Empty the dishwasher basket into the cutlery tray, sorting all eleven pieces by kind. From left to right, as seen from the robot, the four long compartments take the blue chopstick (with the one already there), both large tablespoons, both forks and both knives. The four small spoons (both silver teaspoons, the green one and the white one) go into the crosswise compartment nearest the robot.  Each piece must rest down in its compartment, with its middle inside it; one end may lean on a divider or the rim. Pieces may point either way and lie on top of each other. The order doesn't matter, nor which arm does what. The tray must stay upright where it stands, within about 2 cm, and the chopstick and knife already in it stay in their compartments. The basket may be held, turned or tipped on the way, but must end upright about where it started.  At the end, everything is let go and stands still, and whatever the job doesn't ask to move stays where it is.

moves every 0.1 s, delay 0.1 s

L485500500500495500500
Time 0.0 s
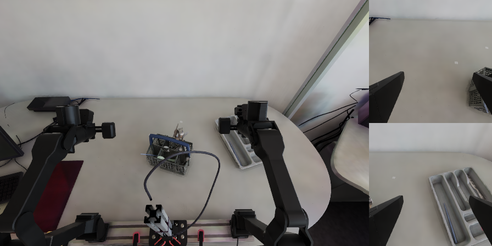C550 R556632364498562578600500503085 L409636359498565576600499504087

L454499497500485500500
L429499492500477500500
L439500490500480500500
L470499495501491500500
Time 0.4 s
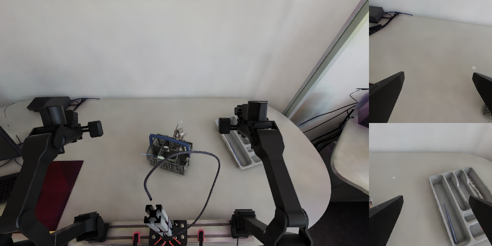C550 R556632364498562578600500503085 L387637355480565573596499527087

L495499499
hold
hold
hold
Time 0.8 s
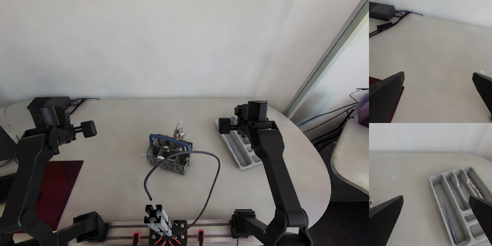C550 R556632364498562578600500503085 L386636355479565573596499528087

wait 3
R499500500
R497500502499500502500
R493500504499501504500
R489500506498502507500
R484500507498502509500
R481499508497503510500
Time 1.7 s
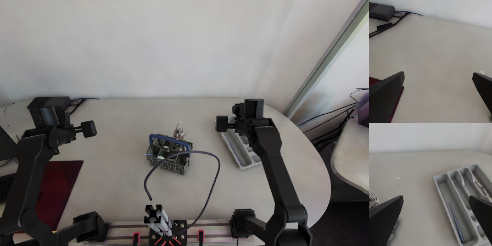C550 R552632365494564577600508501085 L386636355479565573596499528087

R478502509496504511500
R474501511496504513500
R471502511495505514500
R467502510493506514500
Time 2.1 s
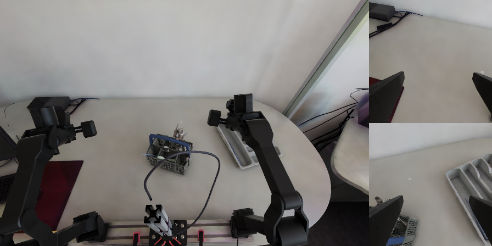C550 R541633369487568573597525494085 L386636355479565574596499528087

R464503510492506515500
R461504509492506515500
R459506508491507515500
R455507506491508515500
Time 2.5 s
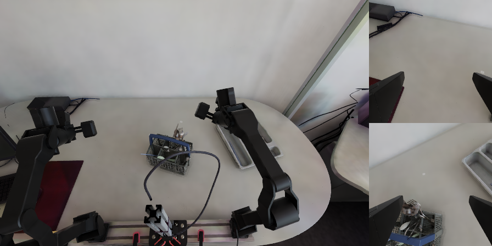C550 R526635372479573565589542482085 L386636355479565574596499528087

R454508504490509515500
R452510501489509515500
R451510499488509514500
R450511496488510513500
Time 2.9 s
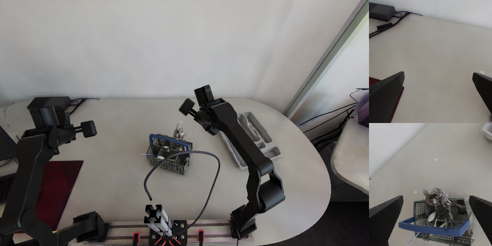C550 R507639372472578556576553463085 L386636355479565574596499528087

R449512493488511512500
R450513491488511511500
R451513489488510510500
R452514486488510509500
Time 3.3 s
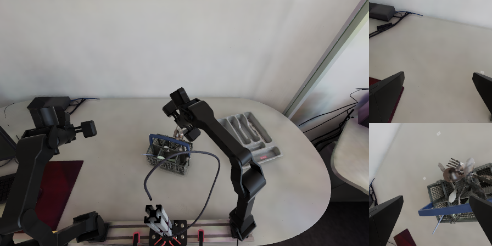C550 R487645368468583546561555443085 L386636355479565574596499528087

R455515484488511508500
R456515482489511507500
R459515481490511506500
R462514480490510505500
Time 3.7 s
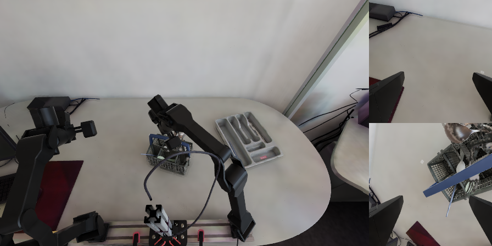C550 R467652359467587536546548425085 L386636355479564574596499528087

R466514481491509504500
R469513481492509504500
R473512482493508503500
R477511483494507502500
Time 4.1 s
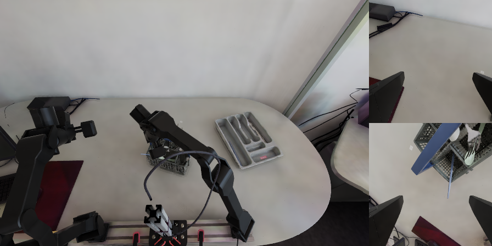C550 R457657351467589530536542416085 L386636355479564574596499528087

R481509485495506502500
R485506489497505502500
R490505492498503501500
R494503495
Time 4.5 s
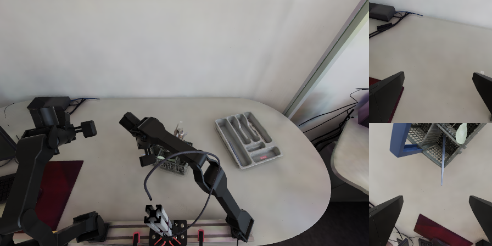C550 R450661346468591528529537412085 L386636355479564574596499528087

R498500499
R499500500
hold
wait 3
R500506502500502500460
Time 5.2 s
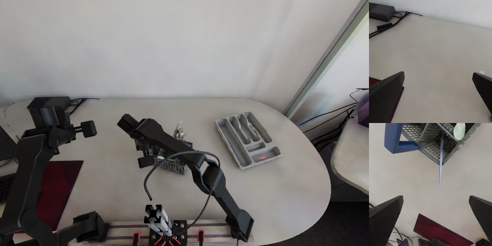C550 R450661346468591528529537412085 L386636355479564574596499528087

R500512503500504500460
R500514503500504499460
R500513502500504500471
R500513502500503500493
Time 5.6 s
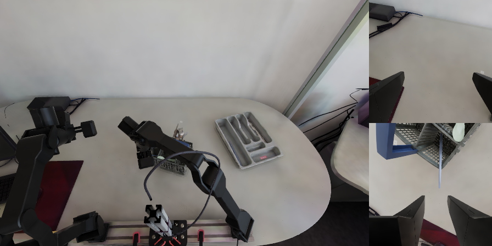C550 R450666347470591529525537411023 L386636355479564574596499528087

R500515503500504500500
R499513503500504500500
R499513502500503499500
R499511502500503500500
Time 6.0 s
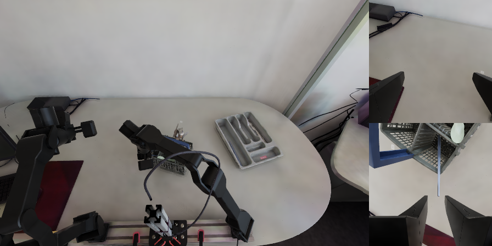C550 R450671348472591531520537409021 L386636355479564574596499528087

R500510502
R500510503500502500500
R500508502501503500500
R500507502
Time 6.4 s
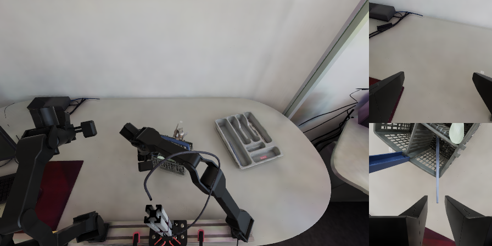C550 R450675349473591532518538409021 L386636355479565574596499528087

R500507502500502499500
R499504501
R499506501500502500500
R500504501
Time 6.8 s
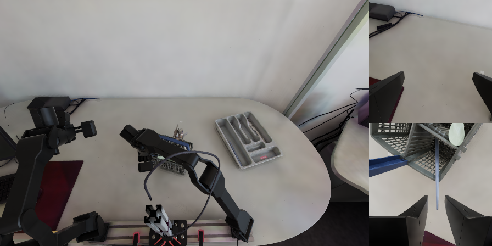C550 R450677349474591533516538409021 L386636355479565574596499528087

R499504501
R499504501
R499504502500501500500
R500505501
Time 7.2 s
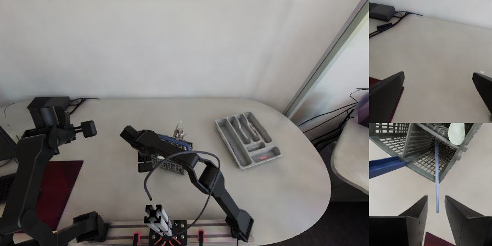C550 R450679350474591533515538409021 L386636355479565574596499528087

R499505501500502500500
R499505501
R500504501
R499504501
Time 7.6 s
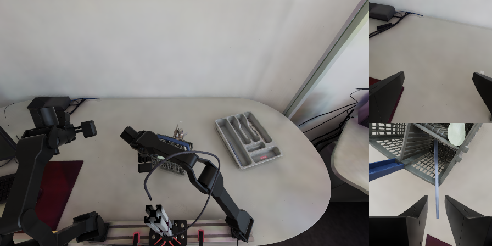C550 R450681350475591534513538408021 L386636355479565574596499528087

R499505502500501499500
R500504502
hold
hold
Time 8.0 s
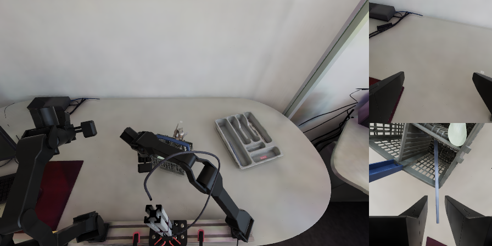C550 R449682351476591534513538408021 L386636355479565574596499528087

hold
hold
hold
R500500500500500500478
R500500500500500500478
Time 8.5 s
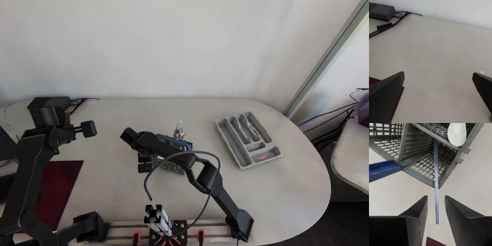C550 R449682351476591534513538408008 L386636355479565574596499528087

R499500500500500501491
hold
hold
hold
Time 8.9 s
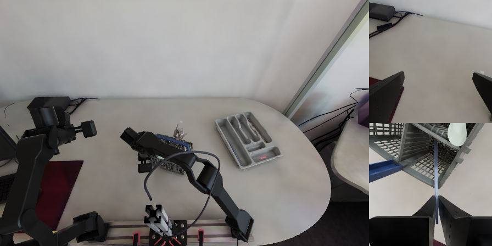C550 R449682351476591534512538408002 L386636355479565574596499528087

R497493496
R496486493
R493480491501500502498
R493479490
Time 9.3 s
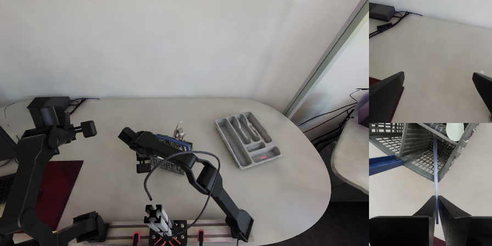C550 R447677348475590535512538408002 L386636355479564574596499528087

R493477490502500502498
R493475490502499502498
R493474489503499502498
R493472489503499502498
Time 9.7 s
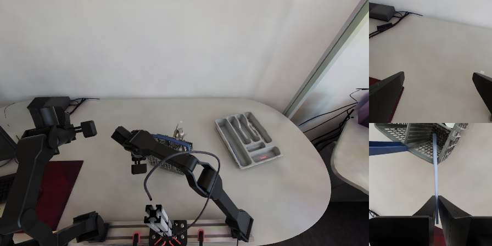C550 R445668344472589536512541410002 L386636355479564574596499528087

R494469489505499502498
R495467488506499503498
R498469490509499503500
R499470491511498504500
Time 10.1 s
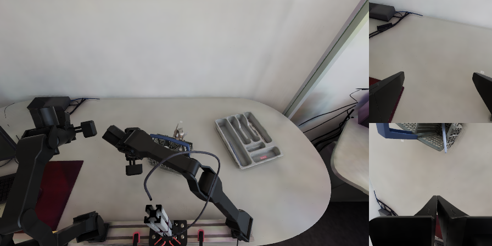C550 R443656339468584543511548413000 L386636355479564574596499528087

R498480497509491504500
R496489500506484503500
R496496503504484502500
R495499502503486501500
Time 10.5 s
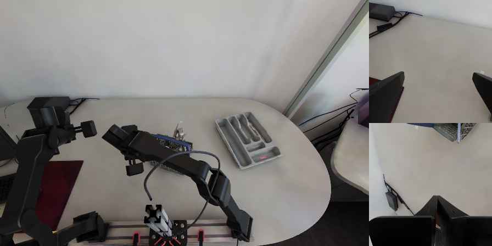C550 R442650339457578545523558422000 L386636355479564574596499528087

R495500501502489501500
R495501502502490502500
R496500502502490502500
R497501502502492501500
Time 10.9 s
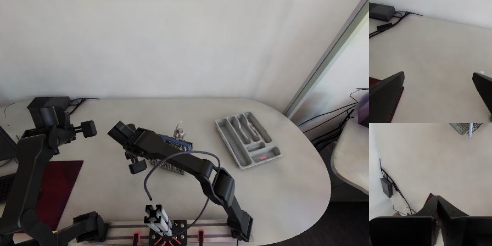C550 R440650339449576540532560427000 L386636355479564574596499528087

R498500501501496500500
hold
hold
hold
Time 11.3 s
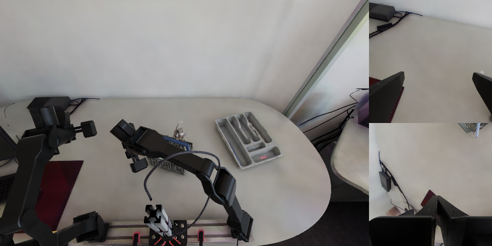C550 R439649339447575538535561429000 L386636355479564574596499528087

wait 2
R503505501499501500522
R506510502498502500522
R509513503498503499518
R505508502
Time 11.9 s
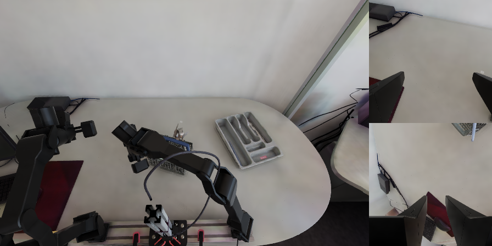C550 R441653340448577538534559427023 L386636355479564574596499528087

R505507502499502499500
R506509503498503499500
R508513503498503499500
R505508502
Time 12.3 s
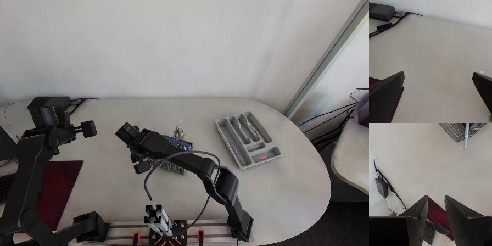C550 R444657341451578538532557424021 L386636355479564574596499528087

R505508502499502500500
R506509503498503499500
R508512504498503499500
R506508502
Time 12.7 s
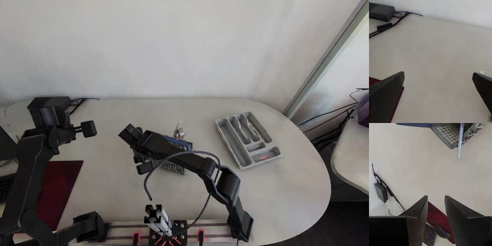C550 R446661342453580538530555422021 L386636355479564574596499528087

R505508502498502499500
R506509502498503499500
R507511503498503499500
R505509502
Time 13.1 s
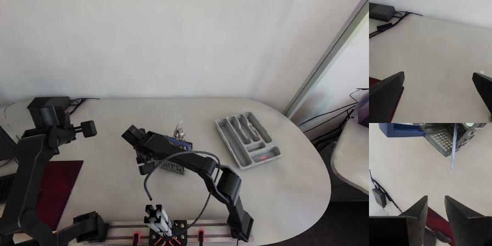C550 R448665343455581537529553420021 L386636355479564574596499528087

R504508503498502500500
R505510503498503499500
R507513503498504499500
R505508502
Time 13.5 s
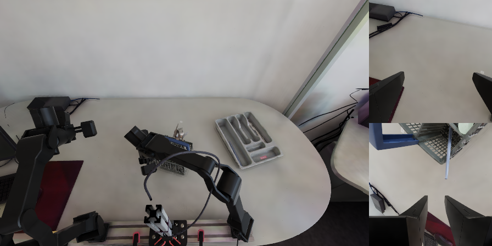C550 R450669344458583537526550418021 L386636355479564574596499528087

R505508502498502499500
R505508503498502499500
R506510503498503499500
R505510503498503499500
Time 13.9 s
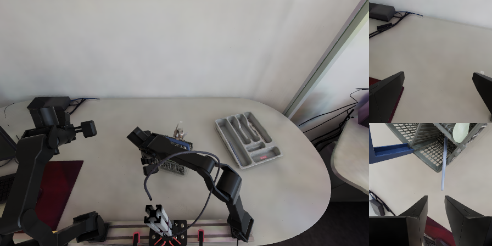C550 R452672345460584537524548416021 L386636355479564574596499528087

R504509503498503499500
R504508503
R503507503499502499500
R503507502499502499500
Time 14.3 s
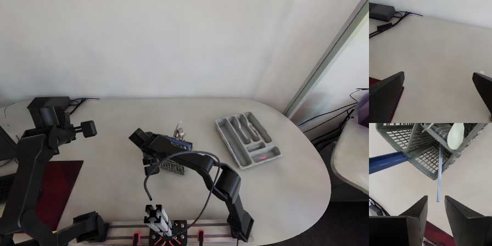C550 R454676346462585536522546414021 L386636355479564574596499528087

R502505502498502500500
R503505502
R502504501
R501505502499501499500
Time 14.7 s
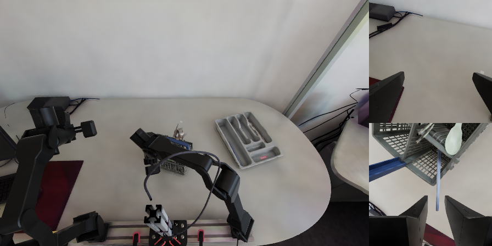C550 R455678347463586536521545413021 L386636355479564574596499528087

R501504501
R501504502499502499500
R501504502
R500503503
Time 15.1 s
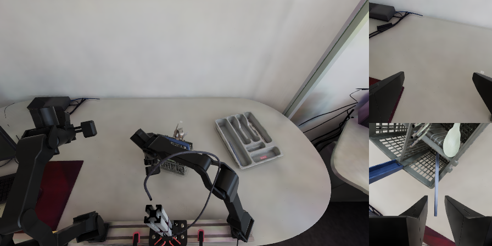C550 R455679347465587535520543412021 L386636355479564574596499528087

R501504503499501500500
R501505502499502500500
R501504502
R501504503499502499500
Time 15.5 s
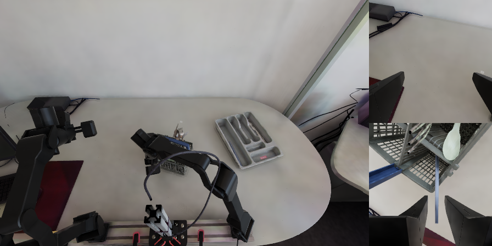C550 R455681348465587535518543411021 L386636355479564574596499528087

R501504502
R500502501
hold
hold
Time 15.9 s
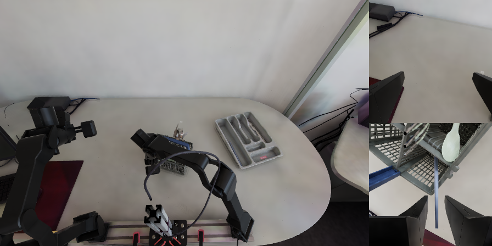C550 R455682348466588534518542411021 L386636355479564574596499528087

hold
R501500501500500500478
R501500501500500500478
R500500500500500500492
hold
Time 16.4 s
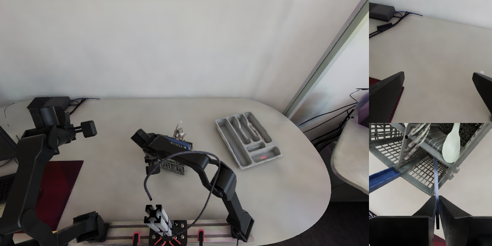C550 R455682348466588534517542411002 L386636355479564574596499528087

hold
hold
R498494497
R497487494
R496482492
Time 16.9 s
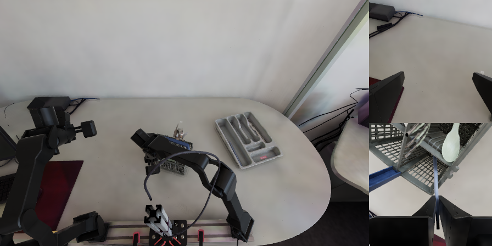C550 R455680347467588534518541411002 L386636355479564574596499528087

R496479491
R495477490501500500498
R495476490502500500498
R495475489502500500498
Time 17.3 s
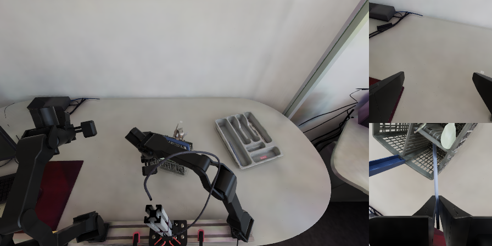C550 R453671343467587535518542411002 L386636355479564574596499528087

R495473489503500500498
R495471489504500498498
R495469488505500497498
R496471489508501496498
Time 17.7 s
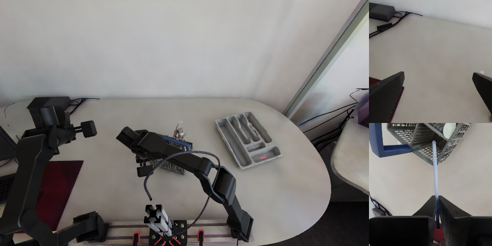C550 R451660339469586540519547414002 L386636355479564574596499528087

R496475490510501494498
R496470495510495500498
R496462498509489506498
R495458501507487509498
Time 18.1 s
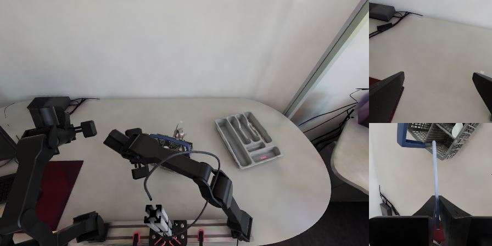C550 R449648337465580549524558422002 L386636355479564574596499528087

R495457501507488509498
R496461500506490508498
R496464501505491507498
R498479501503495503498
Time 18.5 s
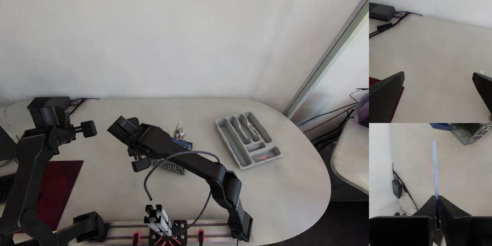C550 R447632337450572549527566431002 L386636355479564574596499528087

R499493500
hold
hold
hold
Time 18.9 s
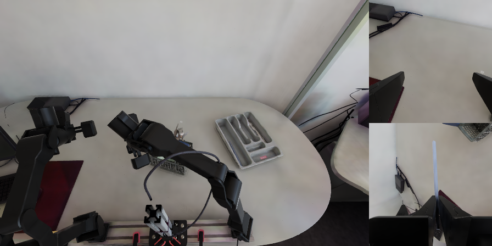C550 R447631337449571548529567432002 L386636355479564574596499528087

hold
R501500501
R502501504501499500498
R505503509502498498498
R507505513503498497498
R510507518503497496498
R513509522504497495498
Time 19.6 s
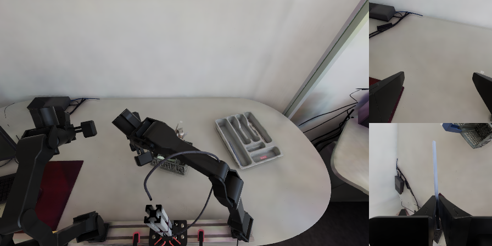C550 R449633343450571550532568435002 L386636355479564574596499528087

R517512526505496493498
R519513528506495493498
R523514531506495492498
R527515533507495491498
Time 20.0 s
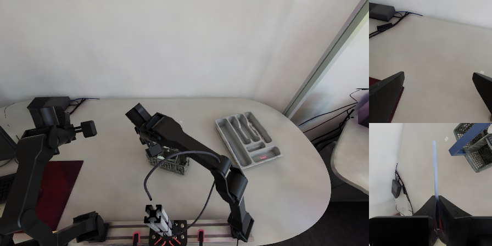C550 R457638354453572552543570442002 L386636355479564574596499528087

R530517534507494490498
R534518535507494490498
R538519534507493490498
R542520534508493489498
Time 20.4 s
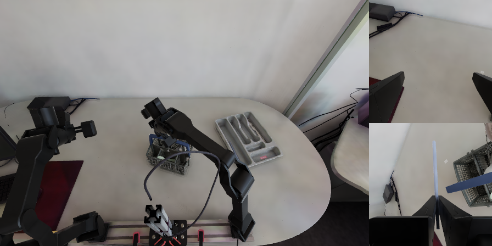C550 R470645368458572555556568453002 L386636355479564574596499528087

R545523533508493487498
R548523531508492487498
R551523527508492487498
R554524524507492486498
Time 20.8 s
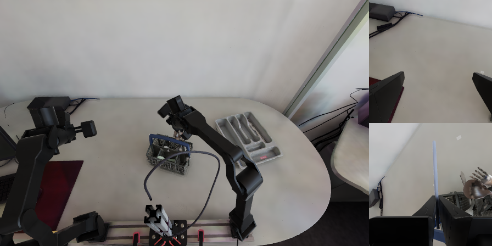C550 R489654382464572559571562468002 L386636355479564574596499528087

R556524521507492485498
R558524517507492485498
R558524513507492486498
R559524509507492486498
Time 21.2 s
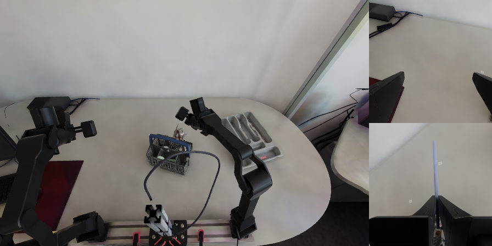C550 R515665390472572564586548484002 L386636355479564574596499528087

R558523505506492485498
R557522502506493485498
R555521498505493485498
R553521494505493486498
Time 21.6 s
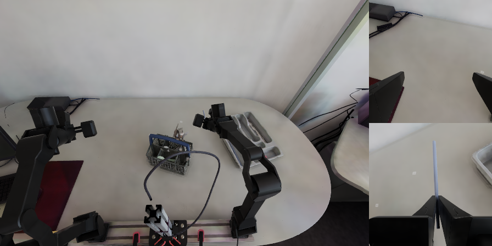C550 R535673391479571567594533495002 L386636355479564574596499528087

R551520491504493486498
R547520488504493486498
R544517487504493486498
R540517485503494487498
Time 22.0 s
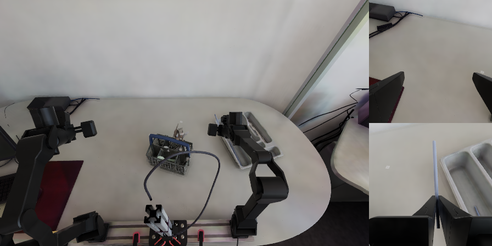C550 R556682387486570570599512507002 L386636355479564574596499528087

R536515485502495488498
R533514484502495489498
R528512484502495490498
R524511485502496491498
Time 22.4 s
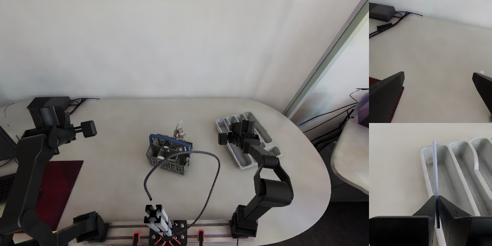C550 R569687381492569572599498514002 L386636355479564574596499528087

R520509486501497492498
R516507488501497493498
R513505491501498494498
R509504493501498496498
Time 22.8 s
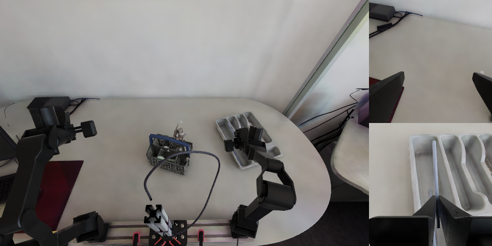C550 R575690377495569572598489517002 L386636355479564574596499528087

R505502496
R502500498
hold
hold
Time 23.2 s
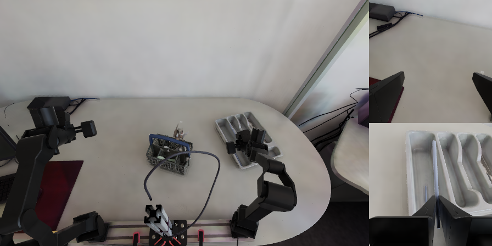C550 R576690376495568573598488518002 L386636355479564574596499528087

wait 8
R500506501500499499498
R499512502500498499498
R499516501500497499498
R500510500
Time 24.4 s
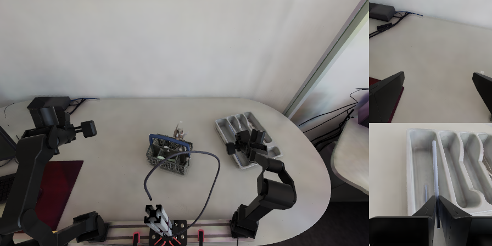C550 R576694377494568573597487520002 L386636355479564574596499528087

R500509501500498500498
R500511501
R500513500500498499498
R500511500
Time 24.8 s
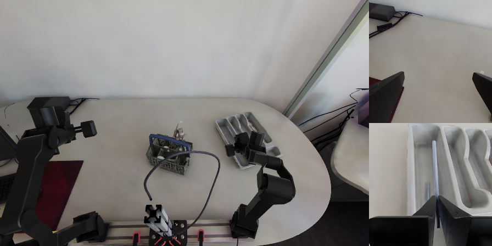C550 R576698377493568573597486522002 L386636355479564574596499528087

R500510500500498499498
R500510501500498500498
R500509500
R500508500500498500498
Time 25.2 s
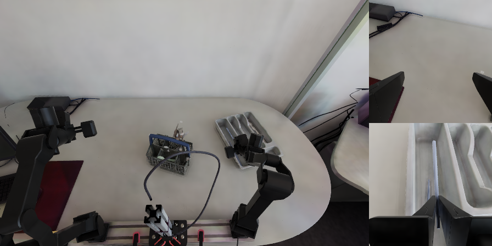C550 R576701377491568573596486525002 L386636355479564574596499528087

R500507500
R500507500
R500505500500499499498
R500504500
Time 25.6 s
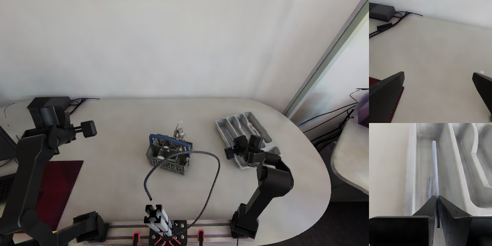C550 R576704377490568573595485526002 L386636355479564574596499528087

R500504500
R500506500
R501506500
R501505499500499500498
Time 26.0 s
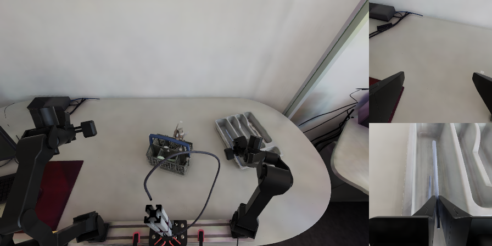C550 R576706377490568573595485527002 L386636355479564574596499528087

R500506499
R500506500
R500506500
R500505500500499500498
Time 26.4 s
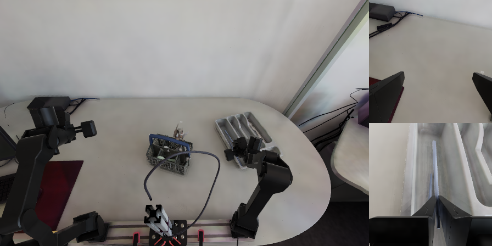C550 R576707377489568573595485528002 L386636355479564574596499528087

R500505500
R500503500
hold
hold
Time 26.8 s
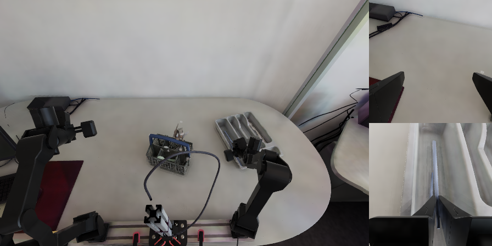C550 R576709377489567573594485529002 L386636355479564574596499528087

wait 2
R500501499499500500514
R501500500500500500513
R501500500500500500512
hold
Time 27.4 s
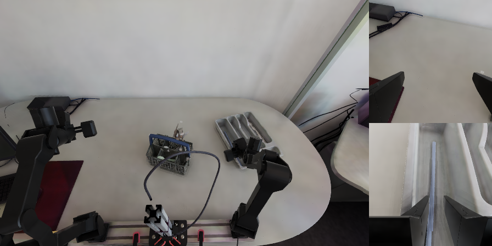C550 R576709377489568573595485529015 L386636355479564574596499528087

hold
hold
hold
R499490496499503501500
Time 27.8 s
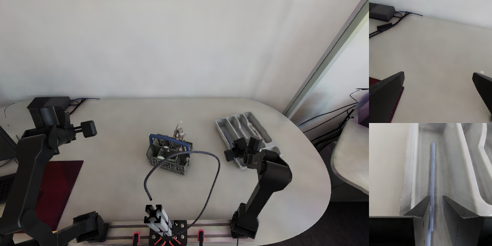C550 R576709377489568573595485529015 L386636355479564574596499528087

R497480492499506502500
R495473486498509503500
R493471481497511504500
R489467476496514505500
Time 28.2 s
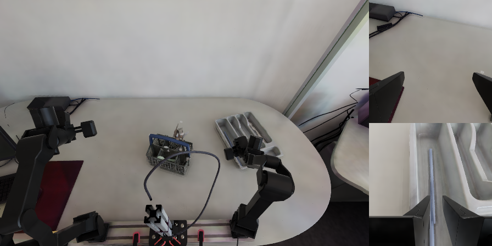C550 R574697371495570571598490517015 L386636355479564574596499528087

R487464473496515505500
R487465472496514505500
R488468473496513504500
R489471476497512504500
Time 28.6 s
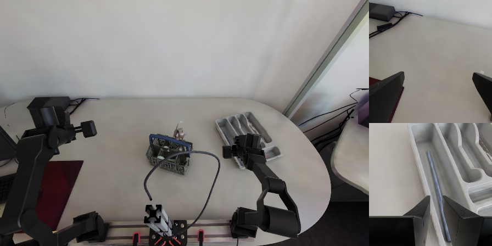C550 R570685362503574568600495501015 L386636355479564574596499528087

R490474477497510504500
R495485487499506502500
R498494496
hold
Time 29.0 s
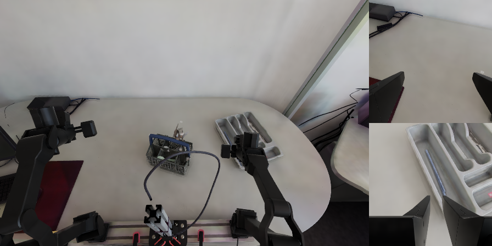C550 R567678356507575566600498491015 L386636355479564574596499528087

hold
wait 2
R498501500499501502500
R495499502500502503500
R492497503501503504500
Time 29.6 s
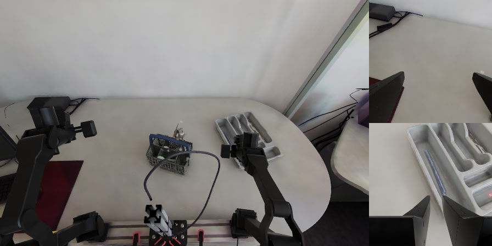C550 R566678356507575565600500490015 L386636355479564574596499528087

R490497503501504506500
R488496504501505507500
R486496504500506509500
R483496503500506510500
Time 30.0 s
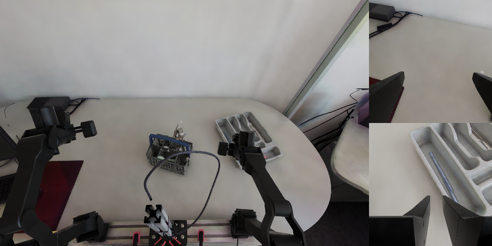C550 R561676358503576565598511482015 L386636355479564574596499528087

R481495504501507511500
R479494504501508512500
R477494503500508512500
R476494503500509513500
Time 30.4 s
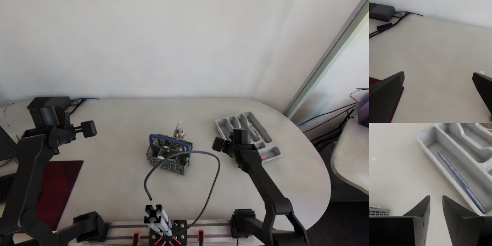C550 R554674359499576565593525473015 L386636355479564574596499528087

R475493503500510514500
R473493502499510515500
R472493500499510515500
R471492499499511516500
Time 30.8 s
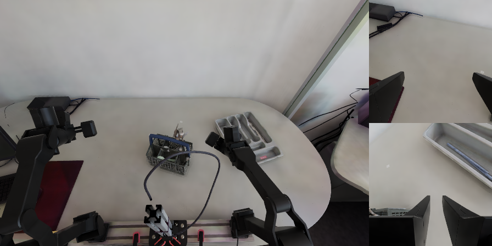C550 R543672359493576565582541461015 L386636355479564574596499528087

R470492498498511516500
R469492497498511516500
R469492496498512516500
R469491495497512516500
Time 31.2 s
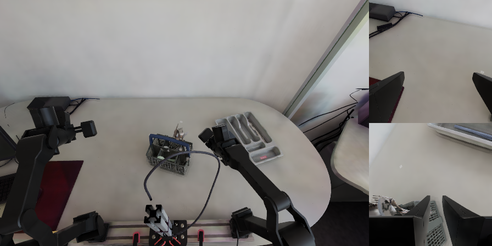C550 R531668357487576564564556447015 L386636355479564574596499528087

R469491494497512516500
R469492492496511516500
R470492491496511516500
R471491490496511516500
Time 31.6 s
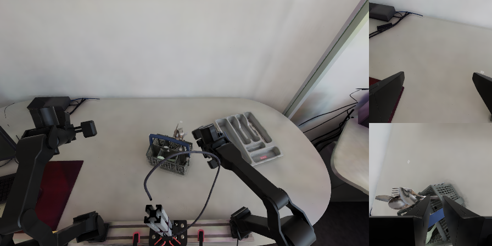C550 R519665354480576562541564435015 L386636355479564574596499528087

R471492489496511515500
R473492489495511514500
R473493488495510514500
R475493488495510514500
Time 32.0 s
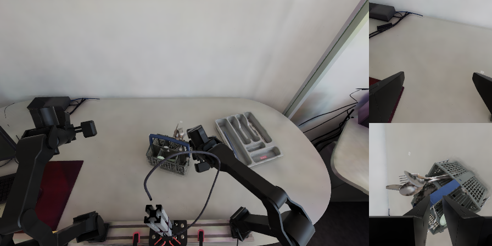C550 R508662349475576560518565426015 L386636355479564574596499528087

R476493487495510513500
R478493487495509512500
R480494487495508511500
R482494488496508510500
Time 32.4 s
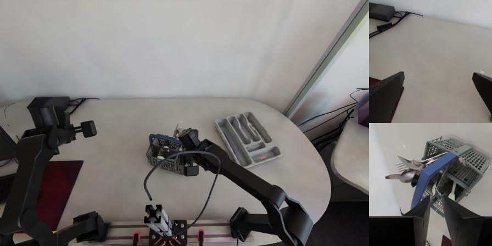C550 R499659343470576558498560420015 L386636355479564574596499528087

R484495489496507509500
R486495490496506508500
R489496491496506507500
R489497491497505506500
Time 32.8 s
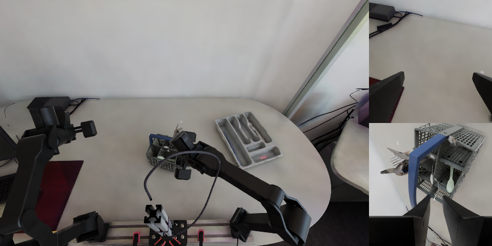C550 R494657338466575556482554418015 L386636355479564574596499528087

R492498494498504504500
R494498496498502503500
R497499498
R498500499
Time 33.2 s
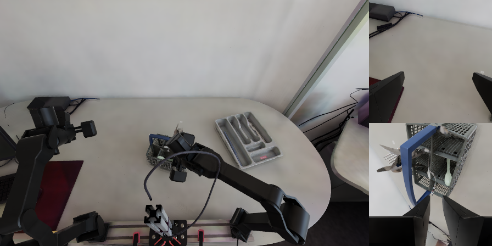C550 R492657337465575556478551417015 L386636355479564574596499528087

hold
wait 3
R497504503500501500505
R494508506499502500505
R493509508
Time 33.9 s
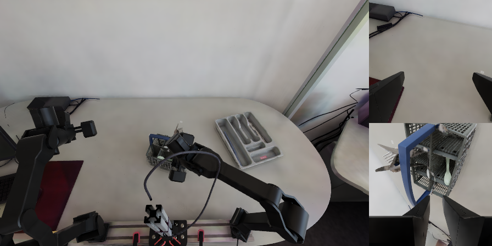C550 R490658338466576556478551417019 L386636355479564574596499528087

R495505506
R495505506500501500500
R494507507
R493509509499502500500
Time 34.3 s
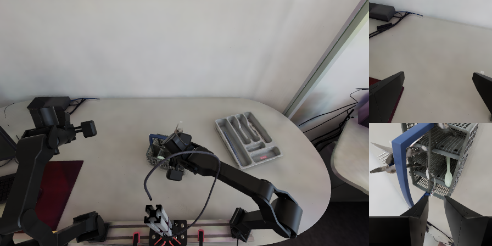C550 R488662341467576556477550417019 L386636355479564574596499528087

R493510509
R492510509499502500500
R493510508
R496505505
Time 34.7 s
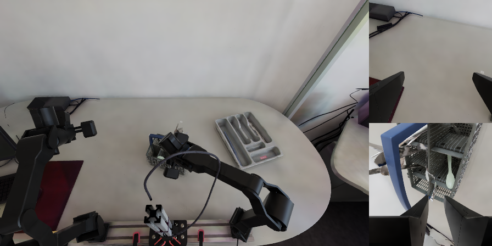C550 R485666344468577555475549417019 L386636355479564574596499528087

R496505505499501500500
R494508507499502500500
R493509509499502500500
R493509509
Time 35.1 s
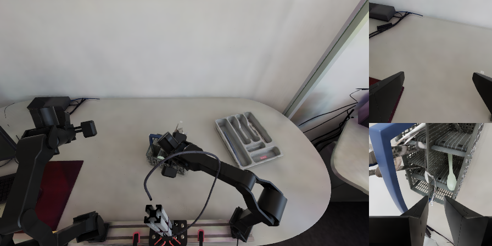C550 R483669346470578555473548417019 L386636355479564574596499528087

R494507509500502500500
R494507507
R495506506499502500500
R496505506
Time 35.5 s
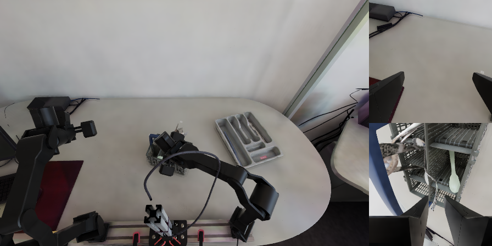C550 R481672349471578555472548417019 L386636355479564574596499528087

R496505506
R496504505500501500500
R497505504
R497504504
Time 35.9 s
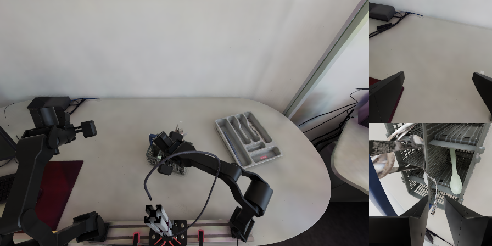C550 R479674350472579555471547417019 L386636355479564574596499528087

R498504504499501500500
R498502503
R498502503
R498503503
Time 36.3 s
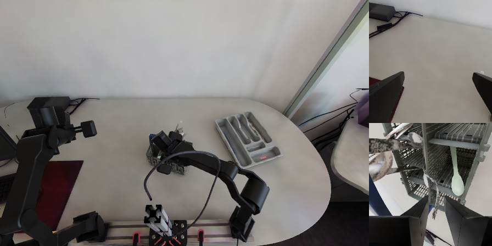C550 R478676352473579554470546417019 L386636355479564574596499528087

R498503503500501500500
R498503503
R498502503
R498503503
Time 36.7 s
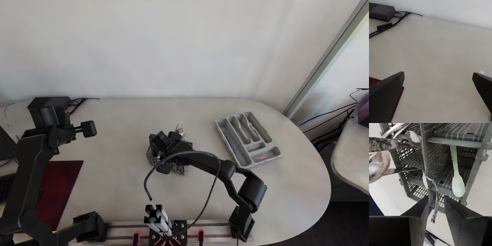C550 R477677352473580554469546417019 L386636355479564574596499528087

R498502503500501501500
R498502503
R498502503
R498502503
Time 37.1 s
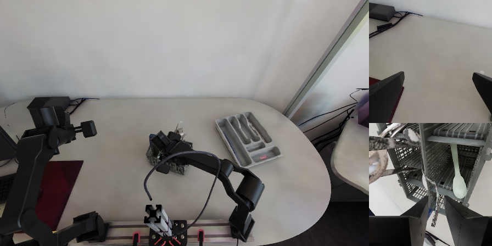C550 R477678353473580554468546417019 L386636355479564574596499528087

R499501502
hold
hold
hold
R500499501499501500480
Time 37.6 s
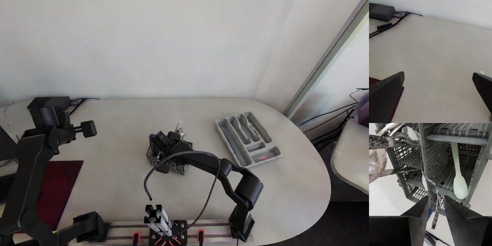C550 R477679354473580554468546417019 L386636355479564574596499528087

R500499501499501500480
R500499500500500500492
hold
hold
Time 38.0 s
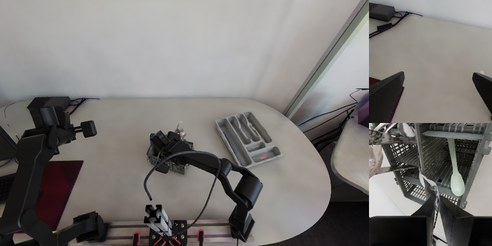C550 R476679354473580554468545417004 L386636355479564574596499528087

hold
R499495496
R496489491501499499496
R494483488502498499496
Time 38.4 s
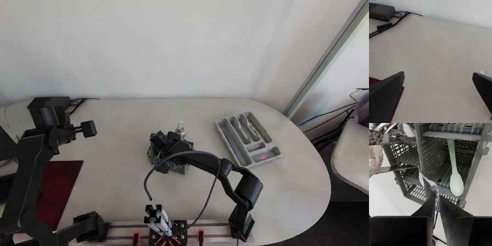C550 R476678352474580554468545417003 L386636355479564574596499528087

R493480487502498500500
R493478486502497500500
R493478485502497500500
R493477483501497500498
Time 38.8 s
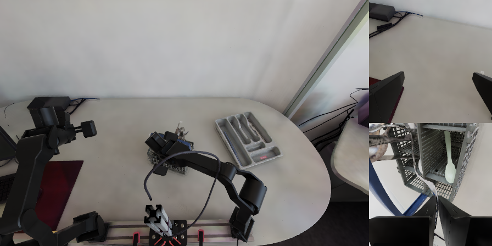C550 R474669347473579556472549417001 L386636355479564574596499528087

R493476482501497500498
R494474482501497501498
R494474481501496500498
R494473479500496500498
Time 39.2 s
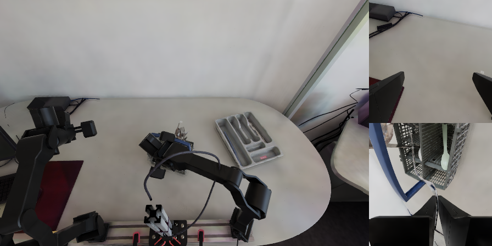C550 R472659340471578556476550417001 L386636355479564574596499528087

R493472477500495500498
R494472474499494499498
R494473473499493499498
R494472471499492499498
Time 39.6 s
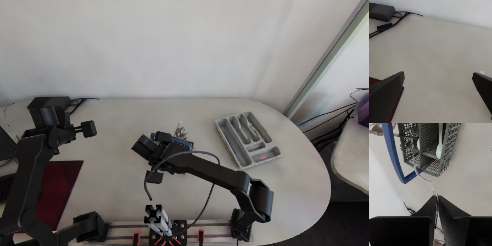C550 R470649331468579553483550415001 L386636355479564574596499528087

R493473470498490499498
R498469481499486499498
R502466493501482500498
R505464501502481500498
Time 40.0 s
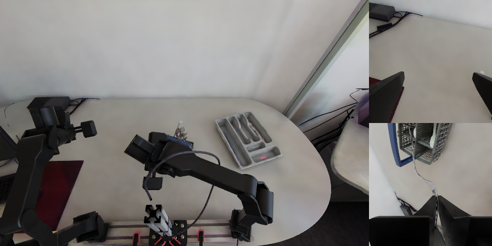C550 R469635324459579545502550414001 L386636355479564574596499528087

R505464502502482500498
R506466503502485500498
R505469504501487500498
R503483502500492500498
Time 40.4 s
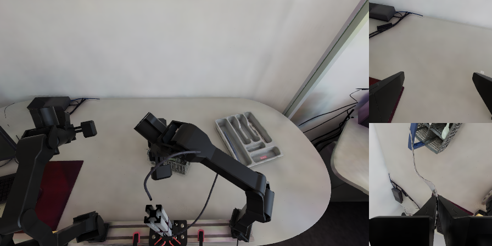C550 R472623326451578539517552416001 L386636355479564574596499528087

R500494499
R498501498
R499500498
hold
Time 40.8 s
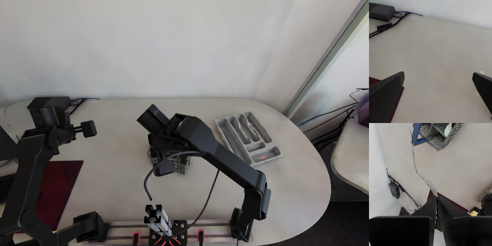C550 R472621325450578537520552417001 L386636355479564574596499528087

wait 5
R500500501
R500501505501499499498
R500503510503499499498
R501506515504498498498
R502508520504498497498
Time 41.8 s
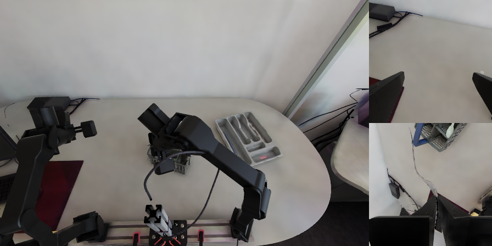C550 R472623329450578538521554418001 L386636355479564574596499528087

R503510525505497497498
R504512530505496496498
R507514534506496495498
R510514537507495495498
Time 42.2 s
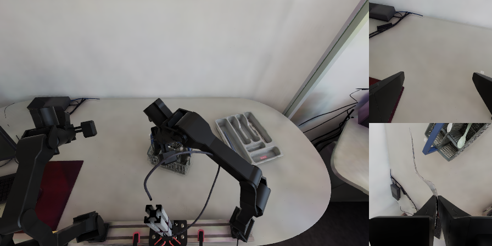C550 R473627340452577542528558424001 L386636355479564574596499528087

R513518540508495494498
R517519543509495493498
R521522545509494492498
R526522548510494491498
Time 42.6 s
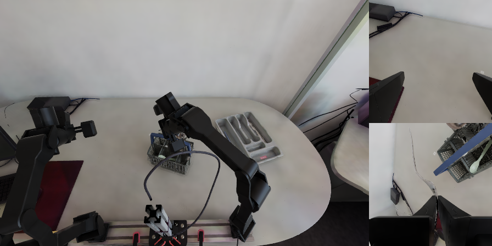C550 R481635360456575549540565435001 L386636355479564574596499528087

R530523548510494491498
R535525548510494490498
R541526547510494489498
R546526545510494488498
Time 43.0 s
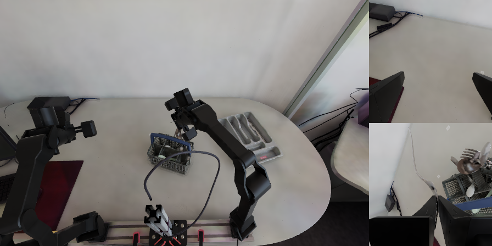C550 R493644377460573555552567447001 L386636355479564574596499528087

R551527542510494487498
R555527540511494487498
R559528536510494486498
R563528532510494485498
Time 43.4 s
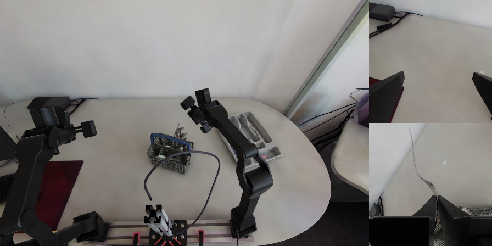C550 R514654394468571563567564462001 L386636355479564574596499528087

R564528526509494484498
R567528522509494484498
R567527516508495484498
R567527511508495483498
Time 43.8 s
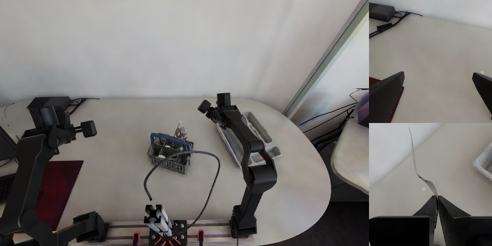C550 R540665404477568570582553476001 L386636355479564574596499528087

R566526506507495483498
R565525501506496483498
R563523497505496483498
R560523493504496483498
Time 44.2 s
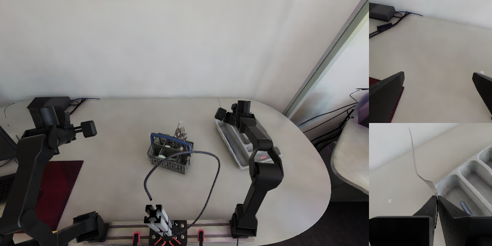C550 R566675405488565575593534486001 L386636355479564574596499528087

R557520490504496484498
R553519488504497485498
R548518486503498486498
R543517484502498486498
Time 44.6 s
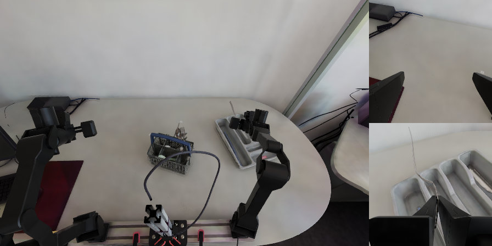C550 R588683401497562579599515492001 L386636355479564574596499528087

R538514484501498487498
R533513484501498489498
R528511486500498491498
R523509488500499492498
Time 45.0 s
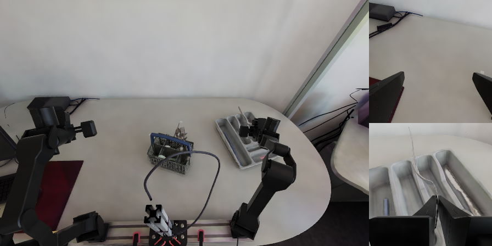C550 R603688395505560580600498495001 L386636355479564574596499528087

R518507490500499493498
R513506492500499495498
R508503495
R502503498
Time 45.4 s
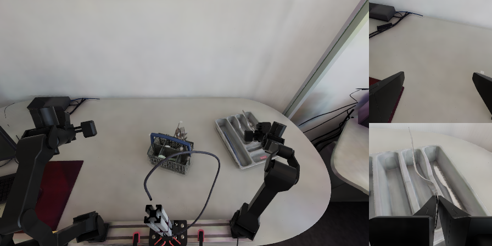C550 R608690392508559580600492496001 L386636355479564574596499528087

hold
hold
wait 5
R502505501499499499498
R502511503498498498498
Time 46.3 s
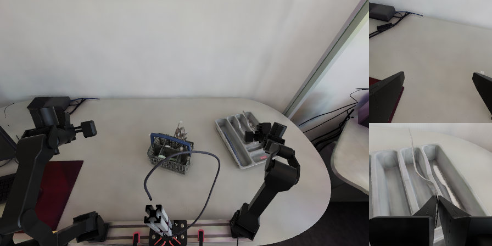C550 R608691393507560580600492497001 L386636355479564574596499528087

R503512503498498497498
R503511502498498497498
R503510502498498498498
R503510502498498498498
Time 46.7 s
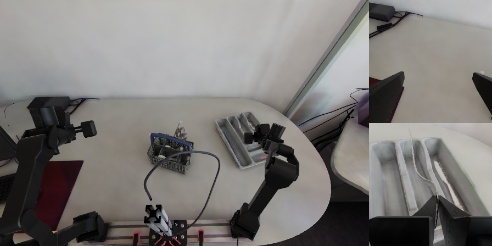C550 R608696393507561579599489500001 L386636355479564574596499528087

R502509502
R501508502499498498498
R502507501
R502507501499499498498
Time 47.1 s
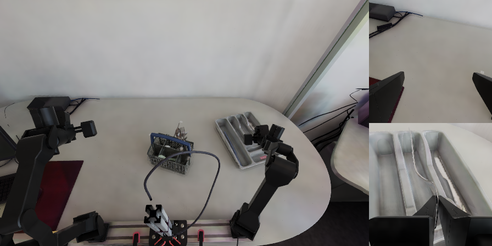C550 R609699394507563578599487502001 L386636355479564574596499528087

R502506501499499499498
R501505501499498499498
R501505501
R501504501499499499498
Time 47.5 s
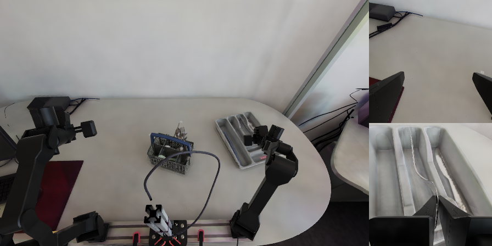C550 R609702394506564577599486504001 L386636355479564574596499528087

R501503501
R501503501
R501505500499500499498
R501506500
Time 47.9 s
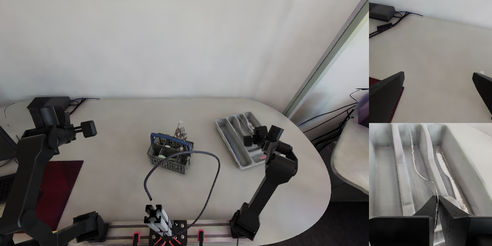C550 R609703394506564577599485505001 L386636355479564574596499528087

R501505500
R501504501499499499498
R501504501
R501505500
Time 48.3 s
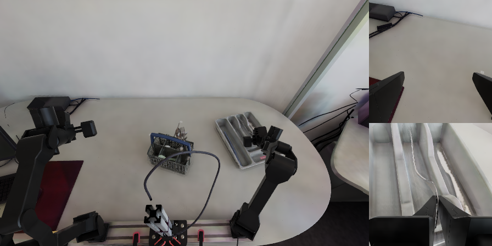C550 R610705395506565576598484506001 L386636355479564574596499528087

R500504500
R500503500
hold
hold
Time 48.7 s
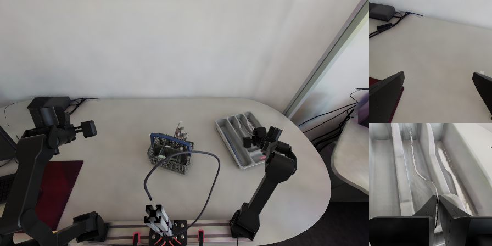C550 R610706395506565576598484506001 L386636355479564574596499528087

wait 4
R500500499500499500514
R500500499500499500513
R500500500500500499512
hold
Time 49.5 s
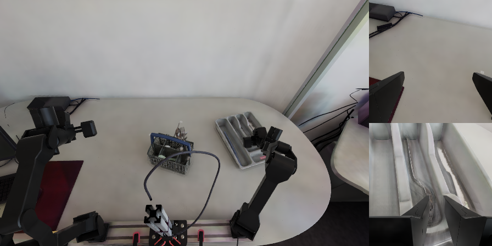C550 R610706395506565576598483506015 L386636355479564574596499528087

hold
hold
hold
hold
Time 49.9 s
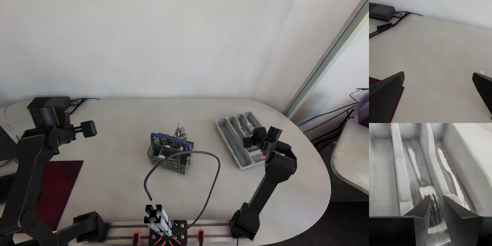C550 R610706395506565576598483506015 L386636355479564574596499528087

R499489497
R499477494
R499465491
R499459490
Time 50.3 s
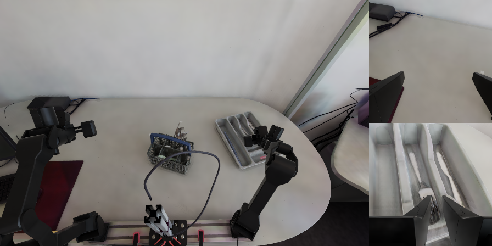C550 R609698393506565576598483506015 L386636355479564574596499528087

R499458490
R498461491
R499477494
R500492498
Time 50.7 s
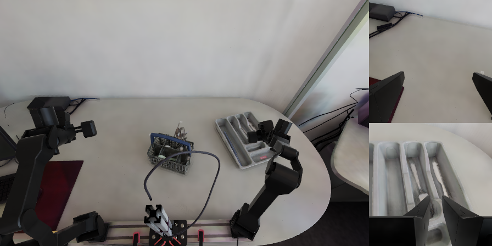C550 R609684389506565576598483506015 L386636355479564574596499528087

hold
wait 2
L504502503500501501500
L518509512500505501500
L536520523501511501500
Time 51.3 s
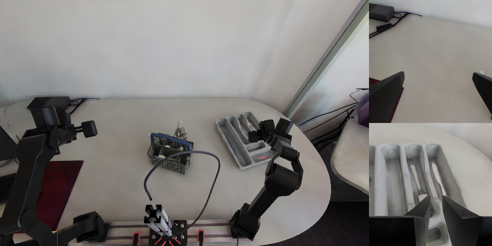C550 R609684389506565576598483506015 L391639358482564575597500523087

L554530529502517502500
L570537527503520502500
L583541520504522502500
L590543509504523502500
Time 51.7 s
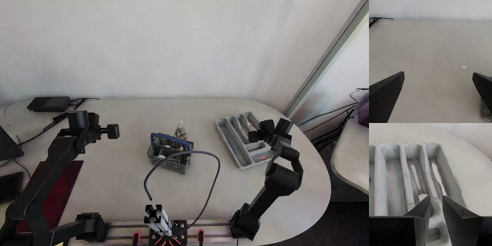C550 R609684389506565576598483506015 L415651368500561579600502498087

L589543497504523502500
L583539486504522501500
L570534480503519501500
L552525479502514500500
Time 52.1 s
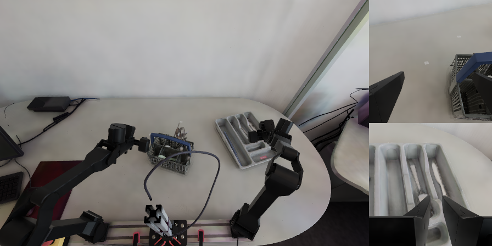C550 R609684389506565576598483506015 L449667365523557579595505468087

L530515485501508500500
L511506494
L501502499
hold
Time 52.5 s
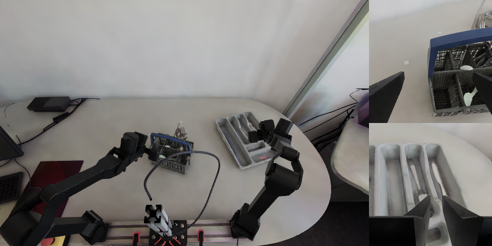C550 R609684389506565576598483506015 L457670362529556578592506462087

hold
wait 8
L501501505503500499460
L502502509506499499460
L502502511506499499464
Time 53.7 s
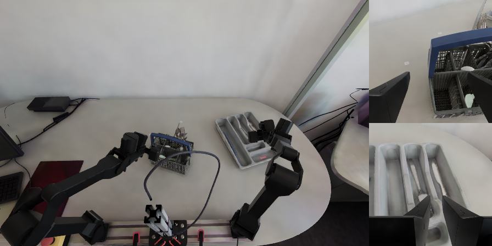C550 R609684389506565576598483506015 L457671363529553580593506463051

L502500509505499499485
L502500508505500499506
L502501507505500499500
L502501507504499499500
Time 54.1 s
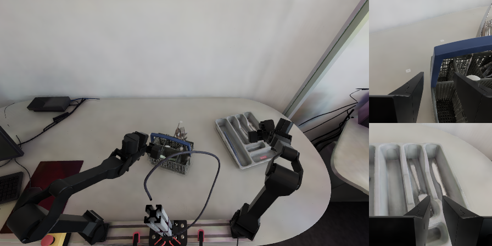C550 R609684389506565576598483506015 L458671367529547584593508464036

L502501506503500499500
L501501506503500500500
L501500505503500500500
L501500504
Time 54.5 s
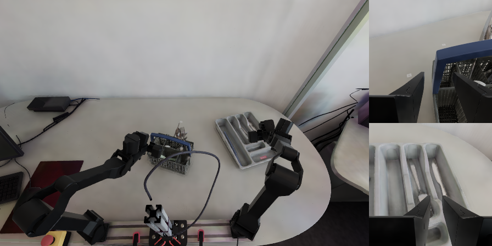C550 R609684389506565576598483506015 L458672369528543586593509465036

L501501504502500499500
L501501504
L501501504502499500500
L501500504
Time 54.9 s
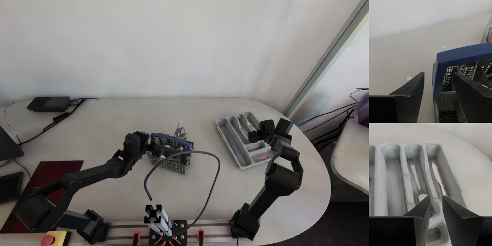C550 R609684389506565576598483506015 L458673371528541587593509465036

L501500505502500500500
L502500505
L501501505502500499500
L501500505
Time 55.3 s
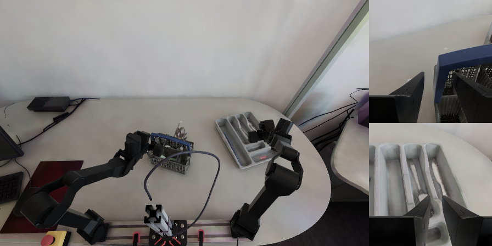C550 R609684389506565576598483506015 L459673373528540588594510466036

L501500504
L501501502
L501499502
hold
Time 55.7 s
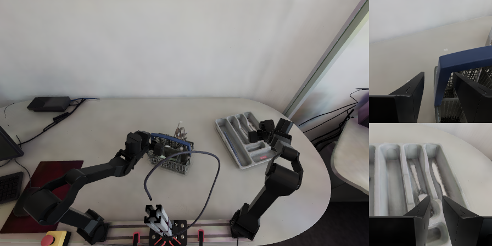C550 R609684389506565576598483506015 L459673373528539588594510466036

hold
hold
hold
L500499500501500500464
L500500500501500500464
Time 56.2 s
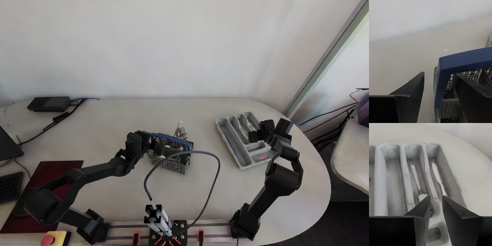C550 R609684389506565576598483506015 L459673374528538588594510466015

L500500500500500500479
L500500500500500500491
L500499500500500500491
L499501499500500500491
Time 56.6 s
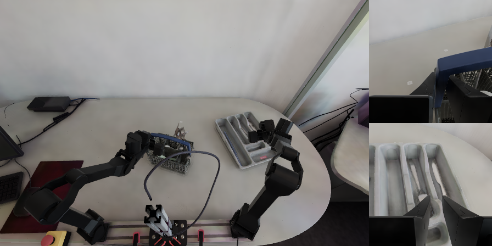C550 R609684389506565576598483506015 L459673374528538588593510466009

hold
hold
L501492500
L503483500500502501491
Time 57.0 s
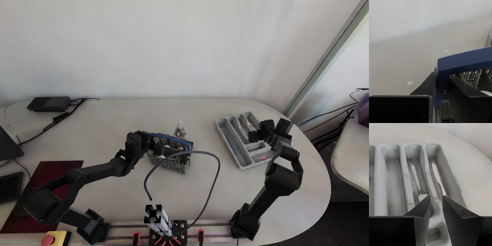C550 R609684389506565576598483506015 L459673373528539588593511466009

L502486501
L501491501
L501495501
L500495501
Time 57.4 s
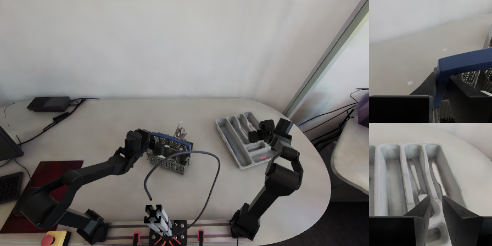C550 R609684389506565576598483506015 L459671373529541587593512464009

L501496501
L500497500
hold
hold
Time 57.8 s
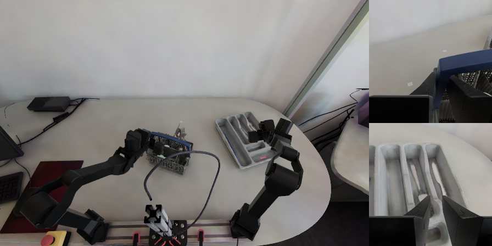C550 R609684389506565576598483506015 L459670374529540587593512464009

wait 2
L504501501500502500491
L513502503500508501491
L524503505500515501491
L532506506499521501491
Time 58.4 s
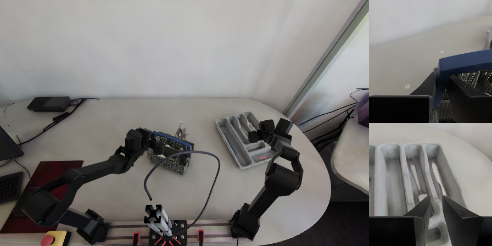C550 R609684389506565576598483506015 L466670375540540583587511452009

L536507505500525501491
L534506503501526501491
L529506501501524501492
L522504500501519500492
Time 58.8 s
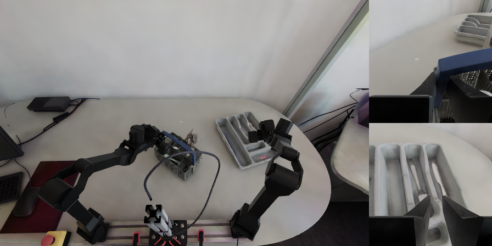C550 R609684389506565576598483506015 L478672377563539567569511429009

L513504499500512500492
L506503498500505500492
L501502499
L500503500
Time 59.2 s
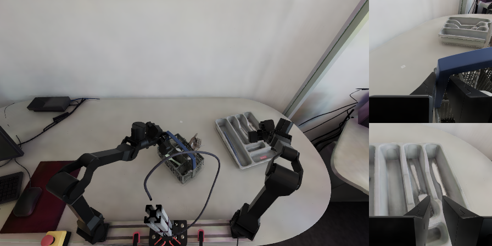C550 R609684389506565576598483506015 L481673376570538560562511422009

L500503499
L500503499
L500502499
L500502500
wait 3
R498499502499499500500
R491499505497497499500
R482497509495494496500
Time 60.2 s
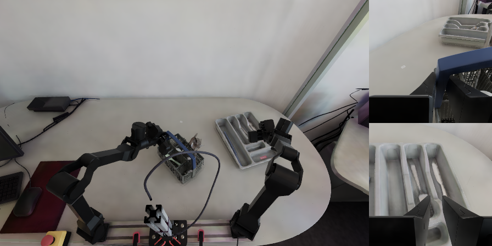C550 R608684390505566575598483508015 L481673377570538560562511422009

R472497513493490494500
R462495515492487492500
R453493515490484490500
R446492513488482488500
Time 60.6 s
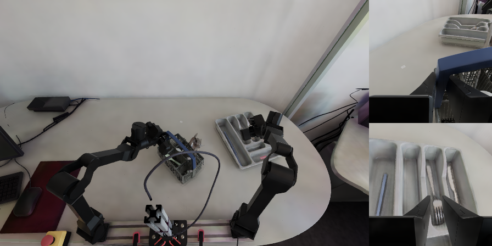C550 R593682395500573568593475527015 L481673377570538560562511422009

R440490510487479487500
R435488505487476485500
R433485498487475484500
R431484492487473483500
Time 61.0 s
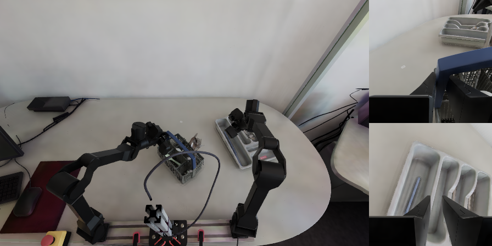C550 R564677395497586552568464564015 L481673377570538560562511422009

R432482486488472482500
R435480479488471481500
R439478475489471481500
R445478471490472482500
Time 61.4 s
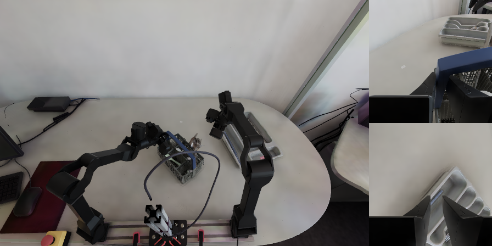C550 R539668385501593537526464589015 L481673377570538560562511422009

R451478468491472483500
R459478468493474483500
R467478470494477485500
R473481473495480487500
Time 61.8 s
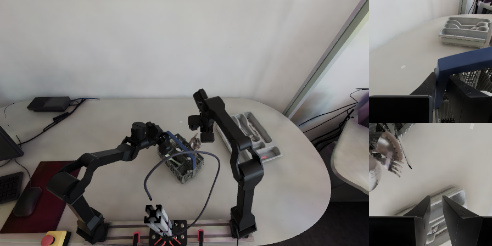C550 R524661374509595531490470595015 L481673377570538560562511422009

R480485477496483489500
R486489483497488492500
R493493490498493495500
R497497496499497498500
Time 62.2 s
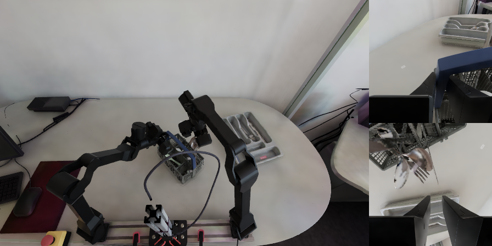C550 R519656366514594529470476592015 L481673377570538560562511422009

hold
hold
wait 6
R500504503500498498500
R500508506499496496500
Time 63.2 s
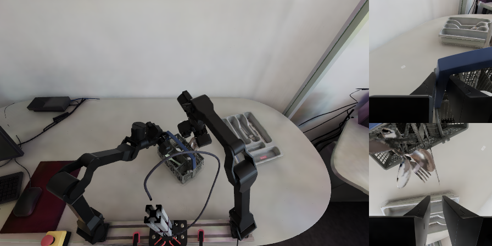C550 R519656366515594529469476592015 L481673377570538560562511422009

R499511507498495495500
R499509506498495496500
R499508504499496497500
R499507503499496498500
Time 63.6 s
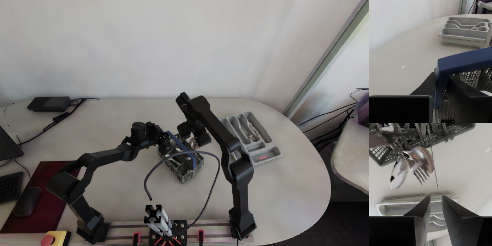C550 R518660369519594529461480590015 L481673377570538560562511422009

R499508502498497497500
R499508502498497497500
R498507502499497498500
R499505502500497498500
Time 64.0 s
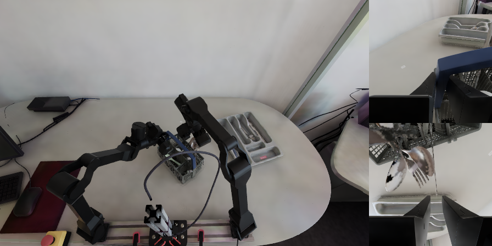C550 R518663370521594528457483589015 L481673377570538560562511422009

R499504501
R499504500
R499505500499499499500
R499505500
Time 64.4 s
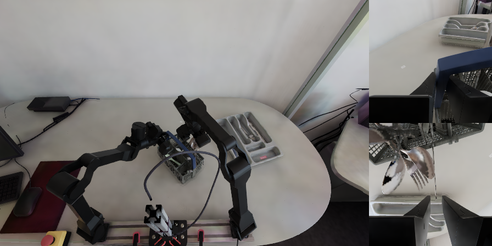C550 R518665370522594528455484588015 L481673377570538560562511422009

R499505500499499499500
R499504500
R498504499499499499500
R498505499
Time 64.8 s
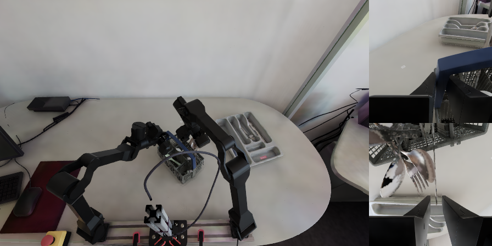C550 R517666370522594527454485587015 L481673377570538560562511422009

R499505500500498499500
R499506500
R499505500500499499500
R499502499
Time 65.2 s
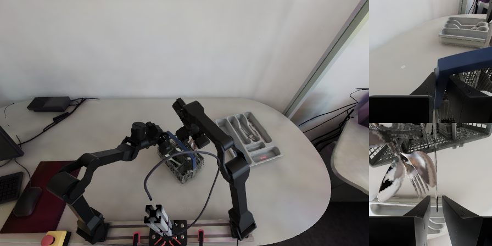C550 R517668370523593528452486586015 L481673377570538560562511422009

hold
hold
hold
hold
R500500500500500500485
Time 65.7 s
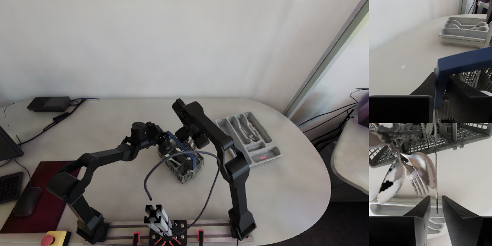C550 R517668370523593528451486586015 L481673377570538560562511422009

R500501500499500500485
hold
hold
hold
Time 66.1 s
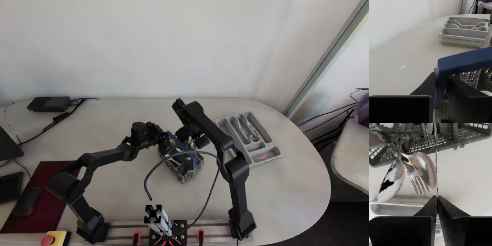C550 R517668370523593527452487586000 L481673377570538560562511422009

hold
R503494501500499500500
R505487502
R508483503501498501500
R509479503
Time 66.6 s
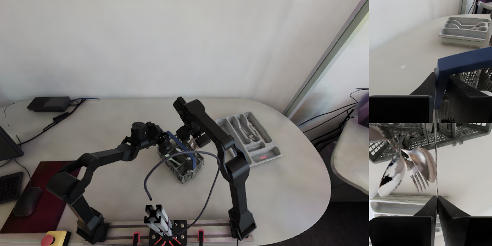C550 R518665371523593528451486586000 L481673377570538560562511422009

R509478503502498502500
R509476503502498502500
R511476503502499503500
R512475502502499504500
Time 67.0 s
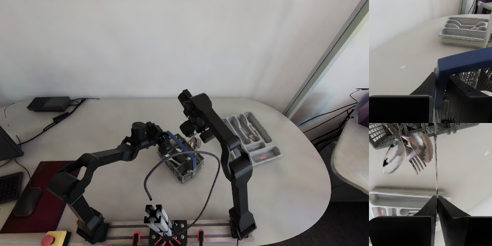C550 R522656372519593530449483584000 L481673377570538560562511422009

R512475501503498507500
R512474501504498509500
R510480500504498510500
R508485500505498510500
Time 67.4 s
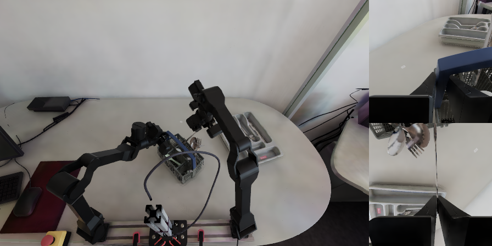C550 R527646373508594534450474583000 L481673377570538560562511422009

R510489500506499510500
R513488501507500510500
R516484505509504508500
R519481508510506507500
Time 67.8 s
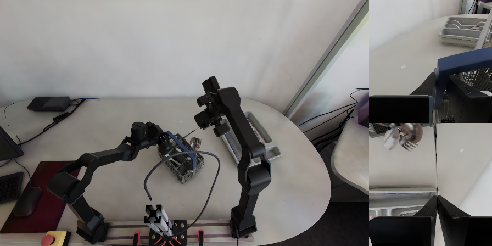C550 R532641374496590543455460580000 L481673377570538560562511422009

R518481509510506506500
R517482509509506505500
R510489506505504502500
R503496502
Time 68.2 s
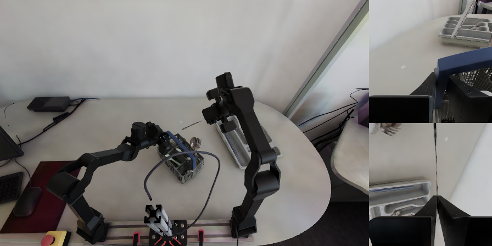C550 R538635377494584553465448578000 L481673377570538560562511422009

hold
hold
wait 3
R503501503500501501500
R511509511500506504500
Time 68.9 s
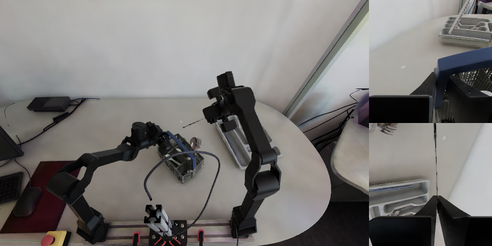C550 R538635377494585553465449578000 L481673377570538560562511422009

R524517522501513508500
R536527530502519512500
R550535534502523515500
R562541534503527518500
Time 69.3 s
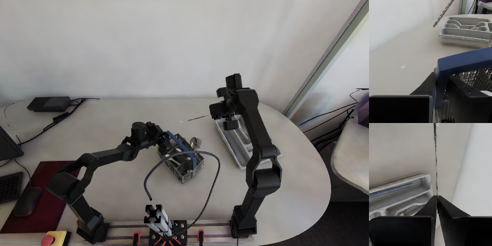C550 R551645389495583556492444582000 L481673377570538560562511422009

R574547530504530519500
R583549523505531520500
R587551512506531520500
R587550501507531520500
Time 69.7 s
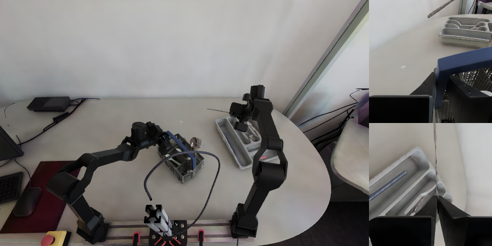C550 R583664399498579562542445572000 L481673377570538560562511422009

R584548491507529519500
R576544483508526517500
R565538478508523515500
R552532477506519512500
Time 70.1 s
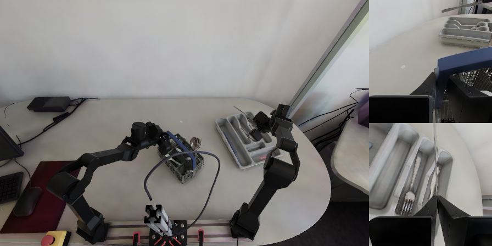C550 R614682394506573568577454543000 L481673377570538560562511422009

R538523481505514509500
R522513488503508505500
R508505495502503503500
hold
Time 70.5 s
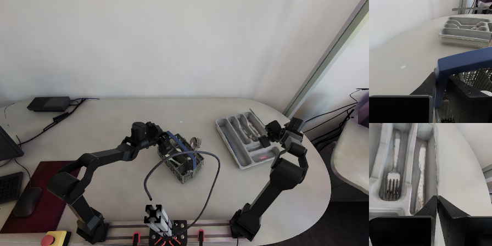C550 R625688389509571570586459530000 L481673377570538560562511422009

hold
hold
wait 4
R501506501499500500500
R501512501498500501500
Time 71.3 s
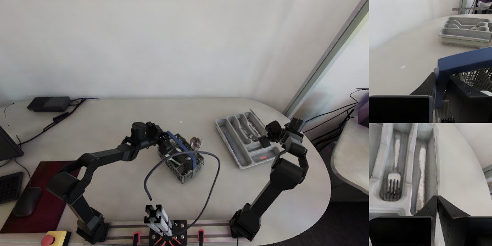C550 R625689389508571570587460530000 L481673377570538560561511422009

R502515502497500501500
R502509501
R502508501498500500500
R502510501
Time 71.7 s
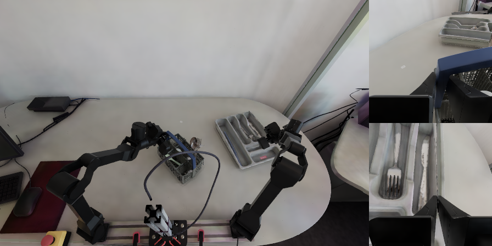C550 R625694390507573568587462531000 L481673377570538560561511422009

R502512501498500501500
R501510501
R502509501498500500500
R501508501
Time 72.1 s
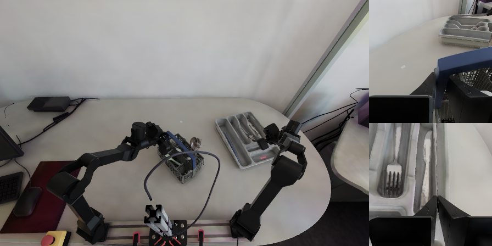C550 R626698390507575566588464532000 L481673377570538560561511422009

R502508501498500500500
R502508501
R502506501
R500505501499500501500
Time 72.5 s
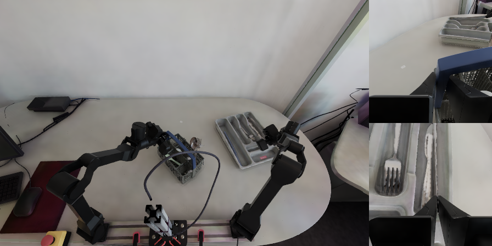C550 R626701390506576565588465533000 L481673377570538560561511422009

R501504500
R501504501
R500505501
R500505500499500500500
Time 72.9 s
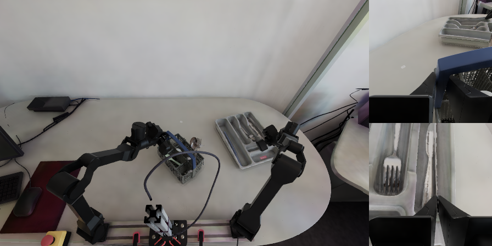C550 R626703390506576564588466533000 L481673377570538560561511422009

R500504500
R501504500
R501505501
R501505500499500500500
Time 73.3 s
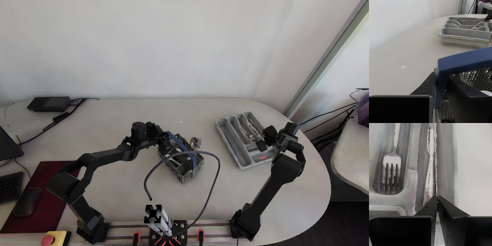C550 R626705391506577564588466533000 L481673377570538560561511422009

R501505500
R501504501
R500504501499500500500
R501502500
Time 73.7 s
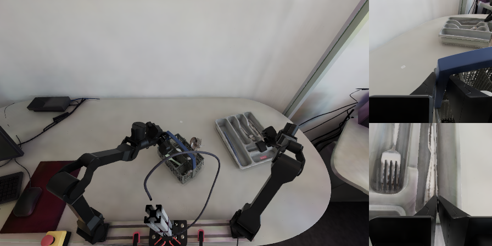C550 R626707391506578562588467534000 L481673377570538560561511422009

hold
hold
hold
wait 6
R500500501500500500515
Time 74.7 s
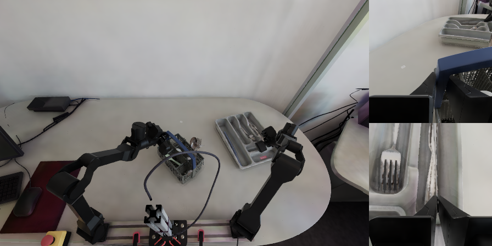C550 R626707391506578562588467534000 L481673377570538560561511422009

R500500500500500500515
R500500500500500500513
hold
hold
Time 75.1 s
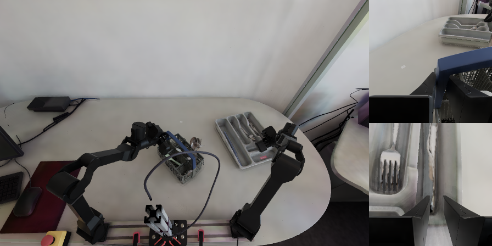C550 R626707391506578562588467534015 L481673377570538560561511422009

hold
hold
hold
R497490499500502502500
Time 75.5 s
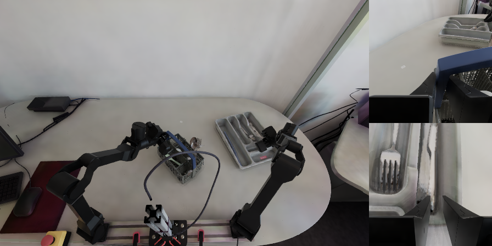C550 R626707391506578562588467534015 L481673377570538560561511422009

R495479499500505503500
R492472503500508505500
R489471506500510507500
R486475509500510508500
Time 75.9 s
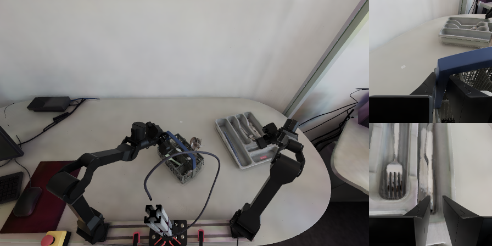C550 R623698391506579561593473526015 L481673377570538560561511422009

R487478510500510507500
R493488506500506504500
R498496502
hold
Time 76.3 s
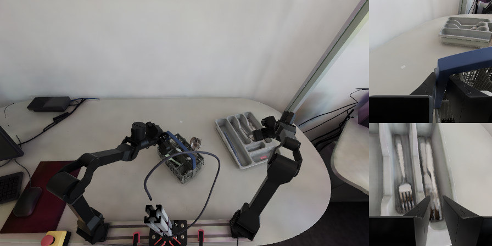C550 R620692394507580560596479517015 L481673377570538560561511422009

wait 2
R497500501
R488498503499501503500
R475496505498502507500
R463491507498502511500
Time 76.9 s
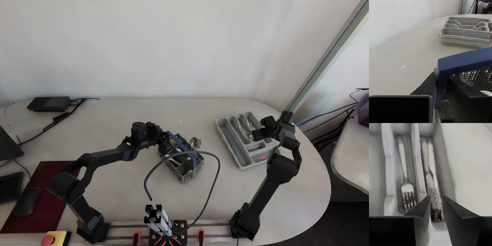C550 R615692395504581559597483516015 L481673377570538560561511422009

R453490507496503513500
R443488505494504515500
R434485502492504517500
R429483497490505518500
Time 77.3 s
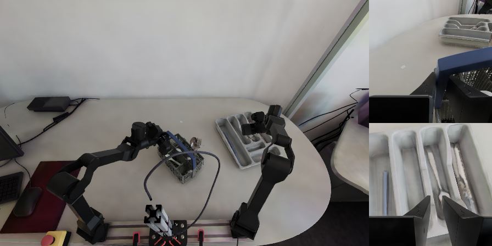C550 R593687396491585551599504512015 L481673377570538560561511422009

R425481492488506517500
R422480486487507517500
R422479479485507516500
R425478472483508515500
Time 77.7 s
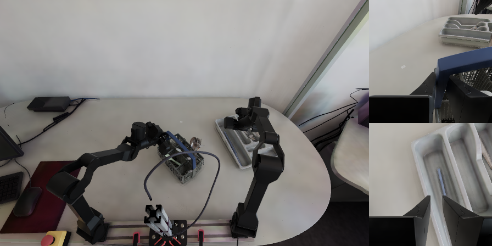C550 R563679390475590536596527500015 L481673377570538560561511422009

R428477466482508512500
R433477462482509510500
R440477459481509508500
R448478457482508506500
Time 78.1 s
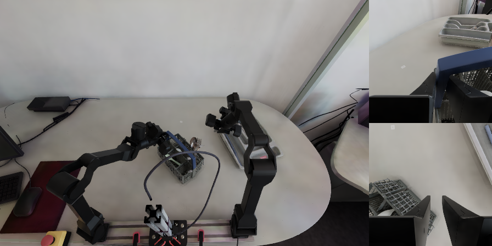C550 R536670375466593515591536480015 L481673377570538560561511422009

R455479457483507504500
R463481460485507502500
R471483464487506501500
R478486470490505500500
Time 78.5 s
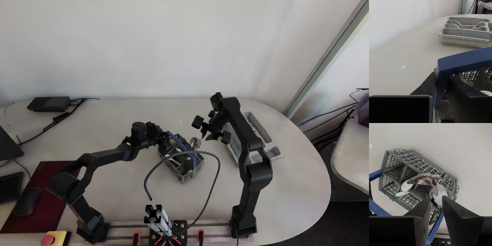C550 R521662358465594498587532464015 L481673377570538560561511422009

R485490478493504500500
R491494487496502500500
R497497495
hold
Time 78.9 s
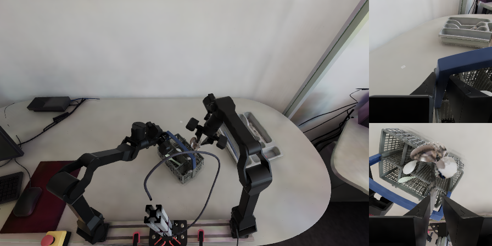C550 R517659352465593493586529459015 L481673377570538560561511422009

hold
hold
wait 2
R497505499499500499520
R494510498497501499520
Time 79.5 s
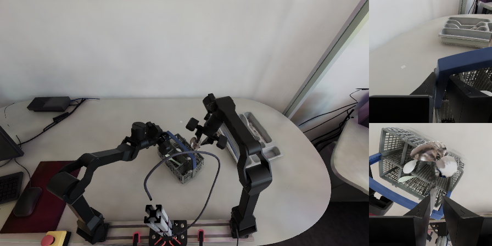C550 R517660352465593493586529459024 L481673377570538560561511422009

R492513497496500499510
R493513498497500499500
R493513498497500499500
R493513498497500498500
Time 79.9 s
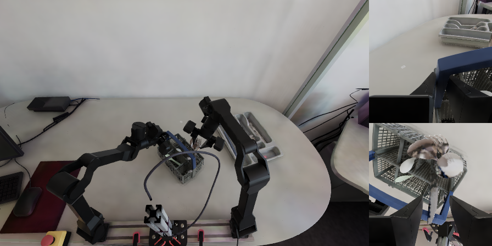C550 R514665351467594489587526458034 L481673377570538560561511422009

R493513498496500498500
R494512498497500499500
R495511498497500499500
R496509498
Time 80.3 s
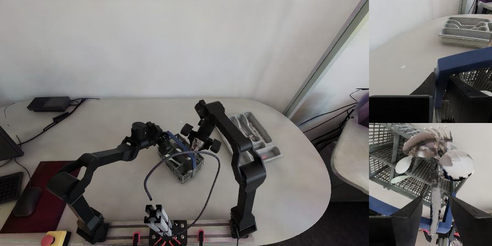C550 R512669350469594485587522457034 L481673377570538560561511422009

R495508498498500499500
R496508499
R497507499498500499500
R497507498
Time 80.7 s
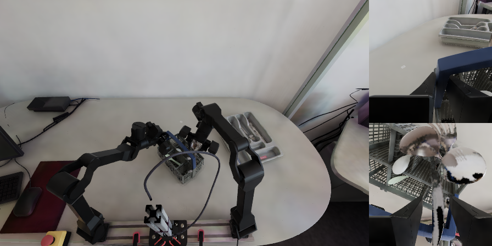C550 R510672349470594482588520457034 L481673377570538560561511422009

R497506499498500500500
R497506499
R498504499498500499500
R498504499
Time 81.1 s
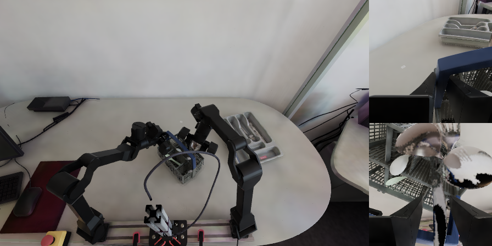C550 R509674349470593481588519456034 L481673377570538560561511422009

R498504499
R499505499
R499505499499500500500
R499505499
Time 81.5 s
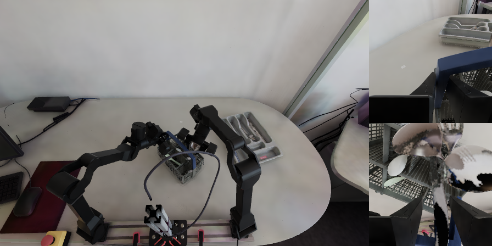C550 R509676349470593480588518456034 L481673377570538560561511422009

R498505499499500499500
R498505498
R498505499499501499500
R498505499
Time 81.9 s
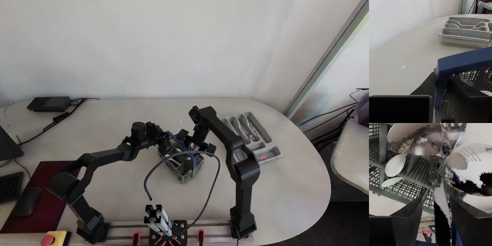C550 R508677348471593479588517456034 L481673377570538560561511422009

R498503499499500500500
R499502499
hold
hold
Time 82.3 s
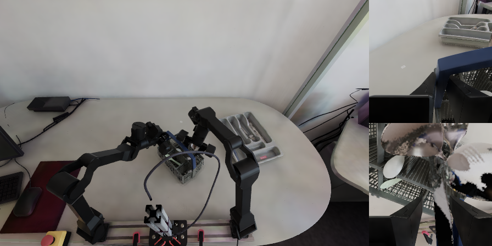C550 R508678348471593478588517455034 L481673377570538560561511422009

hold
R500501500500500500466
R500501500500500500466
R500500500500500500479
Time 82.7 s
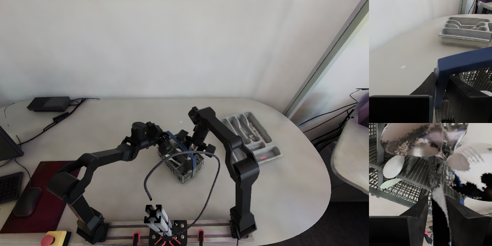C550 R508678348471593478588517455002 L481673377570538560561511422009

hold
hold
hold
R502494498500499501498
R504488495500498502498
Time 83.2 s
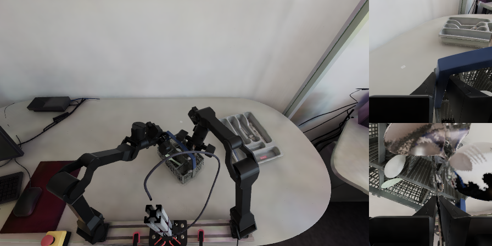C550 R507678348471593478588517456001 L481673377570538560561511422009

R506482493501498503498
R506479492501497503499
R505477491502497503499
R505476490503497503499
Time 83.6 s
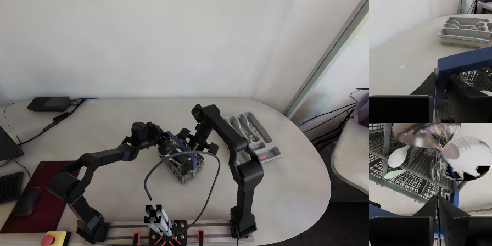C550 R510670345468592478589521459001 L482673376570538560561510422009

R505476489505498503499
R504475488506497502499
R504475486508497502499
R504474485509497502499
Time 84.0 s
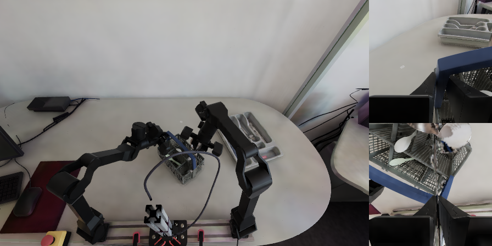C550 R512660340466592484589527464001 L482673376570538560561510422009

R504476484510497502499
R504480485511497502499
R505482486512497502499
R505484487512496501499
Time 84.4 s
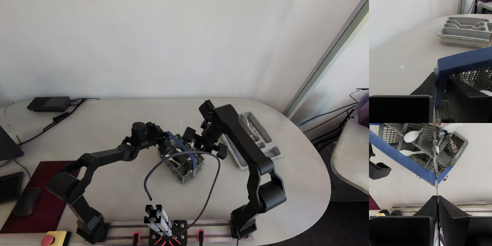C550 R514651334463593496589535472001 L482673376570538560561510422009

R505485487512496501499
R505486487512496502499
R507486489513496502499
R510486490513496501499
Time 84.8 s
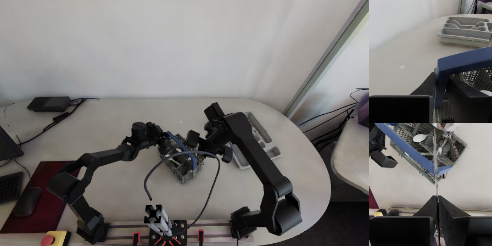C550 R517646329460591510590541483001 L482673376570538560561510422009

R516483499514495501499
R521480507514495501499
R522479511514495501499
R520480512512496501499
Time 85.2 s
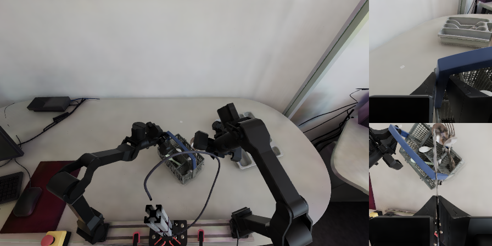C550 R525638332457587525590545499001 L482673376570538560561510422009

R512489508507498500499
R504496503
hold
hold
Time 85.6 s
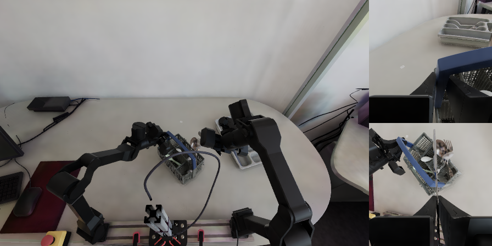C550 R527636333457586528589545502001 L482673376570538560561510422009

hold
R501500504
R504503515503499499499
R509506531506498498499
R515511547510497496499
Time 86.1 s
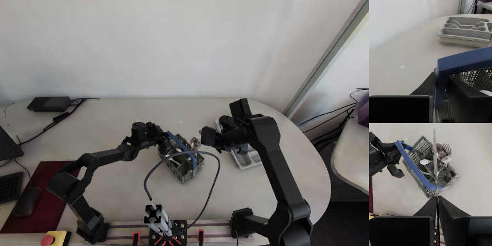C550 R529637339457585531590544504001 L482673376570538560561510422009

R523515559512496494499
R532521567514495491499
R543526571515495489499
R555531572516495487499
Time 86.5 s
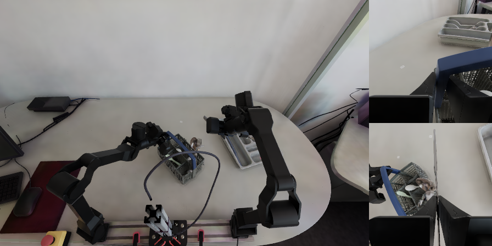C550 R540645365464582544593532517001 L482673376570538560561510422009

R566535569515495485499
R575539564515495482499
R581543555514496481499
R586545544513496480499
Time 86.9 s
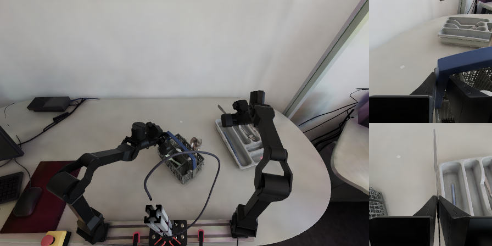C550 R568661392478577560596506528001 L482673376570538560561510422009

R588547532510497480499
R584545522508497480499
R577541512507498481499
R567536505505498483499
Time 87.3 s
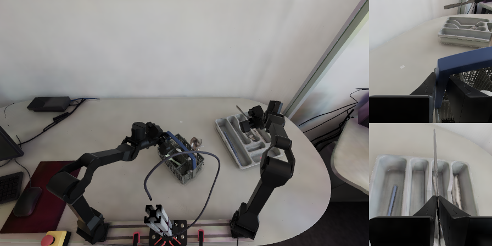C550 R602680402495572569593478530001 L482673376570538560561510422009

R555530501503499486499
R541522499502499490499
R524513499502499494499
R509505500501499497499
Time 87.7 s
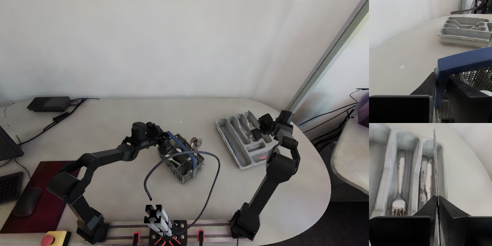C550 R619690402505570572588463530001 L482673376570538560561510422009

hold
hold
hold
hold
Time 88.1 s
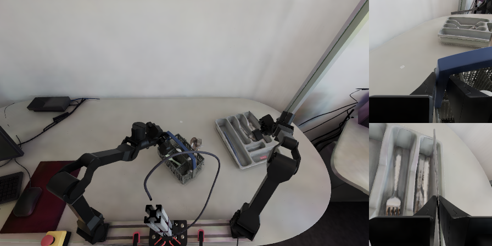C550 R619690402505569572587462531001 L482673376570538560561510422009

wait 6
R502505500
R503510501499499499499
R503512501498499498499
R502510501
R503509501499499499499
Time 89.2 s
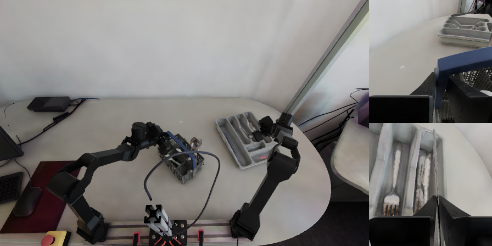C550 R620695403505570571586461532001 L482673376570538560561510422009

R502508501
R502508501499499499499
R502507501
R502506501
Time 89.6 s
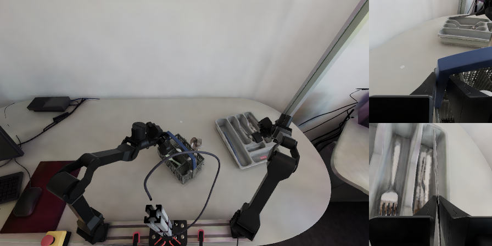C550 R621698403505571570586461534001 L482673376570538560561510422009

R501505501500499499499
R502503501
R501503501
R501504501499500499499
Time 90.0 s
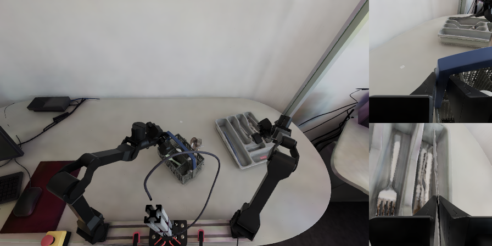C550 R621700403505571570585460535001 L482673376570538560561510422009

R501504501
R501504501
R500504501
R501504500500499499499
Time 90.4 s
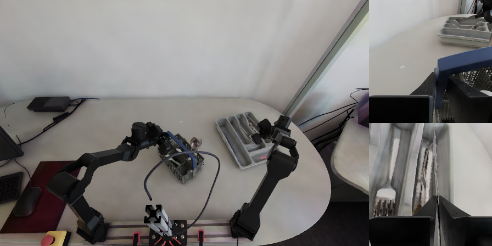C550 R622702403505572569585460535001 L482673376570538560561510422009

R500504500
R500505500
R500505501
R501505500
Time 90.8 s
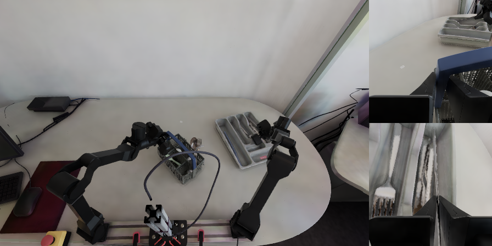C550 R622704403505572569584459536001 L482673376570538560561510422009

R500503500
hold
hold
hold
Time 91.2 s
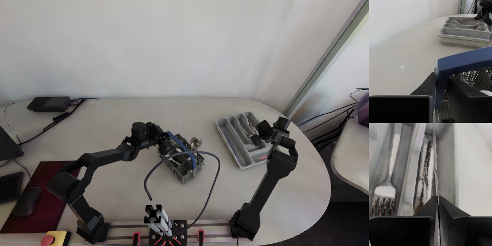C550 R622704403505572569584459536001 L482673376570538560561510422009

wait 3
R500500500500499500514
R500500500500500500514
R501500500500500500513
hold
hold
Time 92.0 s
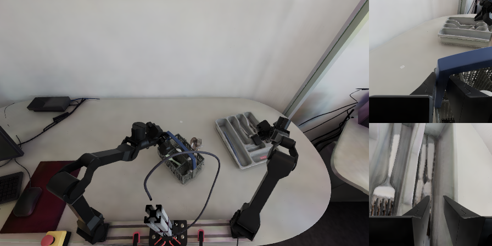C550 R622704404505572569584459536015 L482673376570538560561510422009

hold
hold
hold
R497488496498500498500
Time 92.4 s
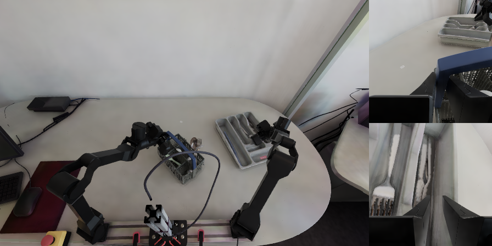C550 R622704404505572569584460536015 L482673376570538560561510422009

R494477493497499496500
R486471491495498493500
R480473491494498490500
R486485494496499494500
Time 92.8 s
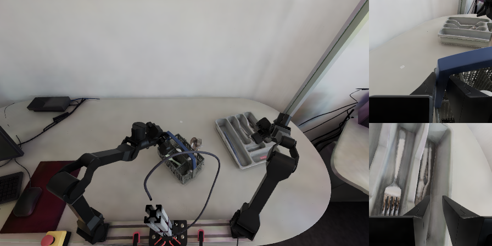C550 R616694400511575565579454541015 L482673376570538560561510422009

R496496497
hold
hold
hold
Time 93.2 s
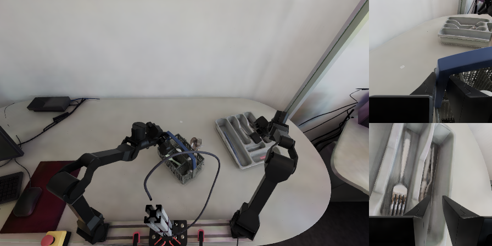C550 R616693400511576564578453541015 L482673376570538560561510422009

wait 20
R494498501499499499500
R474492504497494498500
R450483505495489496500
R426475502494483494500
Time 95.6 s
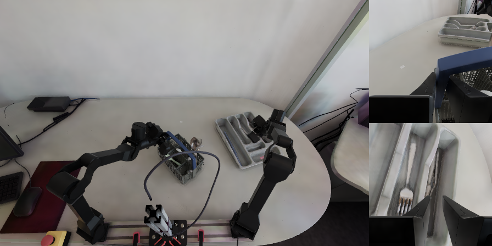C550 R607691400508578562574453548015 L482673376570538560561510422009

R409471494492479493500
R397468483491476491500
R394467469491473489500
R397468456491471488500
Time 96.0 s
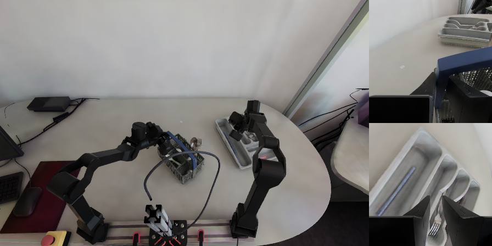C550 R567678393499584555547452574015 L482673376570538560561510422009

R407470444492471487500
R420472437493471487500
R435476434495473487500
R452480437496475487500
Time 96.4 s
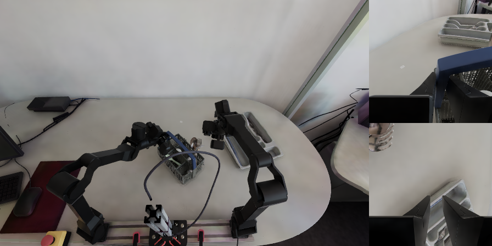C550 R535666368494589545505455589015 L482673376570538560561510422009

R467485445497479489500
R479489458498485492500
R489494475499491495500
R496497490500496498500
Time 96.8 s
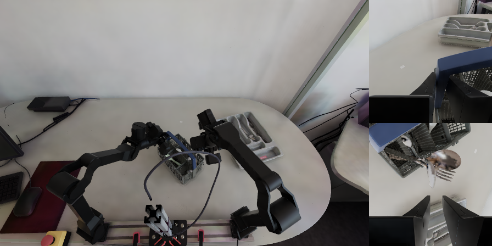C550 R525660350494591542479458588015 L482673376570538560561510422009

hold
hold
hold
hold
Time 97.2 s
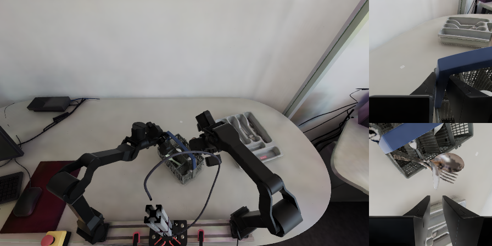C550 R525660350494591542478458588015 L482673376570538560561510422009

hold
R499506502499501500511
R496510505498502500511
R495512506498501500507
R495511506
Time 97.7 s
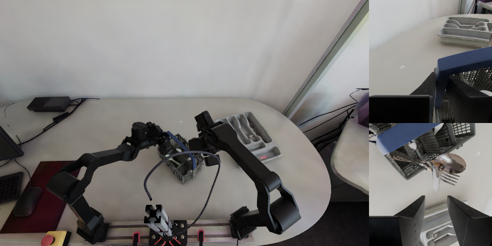C550 R524663351495591540479459589028 L482673376570538560561510422009

R496510506499501500500
R497509506
R497508505499502500500
R497507504
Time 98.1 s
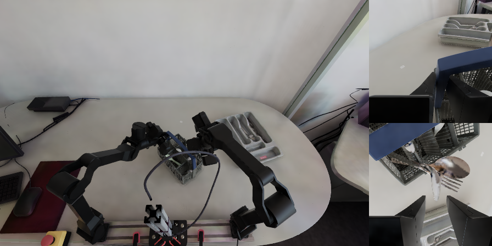C550 R522667353495592539480461590027 L482673376570538560561510422009

R497507504
R498507504499500500500
R499506503
R498505503499501500500
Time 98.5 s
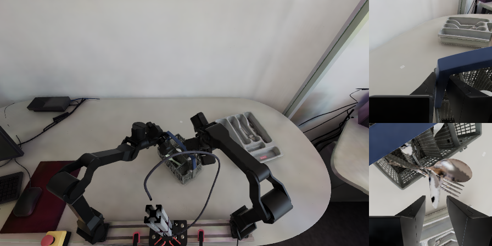C550 R522670355496592538481462590027 L482673376570538560561510422009

R498504503
R498503502
R499504502
R499504502
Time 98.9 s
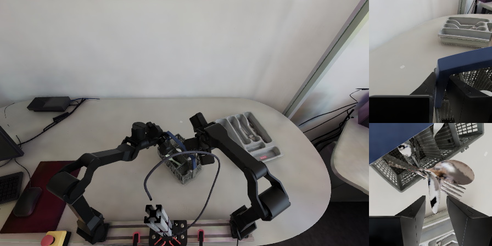C550 R521671355496592538482462591027 L482673376570538560561510422009

R500505502
R500504502499501500500
R499505502
R498504502
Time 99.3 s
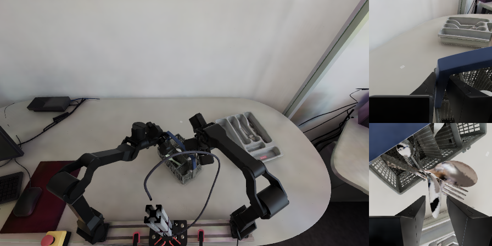C550 R521673356497593537482463591027 L482673376570538560561510422009

R500504502
R500504502
R500504503
R499503502499500500500
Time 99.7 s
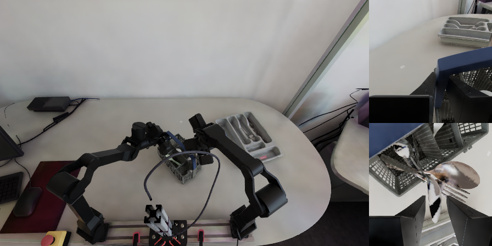C550 R520675357497593537482463591027 L482673376570538560561510422009

R499502501
R499500501
hold
hold
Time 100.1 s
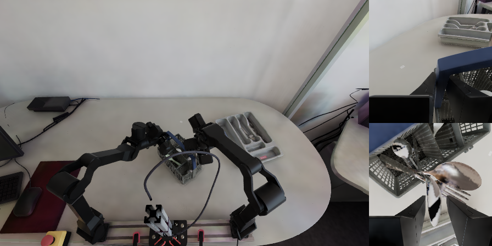C550 R520675357497593536482464592027 L482673376570538560561510422009

hold
R500500500500500500473
R500500500500500500473
R500500500500500500487
R500500499500500499495
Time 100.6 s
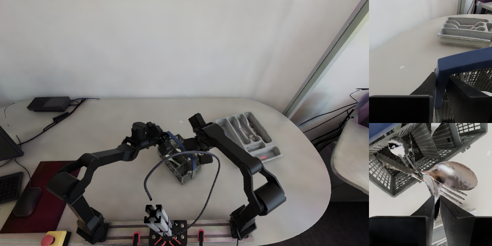C550 R520675358497593537483463591005 L482673376571538560561510421009

R500501499500500499495
R500500500500500500495
R502494501499500499495
R503487502499500498495
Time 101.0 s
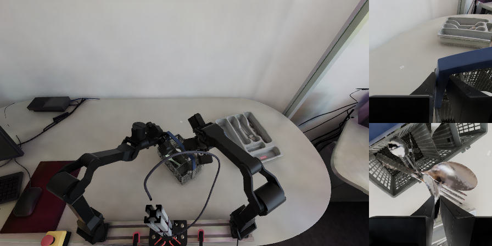C550 R520675358497593537483463591004 L482673376571538560561510421009

R504480504499499497496
R506478504499499497496
R506477503499499497496
R508475504499499497496
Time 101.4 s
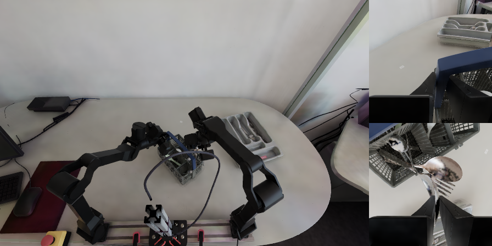C550 R522666359500594534481466592003 L482673376571538560561510421009

R508474504
R509473504500499498496
R510471503
R511469503501499499496
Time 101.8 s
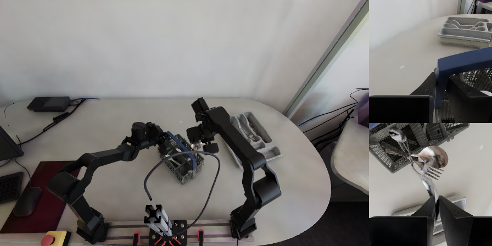C550 R526656360502594533478468592003 L482673376571538560561510421009

R511467502
R512466501501499500496
R512469502507499503496
R512472503512499506496
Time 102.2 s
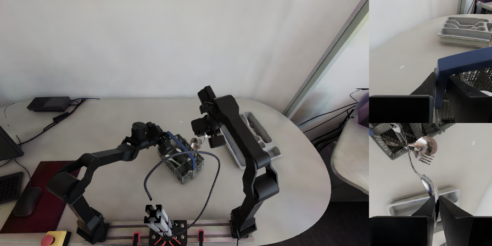C550 R531643361501593536477465591003 L482673376571538560561510421009

R511474505515500508496
R511474506516500509496
R510475506516500509496
R510476506515500508496
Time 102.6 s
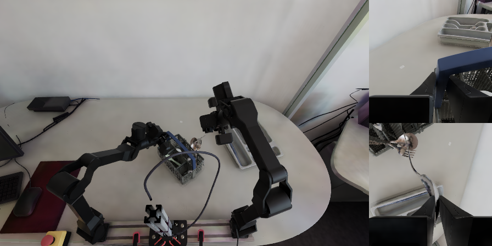C550 R535634363490583555483444581003 L482673376571538560561510421009

R510478505513501507496
R509480505511500506496
R505488503506500503496
R501495501
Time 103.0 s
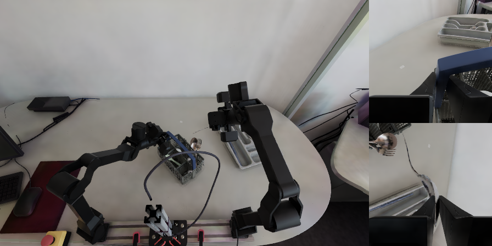C550 R538626365483574565488432573003 L482673376571538560561510421009

hold
hold
R500498501
hold
hold
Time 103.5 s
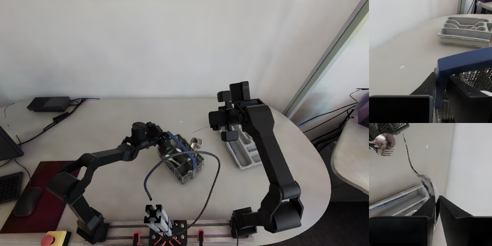C550 R538626365483574566488432573003 L482673376571538560561510421009

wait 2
R501501502500501501496
R504506507499504503496
R508512514499508507496
R513519520498513510496
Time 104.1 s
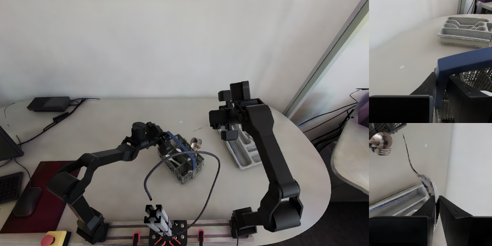C550 R539628368484573566495433574003 L482673376571538560561510421009

R518525525497517513496
R524532529496520516496
R529536530496522519496
R534541529496524520496
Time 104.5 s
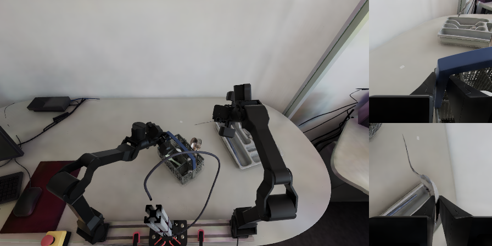C550 R548640379486574566529439574003 L482673376571538560561510421009

R538545527496526521496
R542548524496527523496
R545549519497528524496
R547550513498528523496
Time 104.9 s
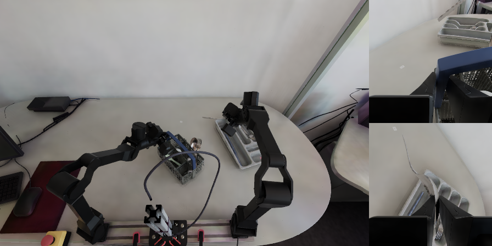C550 R567662390490574566575462554003 L482673376571538560561510421009

R546550508498528523496
R544548503498527523496
R542546498499525521496
R538542493500523520497
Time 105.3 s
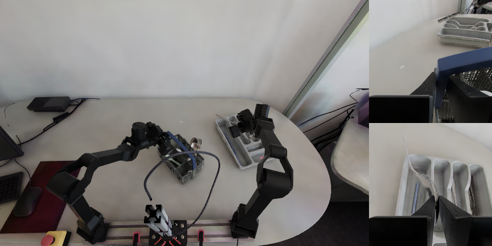C550 R583678392492574567596487525003 L482673376571538560561510421009

R533537491500521518497
R527531491500518516497
R522525491500515512497
R515518492500511509497
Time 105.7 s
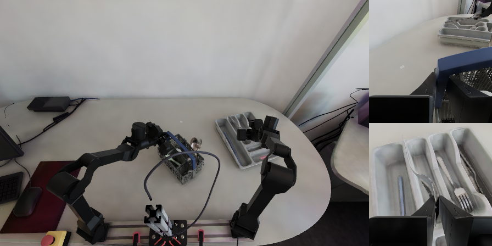C550 R594691389494573568600508499003 L482673376571538560561510421009

R509511495500506506497
R503505498500502503497
hold
hold
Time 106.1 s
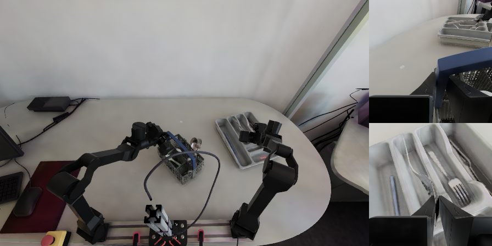C550 R597694388495573568599513493003 L482673376571538560561510421009

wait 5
R499504502498500500497
R497508503496500501497
R496509504495500501497
R497507504496500501497
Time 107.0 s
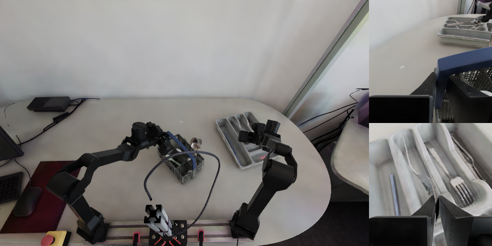C550 R595697389494576564599514493003 L482673376571538560561510421009

R499507503497500501497
R499506503497500501497
R499507502497500501497
R499506502497500501497
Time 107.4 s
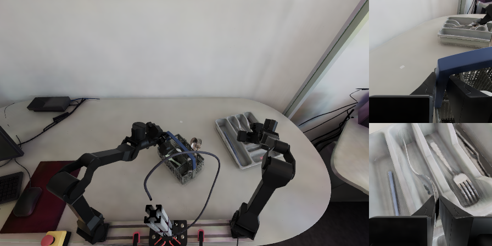C550 R595699389493579561599515493003 L482673376571538560561510421009

R499505502
R499503502498500500497
R499504501
R499504502
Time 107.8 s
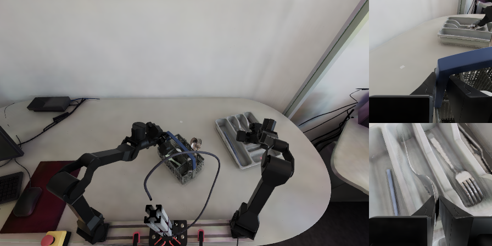C550 R594702390492580559599515492003 L482673376571538560561510421009

R500504501499500501497
R499504501
R500504501499500500497
R500504501499500500497
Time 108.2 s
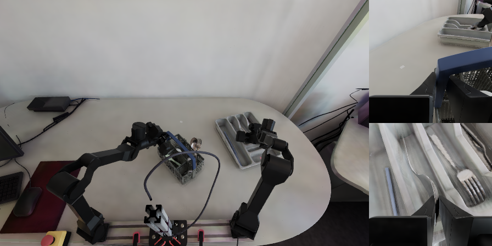C550 R594704390492581558598516492003 L482673376571538560561510421009

R500504501499500501497
R499504501499500500497
R499505500498500500497
R499504500
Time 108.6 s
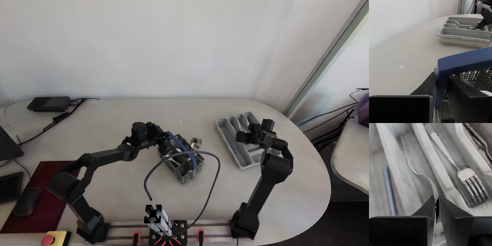C550 R594705390491582557598516492003 L482673376571538560561510421009

R500503500
hold
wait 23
R500500500500500500514
R500500500500500500513
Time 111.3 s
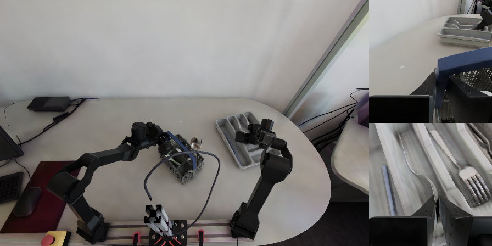C550 R594705390491582556598516492003 L482673376571538560561510421009

R500500500500500500512
hold
hold
hold
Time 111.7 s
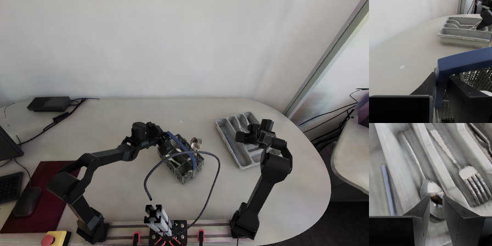C550 R594706390491582556598516492016 L482673376571538560561510421009

hold
R498489497497500500500
R495479493494499500500
R486471488491497499500
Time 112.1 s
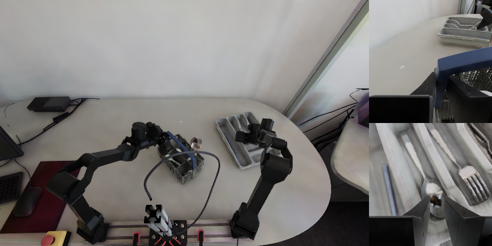C550 R593702389491585552598516491016 L482673376571538560561510421009

R480470485489496498500
R476474483488496498500
R476477483488496499500
R484488489493498500500
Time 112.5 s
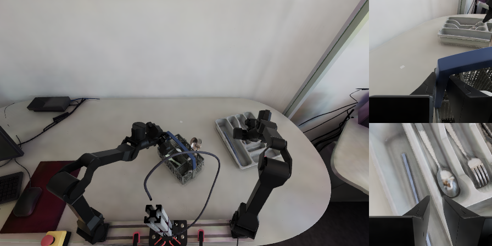C550 R585691382491592538599512495016 L482673376571538560561510421009

R495495496
hold
hold
hold
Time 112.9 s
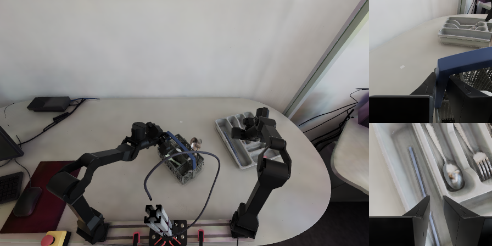C550 R583690381490593536599512495016 L482673376571538560561510421009

hold
R490499500498499501500
R466495497495497505500
R436491491491495509500
R412487480486493511500
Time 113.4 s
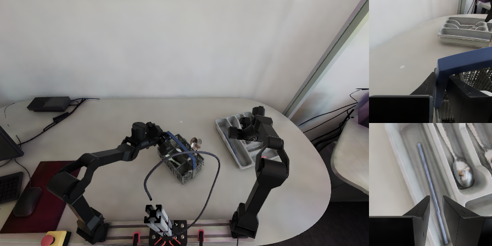C550 R566688378482595526598519499016 L482673376571538560561510421009

R403483469482492511500
R407481458480493509500
R421481453480494507500
R441483458484495504500
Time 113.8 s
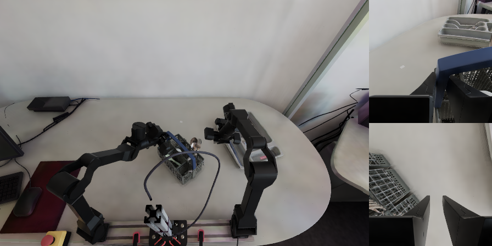C550 R535681363472596501596528501016 L482673376571538560561510421009

R465488472490497501500
R486495489496499500500
R498499498
hold
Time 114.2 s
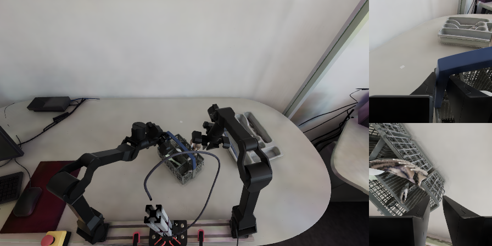C550 R526678355471595492596529501016 L482673376571538560561510421009

hold
hold
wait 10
R495493501501506498523
R490487502502512496523
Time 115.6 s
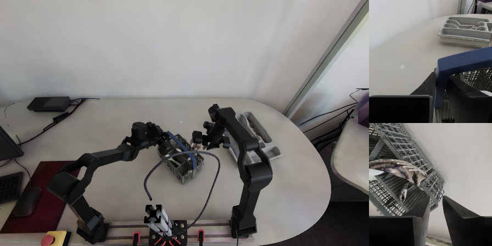C550 R525677355472596494596528497034 L482673376571538560561510421009

R487483503503516494512
R488484504504517493500
R489485504504518493500
R490486504503517493500
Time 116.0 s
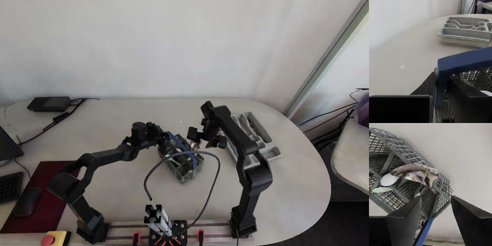C550 R520671356480598503596521479038 L482673376570538560561510422009

R491488504503517494500
R491489504503517494500
R491491505503518493500
R492492505503518493500
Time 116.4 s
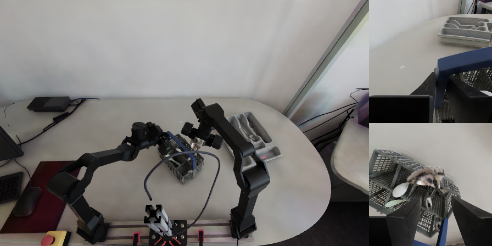C550 R516667358490599511589514458038 L482673376570538560561510422009

R493495505503515494500
R495496504503512495500
R496497504502510496500
R498498502501507497500
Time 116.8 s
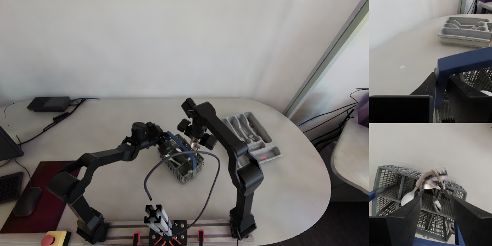C550 R514665360500599516581509442038 L482673376570538560561510422009

R498499502501507497500
R498500503502508497500
R497499504502509497500
R498499503501508497500
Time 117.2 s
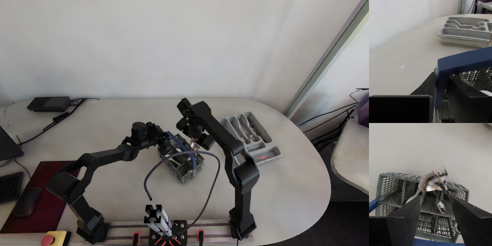C550 R513665361505598518575508434038 L482673376570538560561510422009

R497499503501508497500
R497500504502509496500
R498501504502509496500
R498501503502508496500
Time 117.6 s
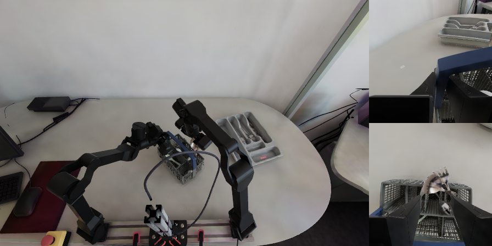C550 R512665362512597519568505427038 L482673376570538560561510422009

R498501503501508497500
R499501504501509497500
R499502504502509496500
R499502503502507497500
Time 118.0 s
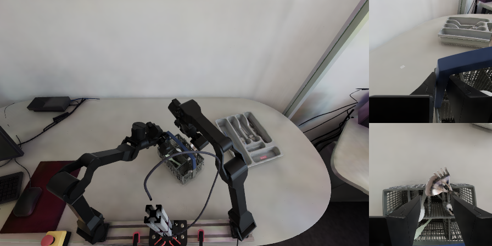C550 R511665363519596519559504419038 L482673376570538560561510422009

R499501502501504499500
hold
hold
hold
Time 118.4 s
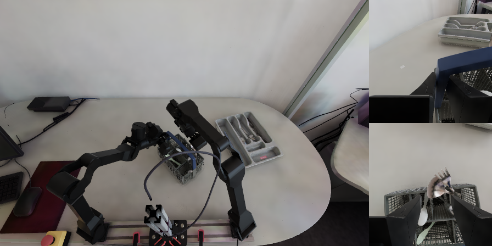C550 R511666364521596519556504417038 L482673376570538560561510422009

hold
R501504501499500499500
R502509501
R502510502498500499500
R502510502
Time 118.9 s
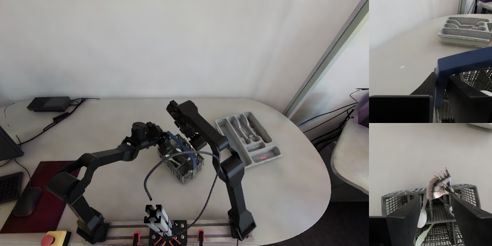C550 R511669364522596517556502417038 L482673376570538560561510422009

R502508502
R502508500499501500500
R502507501
R502506501499501500500
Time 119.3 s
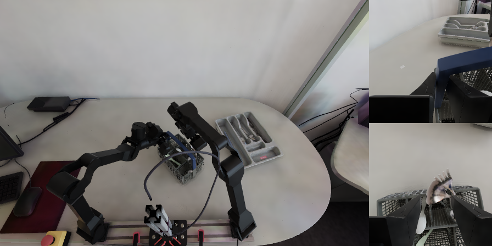C550 R512671364522596516555501417038 L482673376570538560561510422009

R501506501
R501506500499500499500
R501504500
R501504501
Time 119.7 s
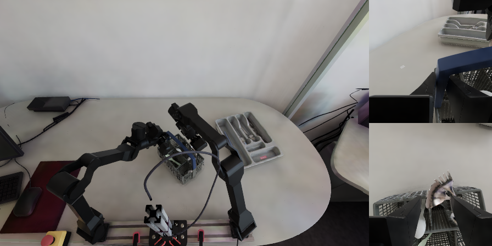C550 R512674365523596515555500416038 L482673376570538560561510422009

R501504501499500500500
R501505500
R501504501
R501504501
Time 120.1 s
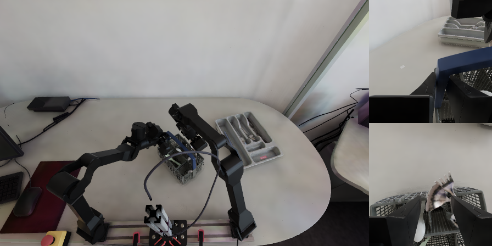C550 R513675365523596514555499417038 L482673376570538560561510422009

R501504501
R502505500499501500500
R501505500
R501505500
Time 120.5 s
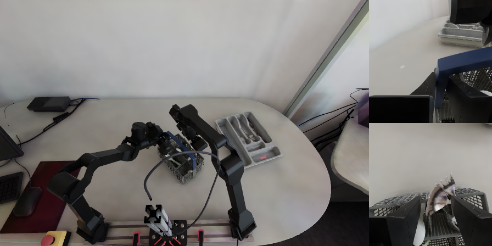C550 R514677365523596513555498416038 L482673376570538560561510422009

R501503500
R501502500
hold
hold
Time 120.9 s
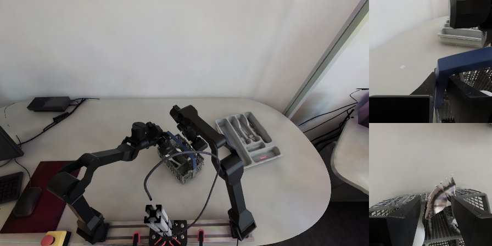C550 R514678365523596513554498416038 L482673376570538560561510422009

hold
R500500500500500500461
R500500500500500500461
R500500500500500500476
R500500500500500500495
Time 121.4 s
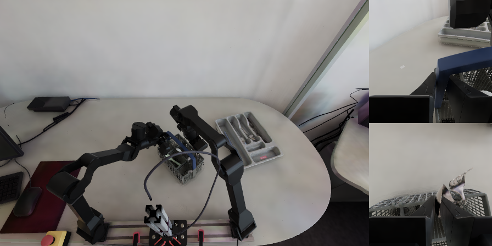C550 R514678365523596513554498416004 L482673376570538560561511422009

hold
hold
R499493502501499500496
R499486505502498501496
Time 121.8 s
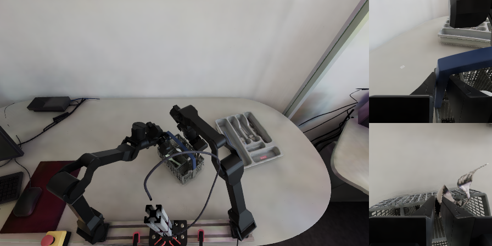C550 R514677366523596513555498416004 L482673376570538560561511422009

R498479507503497502496
R498478507503497502497
R497475506504497502497
R497474505505497502497
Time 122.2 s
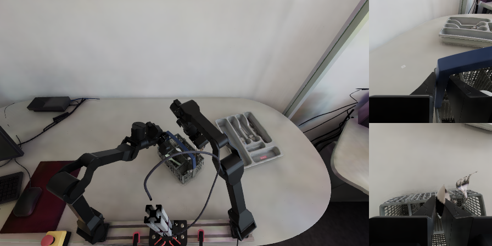C550 R513669368520596518558503419003 L481673377570538560562511422009

R497471504506496503497
R498469503507496504497
R499468499508495505497
R500468495509495505497
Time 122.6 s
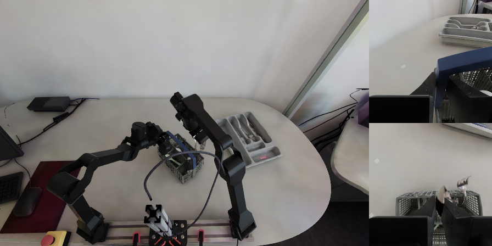C550 R512656369513595529563515423003 L481673377570538560562511422009

R501469491510494505497
R502470489510494505497
R504473485510494505497
R505474482510494505497
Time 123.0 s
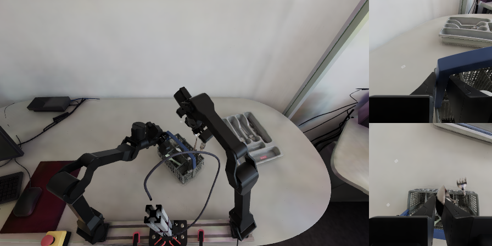C550 R513645365504591541566528430003 L481673377570538560561511422009

R505475487510496506497
R505474493510500507497
R504474506509504507497
R502475516508505507497
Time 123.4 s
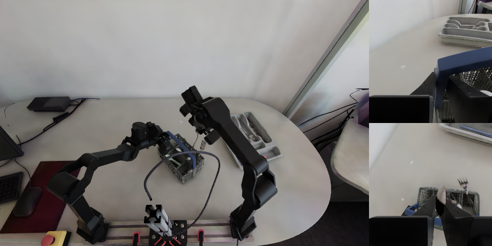C550 R515635362495585552564543436003 L481673377570538560561511422009

R501484513505503504497
R499496504
R499500500
hold
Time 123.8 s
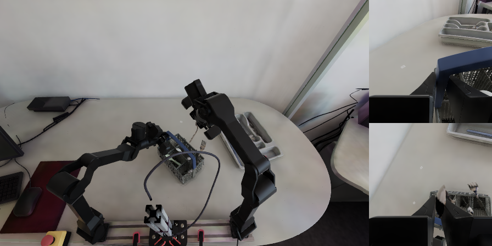C550 R515631366494583556561547436003 L481673377570538560561511422009

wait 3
R501500502500502502497
R504505508500506504497
R507511516500510508497
R512518523499515512497
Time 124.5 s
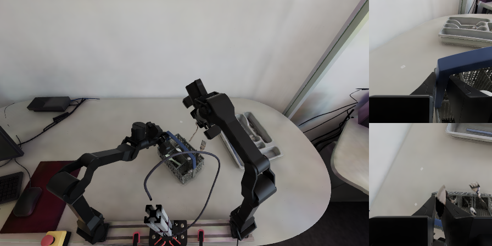C550 R517633369494582557553551432003 L481673377570538560561511422009

R518524529500520516497
R524528534500524519497
R531533537500527522497
R539535537501529524497
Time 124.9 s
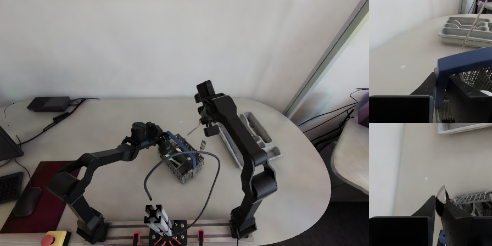C550 R526643382492581558515558420003 L481673377570538560561511422009

R545539535502531526497
R552540531502532527497
R557541526503532528497
R560541519503532528497
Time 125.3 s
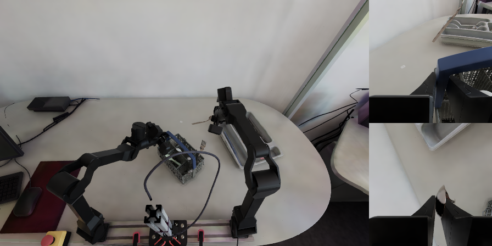C550 R549662396490576564451553430003 L481673377570538560561511422009

R562540512504532528497
R562537504505530528497
R560535497505528526497
R556532492505526525497
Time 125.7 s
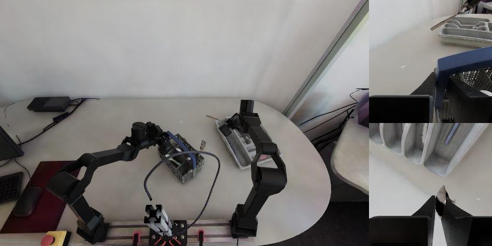C550 R574676398492569572412529463003 L481673377570538560561511422009

R549528487506524523497
R543525484506521521497
R536520484505517517497
R528515486504513514497
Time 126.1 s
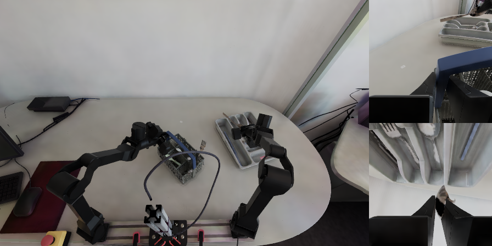C550 R590685393496563578401507489003 L481673377570538560561511422009

R520511489503510510497
R511507493502506506497
R503503497501502502497
hold
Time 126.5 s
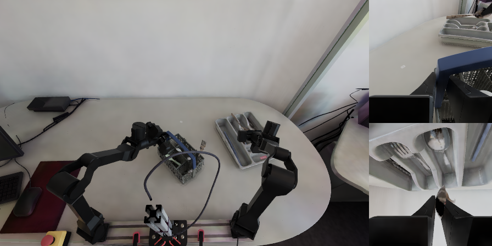C550 R595688390497560580400498498003 L481673377570538560561511422009

hold
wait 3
R501506500498500501497
R501511501497501501497
R501512501497501502497
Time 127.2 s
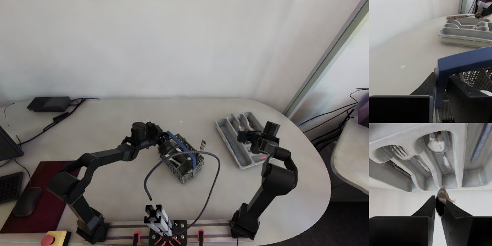C550 R595690390497562579400497498003 L481673377570538560561511422009

R502511501497501501497
R501509502497500501497
R501509501
R501509501498501501497
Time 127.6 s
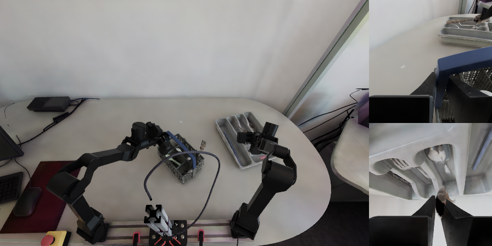C550 R595694391496565576400496499003 L481673377570538560561511422009

R501508501
R500507501498501501497
R500507501
R500505501
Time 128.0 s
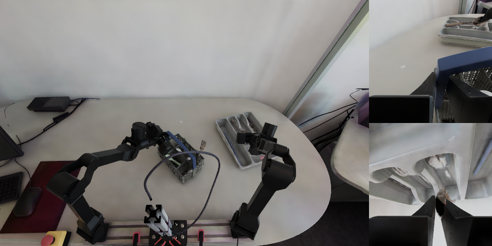C550 R595697391497566575400495500003 L481673377570538560561511422009

R501505501499500501497
R500505500
R501504500
R501504500499500500497
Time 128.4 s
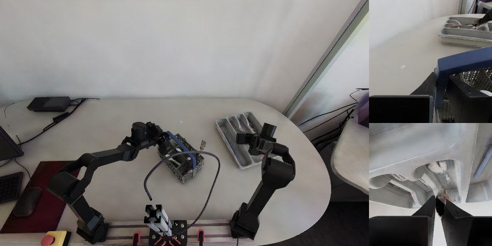C550 R595699391496567574400494500003 L481673377570538560561511422009

R501505500
R500504501499500501497
R500505501
R500504501
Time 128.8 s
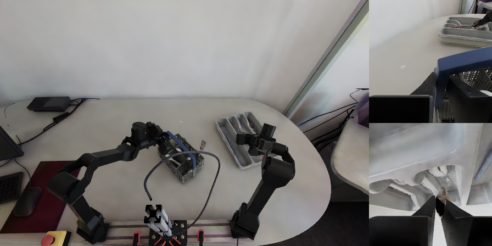C550 R595700391496568573400493500003 L481673377570538560561511422009

R500505500499501500497
R500505500
R500505500
R500503500
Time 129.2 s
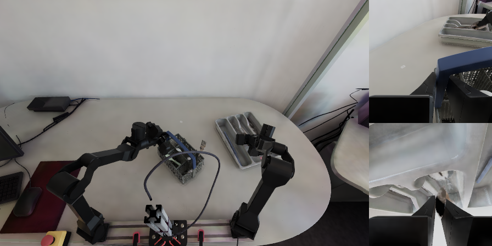C550 R596702391496569573400494501003 L481673377570538560561511422009

hold
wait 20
R500500500500500501514
R501500500500500501513
R500500500500500500512
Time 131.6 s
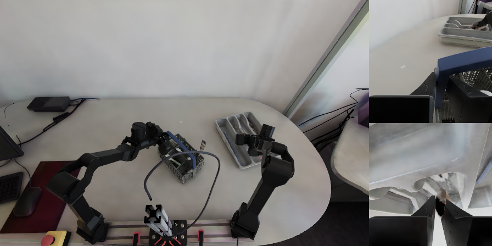C550 R596702391496568573400493501019 L481673377570538560561511422009

hold
hold
hold
hold
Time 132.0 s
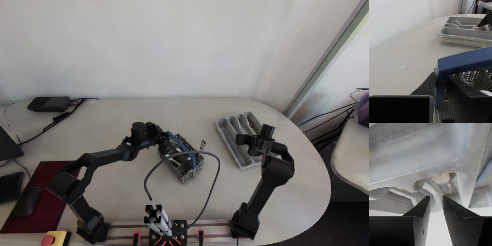C550 R596702391496569573400493501016 L481673377570538560561511422009

R501491497499499498500
R502481493498498495500
R505474489497496491500
R508471487496495489500
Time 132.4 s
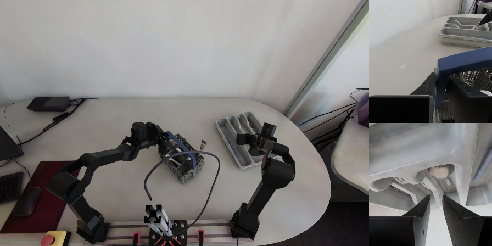C550 R596696389498570571400499498016 L481673377570538560561511422009

R511472485495495488500
R512472484496495488500
R512475484496495489500
R511477485496496490500
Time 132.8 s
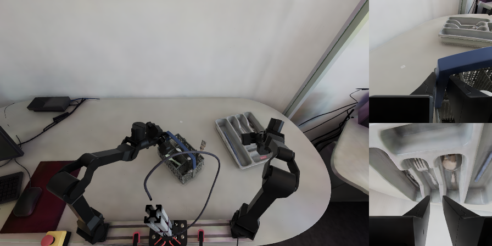C550 R601686383504574567402515490016 L481673377570538560561511422009

R506487491498498494500
R501495498
hold
hold
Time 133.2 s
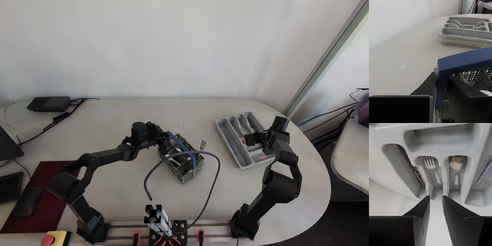C550 R603682381507575566403520488016 L481673377570538560561511422009

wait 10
R499500501499499499500
R493500502498496498500
R485498504497492495500
R477497505495487491500
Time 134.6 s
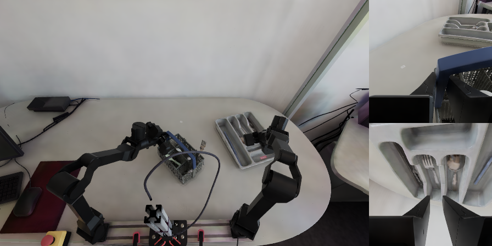C550 R600682382505576565404522483016 L481673377570538560561511422009

R470496507494483489500
R464494507493479487500
R459494505492475485500
R454493503491472482500
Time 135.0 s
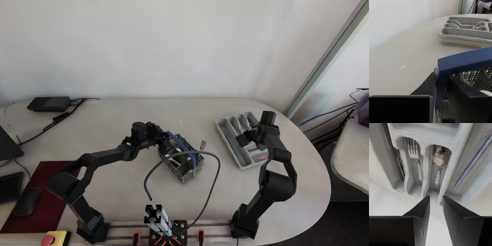C550 R586680384501581559418535454016 L481673377570538560561511422009

R451492500491470481500
R448490497491467480500
R447489493491465479500
R447488490492464479500
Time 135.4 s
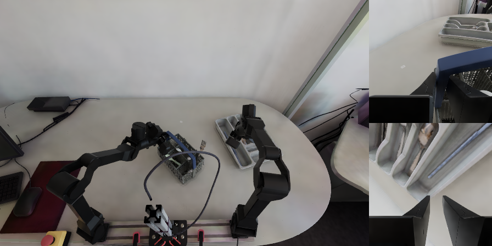C550 R565677382500587549458544421016 L481673377570538560561511422009

R449487486492463479500
R451487483492462479500
R453486480493462479500
R456485479493463480500
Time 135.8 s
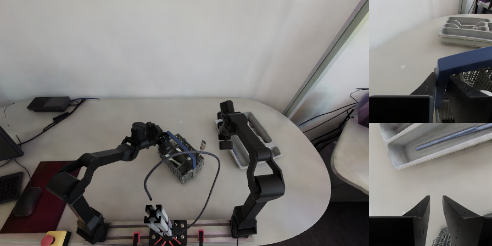C550 R545672375501591540517540410016 L481673377570538560561511422009

R461485478494465481500
R467486477495467482500
R471487477495470483500
R475487480496473485500
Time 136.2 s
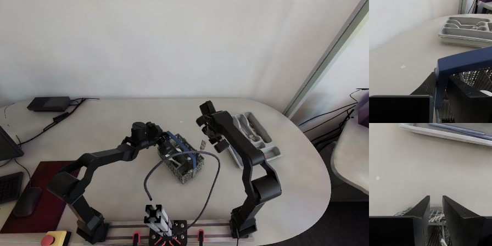C550 R530667365507593536564523427016 L481673377570538560561511422009

R480488482497476488500
R486491485497481490500
R490492489498486492500
R494495494499492495500
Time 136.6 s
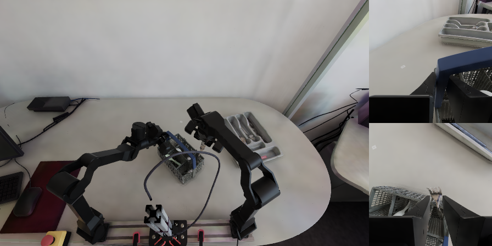C550 R524663359510593535585510448016 L481673377570538560561511422009

R497498498500496498500
hold
hold
hold
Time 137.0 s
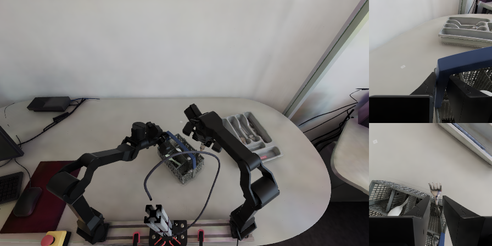C550 R523663358511593535586509450016 L481673377570538560561511422009

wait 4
R501506501500499500526
R501512502500498500526
R501515502500498499515
R501514502
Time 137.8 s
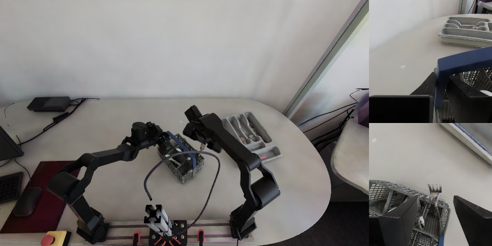C550 R524666359510593535587509451044 L481673377570538560561511422009

R501513502500498499500
R501511502
R501510502
R500509502501499500500
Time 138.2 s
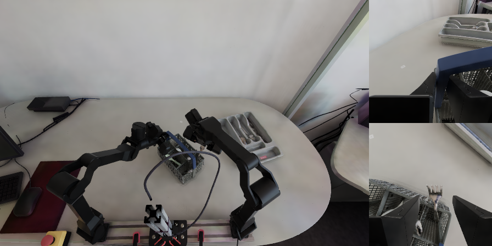C550 R524671360510593536588508453042 L481673377570538560561511422009

R500509502
R501508502
R501507502500499499500
R501506501
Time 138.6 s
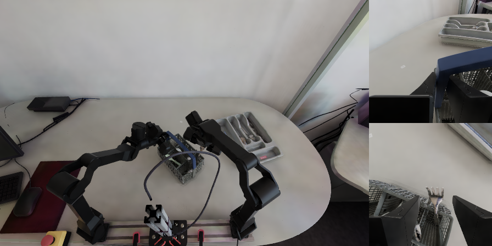C550 R524674360510592537588509454042 L481673377570538560561511422009

R500506501
R500505501
R500504501
R500505501500499500500
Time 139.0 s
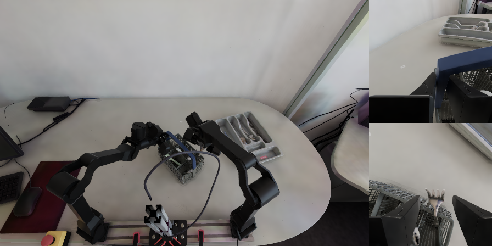C550 R524676361510592537589508455042 L481673377570538560561511422009

R501505502
R501505502
R501505501
R500505501
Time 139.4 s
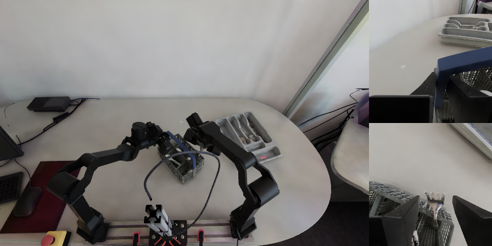C550 R525677361510592537589508455042 L481673377570538560561511422009

R500505501500499500500
R500505501
R500505501
R500505501
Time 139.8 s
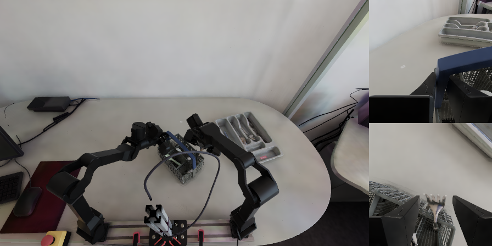C550 R525679362510592537589508456042 L481673377570538560561511422009

R501503501
hold
hold
hold
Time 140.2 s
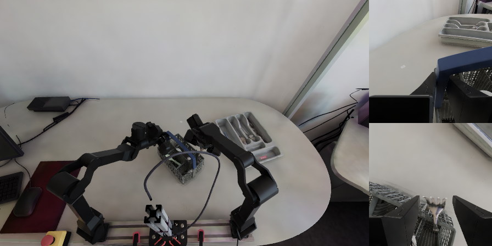C550 R525680362510592537589508456042 L481673377570538560561511422009

hold
R499500500500499499460
R499500500500499500460
R500500500500500500472
R501500500500500500479
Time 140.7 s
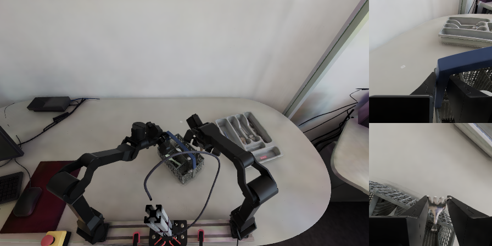C550 R525680362510592537590508457021 L481673377570538560561511422009

R500500500500500500479
R500500500500500499479
R502494503
R504488506499500501490
R507482509
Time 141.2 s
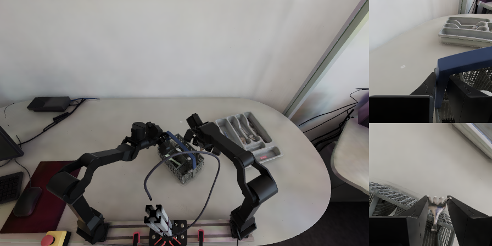C550 R526677363510592537590508456021 L481673377570538560561511422009

R507481510498500501490
R507479510498500501490
R507478511498500502490
R508476511497500503490
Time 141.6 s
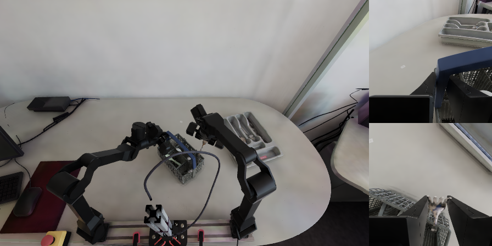C550 R529668368508594534589508456021 L481673377570538560561511422009

R509474512496500504490
R509476511494500506490
R508478510493500508490
R506485507492500509490
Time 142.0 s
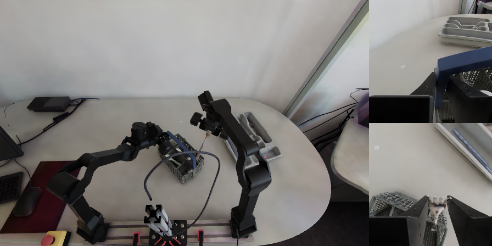C550 R532660372502596527588511455021 L481673377570538560561511422009

R504490505491499509490
R508484505498504508490
R513475506505509507490
R515472505508510505490
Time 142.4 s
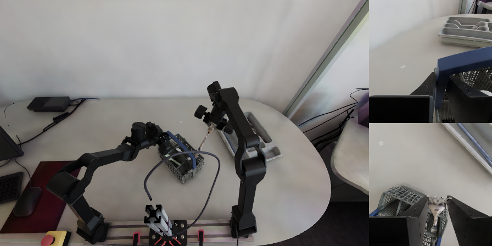C550 R535653375492597524584519450021 L481673377570538560561511422009

R513473503508509504490
R507485500505505502490
R502495500
hold
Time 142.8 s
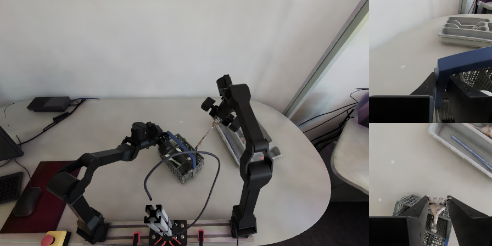C550 R539646376491595531579526444021 L481673377570538560561511422009

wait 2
R502502502500502501490
R506506507500506503490
R513511515501513505490
R521517521501520507490
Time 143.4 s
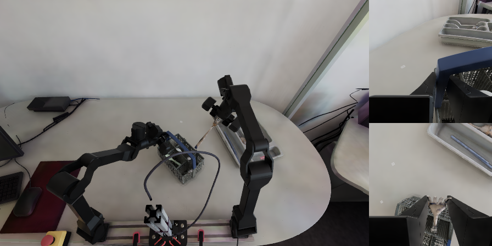C550 R541648378490594532574529439021 L481673377570538560561511422009

R528522526502525510490
R536526528503529512490
R543529529504533514490
R549532528504535515490
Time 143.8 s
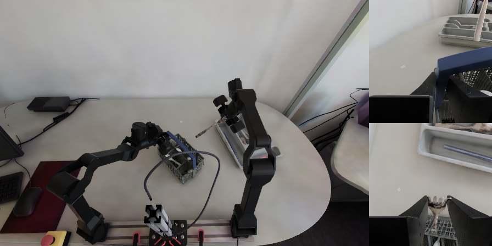C550 R557660391490591540533541415021 L481673377570538560561511422009

R554535524505537516490
R557536519505538517490
R560536514506537517490
R560535509506536518490
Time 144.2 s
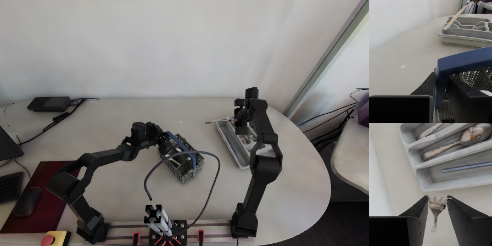C550 R577673398493587549483547413021 L481673377570538560561511422009

R558534503506534517490
R554531498506532516490
R548527495506528515490
R542523493506524513490
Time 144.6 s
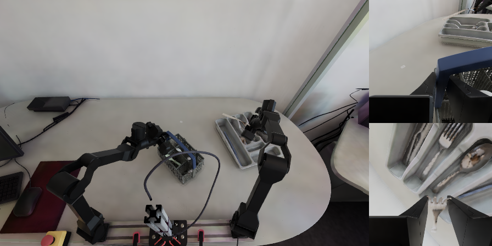C550 R599685399499582557438544435021 L481673377570538560561511422009

R534519492505520510490
R524514493504515508490
R514508496502509505490
R506503498501503502490
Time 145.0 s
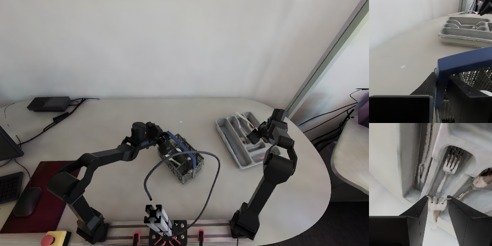C550 R610691396503579561420538453021 L481673377570538560561511422009

hold
hold
hold
hold
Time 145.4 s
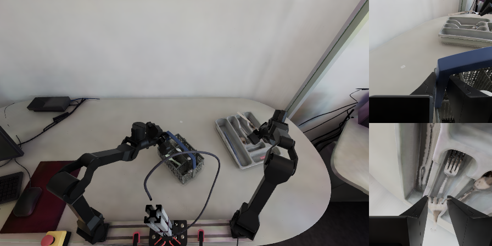C550 R610692396502579561420539453021 L481673377570538560561511422009

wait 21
R500506500499502500490
R500511501497503500490
R499512501497503500490
R500512501497502500490
R500511502498502500490
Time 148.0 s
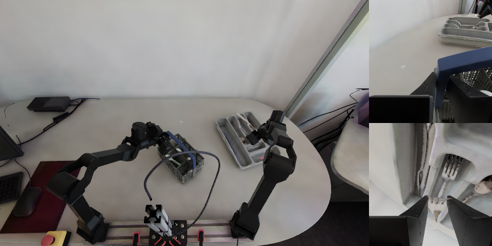C550 R610695397505581558419538455021 L481673377570538560561511422009

R500510501498502500490
R499509501498502500490
R500508501
R500507501499502500490
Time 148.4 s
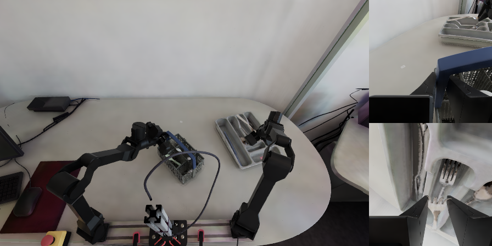C550 R610699397506582556418536456021 L481673377570538560561511422009

R501507500
R500507500498502501490
R500507500
R501506500
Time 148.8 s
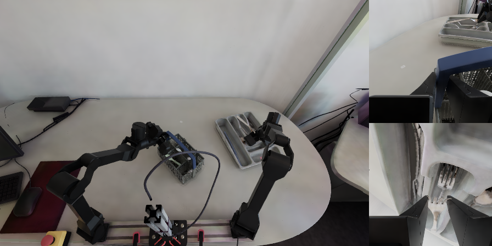C550 R610702397507583555417535457021 L481673377570538560561511422009

R500504501
R500504501499501500490
R500504500
R500505500
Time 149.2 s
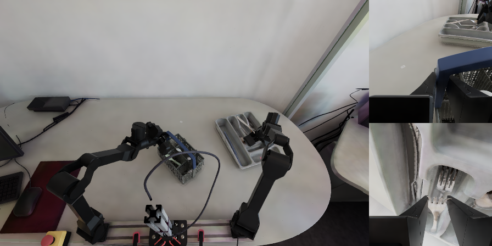C550 R610703397507584554417535457021 L481673377570538560561511422009

R500506500499501500490
R500506500
R500506500
R500506500499501500490
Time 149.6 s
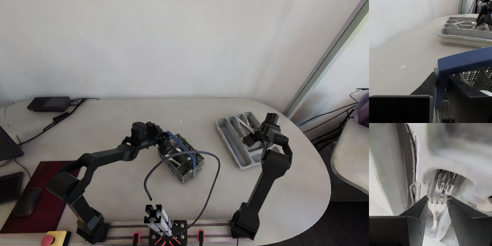C550 R610705397508584553416535458021 L481673377570538560561511422009

R500505500
R500503500
hold
hold
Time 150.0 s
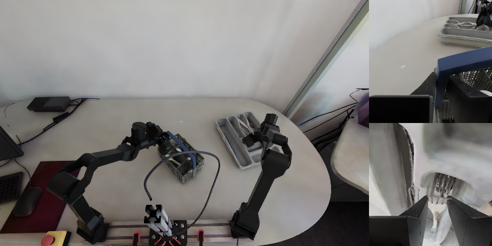C550 R610706397508585553416535458021 L481673377570538560561511422009

hold
hold
R500500500500500500514
R499500501500500500513
R500500500500500500512
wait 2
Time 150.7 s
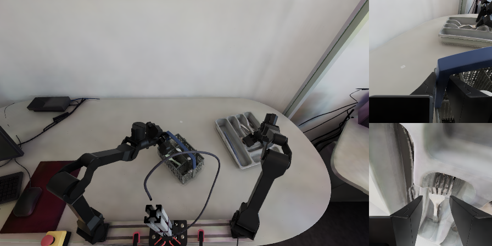C550 R610706397509585553416535458032 L481673377570538560561511422009

hold
hold
hold
R499488498
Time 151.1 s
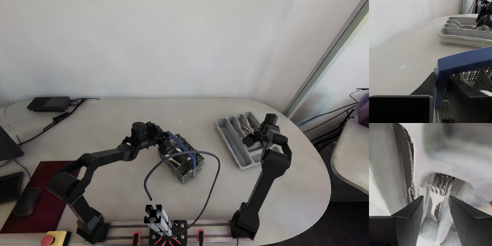C550 R610706397509585553416535458032 L481673377570538560561511422009

R499476496
R499463494
R499457493
R498458493
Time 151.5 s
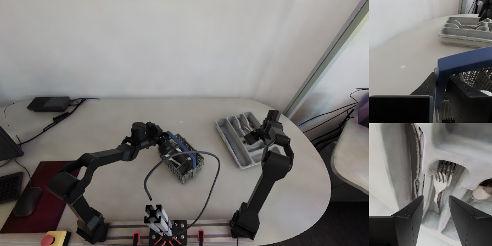C550 R610694395509585552416534458032 L481673377570538560561511422009

R498460493
R499477496
R500491499
hold
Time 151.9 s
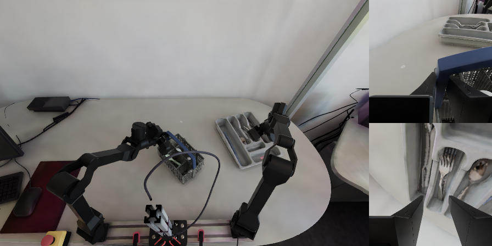C550 R609684394509585553416535458032 L481673377570538560561511422009

hold
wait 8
L498491497499499501492
L496482495498497502492
L496476494498497502492
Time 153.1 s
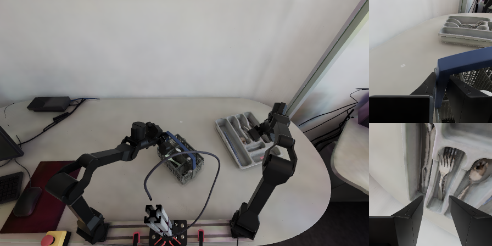C550 R609683394509585553416535458032 L480670375568541561563510423009

L496475495499497501492
L497483498
L499493500
L500498501
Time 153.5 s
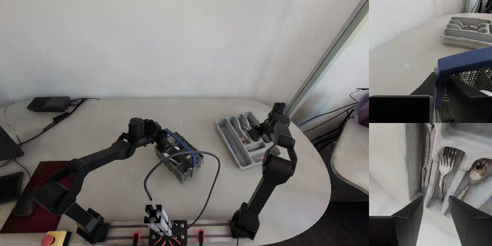C550 R609683394509585553416535458032 L479665374566542562564510424009

L500497500
L500498500
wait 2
L500499499499499500492
L499501497496497500492
L497504494492495501492
L494506489488493502492
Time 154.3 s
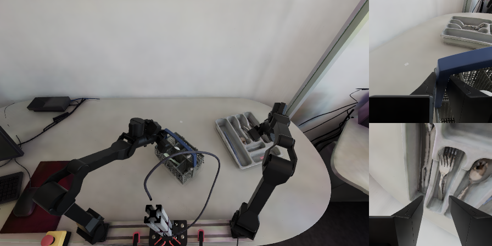C550 R609683394509585553416535458032 L479666372563547562568505427009

L491507485485490502492
L488509481483487503492
L485509478482485505492
L480509475482484506492
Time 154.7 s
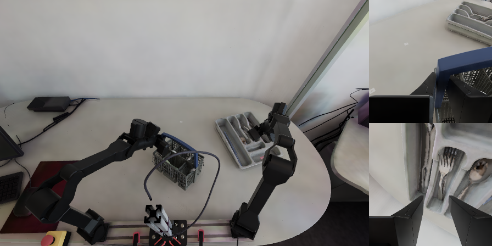C550 R609683394509585553416535458032 L473669364549564559580494441009

L477508471483483506492
L474506468484482508492
L471504467485482509492
L469501467487483509492
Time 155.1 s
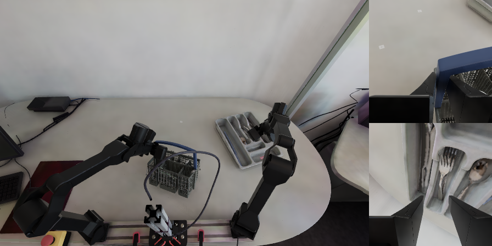C550 R609683394509585553416535458032 L464671353530579554592493461009

L468500469490484509492
L470498471492486509492
L473498474493488509492
L477495479496490507492
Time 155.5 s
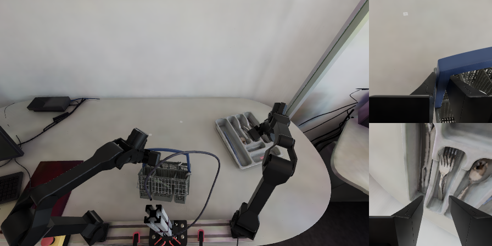C550 R609683394509585553416535458032 L452670340509587548598501480009

L482496484497492505492
L489498491498496504492
L495499497
hold
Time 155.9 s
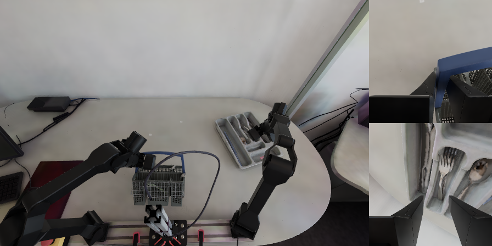C550 R609684394509585553416535458032 L448668336501589546599506487009

hold
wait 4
L500505502497499500492
L500511503494498500492
L500511503494498500492
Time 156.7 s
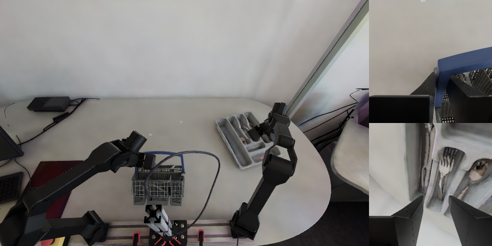C550 R609684394509585553416535458032 L447670337500590543599506488009

L500511505495498500492
L499511508495497500492
L500512509495497500492
L500511508496497500492
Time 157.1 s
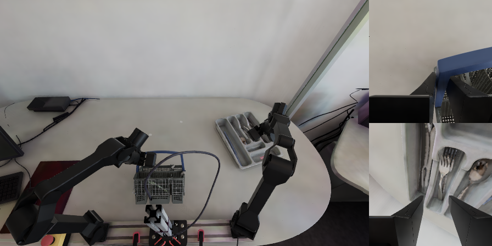C550 R609684394509585553416535458032 L447674339499593536600505492009

L500509509498497500492
L499508512499497500492
L499508513499497500492
L499508512498497500492
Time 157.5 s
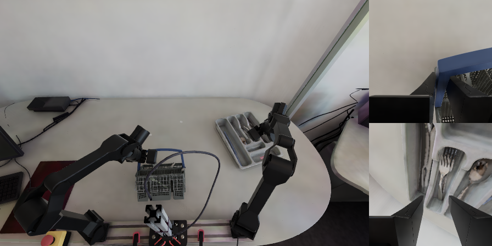C550 R609684394509585553416535458032 L446678343498594534600504496009

L499509511498497500492
L499511510498498500492
L499512510498498500492
L498511509498498500492
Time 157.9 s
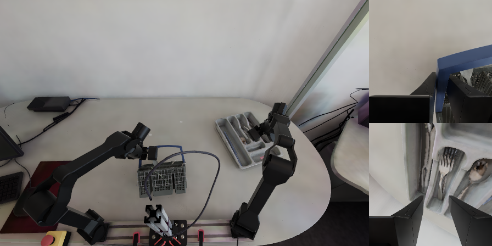C550 R609684394509585553416535458032 L446681348497595532600503499009

L498511509497498500492
L499512509496499500492
L499512509495500500492
L499512508495500500492
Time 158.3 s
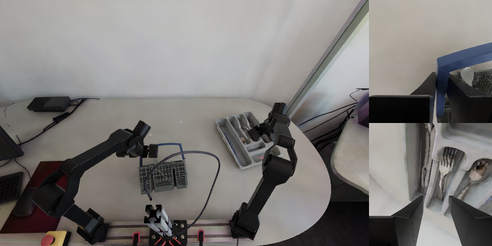C550 R609684394509585553416535458032 L445685351498596528600502501009

L499512508494500500492
L499513507493500500492
L499514507492500500492
L499513507492501500492
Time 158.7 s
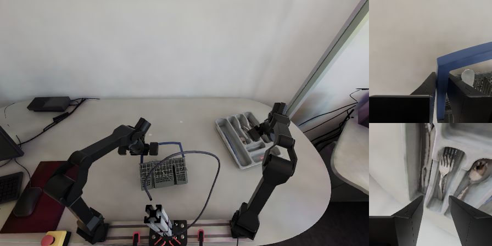C550 R609684394509585553416535458032 L445690355499598520600501501009

L499512505493501500492
L499512504493501500492
L499511503494500500492
L499510503494500500492
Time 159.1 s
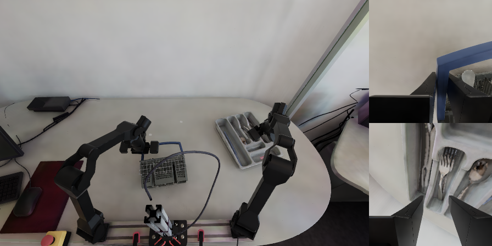C550 R609684394509585553416535458032 L445694357500599511600500501009

L500509503495500500492
L499508502495500500492
L499505501497501500492
L499505501497501501492
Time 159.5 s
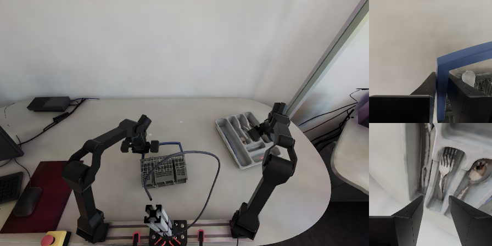C550 R609684394509585553416535458032 L444696358501600506600499501009

L500506501496501501492
L500505501495500500492
L499506501496500500492
L499505502496500500492
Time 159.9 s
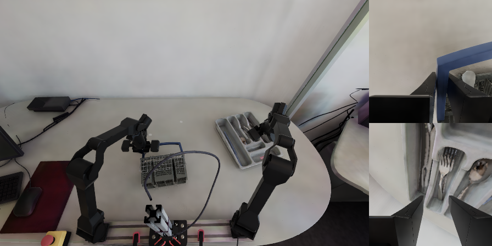C550 R609684394509585553416535458032 L444698359501600501600499501009

L499505501496500500492
L499505501496500500492
L499505501497500500492
L499504502496500500492
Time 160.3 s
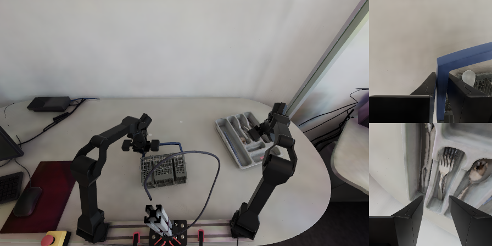C550 R609684394509585553416535458032 L444700360501600497600499501009

L499504502496500500492
L500504502496501500492
L500505501496501500492
L499504502496500500492
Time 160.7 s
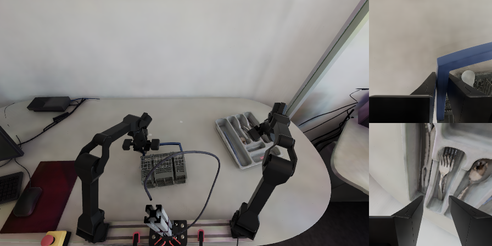C550 R609684394509585553416535458032 L444701361502600492600498500009

L498504500497500500492
L499503499
L499502499
L499502499
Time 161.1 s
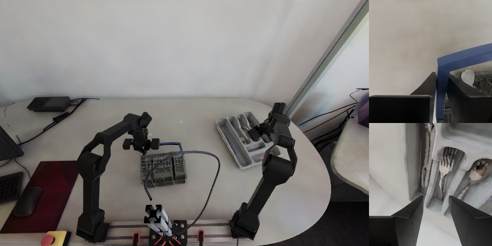C550 R609684394509585553416535458032 L444701361503599490600497501009

L499503499
L499502499
L499502499
hold
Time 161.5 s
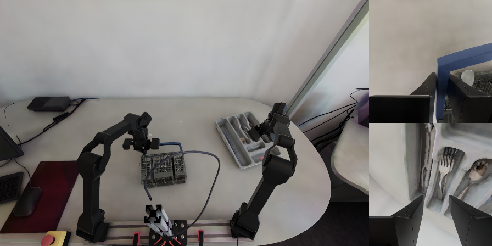C550 R609684394509585553416535458032 L444701361503599490600497500009

hold
hold
hold
L499502500498500501492
L499502500
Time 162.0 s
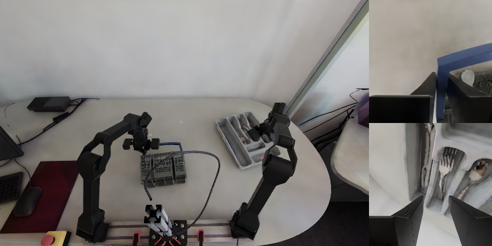C550 R609684394509585553416535458032 L444701361503599490600497501009

L500502501
hold
L500502500499500500492
L499502500
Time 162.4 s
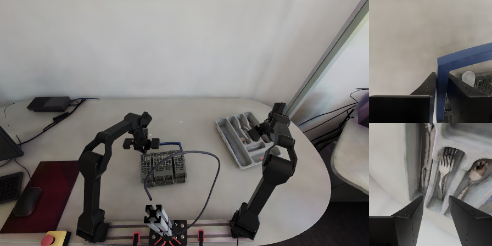C550 R609684394509585553416535458032 L444702362503599489600497501009

L500502500498500500492
L500502500
L500502501
L500502500498500500492
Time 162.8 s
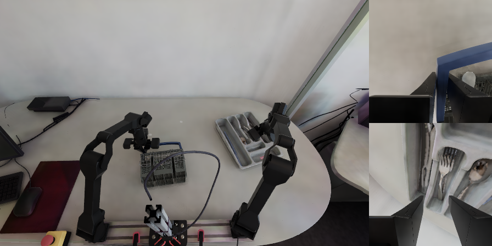C550 R609684394509585553416535458032 L444702362503599488600497501009

hold
L500502500
L500502500498500500492
L500502500
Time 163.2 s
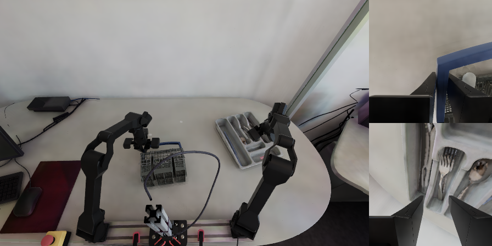C550 R609684394509585553416535458032 L444703363503599486600497501009

hold
L500501500
L501501500498501500492
L501502500
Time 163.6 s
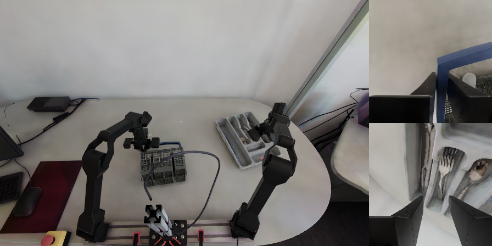C550 R609684394509585553416535458032 L444703363503599484600497501009

L500502500
L500502500499500500492
L500502499
L500502499498500500492
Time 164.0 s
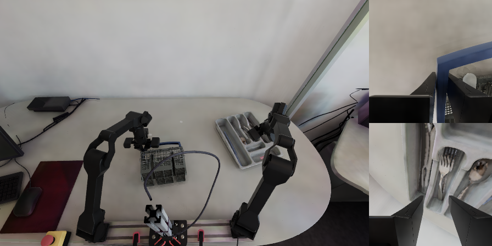C550 R609684394509585553416535458032 L444704363503599483600497501009

L500502500
L500502500
L501502500498500500492
hold
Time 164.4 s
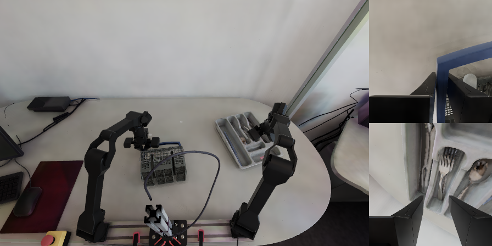C550 R609684394509585553416535458032 L444704364503598482600497502009

L501502500
L500502500499501500492
hold
L500502500498500500492
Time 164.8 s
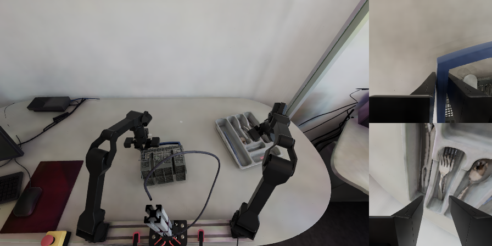C550 R609684394509585553416535458032 L444705364503598481600497501009

hold
L500502500
L500502500498501500492
L501503501497501500492
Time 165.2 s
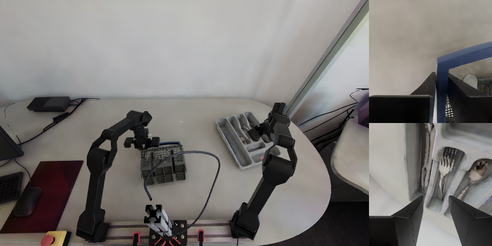C550 R609684394509585553416535458032 L444705364504598479600497502009

L501504501497500499492
L500504502497500499492
L500504502497500500492
L501502494497500500492
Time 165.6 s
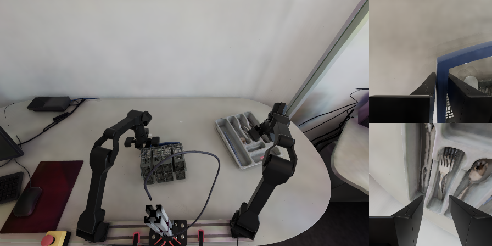C550 R609684394509585553416535458032 L443707365505597475600496502009

L502501488497501500492
L502501490
L501500490
L501500487499500500492
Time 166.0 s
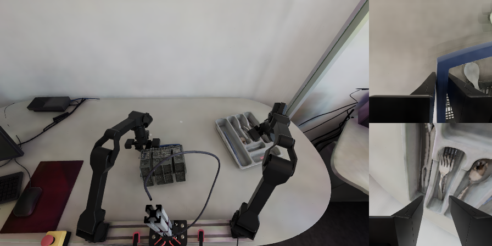C550 R609684394509585553416535458032 L444708361504596472600496501009

L502500489
L502500490
L501500487498500500492
L502500490
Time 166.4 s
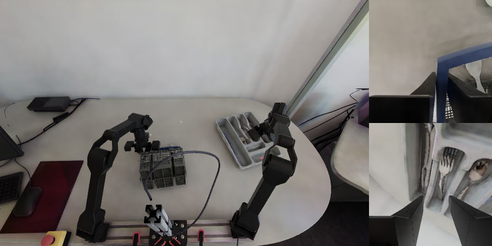C550 R609684394509585553416535458032 L444708357504596471600496501009

L502500489
L501499487499500500492
L501499490
L502500490499500499492
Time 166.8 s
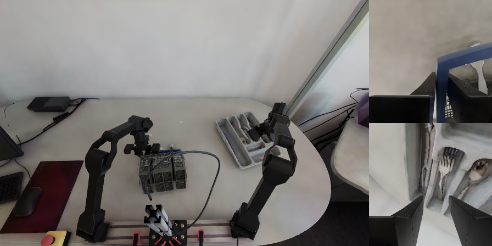C550 R609684394509585553416535458032 L445708352504595469600496501009

L502499488
L501500489498500500492
L502499491
L502499490
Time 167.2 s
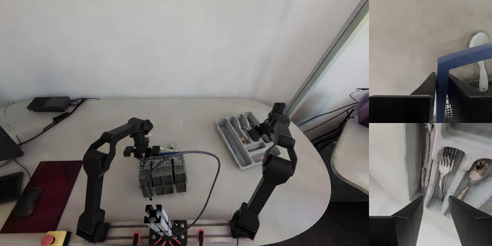C550 R609684394509585553416535458032 L445708349505594467600496501009

L502500489499500499492
L501500490
L501500491499500500492
L501499491
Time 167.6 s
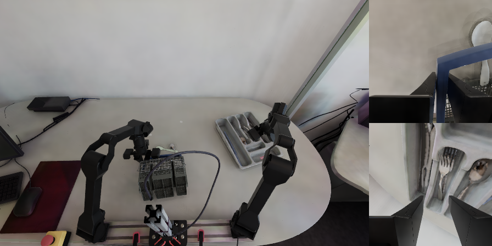C550 R609684394509585553416535458032 L446708345505594466600495502009

L502499492498500500492
L501499493
L501499494
L501500493
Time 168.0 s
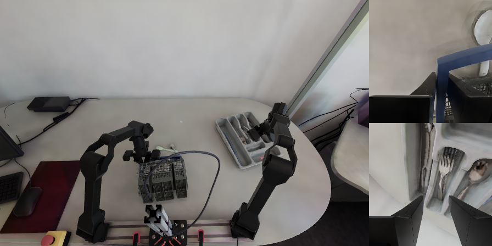C550 R609684394509585553416535458032 L446707342505593465600495502009

L501500494
L501500494
L500500495499501500492
L501499496
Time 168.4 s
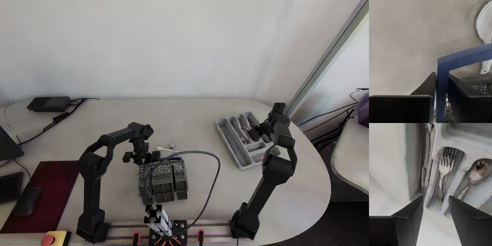C550 R609684394509585553416535458032 L446708340505593465600495502009

L501499497
L501499496
L501499495
L501499494499500500492
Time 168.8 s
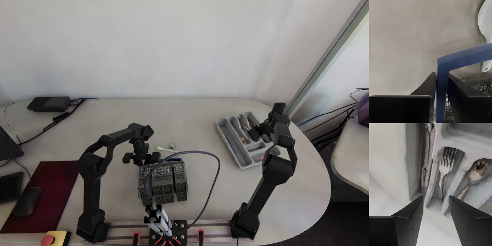C550 R609684394509585553416535458032 L447707339505593464600495501009

L501500495
L501500495
L501499495
L500499497
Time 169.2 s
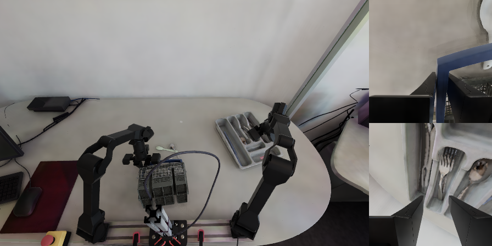C550 R609684394509585553416535458032 L447708337505593464600495501009

hold
hold
hold
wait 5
L500495500504500500492
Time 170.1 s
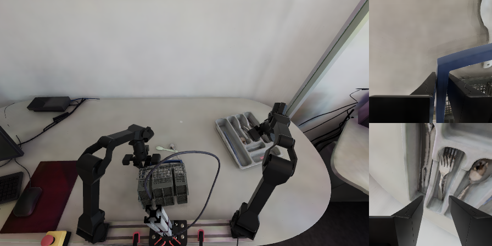C550 R609684394509585553416535458032 L447707337505593464600495501009

L501490500508500500492
L500484500513500501492
L500480501517499501492
L500475500519499501492
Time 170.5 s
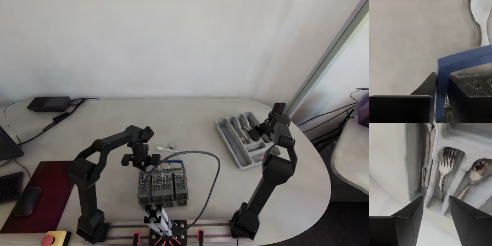C550 R609684394509585553416535458032 L447701336503598481600497500008

L500473500519499502492
L500469498520500502492
L501466497520500501492
L500463495520500501492
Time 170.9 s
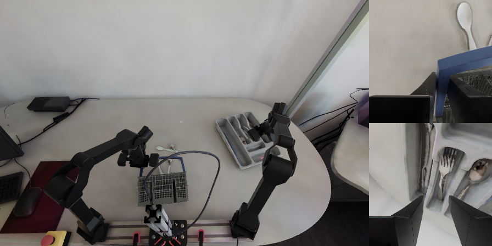C550 R609684394509585553416535458032 L447690336500600505600500499008

L500461496520499501492
L498461499519500501492
L497460501518502501492
L495464503516505501492
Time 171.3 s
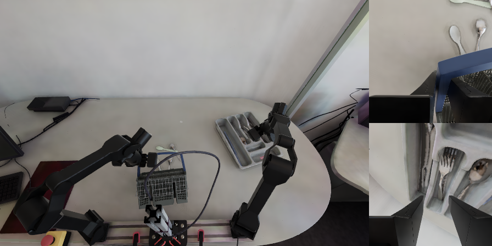C550 R609684394509585553416535458032 L446675336497595530600504499008

L494467504514507500492
L494473504510507500492
L494477504509506500492
L497486504505503500492
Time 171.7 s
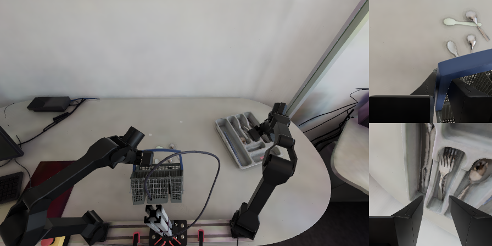C550 R609684394509585553416535458032 L444664337500590544599506490008

L499494502
L500498501
hold
L501498501
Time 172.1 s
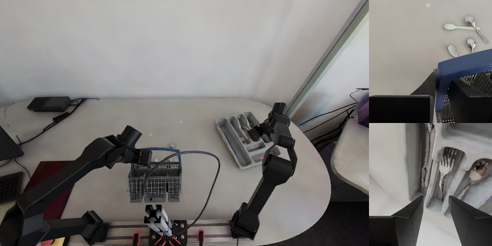C550 R609684394509585553416535458032 L444663338499589546599506489008

hold
L499499503501500499492
L494502511502498498492
L488503523504496496492
L480504535507495495492
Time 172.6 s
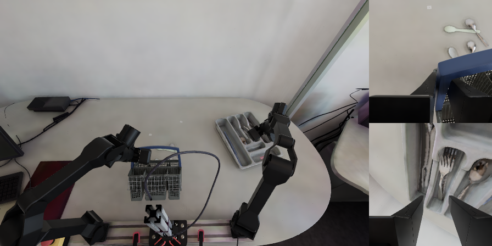C550 R609684394509585553416535458032 L442663342501588548600504492008

L471504543509494495492
L460504547512493496492
L448502548514492497492
L437501546515491499492
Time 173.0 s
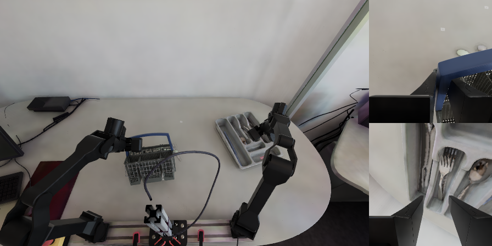C550 R609684394509585553416535458032 L426665359501579561600498502008

L428498540516490501492
L423495531517490504492
L420493522517491507492
L424493512515492509492
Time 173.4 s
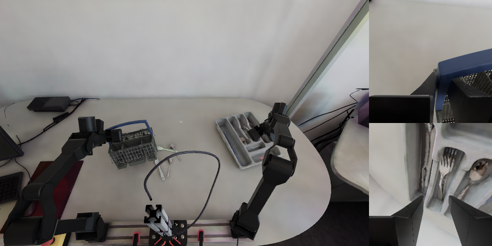C550 R609684394509585553416535458032 L395664372488563576599501515008

L430492504513492509492
L441492498510493509492
L456493496507494507492
L475496497504497505492
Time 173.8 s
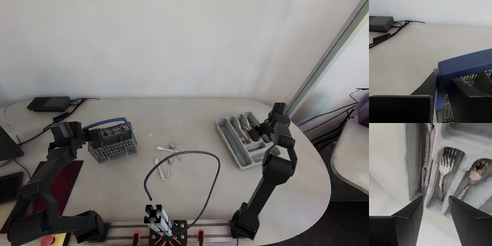C550 R609684394509585553416535458032 L371662371473550582596509525008

L491499499
hold
hold
hold
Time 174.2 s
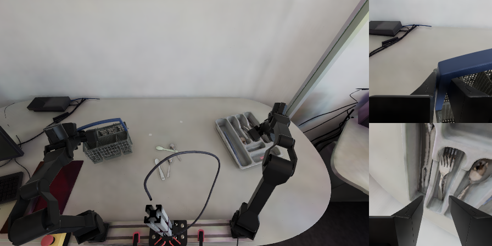C550 R609684394509585553416535458032 L368661371472548583596511526008

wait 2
R498501501499499500500
R493502503499496499500
R486502505498492497500
R479505506497487495500
R473505508497483493500
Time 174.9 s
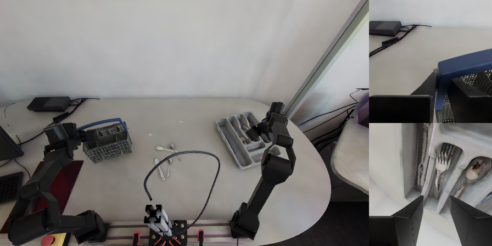C550 R604685395506585552422536449032 L368661371472548583596511526008

R466507509496480492500
R460509509496477491500
R454510509495474490500
R450511507495470489500
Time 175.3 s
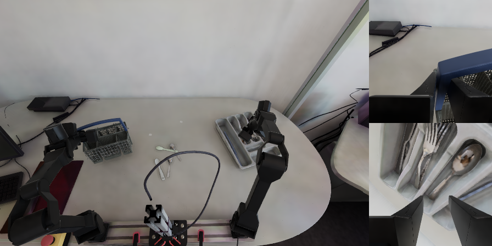C550 R589688398500588548447541426032 L368661371472548583596511526008

R446511506495468489500
R443512503496466488500
R441512500496464487500
R438512498496462487500
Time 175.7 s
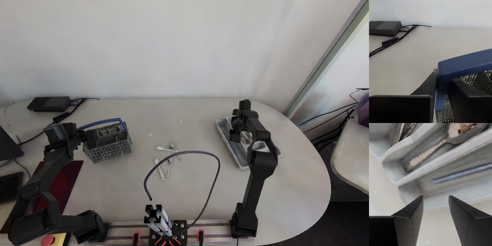C550 R562693399492591541501541409032 L368661371472548583596511526008

R439513494497461487500
R438512491497460487500
R438512487498460487500
R439512485498460487500
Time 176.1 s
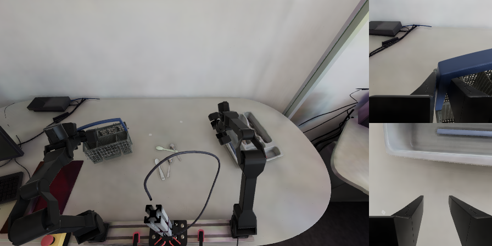C550 R540697395488593534550535421032 L368661371472548583596511526008

R442512481499460487500
R445511479499460488500
R448512477499462489500
R451510476500463490500
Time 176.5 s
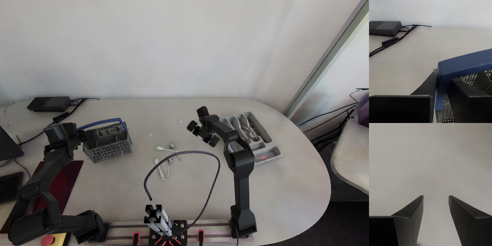C550 R518702386486596526589524460032 L368661371472548583596511526008

R455509475500464490500
R459508475500467491500
R464507476500470492500
R469507477500473493500
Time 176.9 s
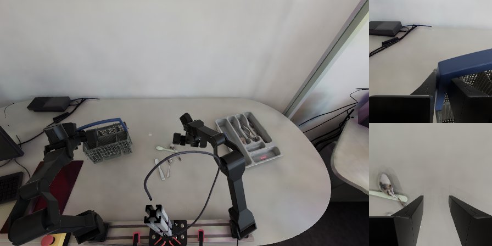C550 R501705375487597520599513505032 L368661371472548583596511526008

R474507478500476494500
R479505481500479495500
R483503486500483496500
R488503490500488497500
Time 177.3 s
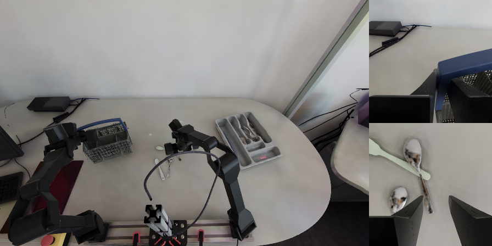C550 R492707367488598516594506535032 L368661371472548583596511526008

R493502494501494498500
R498500498
hold
hold
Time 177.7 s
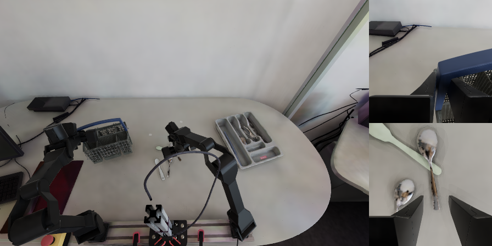C550 R491708365489598516592504540032 L368661371472548583596511526008

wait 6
R499504500500498500492
R498506501500496499492
R498508500499496499500
R497507500500497499505
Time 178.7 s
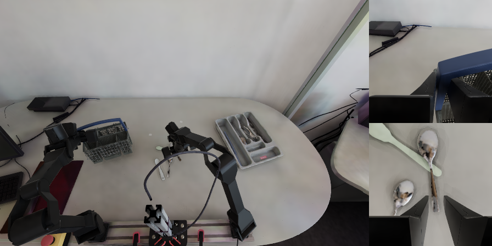C550 R490710366489598515590503543025 L368661371472548583596511526008

R498507500500497499500
R499507500500497499500
R499505500
R499504501500498499500
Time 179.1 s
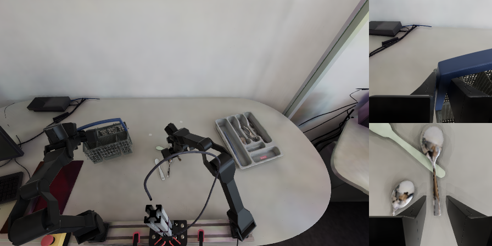C550 R490712366489598515589503546025 L368661371472548583596511526008

R499506500
R499505500
R499505500
R500505501500499499500
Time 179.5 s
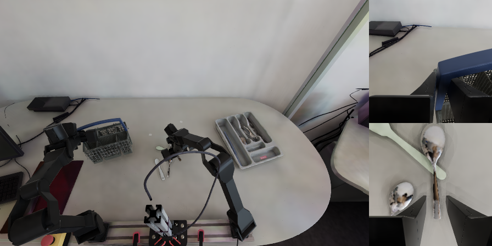C550 R490713366490598515588502547025 L368661371472548583596511526008

R499506500
R499506501500498500500
R499505500
R499505500
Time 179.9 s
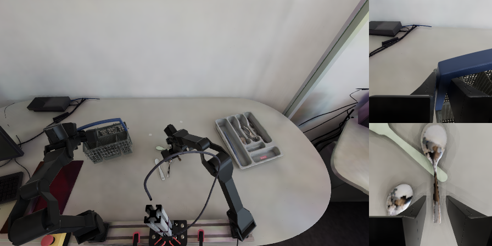C550 R489715366490598516587501548025 L368661371472548583596511526008

R499506499500499499500
R499503499
hold
hold
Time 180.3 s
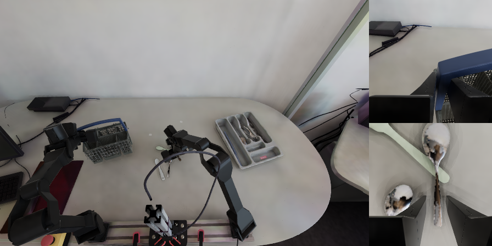C550 R489716366490598516587501549025 L368661371472548583596511526008

hold
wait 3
R500501500500500500475
R500501500500500500475
R501500500500500500489
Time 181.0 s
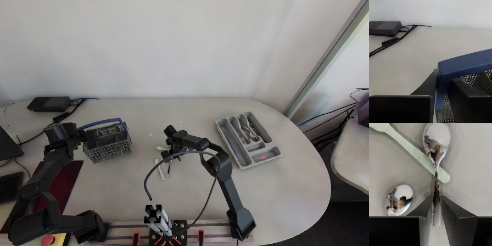C550 R489716366490598516587501549007 L368661371472548583596511526008

R500500500500500500493
R500500500500500500493
R500500500500500500493
R500494500
R500487499
R502478500500502500493
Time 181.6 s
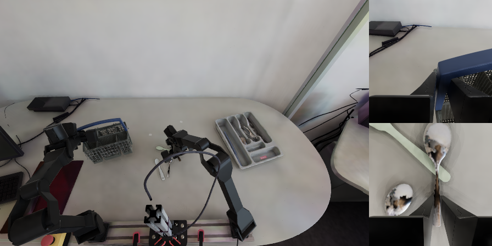C550 R489715366491598515587501549007 L368661371472548583596511526008

R503474501501505499493
R508471500502509498493
R512468500503511498493
R515469499503511499493
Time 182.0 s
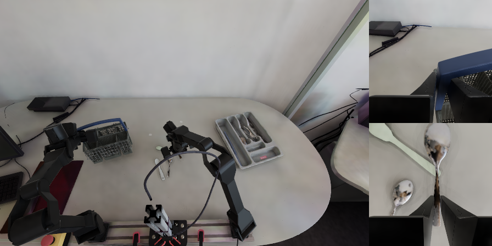C550 R492704366495598518592498540007 L368661371472548583596511526008

R515470500503511499493
R509482500502507499493
R503493500
hold
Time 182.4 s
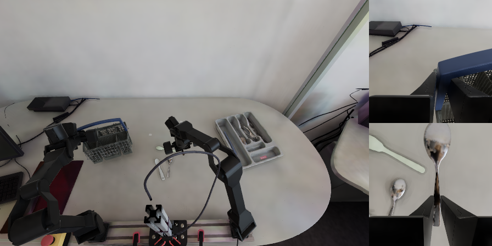C550 R496696366498598521595495530007 L368661371472548583596511526008

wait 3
R503499503500501501493
R515500508500505501493
R532501516500512501493
R549502522500518501493
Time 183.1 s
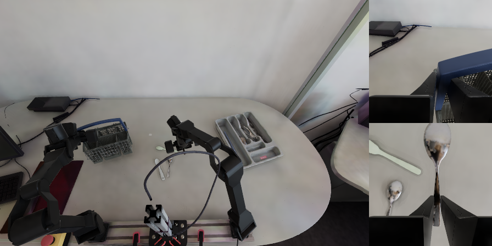C550 R501696369499598521597496524007 L368661371472548583596511526008

R564503526500523501493
R576503525500527502493
R587503521501531502493
R595503515501533502493
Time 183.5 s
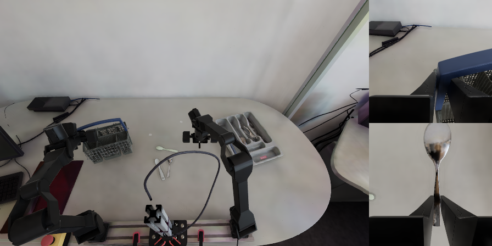C550 R531698380504598521599498488007 L368661371472548583596511526008

R600504506501534502493
R602504497501535502493
R600504488501535503493
R597504480501534502493
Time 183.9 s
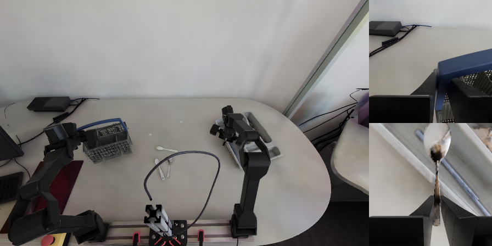C550 R571699382512598518582501443007 L368661371472548583596511526008

R589504473502532502493
R577503469502529502493
R565503468501525501493
R552502471501520501493
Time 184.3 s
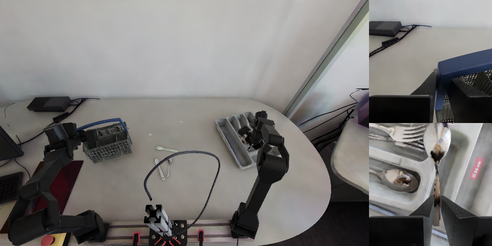C550 R604700371516598514552504415007 L368661371472548583596511526008

R538501477501515501493
R522501486501509500493
R507501494500504500493
hold
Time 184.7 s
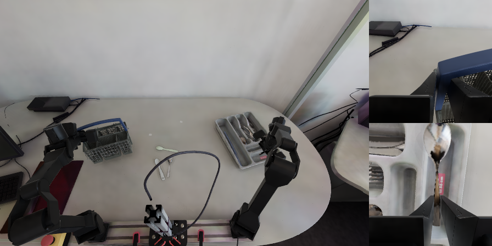C550 R614701365517598513539505408007 L368661371472548583596511526008

hold
hold
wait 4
R501505500501500500493
R502508500502501500493
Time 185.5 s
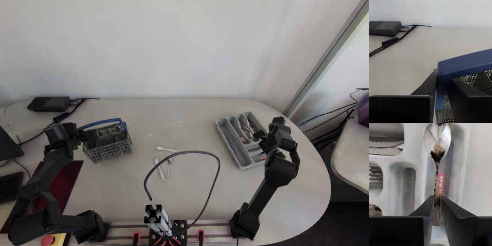C550 R614701366518598513539505408007 L368661371472548583596511526008

R502511499
R501510499501501500493
R500509499501501500493
R500509499501501500493
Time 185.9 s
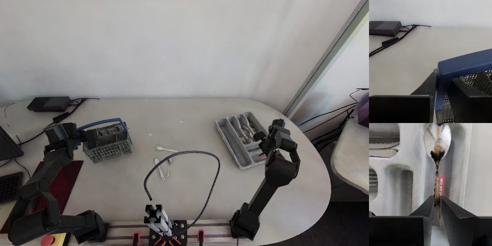C550 R615705365518597515537507408007 L368661371472548583596511526008

R501508499
R501508499501501500493
R501506499
R500506499
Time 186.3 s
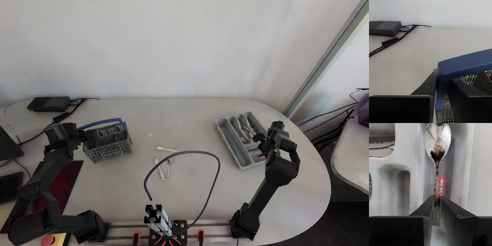C550 R615707365519597516536508407007 L368661371472548583596511526008

R500505499
R500505499501500500493
R500505499
R500506499
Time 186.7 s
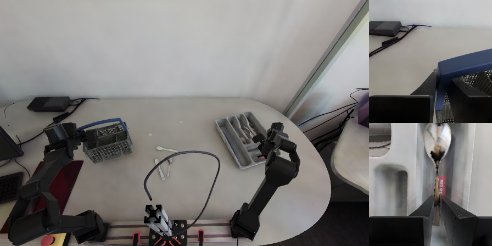C550 R615709365519597517536509407007 L368661371472548583596511526008

R499506499
R499506499
R500506499
R501505500500501500493
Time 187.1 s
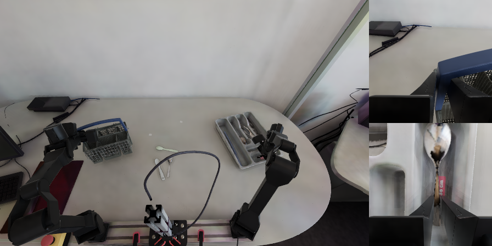C550 R616711365519597517536510407007 L368661371472548583596511526008

R500506499
R500505499
R500503499
hold
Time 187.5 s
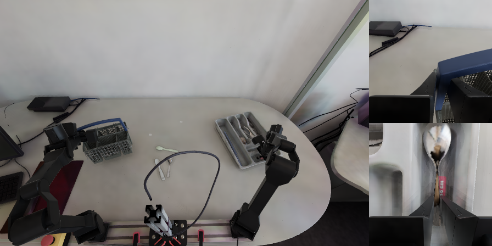C550 R616712365519597517535510407007 L368661371472548583596511526008

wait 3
R500500500501500500514
R500500500500500500513
R500501499500500500512
hold
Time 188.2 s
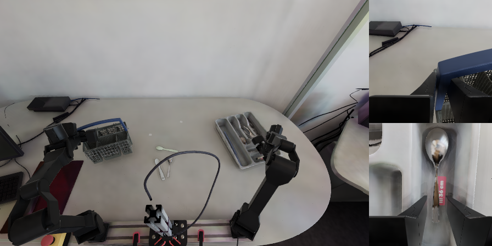C550 R616712365519597517535510407020 L368661371472548583596511526008

hold
hold
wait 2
R496489500499501499500
R491479499497502499500
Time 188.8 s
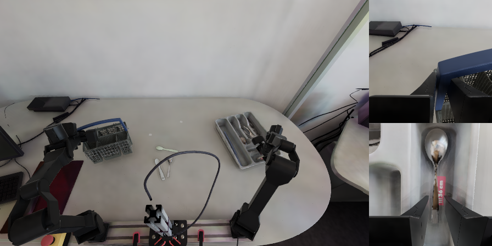C550 R615712365519597517535509407018 L368661371472548583596511526008

R481470500495503498500
R474469499493504498500
R470473499493503498500
R470477499494504498500
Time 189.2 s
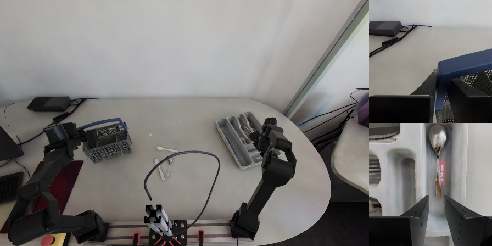C550 R606700364522597508531500405018 L368661371472548583596511526008

R483487500496502499500
R495495500
R502499500
hold
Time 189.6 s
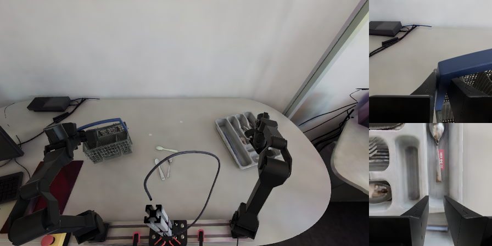C550 R602696364524597504530497405018 L368661371472548583596511526008

hold
hold
R496500503500499500500
R485501510500495501500
R469503518500491502500
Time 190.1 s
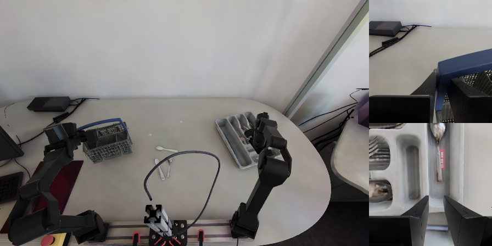C550 R599697365523597504532497405018 L368661371472548583596511526008

R453505525500486503500
R437506528500482504500
R423507527499478505500
R411508523498476505500
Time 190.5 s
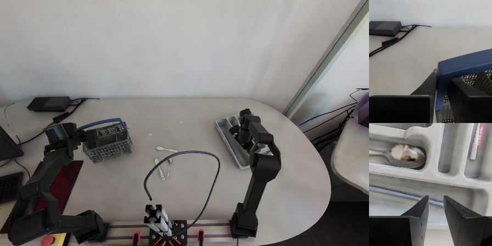C550 R575699375517598509553498415018 L368661371472548583596511526008

R401509516498474505500
R395509507498473505500
R392509497497473505500
R394509485496473505500
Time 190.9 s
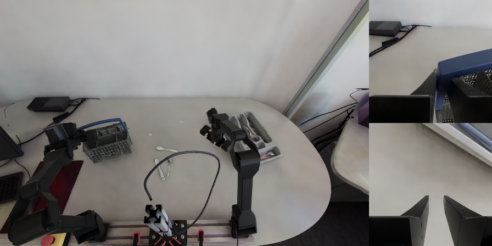C550 R534703377507599509580500440018 L368661371472548583596511526008

R398508475496474505500
R407508467496475504500
R418508463496477503500
R430507462497480502500
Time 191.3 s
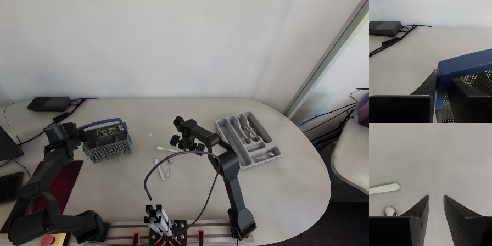C550 R497706363499600504596502471018 L368661371472548583596511526008

R444506464497484502500
R460504471498488502500
R478503483498493501500
R492502494
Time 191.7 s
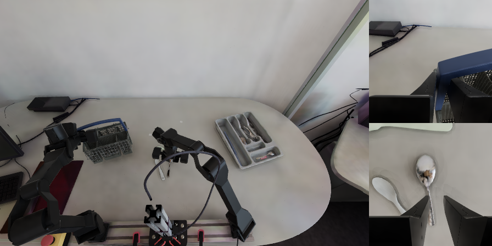C550 R480708351497600500599503489018 L368661371472548583596511526008

hold
hold
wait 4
R500503500500499499500
R499506500500497499500
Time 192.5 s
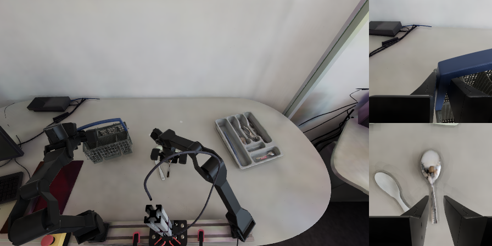C550 R479708351497600500599503489018 L368661371472548583596511526008

R499507501501497499500
R498507501501497500500
R499507501
R499506500500498500500
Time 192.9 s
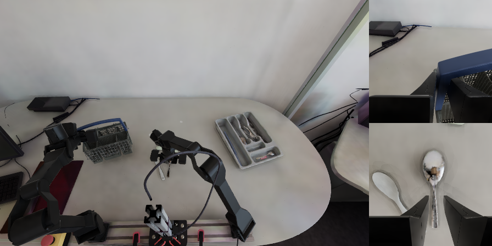C550 R479711351497600500600503493018 L368661371472548583596511526008

R500505500
R500505500500498499500
R500505500
R500505501
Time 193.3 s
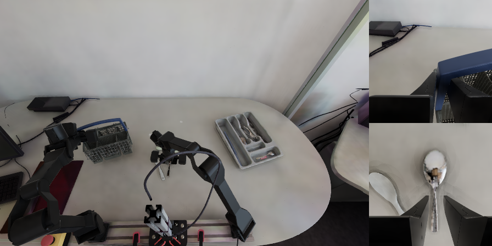C550 R479713351498600500600502495018 L368661371472548583596511526008

R501505501
R501504501500499500500
R500504500
R500505500
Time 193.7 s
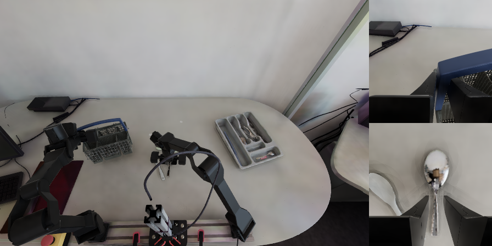C550 R478715351498600500600502497018 L368661371472548583596511526008

R500505500500499500500
R500505500
R501505500
R501503500
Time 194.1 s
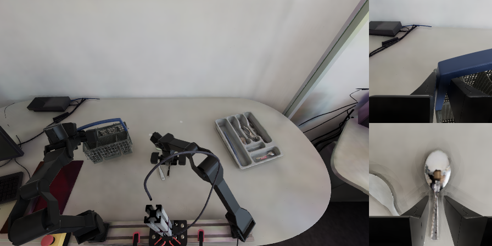C550 R478717351497600500600503497018 L368661371472548583596511526008

hold
hold
hold
R500500500500499499481
R501500500500499499481
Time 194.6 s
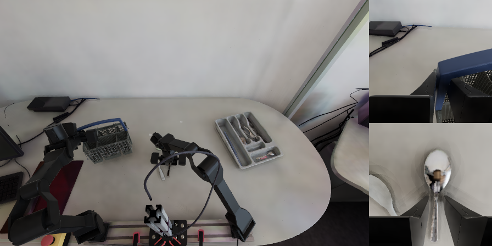C550 R479717351498600500600502498006 L368661371472548583596511526008

R499500500500500500493
hold
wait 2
R501493500
R500486500
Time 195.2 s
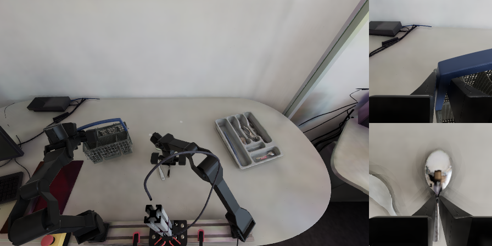C550 R479717351498600500600502498003 L368661371472548583596511526008

R503479500
R506473501501501501497
R513470502501502502497
R519468503501503503497
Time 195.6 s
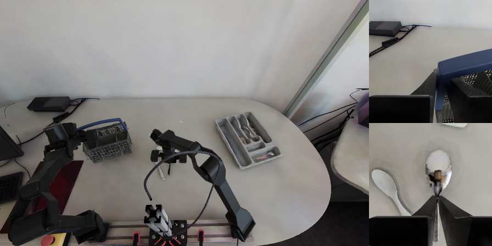C550 R481707351497600501600503497003 L368661371472548583596511526008

R521470503501502502497
R520473502501502502497
R512484501
R504494500
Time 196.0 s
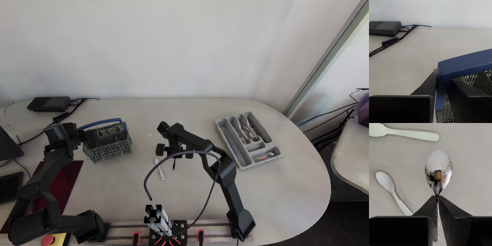C550 R488696353494600502600506493003 L368661371472548583596511526008

R500500499
hold
hold
hold
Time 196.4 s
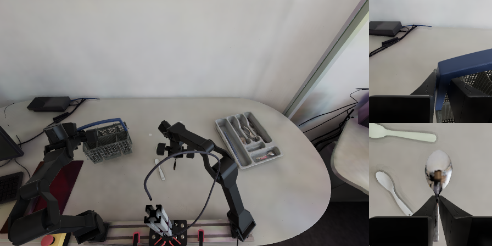C550 R488697353495600502600506493003 L368661371472548583596511526008

hold
R503499504
R512500511500504499497
R527501521500509499497
R544503529500513498497
R558503535500517497497
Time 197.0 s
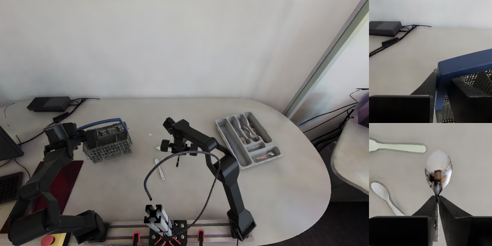C550 R500697362496600503598504480003 L368661371472548583596511526008

R571503537499520497497
R582503536499522498497
R593504531499524497497
R600504523499525497497
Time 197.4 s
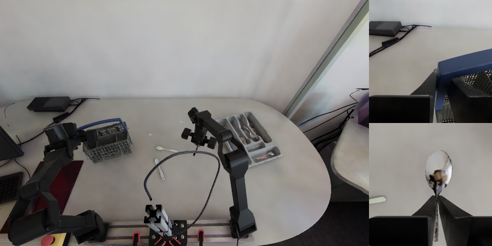C550 R529698376500600502589501455003 L368661371472548583596511526008

R605504513498526497497
R607503503498527498497
R606503493498526498497
R600504483497525498497
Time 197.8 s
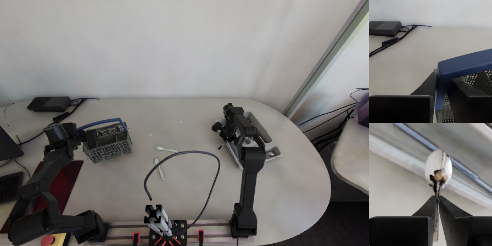C550 R571700380503600499566497425003 L368661371472548583596511526008

R591504476497523498497
R580503471497521498497
R568503469498518499497
R554502472498515499497
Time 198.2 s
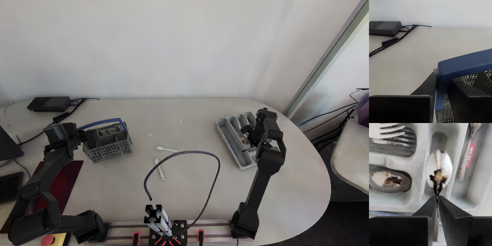C550 R605701370505600494541493409003 L368661371472548583596511526008

R539502477499511500497
R522501486499506500497
R508500494
hold
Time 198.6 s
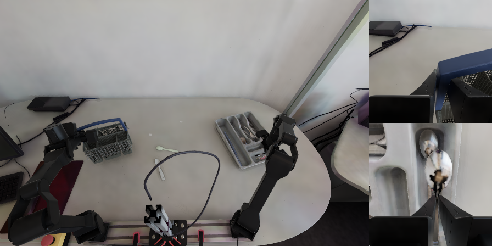C550 R616701364504600492532491406003 L368661371472548583596511526008

hold
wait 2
R501504500
R502509500
R502510500501500500497
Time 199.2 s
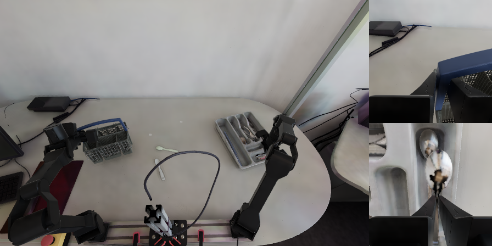C550 R616703364504600492532491406003 L368661371472548583596511526008

R501508500
R501507499
R501507499
R500507499
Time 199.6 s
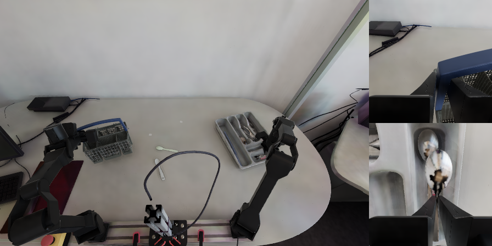C550 R617706364505600493532492406003 L368661371472548583596511526008

R500507499
R500506500501501500497
R500506500
R500504499
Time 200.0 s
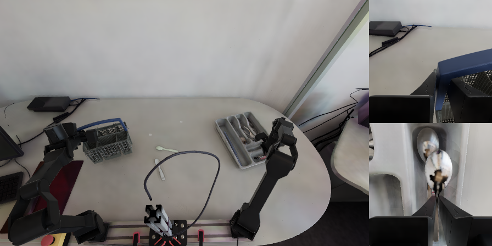C550 R617708364505600494531493405003 L368661371472548583596511526008

R500503500
R500504500
R500505500
R499505500
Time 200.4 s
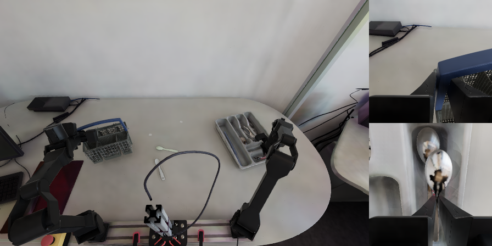C550 R617710364505600494531493405003 L368661371472548583596511526008

R499505500
R500506499
R500505499
R499505500
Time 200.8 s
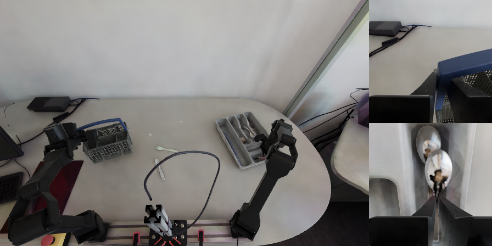C550 R617711364505600494531493405003 L368661371472548583596511526008

R499503500
hold
hold
hold
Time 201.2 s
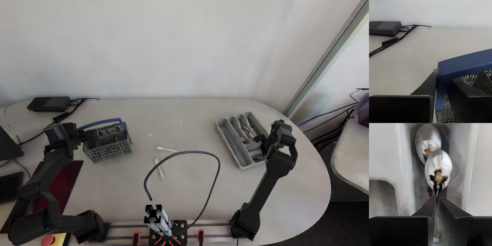C550 R617712364505600494531493405003 L368661371472548583596511526008

hold
hold
R500500500500500500514
R501500500501500500513
R500500500500500500512
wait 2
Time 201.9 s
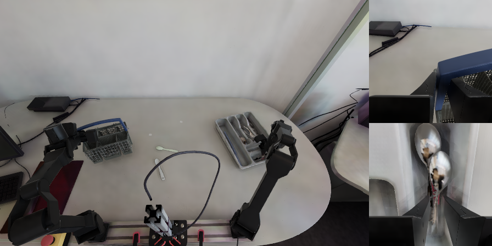C550 R617712364504600494531493405016 L368661371472548583596511526008

hold
hold
R497490499499500498500
R493478500498500497500
R482470501496500494500
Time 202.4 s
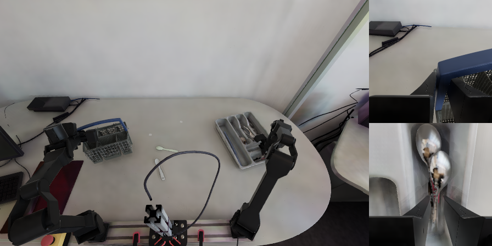C550 R615707364507599492531490405016 L368661371472548583596511526008

R474468501495500493500
R470472502495500492500
R470476501495500493500
R482487500497500496500
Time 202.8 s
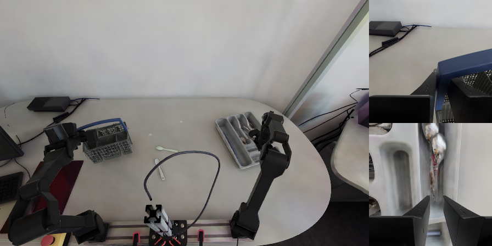C550 R605698364517598486530481406016 L368661371472548583596511526008

R495495500
R502500500
hold
hold
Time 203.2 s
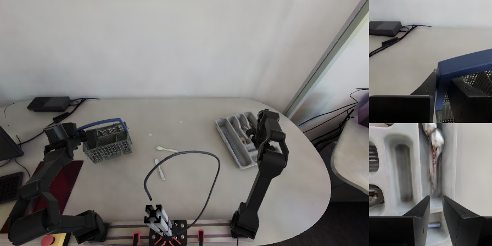C550 R604696364518597485529481406016 L368661371472548583596511526008

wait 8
R496500503500498500500
R485501510500494501500
R470503519501488502500
R453505527501482503500
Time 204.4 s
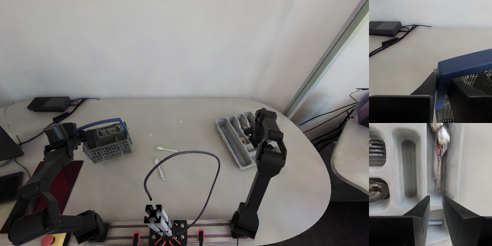C550 R598697367518597487537481409016 L368661371472548583596511526008

R437506531501477504500
R422507532501472504500
R409507528501469505500
R398508521501466505500
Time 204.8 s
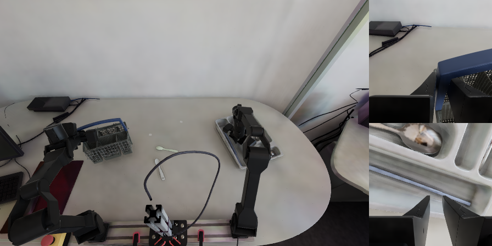C550 R568699378516599494568485429016 L368661371472548583596511526008

R390509512501464506500
R386509500500463506500
R385509488500463506500
R388509476500463505500
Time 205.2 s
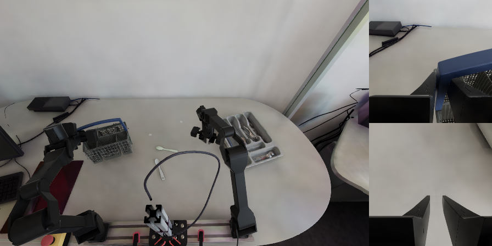C550 R523703377509600501595492471016 L368661371472548583596511526008

R393508465499464505500
R403508458498467505500
R415507454499470505500
R430506454499474504500
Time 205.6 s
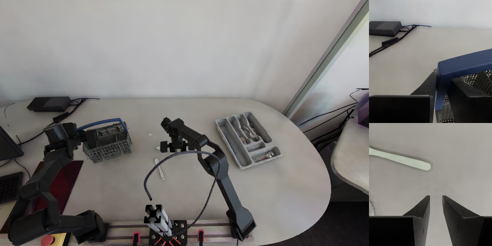C550 R484706360501600501598499518016 L368661371472548583596511526008

R445505459499479503500
R461503468499485502500
R478502480499491501500
R491500492500497501500
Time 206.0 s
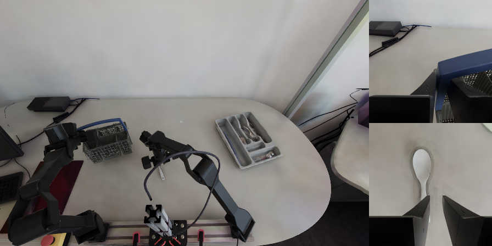C550 R467708346498600500591502540016 L368661371472548583596511526008

hold
hold
hold
hold
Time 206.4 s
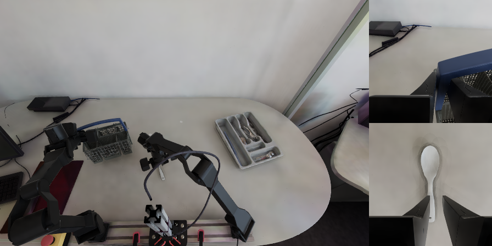C550 R467708346498600500591502541016 L368661371472548583596511526008

R499503500500499500509
R498507500500499500509
R498508500500499500506
R497507499
R498507499500499499500
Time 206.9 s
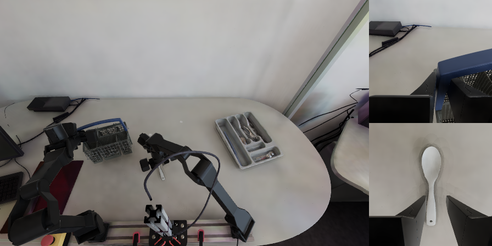C550 R466710346498600500591502541025 L368661371472548583596511526008

R498506500
R499504501
R499503501
R500505500
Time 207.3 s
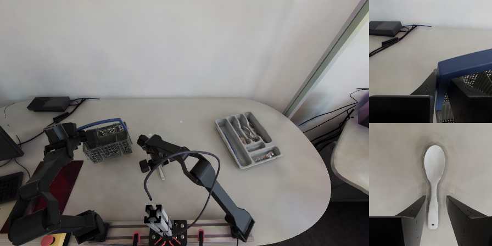C550 R466712345498600500591502542025 L368661371472548583596511526008

R500506500500499500500
R500505500
R500505500
R499505500
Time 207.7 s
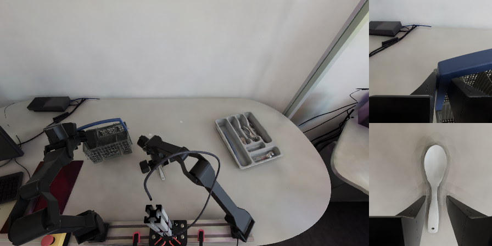C550 R465714345498600500590502543025 L368661371472548583596511526008

R499505500
R500506500
R500505500
R500506499
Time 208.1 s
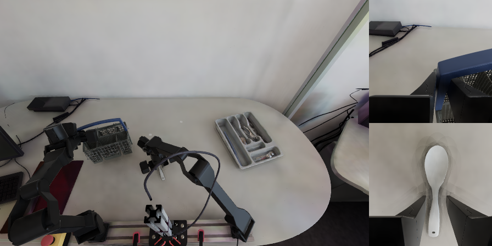C550 R465716345498600500590502543025 L368661371472548583596511526008

R500503500
hold
hold
hold
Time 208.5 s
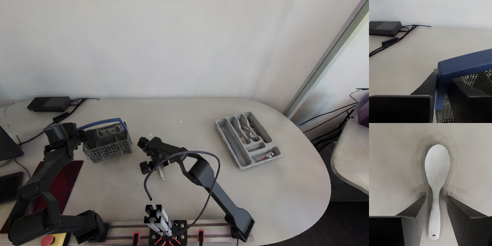C550 R465717345498600500590502543025 L368661371472548583596511526008

hold
R500500500500499500474
R500500499500499500474
R500500500500499500489
R500501499500500500493
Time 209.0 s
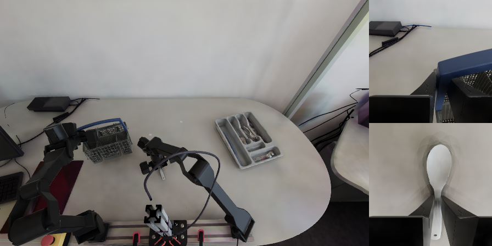C550 R465717345498600500590502543007 L368661371472548583596511526008

R500500500500500500493
R500500500500500500493
R500492500
R501485500
R505477502
R510472503501500499493
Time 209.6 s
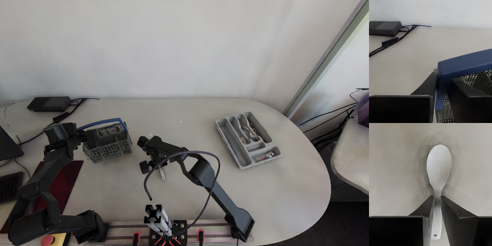C550 R466712345499600499590501544007 L368661371472548583596511526008

R520470504501500498493
R528469506502501497493
R530472506501501497493
R528475506501500497493
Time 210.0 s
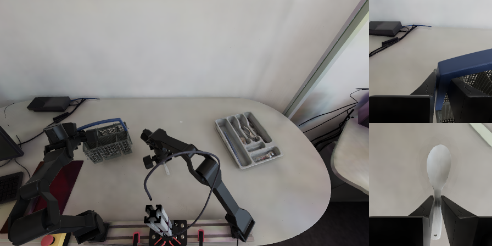C550 R475700348502600501591498542007 L368661371472548583596511526008

R516486504
R505495501
hold
hold
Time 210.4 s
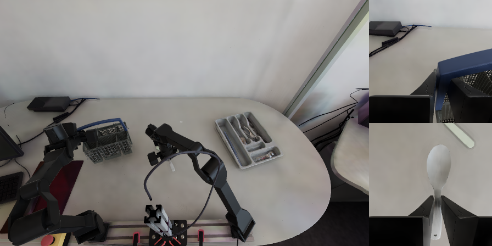C550 R479696349503600502590496543007 L368661371472548583596511526008

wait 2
R503500503500502500493
R511501510500505500493
R524501522500510500493
R538502532500515500493
R550502538500520500493
R563503542500524500493
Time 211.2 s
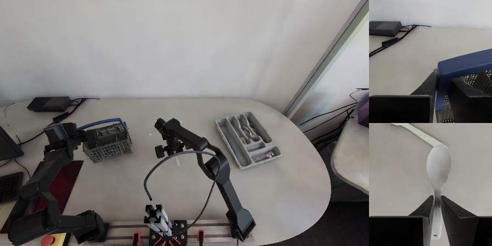C550 R493697361504600501597496525007 L368661371472548583596511526008

R575503542500527500493
R586503540500529500493
R594503534500531500493
R601503526500533500493
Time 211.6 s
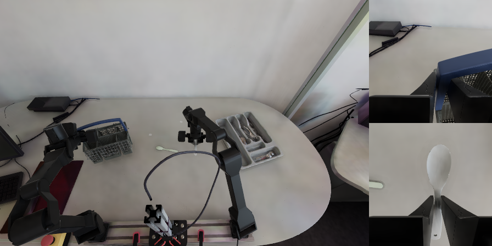C550 R525698378504600499599496485007 L368661371472548583596511526008

R606503517500534500493
R609503507500534500493
R608503496500534500493
R602503485500532500493
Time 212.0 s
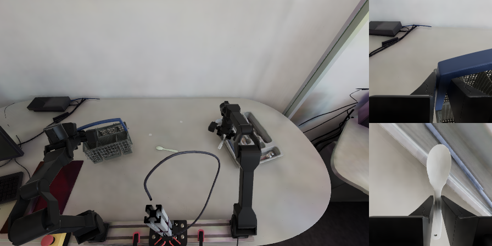C550 R568700383503600497581496441007 L368661371472548583596511526008

R596502478500531500493
R587504472500528500493
R576503469500525500493
R562502469500522500493
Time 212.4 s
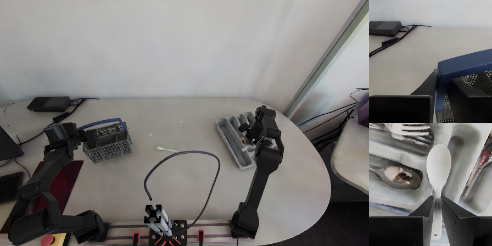C550 R607701373502600496548496413007 L368661371472548583596511526008

R549502472500518500493
R536501478500513500493
R520501487500507500493
R508501495
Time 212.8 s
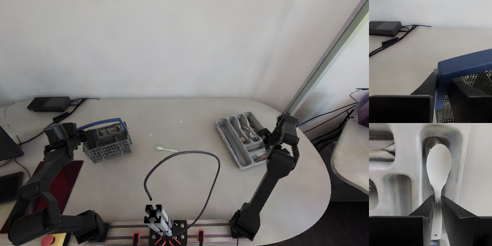C550 R620701365501600496534495406007 L368661371472548583596511526008

hold
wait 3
R501503500
R501506500
R501508500501500501493
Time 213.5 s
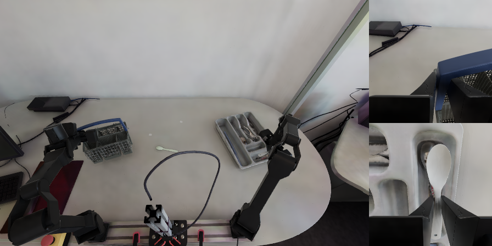C550 R620702365501600496534496406007 L368661371472548583596511526008

R501508500
R501507499
R501505500
R501504500
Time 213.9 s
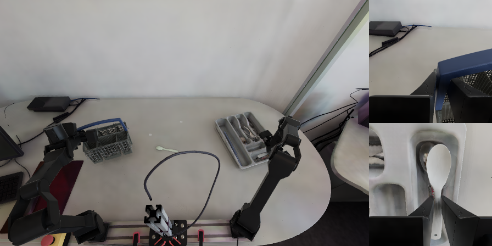C550 R621705365501600497533497406007 L368661371472548583596511526008

R501504500
R500505500
R500505500
R500505500500500501493
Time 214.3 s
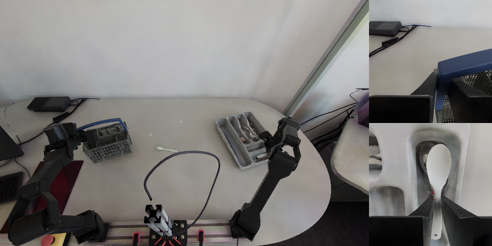C550 R621707365501600497534497406007 L368661371472548583596511526008

R500505500
R500505500
R500505500
R501505500
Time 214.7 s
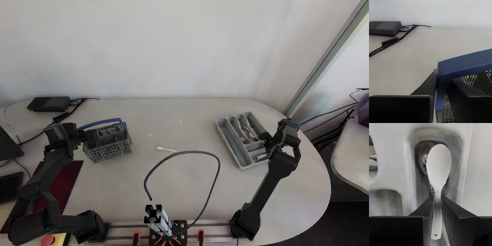C550 R621709365500600497533497406007 L368661371472548583596511526008

R500504500
R500505500
R500502500
hold
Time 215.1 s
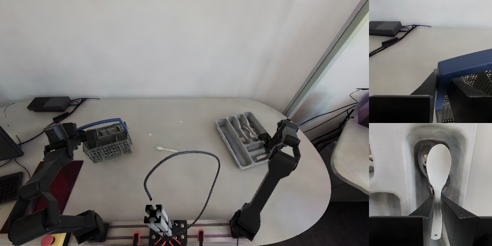C550 R621710365500600497534497406007 L368661371472548583596511526008

hold
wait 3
R500500500500500500514
R500500500500500501513
R500500500500500500512
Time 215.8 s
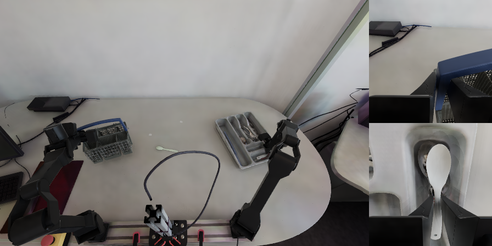C550 R621710365500600497534497406023 L368661371472548583596511526008

R500500500
hold
hold
hold
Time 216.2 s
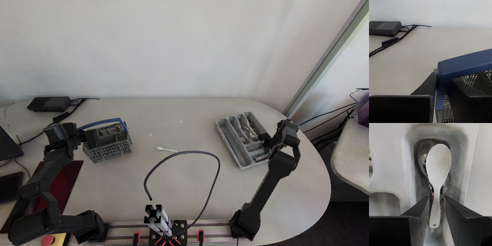C550 R621710365500600497534497406019 L368661371472548583596511526008

hold
R499488499501497500500
R498476499501493500500
R495467499501488500500
R492464499501485499500
R491468497501485499500
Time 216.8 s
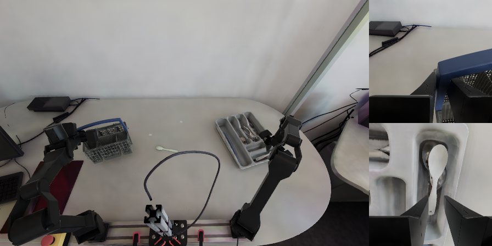C550 R620699365500600498546498411019 L368661371472548583596511526008

R491471497501486500500
R495484498500492500500
R498494500
hold
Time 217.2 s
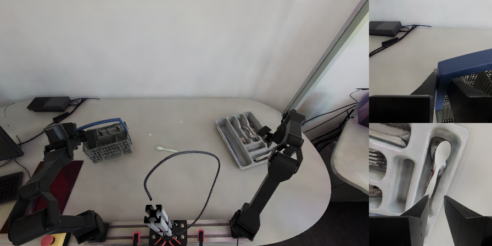C550 R617691364501600499557499418019 L368661371472548583596511526008

hold
hold
R497501503500498500500
R487502512501492500500
R474505525501484500500
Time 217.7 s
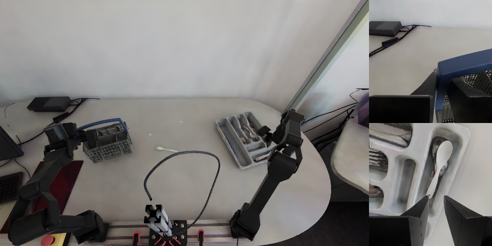C550 R616691366501600500560499420019 L368661371472548583596511526008

R459506536502475500500
R444507542502468501500
R430509546503462501500
R416510545503458500500
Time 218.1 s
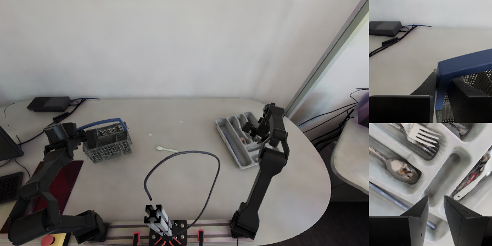C550 R594694381500600503587502451019 L368661371472548583596511526008

R403512541504454500500
R392512535504451501500
R386512525504450501500
R381512513504450501500
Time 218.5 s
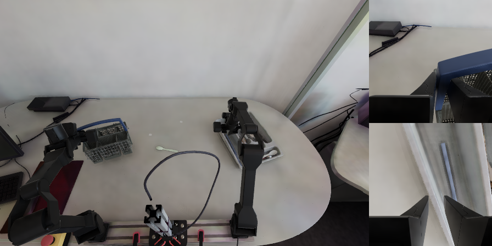C550 R551699393495600507599504516019 L368661371472548583596511526008

R381512501505451501500
R385513489504453501500
R392512480504455501500
R404510475504460501500
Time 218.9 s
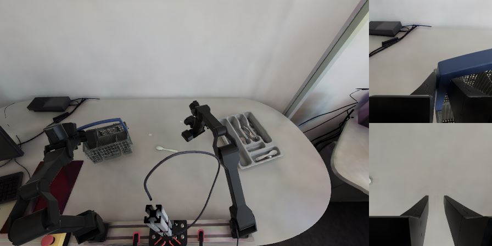C550 R501704387487599507562503579019 L368661371472548583596511526008

R417508471504465501500
R434508472503472501500
R452506477502479501500
R473503486502487501500
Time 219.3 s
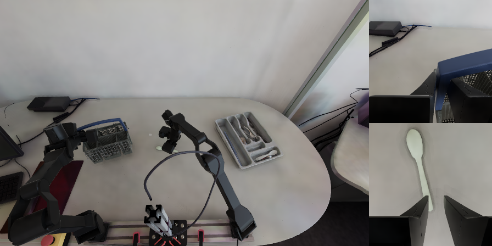C550 R477707376483598505530500595019 L368661371472548583596511526008

R491501495501495500500
hold
hold
hold
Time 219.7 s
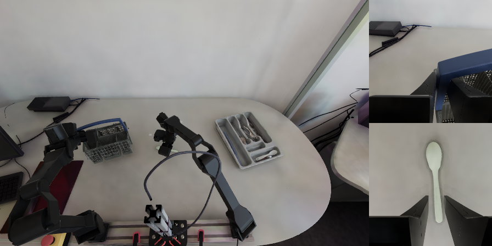C550 R475707375483598505527500596019 L368661371472548583596511526008

hold
R499504501500499500505
R498508501500497500505
R496508502500497500505
R496506502500497500500
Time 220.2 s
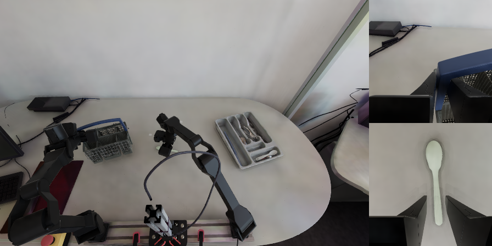C550 R475710375483598505525500597023 L368661371472548583596511526008

R497505502
R498504502501498501500
R498504501
R499505501
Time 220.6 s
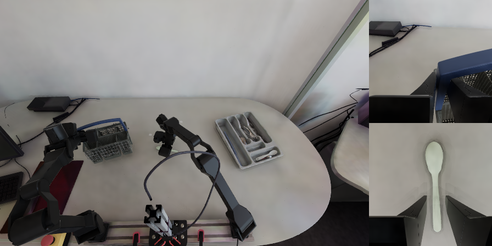C550 R474712376482598505522499597023 L368661371472548583596511526008

R498504501500499500500
R498504501
R499502501
R499502500500499500500
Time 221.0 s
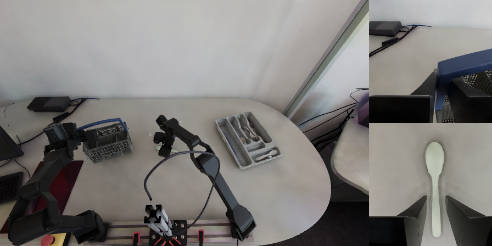C550 R474713376483598504522499598023 L368661371472548583596511526008

R499503500
R498504500
R499504501501499500500
R498504501
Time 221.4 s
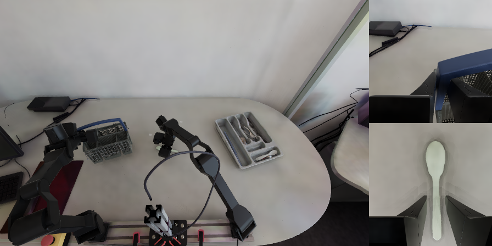C550 R473715376483598504521499598023 L368661371472548583596511526008

R499504501
R499503501500499500500
R499502501
hold
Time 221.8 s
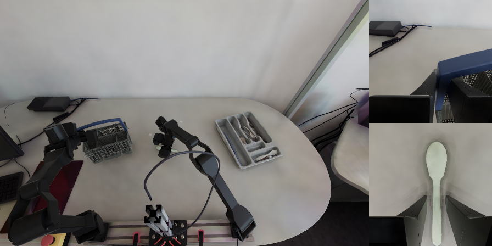C550 R473717376483598504519499598023 L368661371472548583596511526008

hold
hold
hold
R500499500500500500476
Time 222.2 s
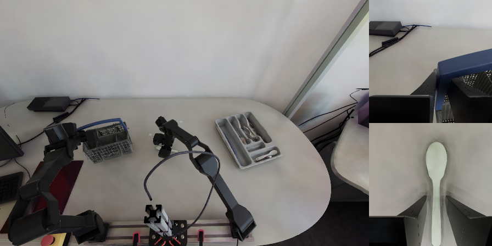C550 R473717376483598504519499598023 L368661371472548583596511526008

R501500500500500500476
R500500500500500501488
R500500499500500500493
R500500500500500500493
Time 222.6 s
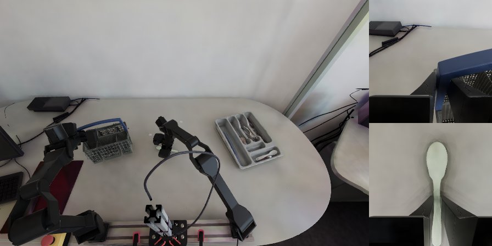C550 R473717376482598504519499598006 L368661371472548583596511526008

R500500500500500500493
R501494500
R500488499
R500480500501501501493
R500477500501503501493
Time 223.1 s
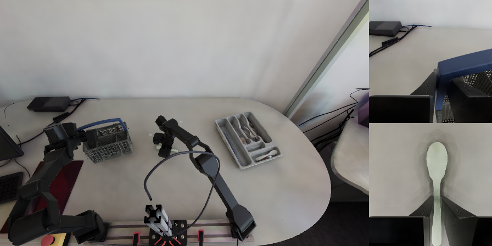C550 R473712376482598505520499598006 L368661371472548583596511526008

R502474500502507501493
R503473500502510501493
R504473501502511501493
R505474501502510501493
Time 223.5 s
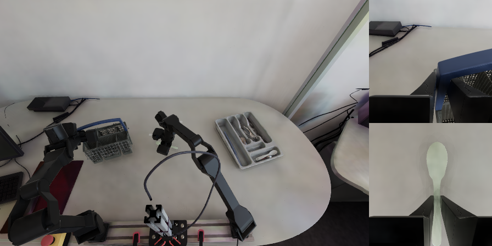C550 R474702376482598509531497595006 L368661371472548583596511526008

R503484501501506501493
R500494500
hold
hold
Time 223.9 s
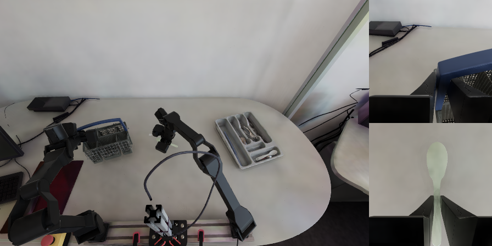C550 R474698377482598511536496593006 L368661371472548583596511526008

hold
R505500503500502500493
R518499511500509501493
R537499520499517503493
R557498529499526504493
R575498532498533504493
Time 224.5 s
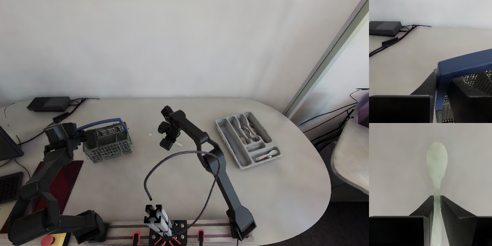C550 R487698384482597514554499584006 L368661371472548583596511526008

R590498532499539505493
R603499526499544506493
R613500517499548507493
R620500506500550508493
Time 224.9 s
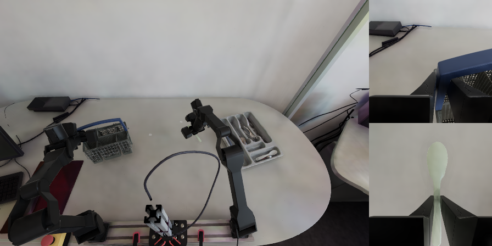C550 R526698396485597522592505539006 L368661371472548583596511526008

R621501492501551509493
R618502478501552509493
R611503467502551509493
R600503458503548508493
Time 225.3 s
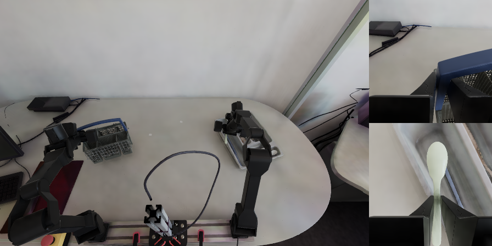C550 R574698391494595531593516468006 L368661371472548583596511526008

R588503453503545508493
R574504450503541507493
R560504452504536506493
R546503458504529505493
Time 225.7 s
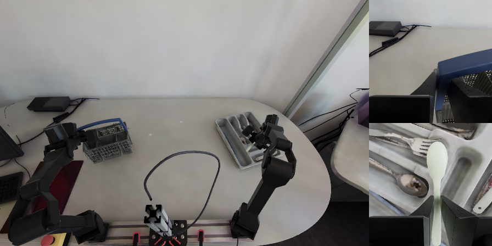C550 R606699373505594535559526424006 L368661371472548583596511526008

R532502468503521504493
R517501481501512502493
R506501493501505501493
hold
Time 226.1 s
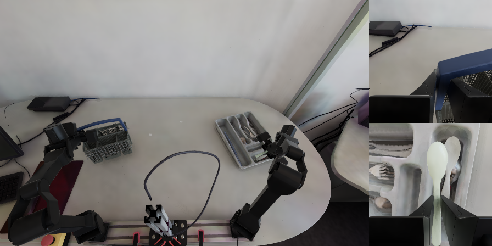C550 R615700365508593536542530414006 L368661371472548583596511526008

hold
hold
hold
R499503500500502500493
R500506500500503500493
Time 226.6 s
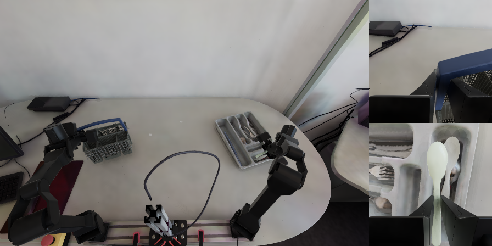C550 R615700365509593536541530414006 L368661371472548583596511526008

R500508500500504501493
R500507500500504501493
R499507500500504501493
R500507501500503501493
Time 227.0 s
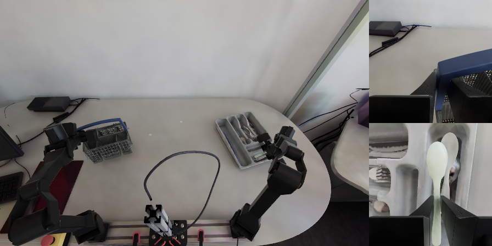C550 R615703365509593536536531412006 L368661371472548583596511526008

R500505501
R500505500500501500493
R501504500
R500505500500502500493
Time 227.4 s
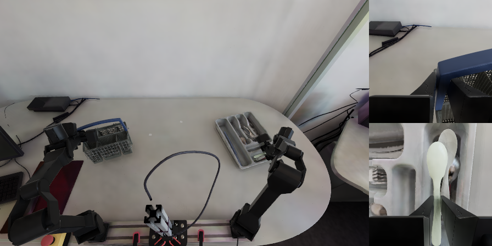C550 R615705365510593536535531411006 L368661371472548583596511526008

R500505500
R500506500
R500506501500501500493
R500505501
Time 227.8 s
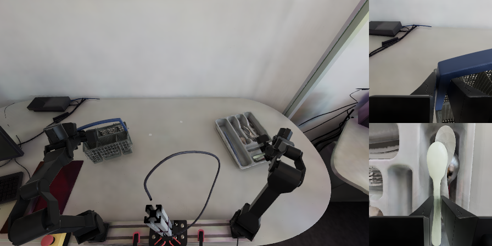C550 R615707365510593536533531411006 L368661371472548583596511526008

R500505500500502500493
R499505500
R500504500
R500502501
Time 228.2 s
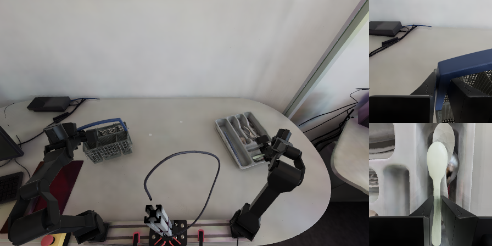C550 R615708365511593536531531410006 L368661371472548583596511526008

hold
hold
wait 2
R500500500500500501514
R501500500500500500513
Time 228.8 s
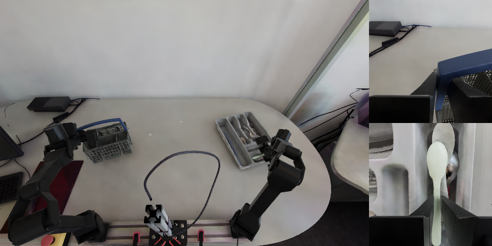C550 R615708365511593536531531410007 L368661371472548583596511526008

R500500500500500500512
hold
hold
hold
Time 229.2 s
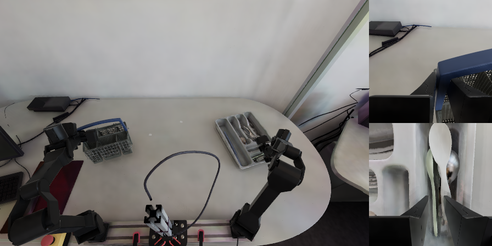C550 R615708365511593536531531410019 L368661371472548583596511526008

hold
hold
R500488498
R498476497
R498464496
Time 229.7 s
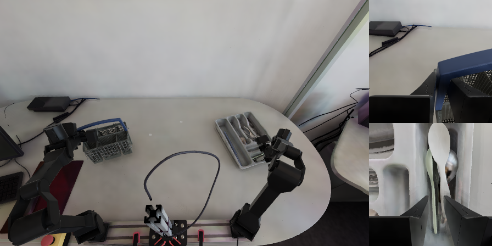C550 R614704364510593535531531410019 L368661371472548583596511526008

R498457496
R498457496
R498460496
R499477498
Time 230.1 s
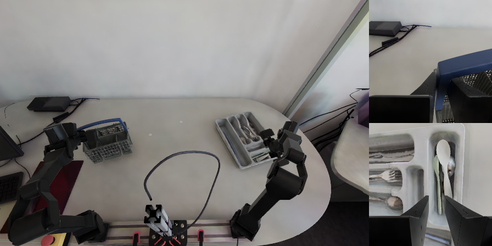C550 R614688363511593535531531410019 L368661371472548583596511526008

R500492499
hold
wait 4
L504499502
L516501507501503500492
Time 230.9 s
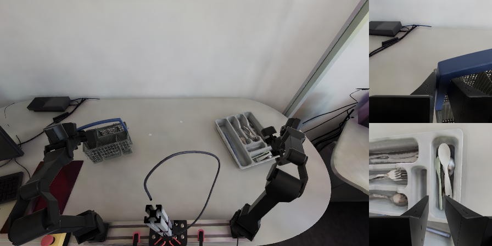C550 R614686363511593536531531410019 L369661371472548583596511526008

L532502512501507500492
L549505516501511500492
L563506517502514500492
L574507515502515500492
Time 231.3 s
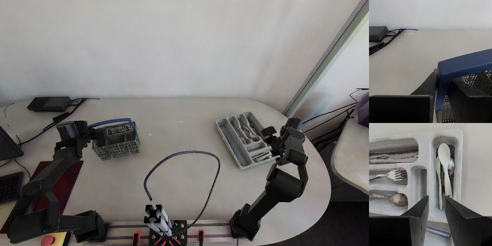C550 R614686363511593536531531410019 L391663379487546588599511509008

L583507511502517500492
L588506504502518500492
L589507496503518499492
L586506490503517499492
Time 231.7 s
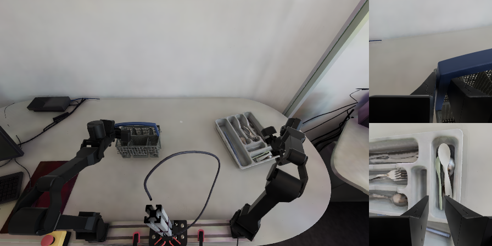C550 R614686363511593536531531410019 L426665381509542590598511485008

L580506484502516499492
L570504481502514499492
L557503480502511499492
L541503483501508499492
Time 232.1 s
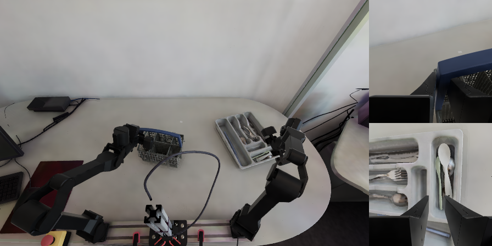C550 R614686363511593536531531410019 L451666375525540588594511468008

L524503489500505499492
L509501496
hold
hold
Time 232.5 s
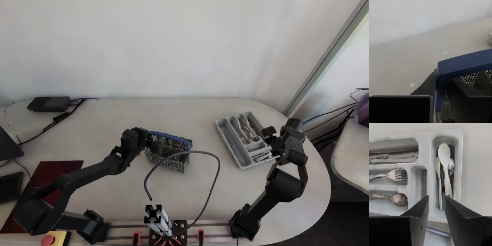C550 R614686363511593536531531410019 L457667373529539587593510464008

hold
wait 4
L501503500
L501506499
L501507499501500501492
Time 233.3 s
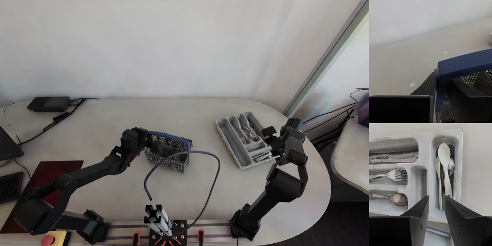C550 R614686363511593536531531410019 L457668373529539587593510464008

L500505499
L501505499
L500505500500501500492
L501504499
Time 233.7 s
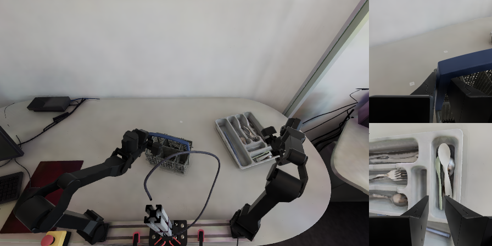C550 R614686363511593536531531410019 L457670372529539587593511464008

L500503500
L500504499
L500505500
L501506500
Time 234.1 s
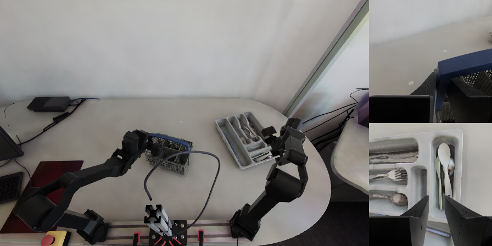C550 R614686363511593536531531410019 L458671372530539587593511464008

L501505500
L500505500501500500492
L500506499
L500503499
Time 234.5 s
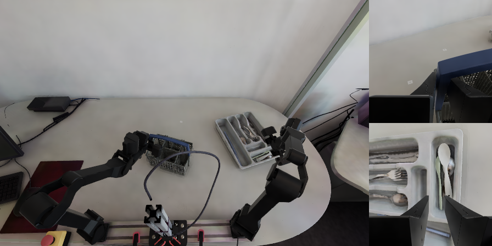C550 R614686363511593536531531410019 L458673372530538588593511464008

hold
hold
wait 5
L500501500500500500524
L500500500500500500524
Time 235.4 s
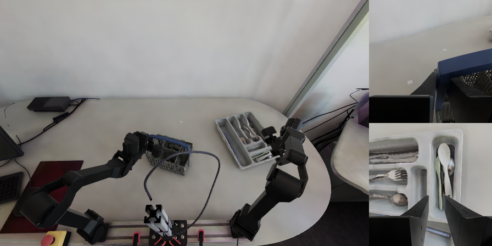C550 R614686363511593536531531410019 L458673372530538588592511464011

L500500500500500500521
hold
hold
hold
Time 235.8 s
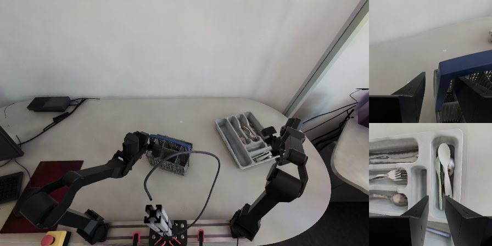C550 R614686363511593536531531410019 L458672372530537588593511464033

hold
L498498495
L496495490
L495493488
L493487483
L492481478
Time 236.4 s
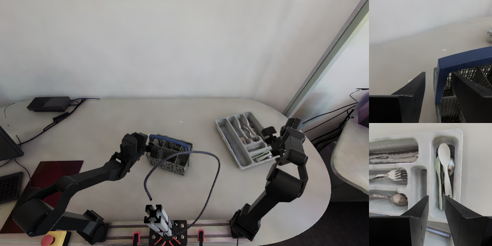C550 R614686363511593536531531410019 L456668366530537588593511464033

L490475476
L490473476
L492475478
L493476482
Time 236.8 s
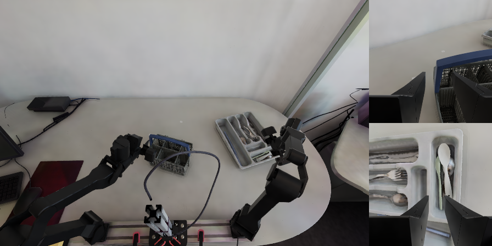C550 R614686363511593536531531410019 L453658357530538588592511464033

L496487490
L499495497
hold
hold
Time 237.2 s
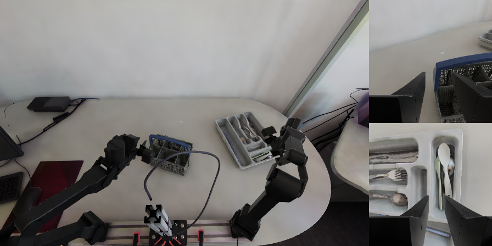C550 R614686363511593536531531410019 L453655356530537588592511464033

hold
hold
hold
hold
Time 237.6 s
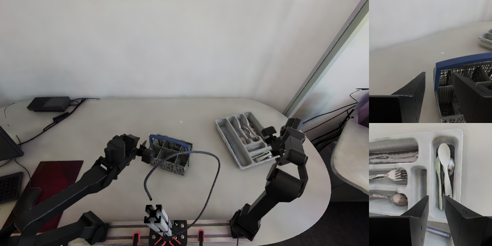C550 R614686363511593536531531410019 L453655356530537588592511464033

hold
hold
hold
hold
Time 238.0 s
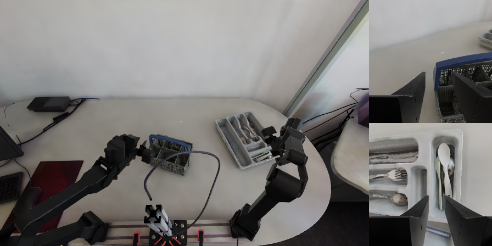C550 R614686363511593536531531410019 L453655356530537588593511464033

hold
hold
hold
hold
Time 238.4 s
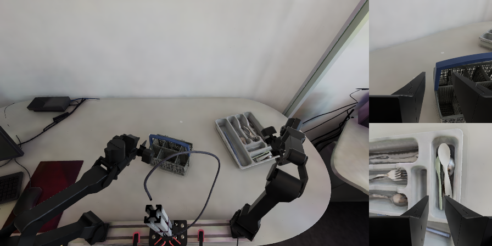C550 R614686363511593536531531410019 L453655356530537588593511464033

done
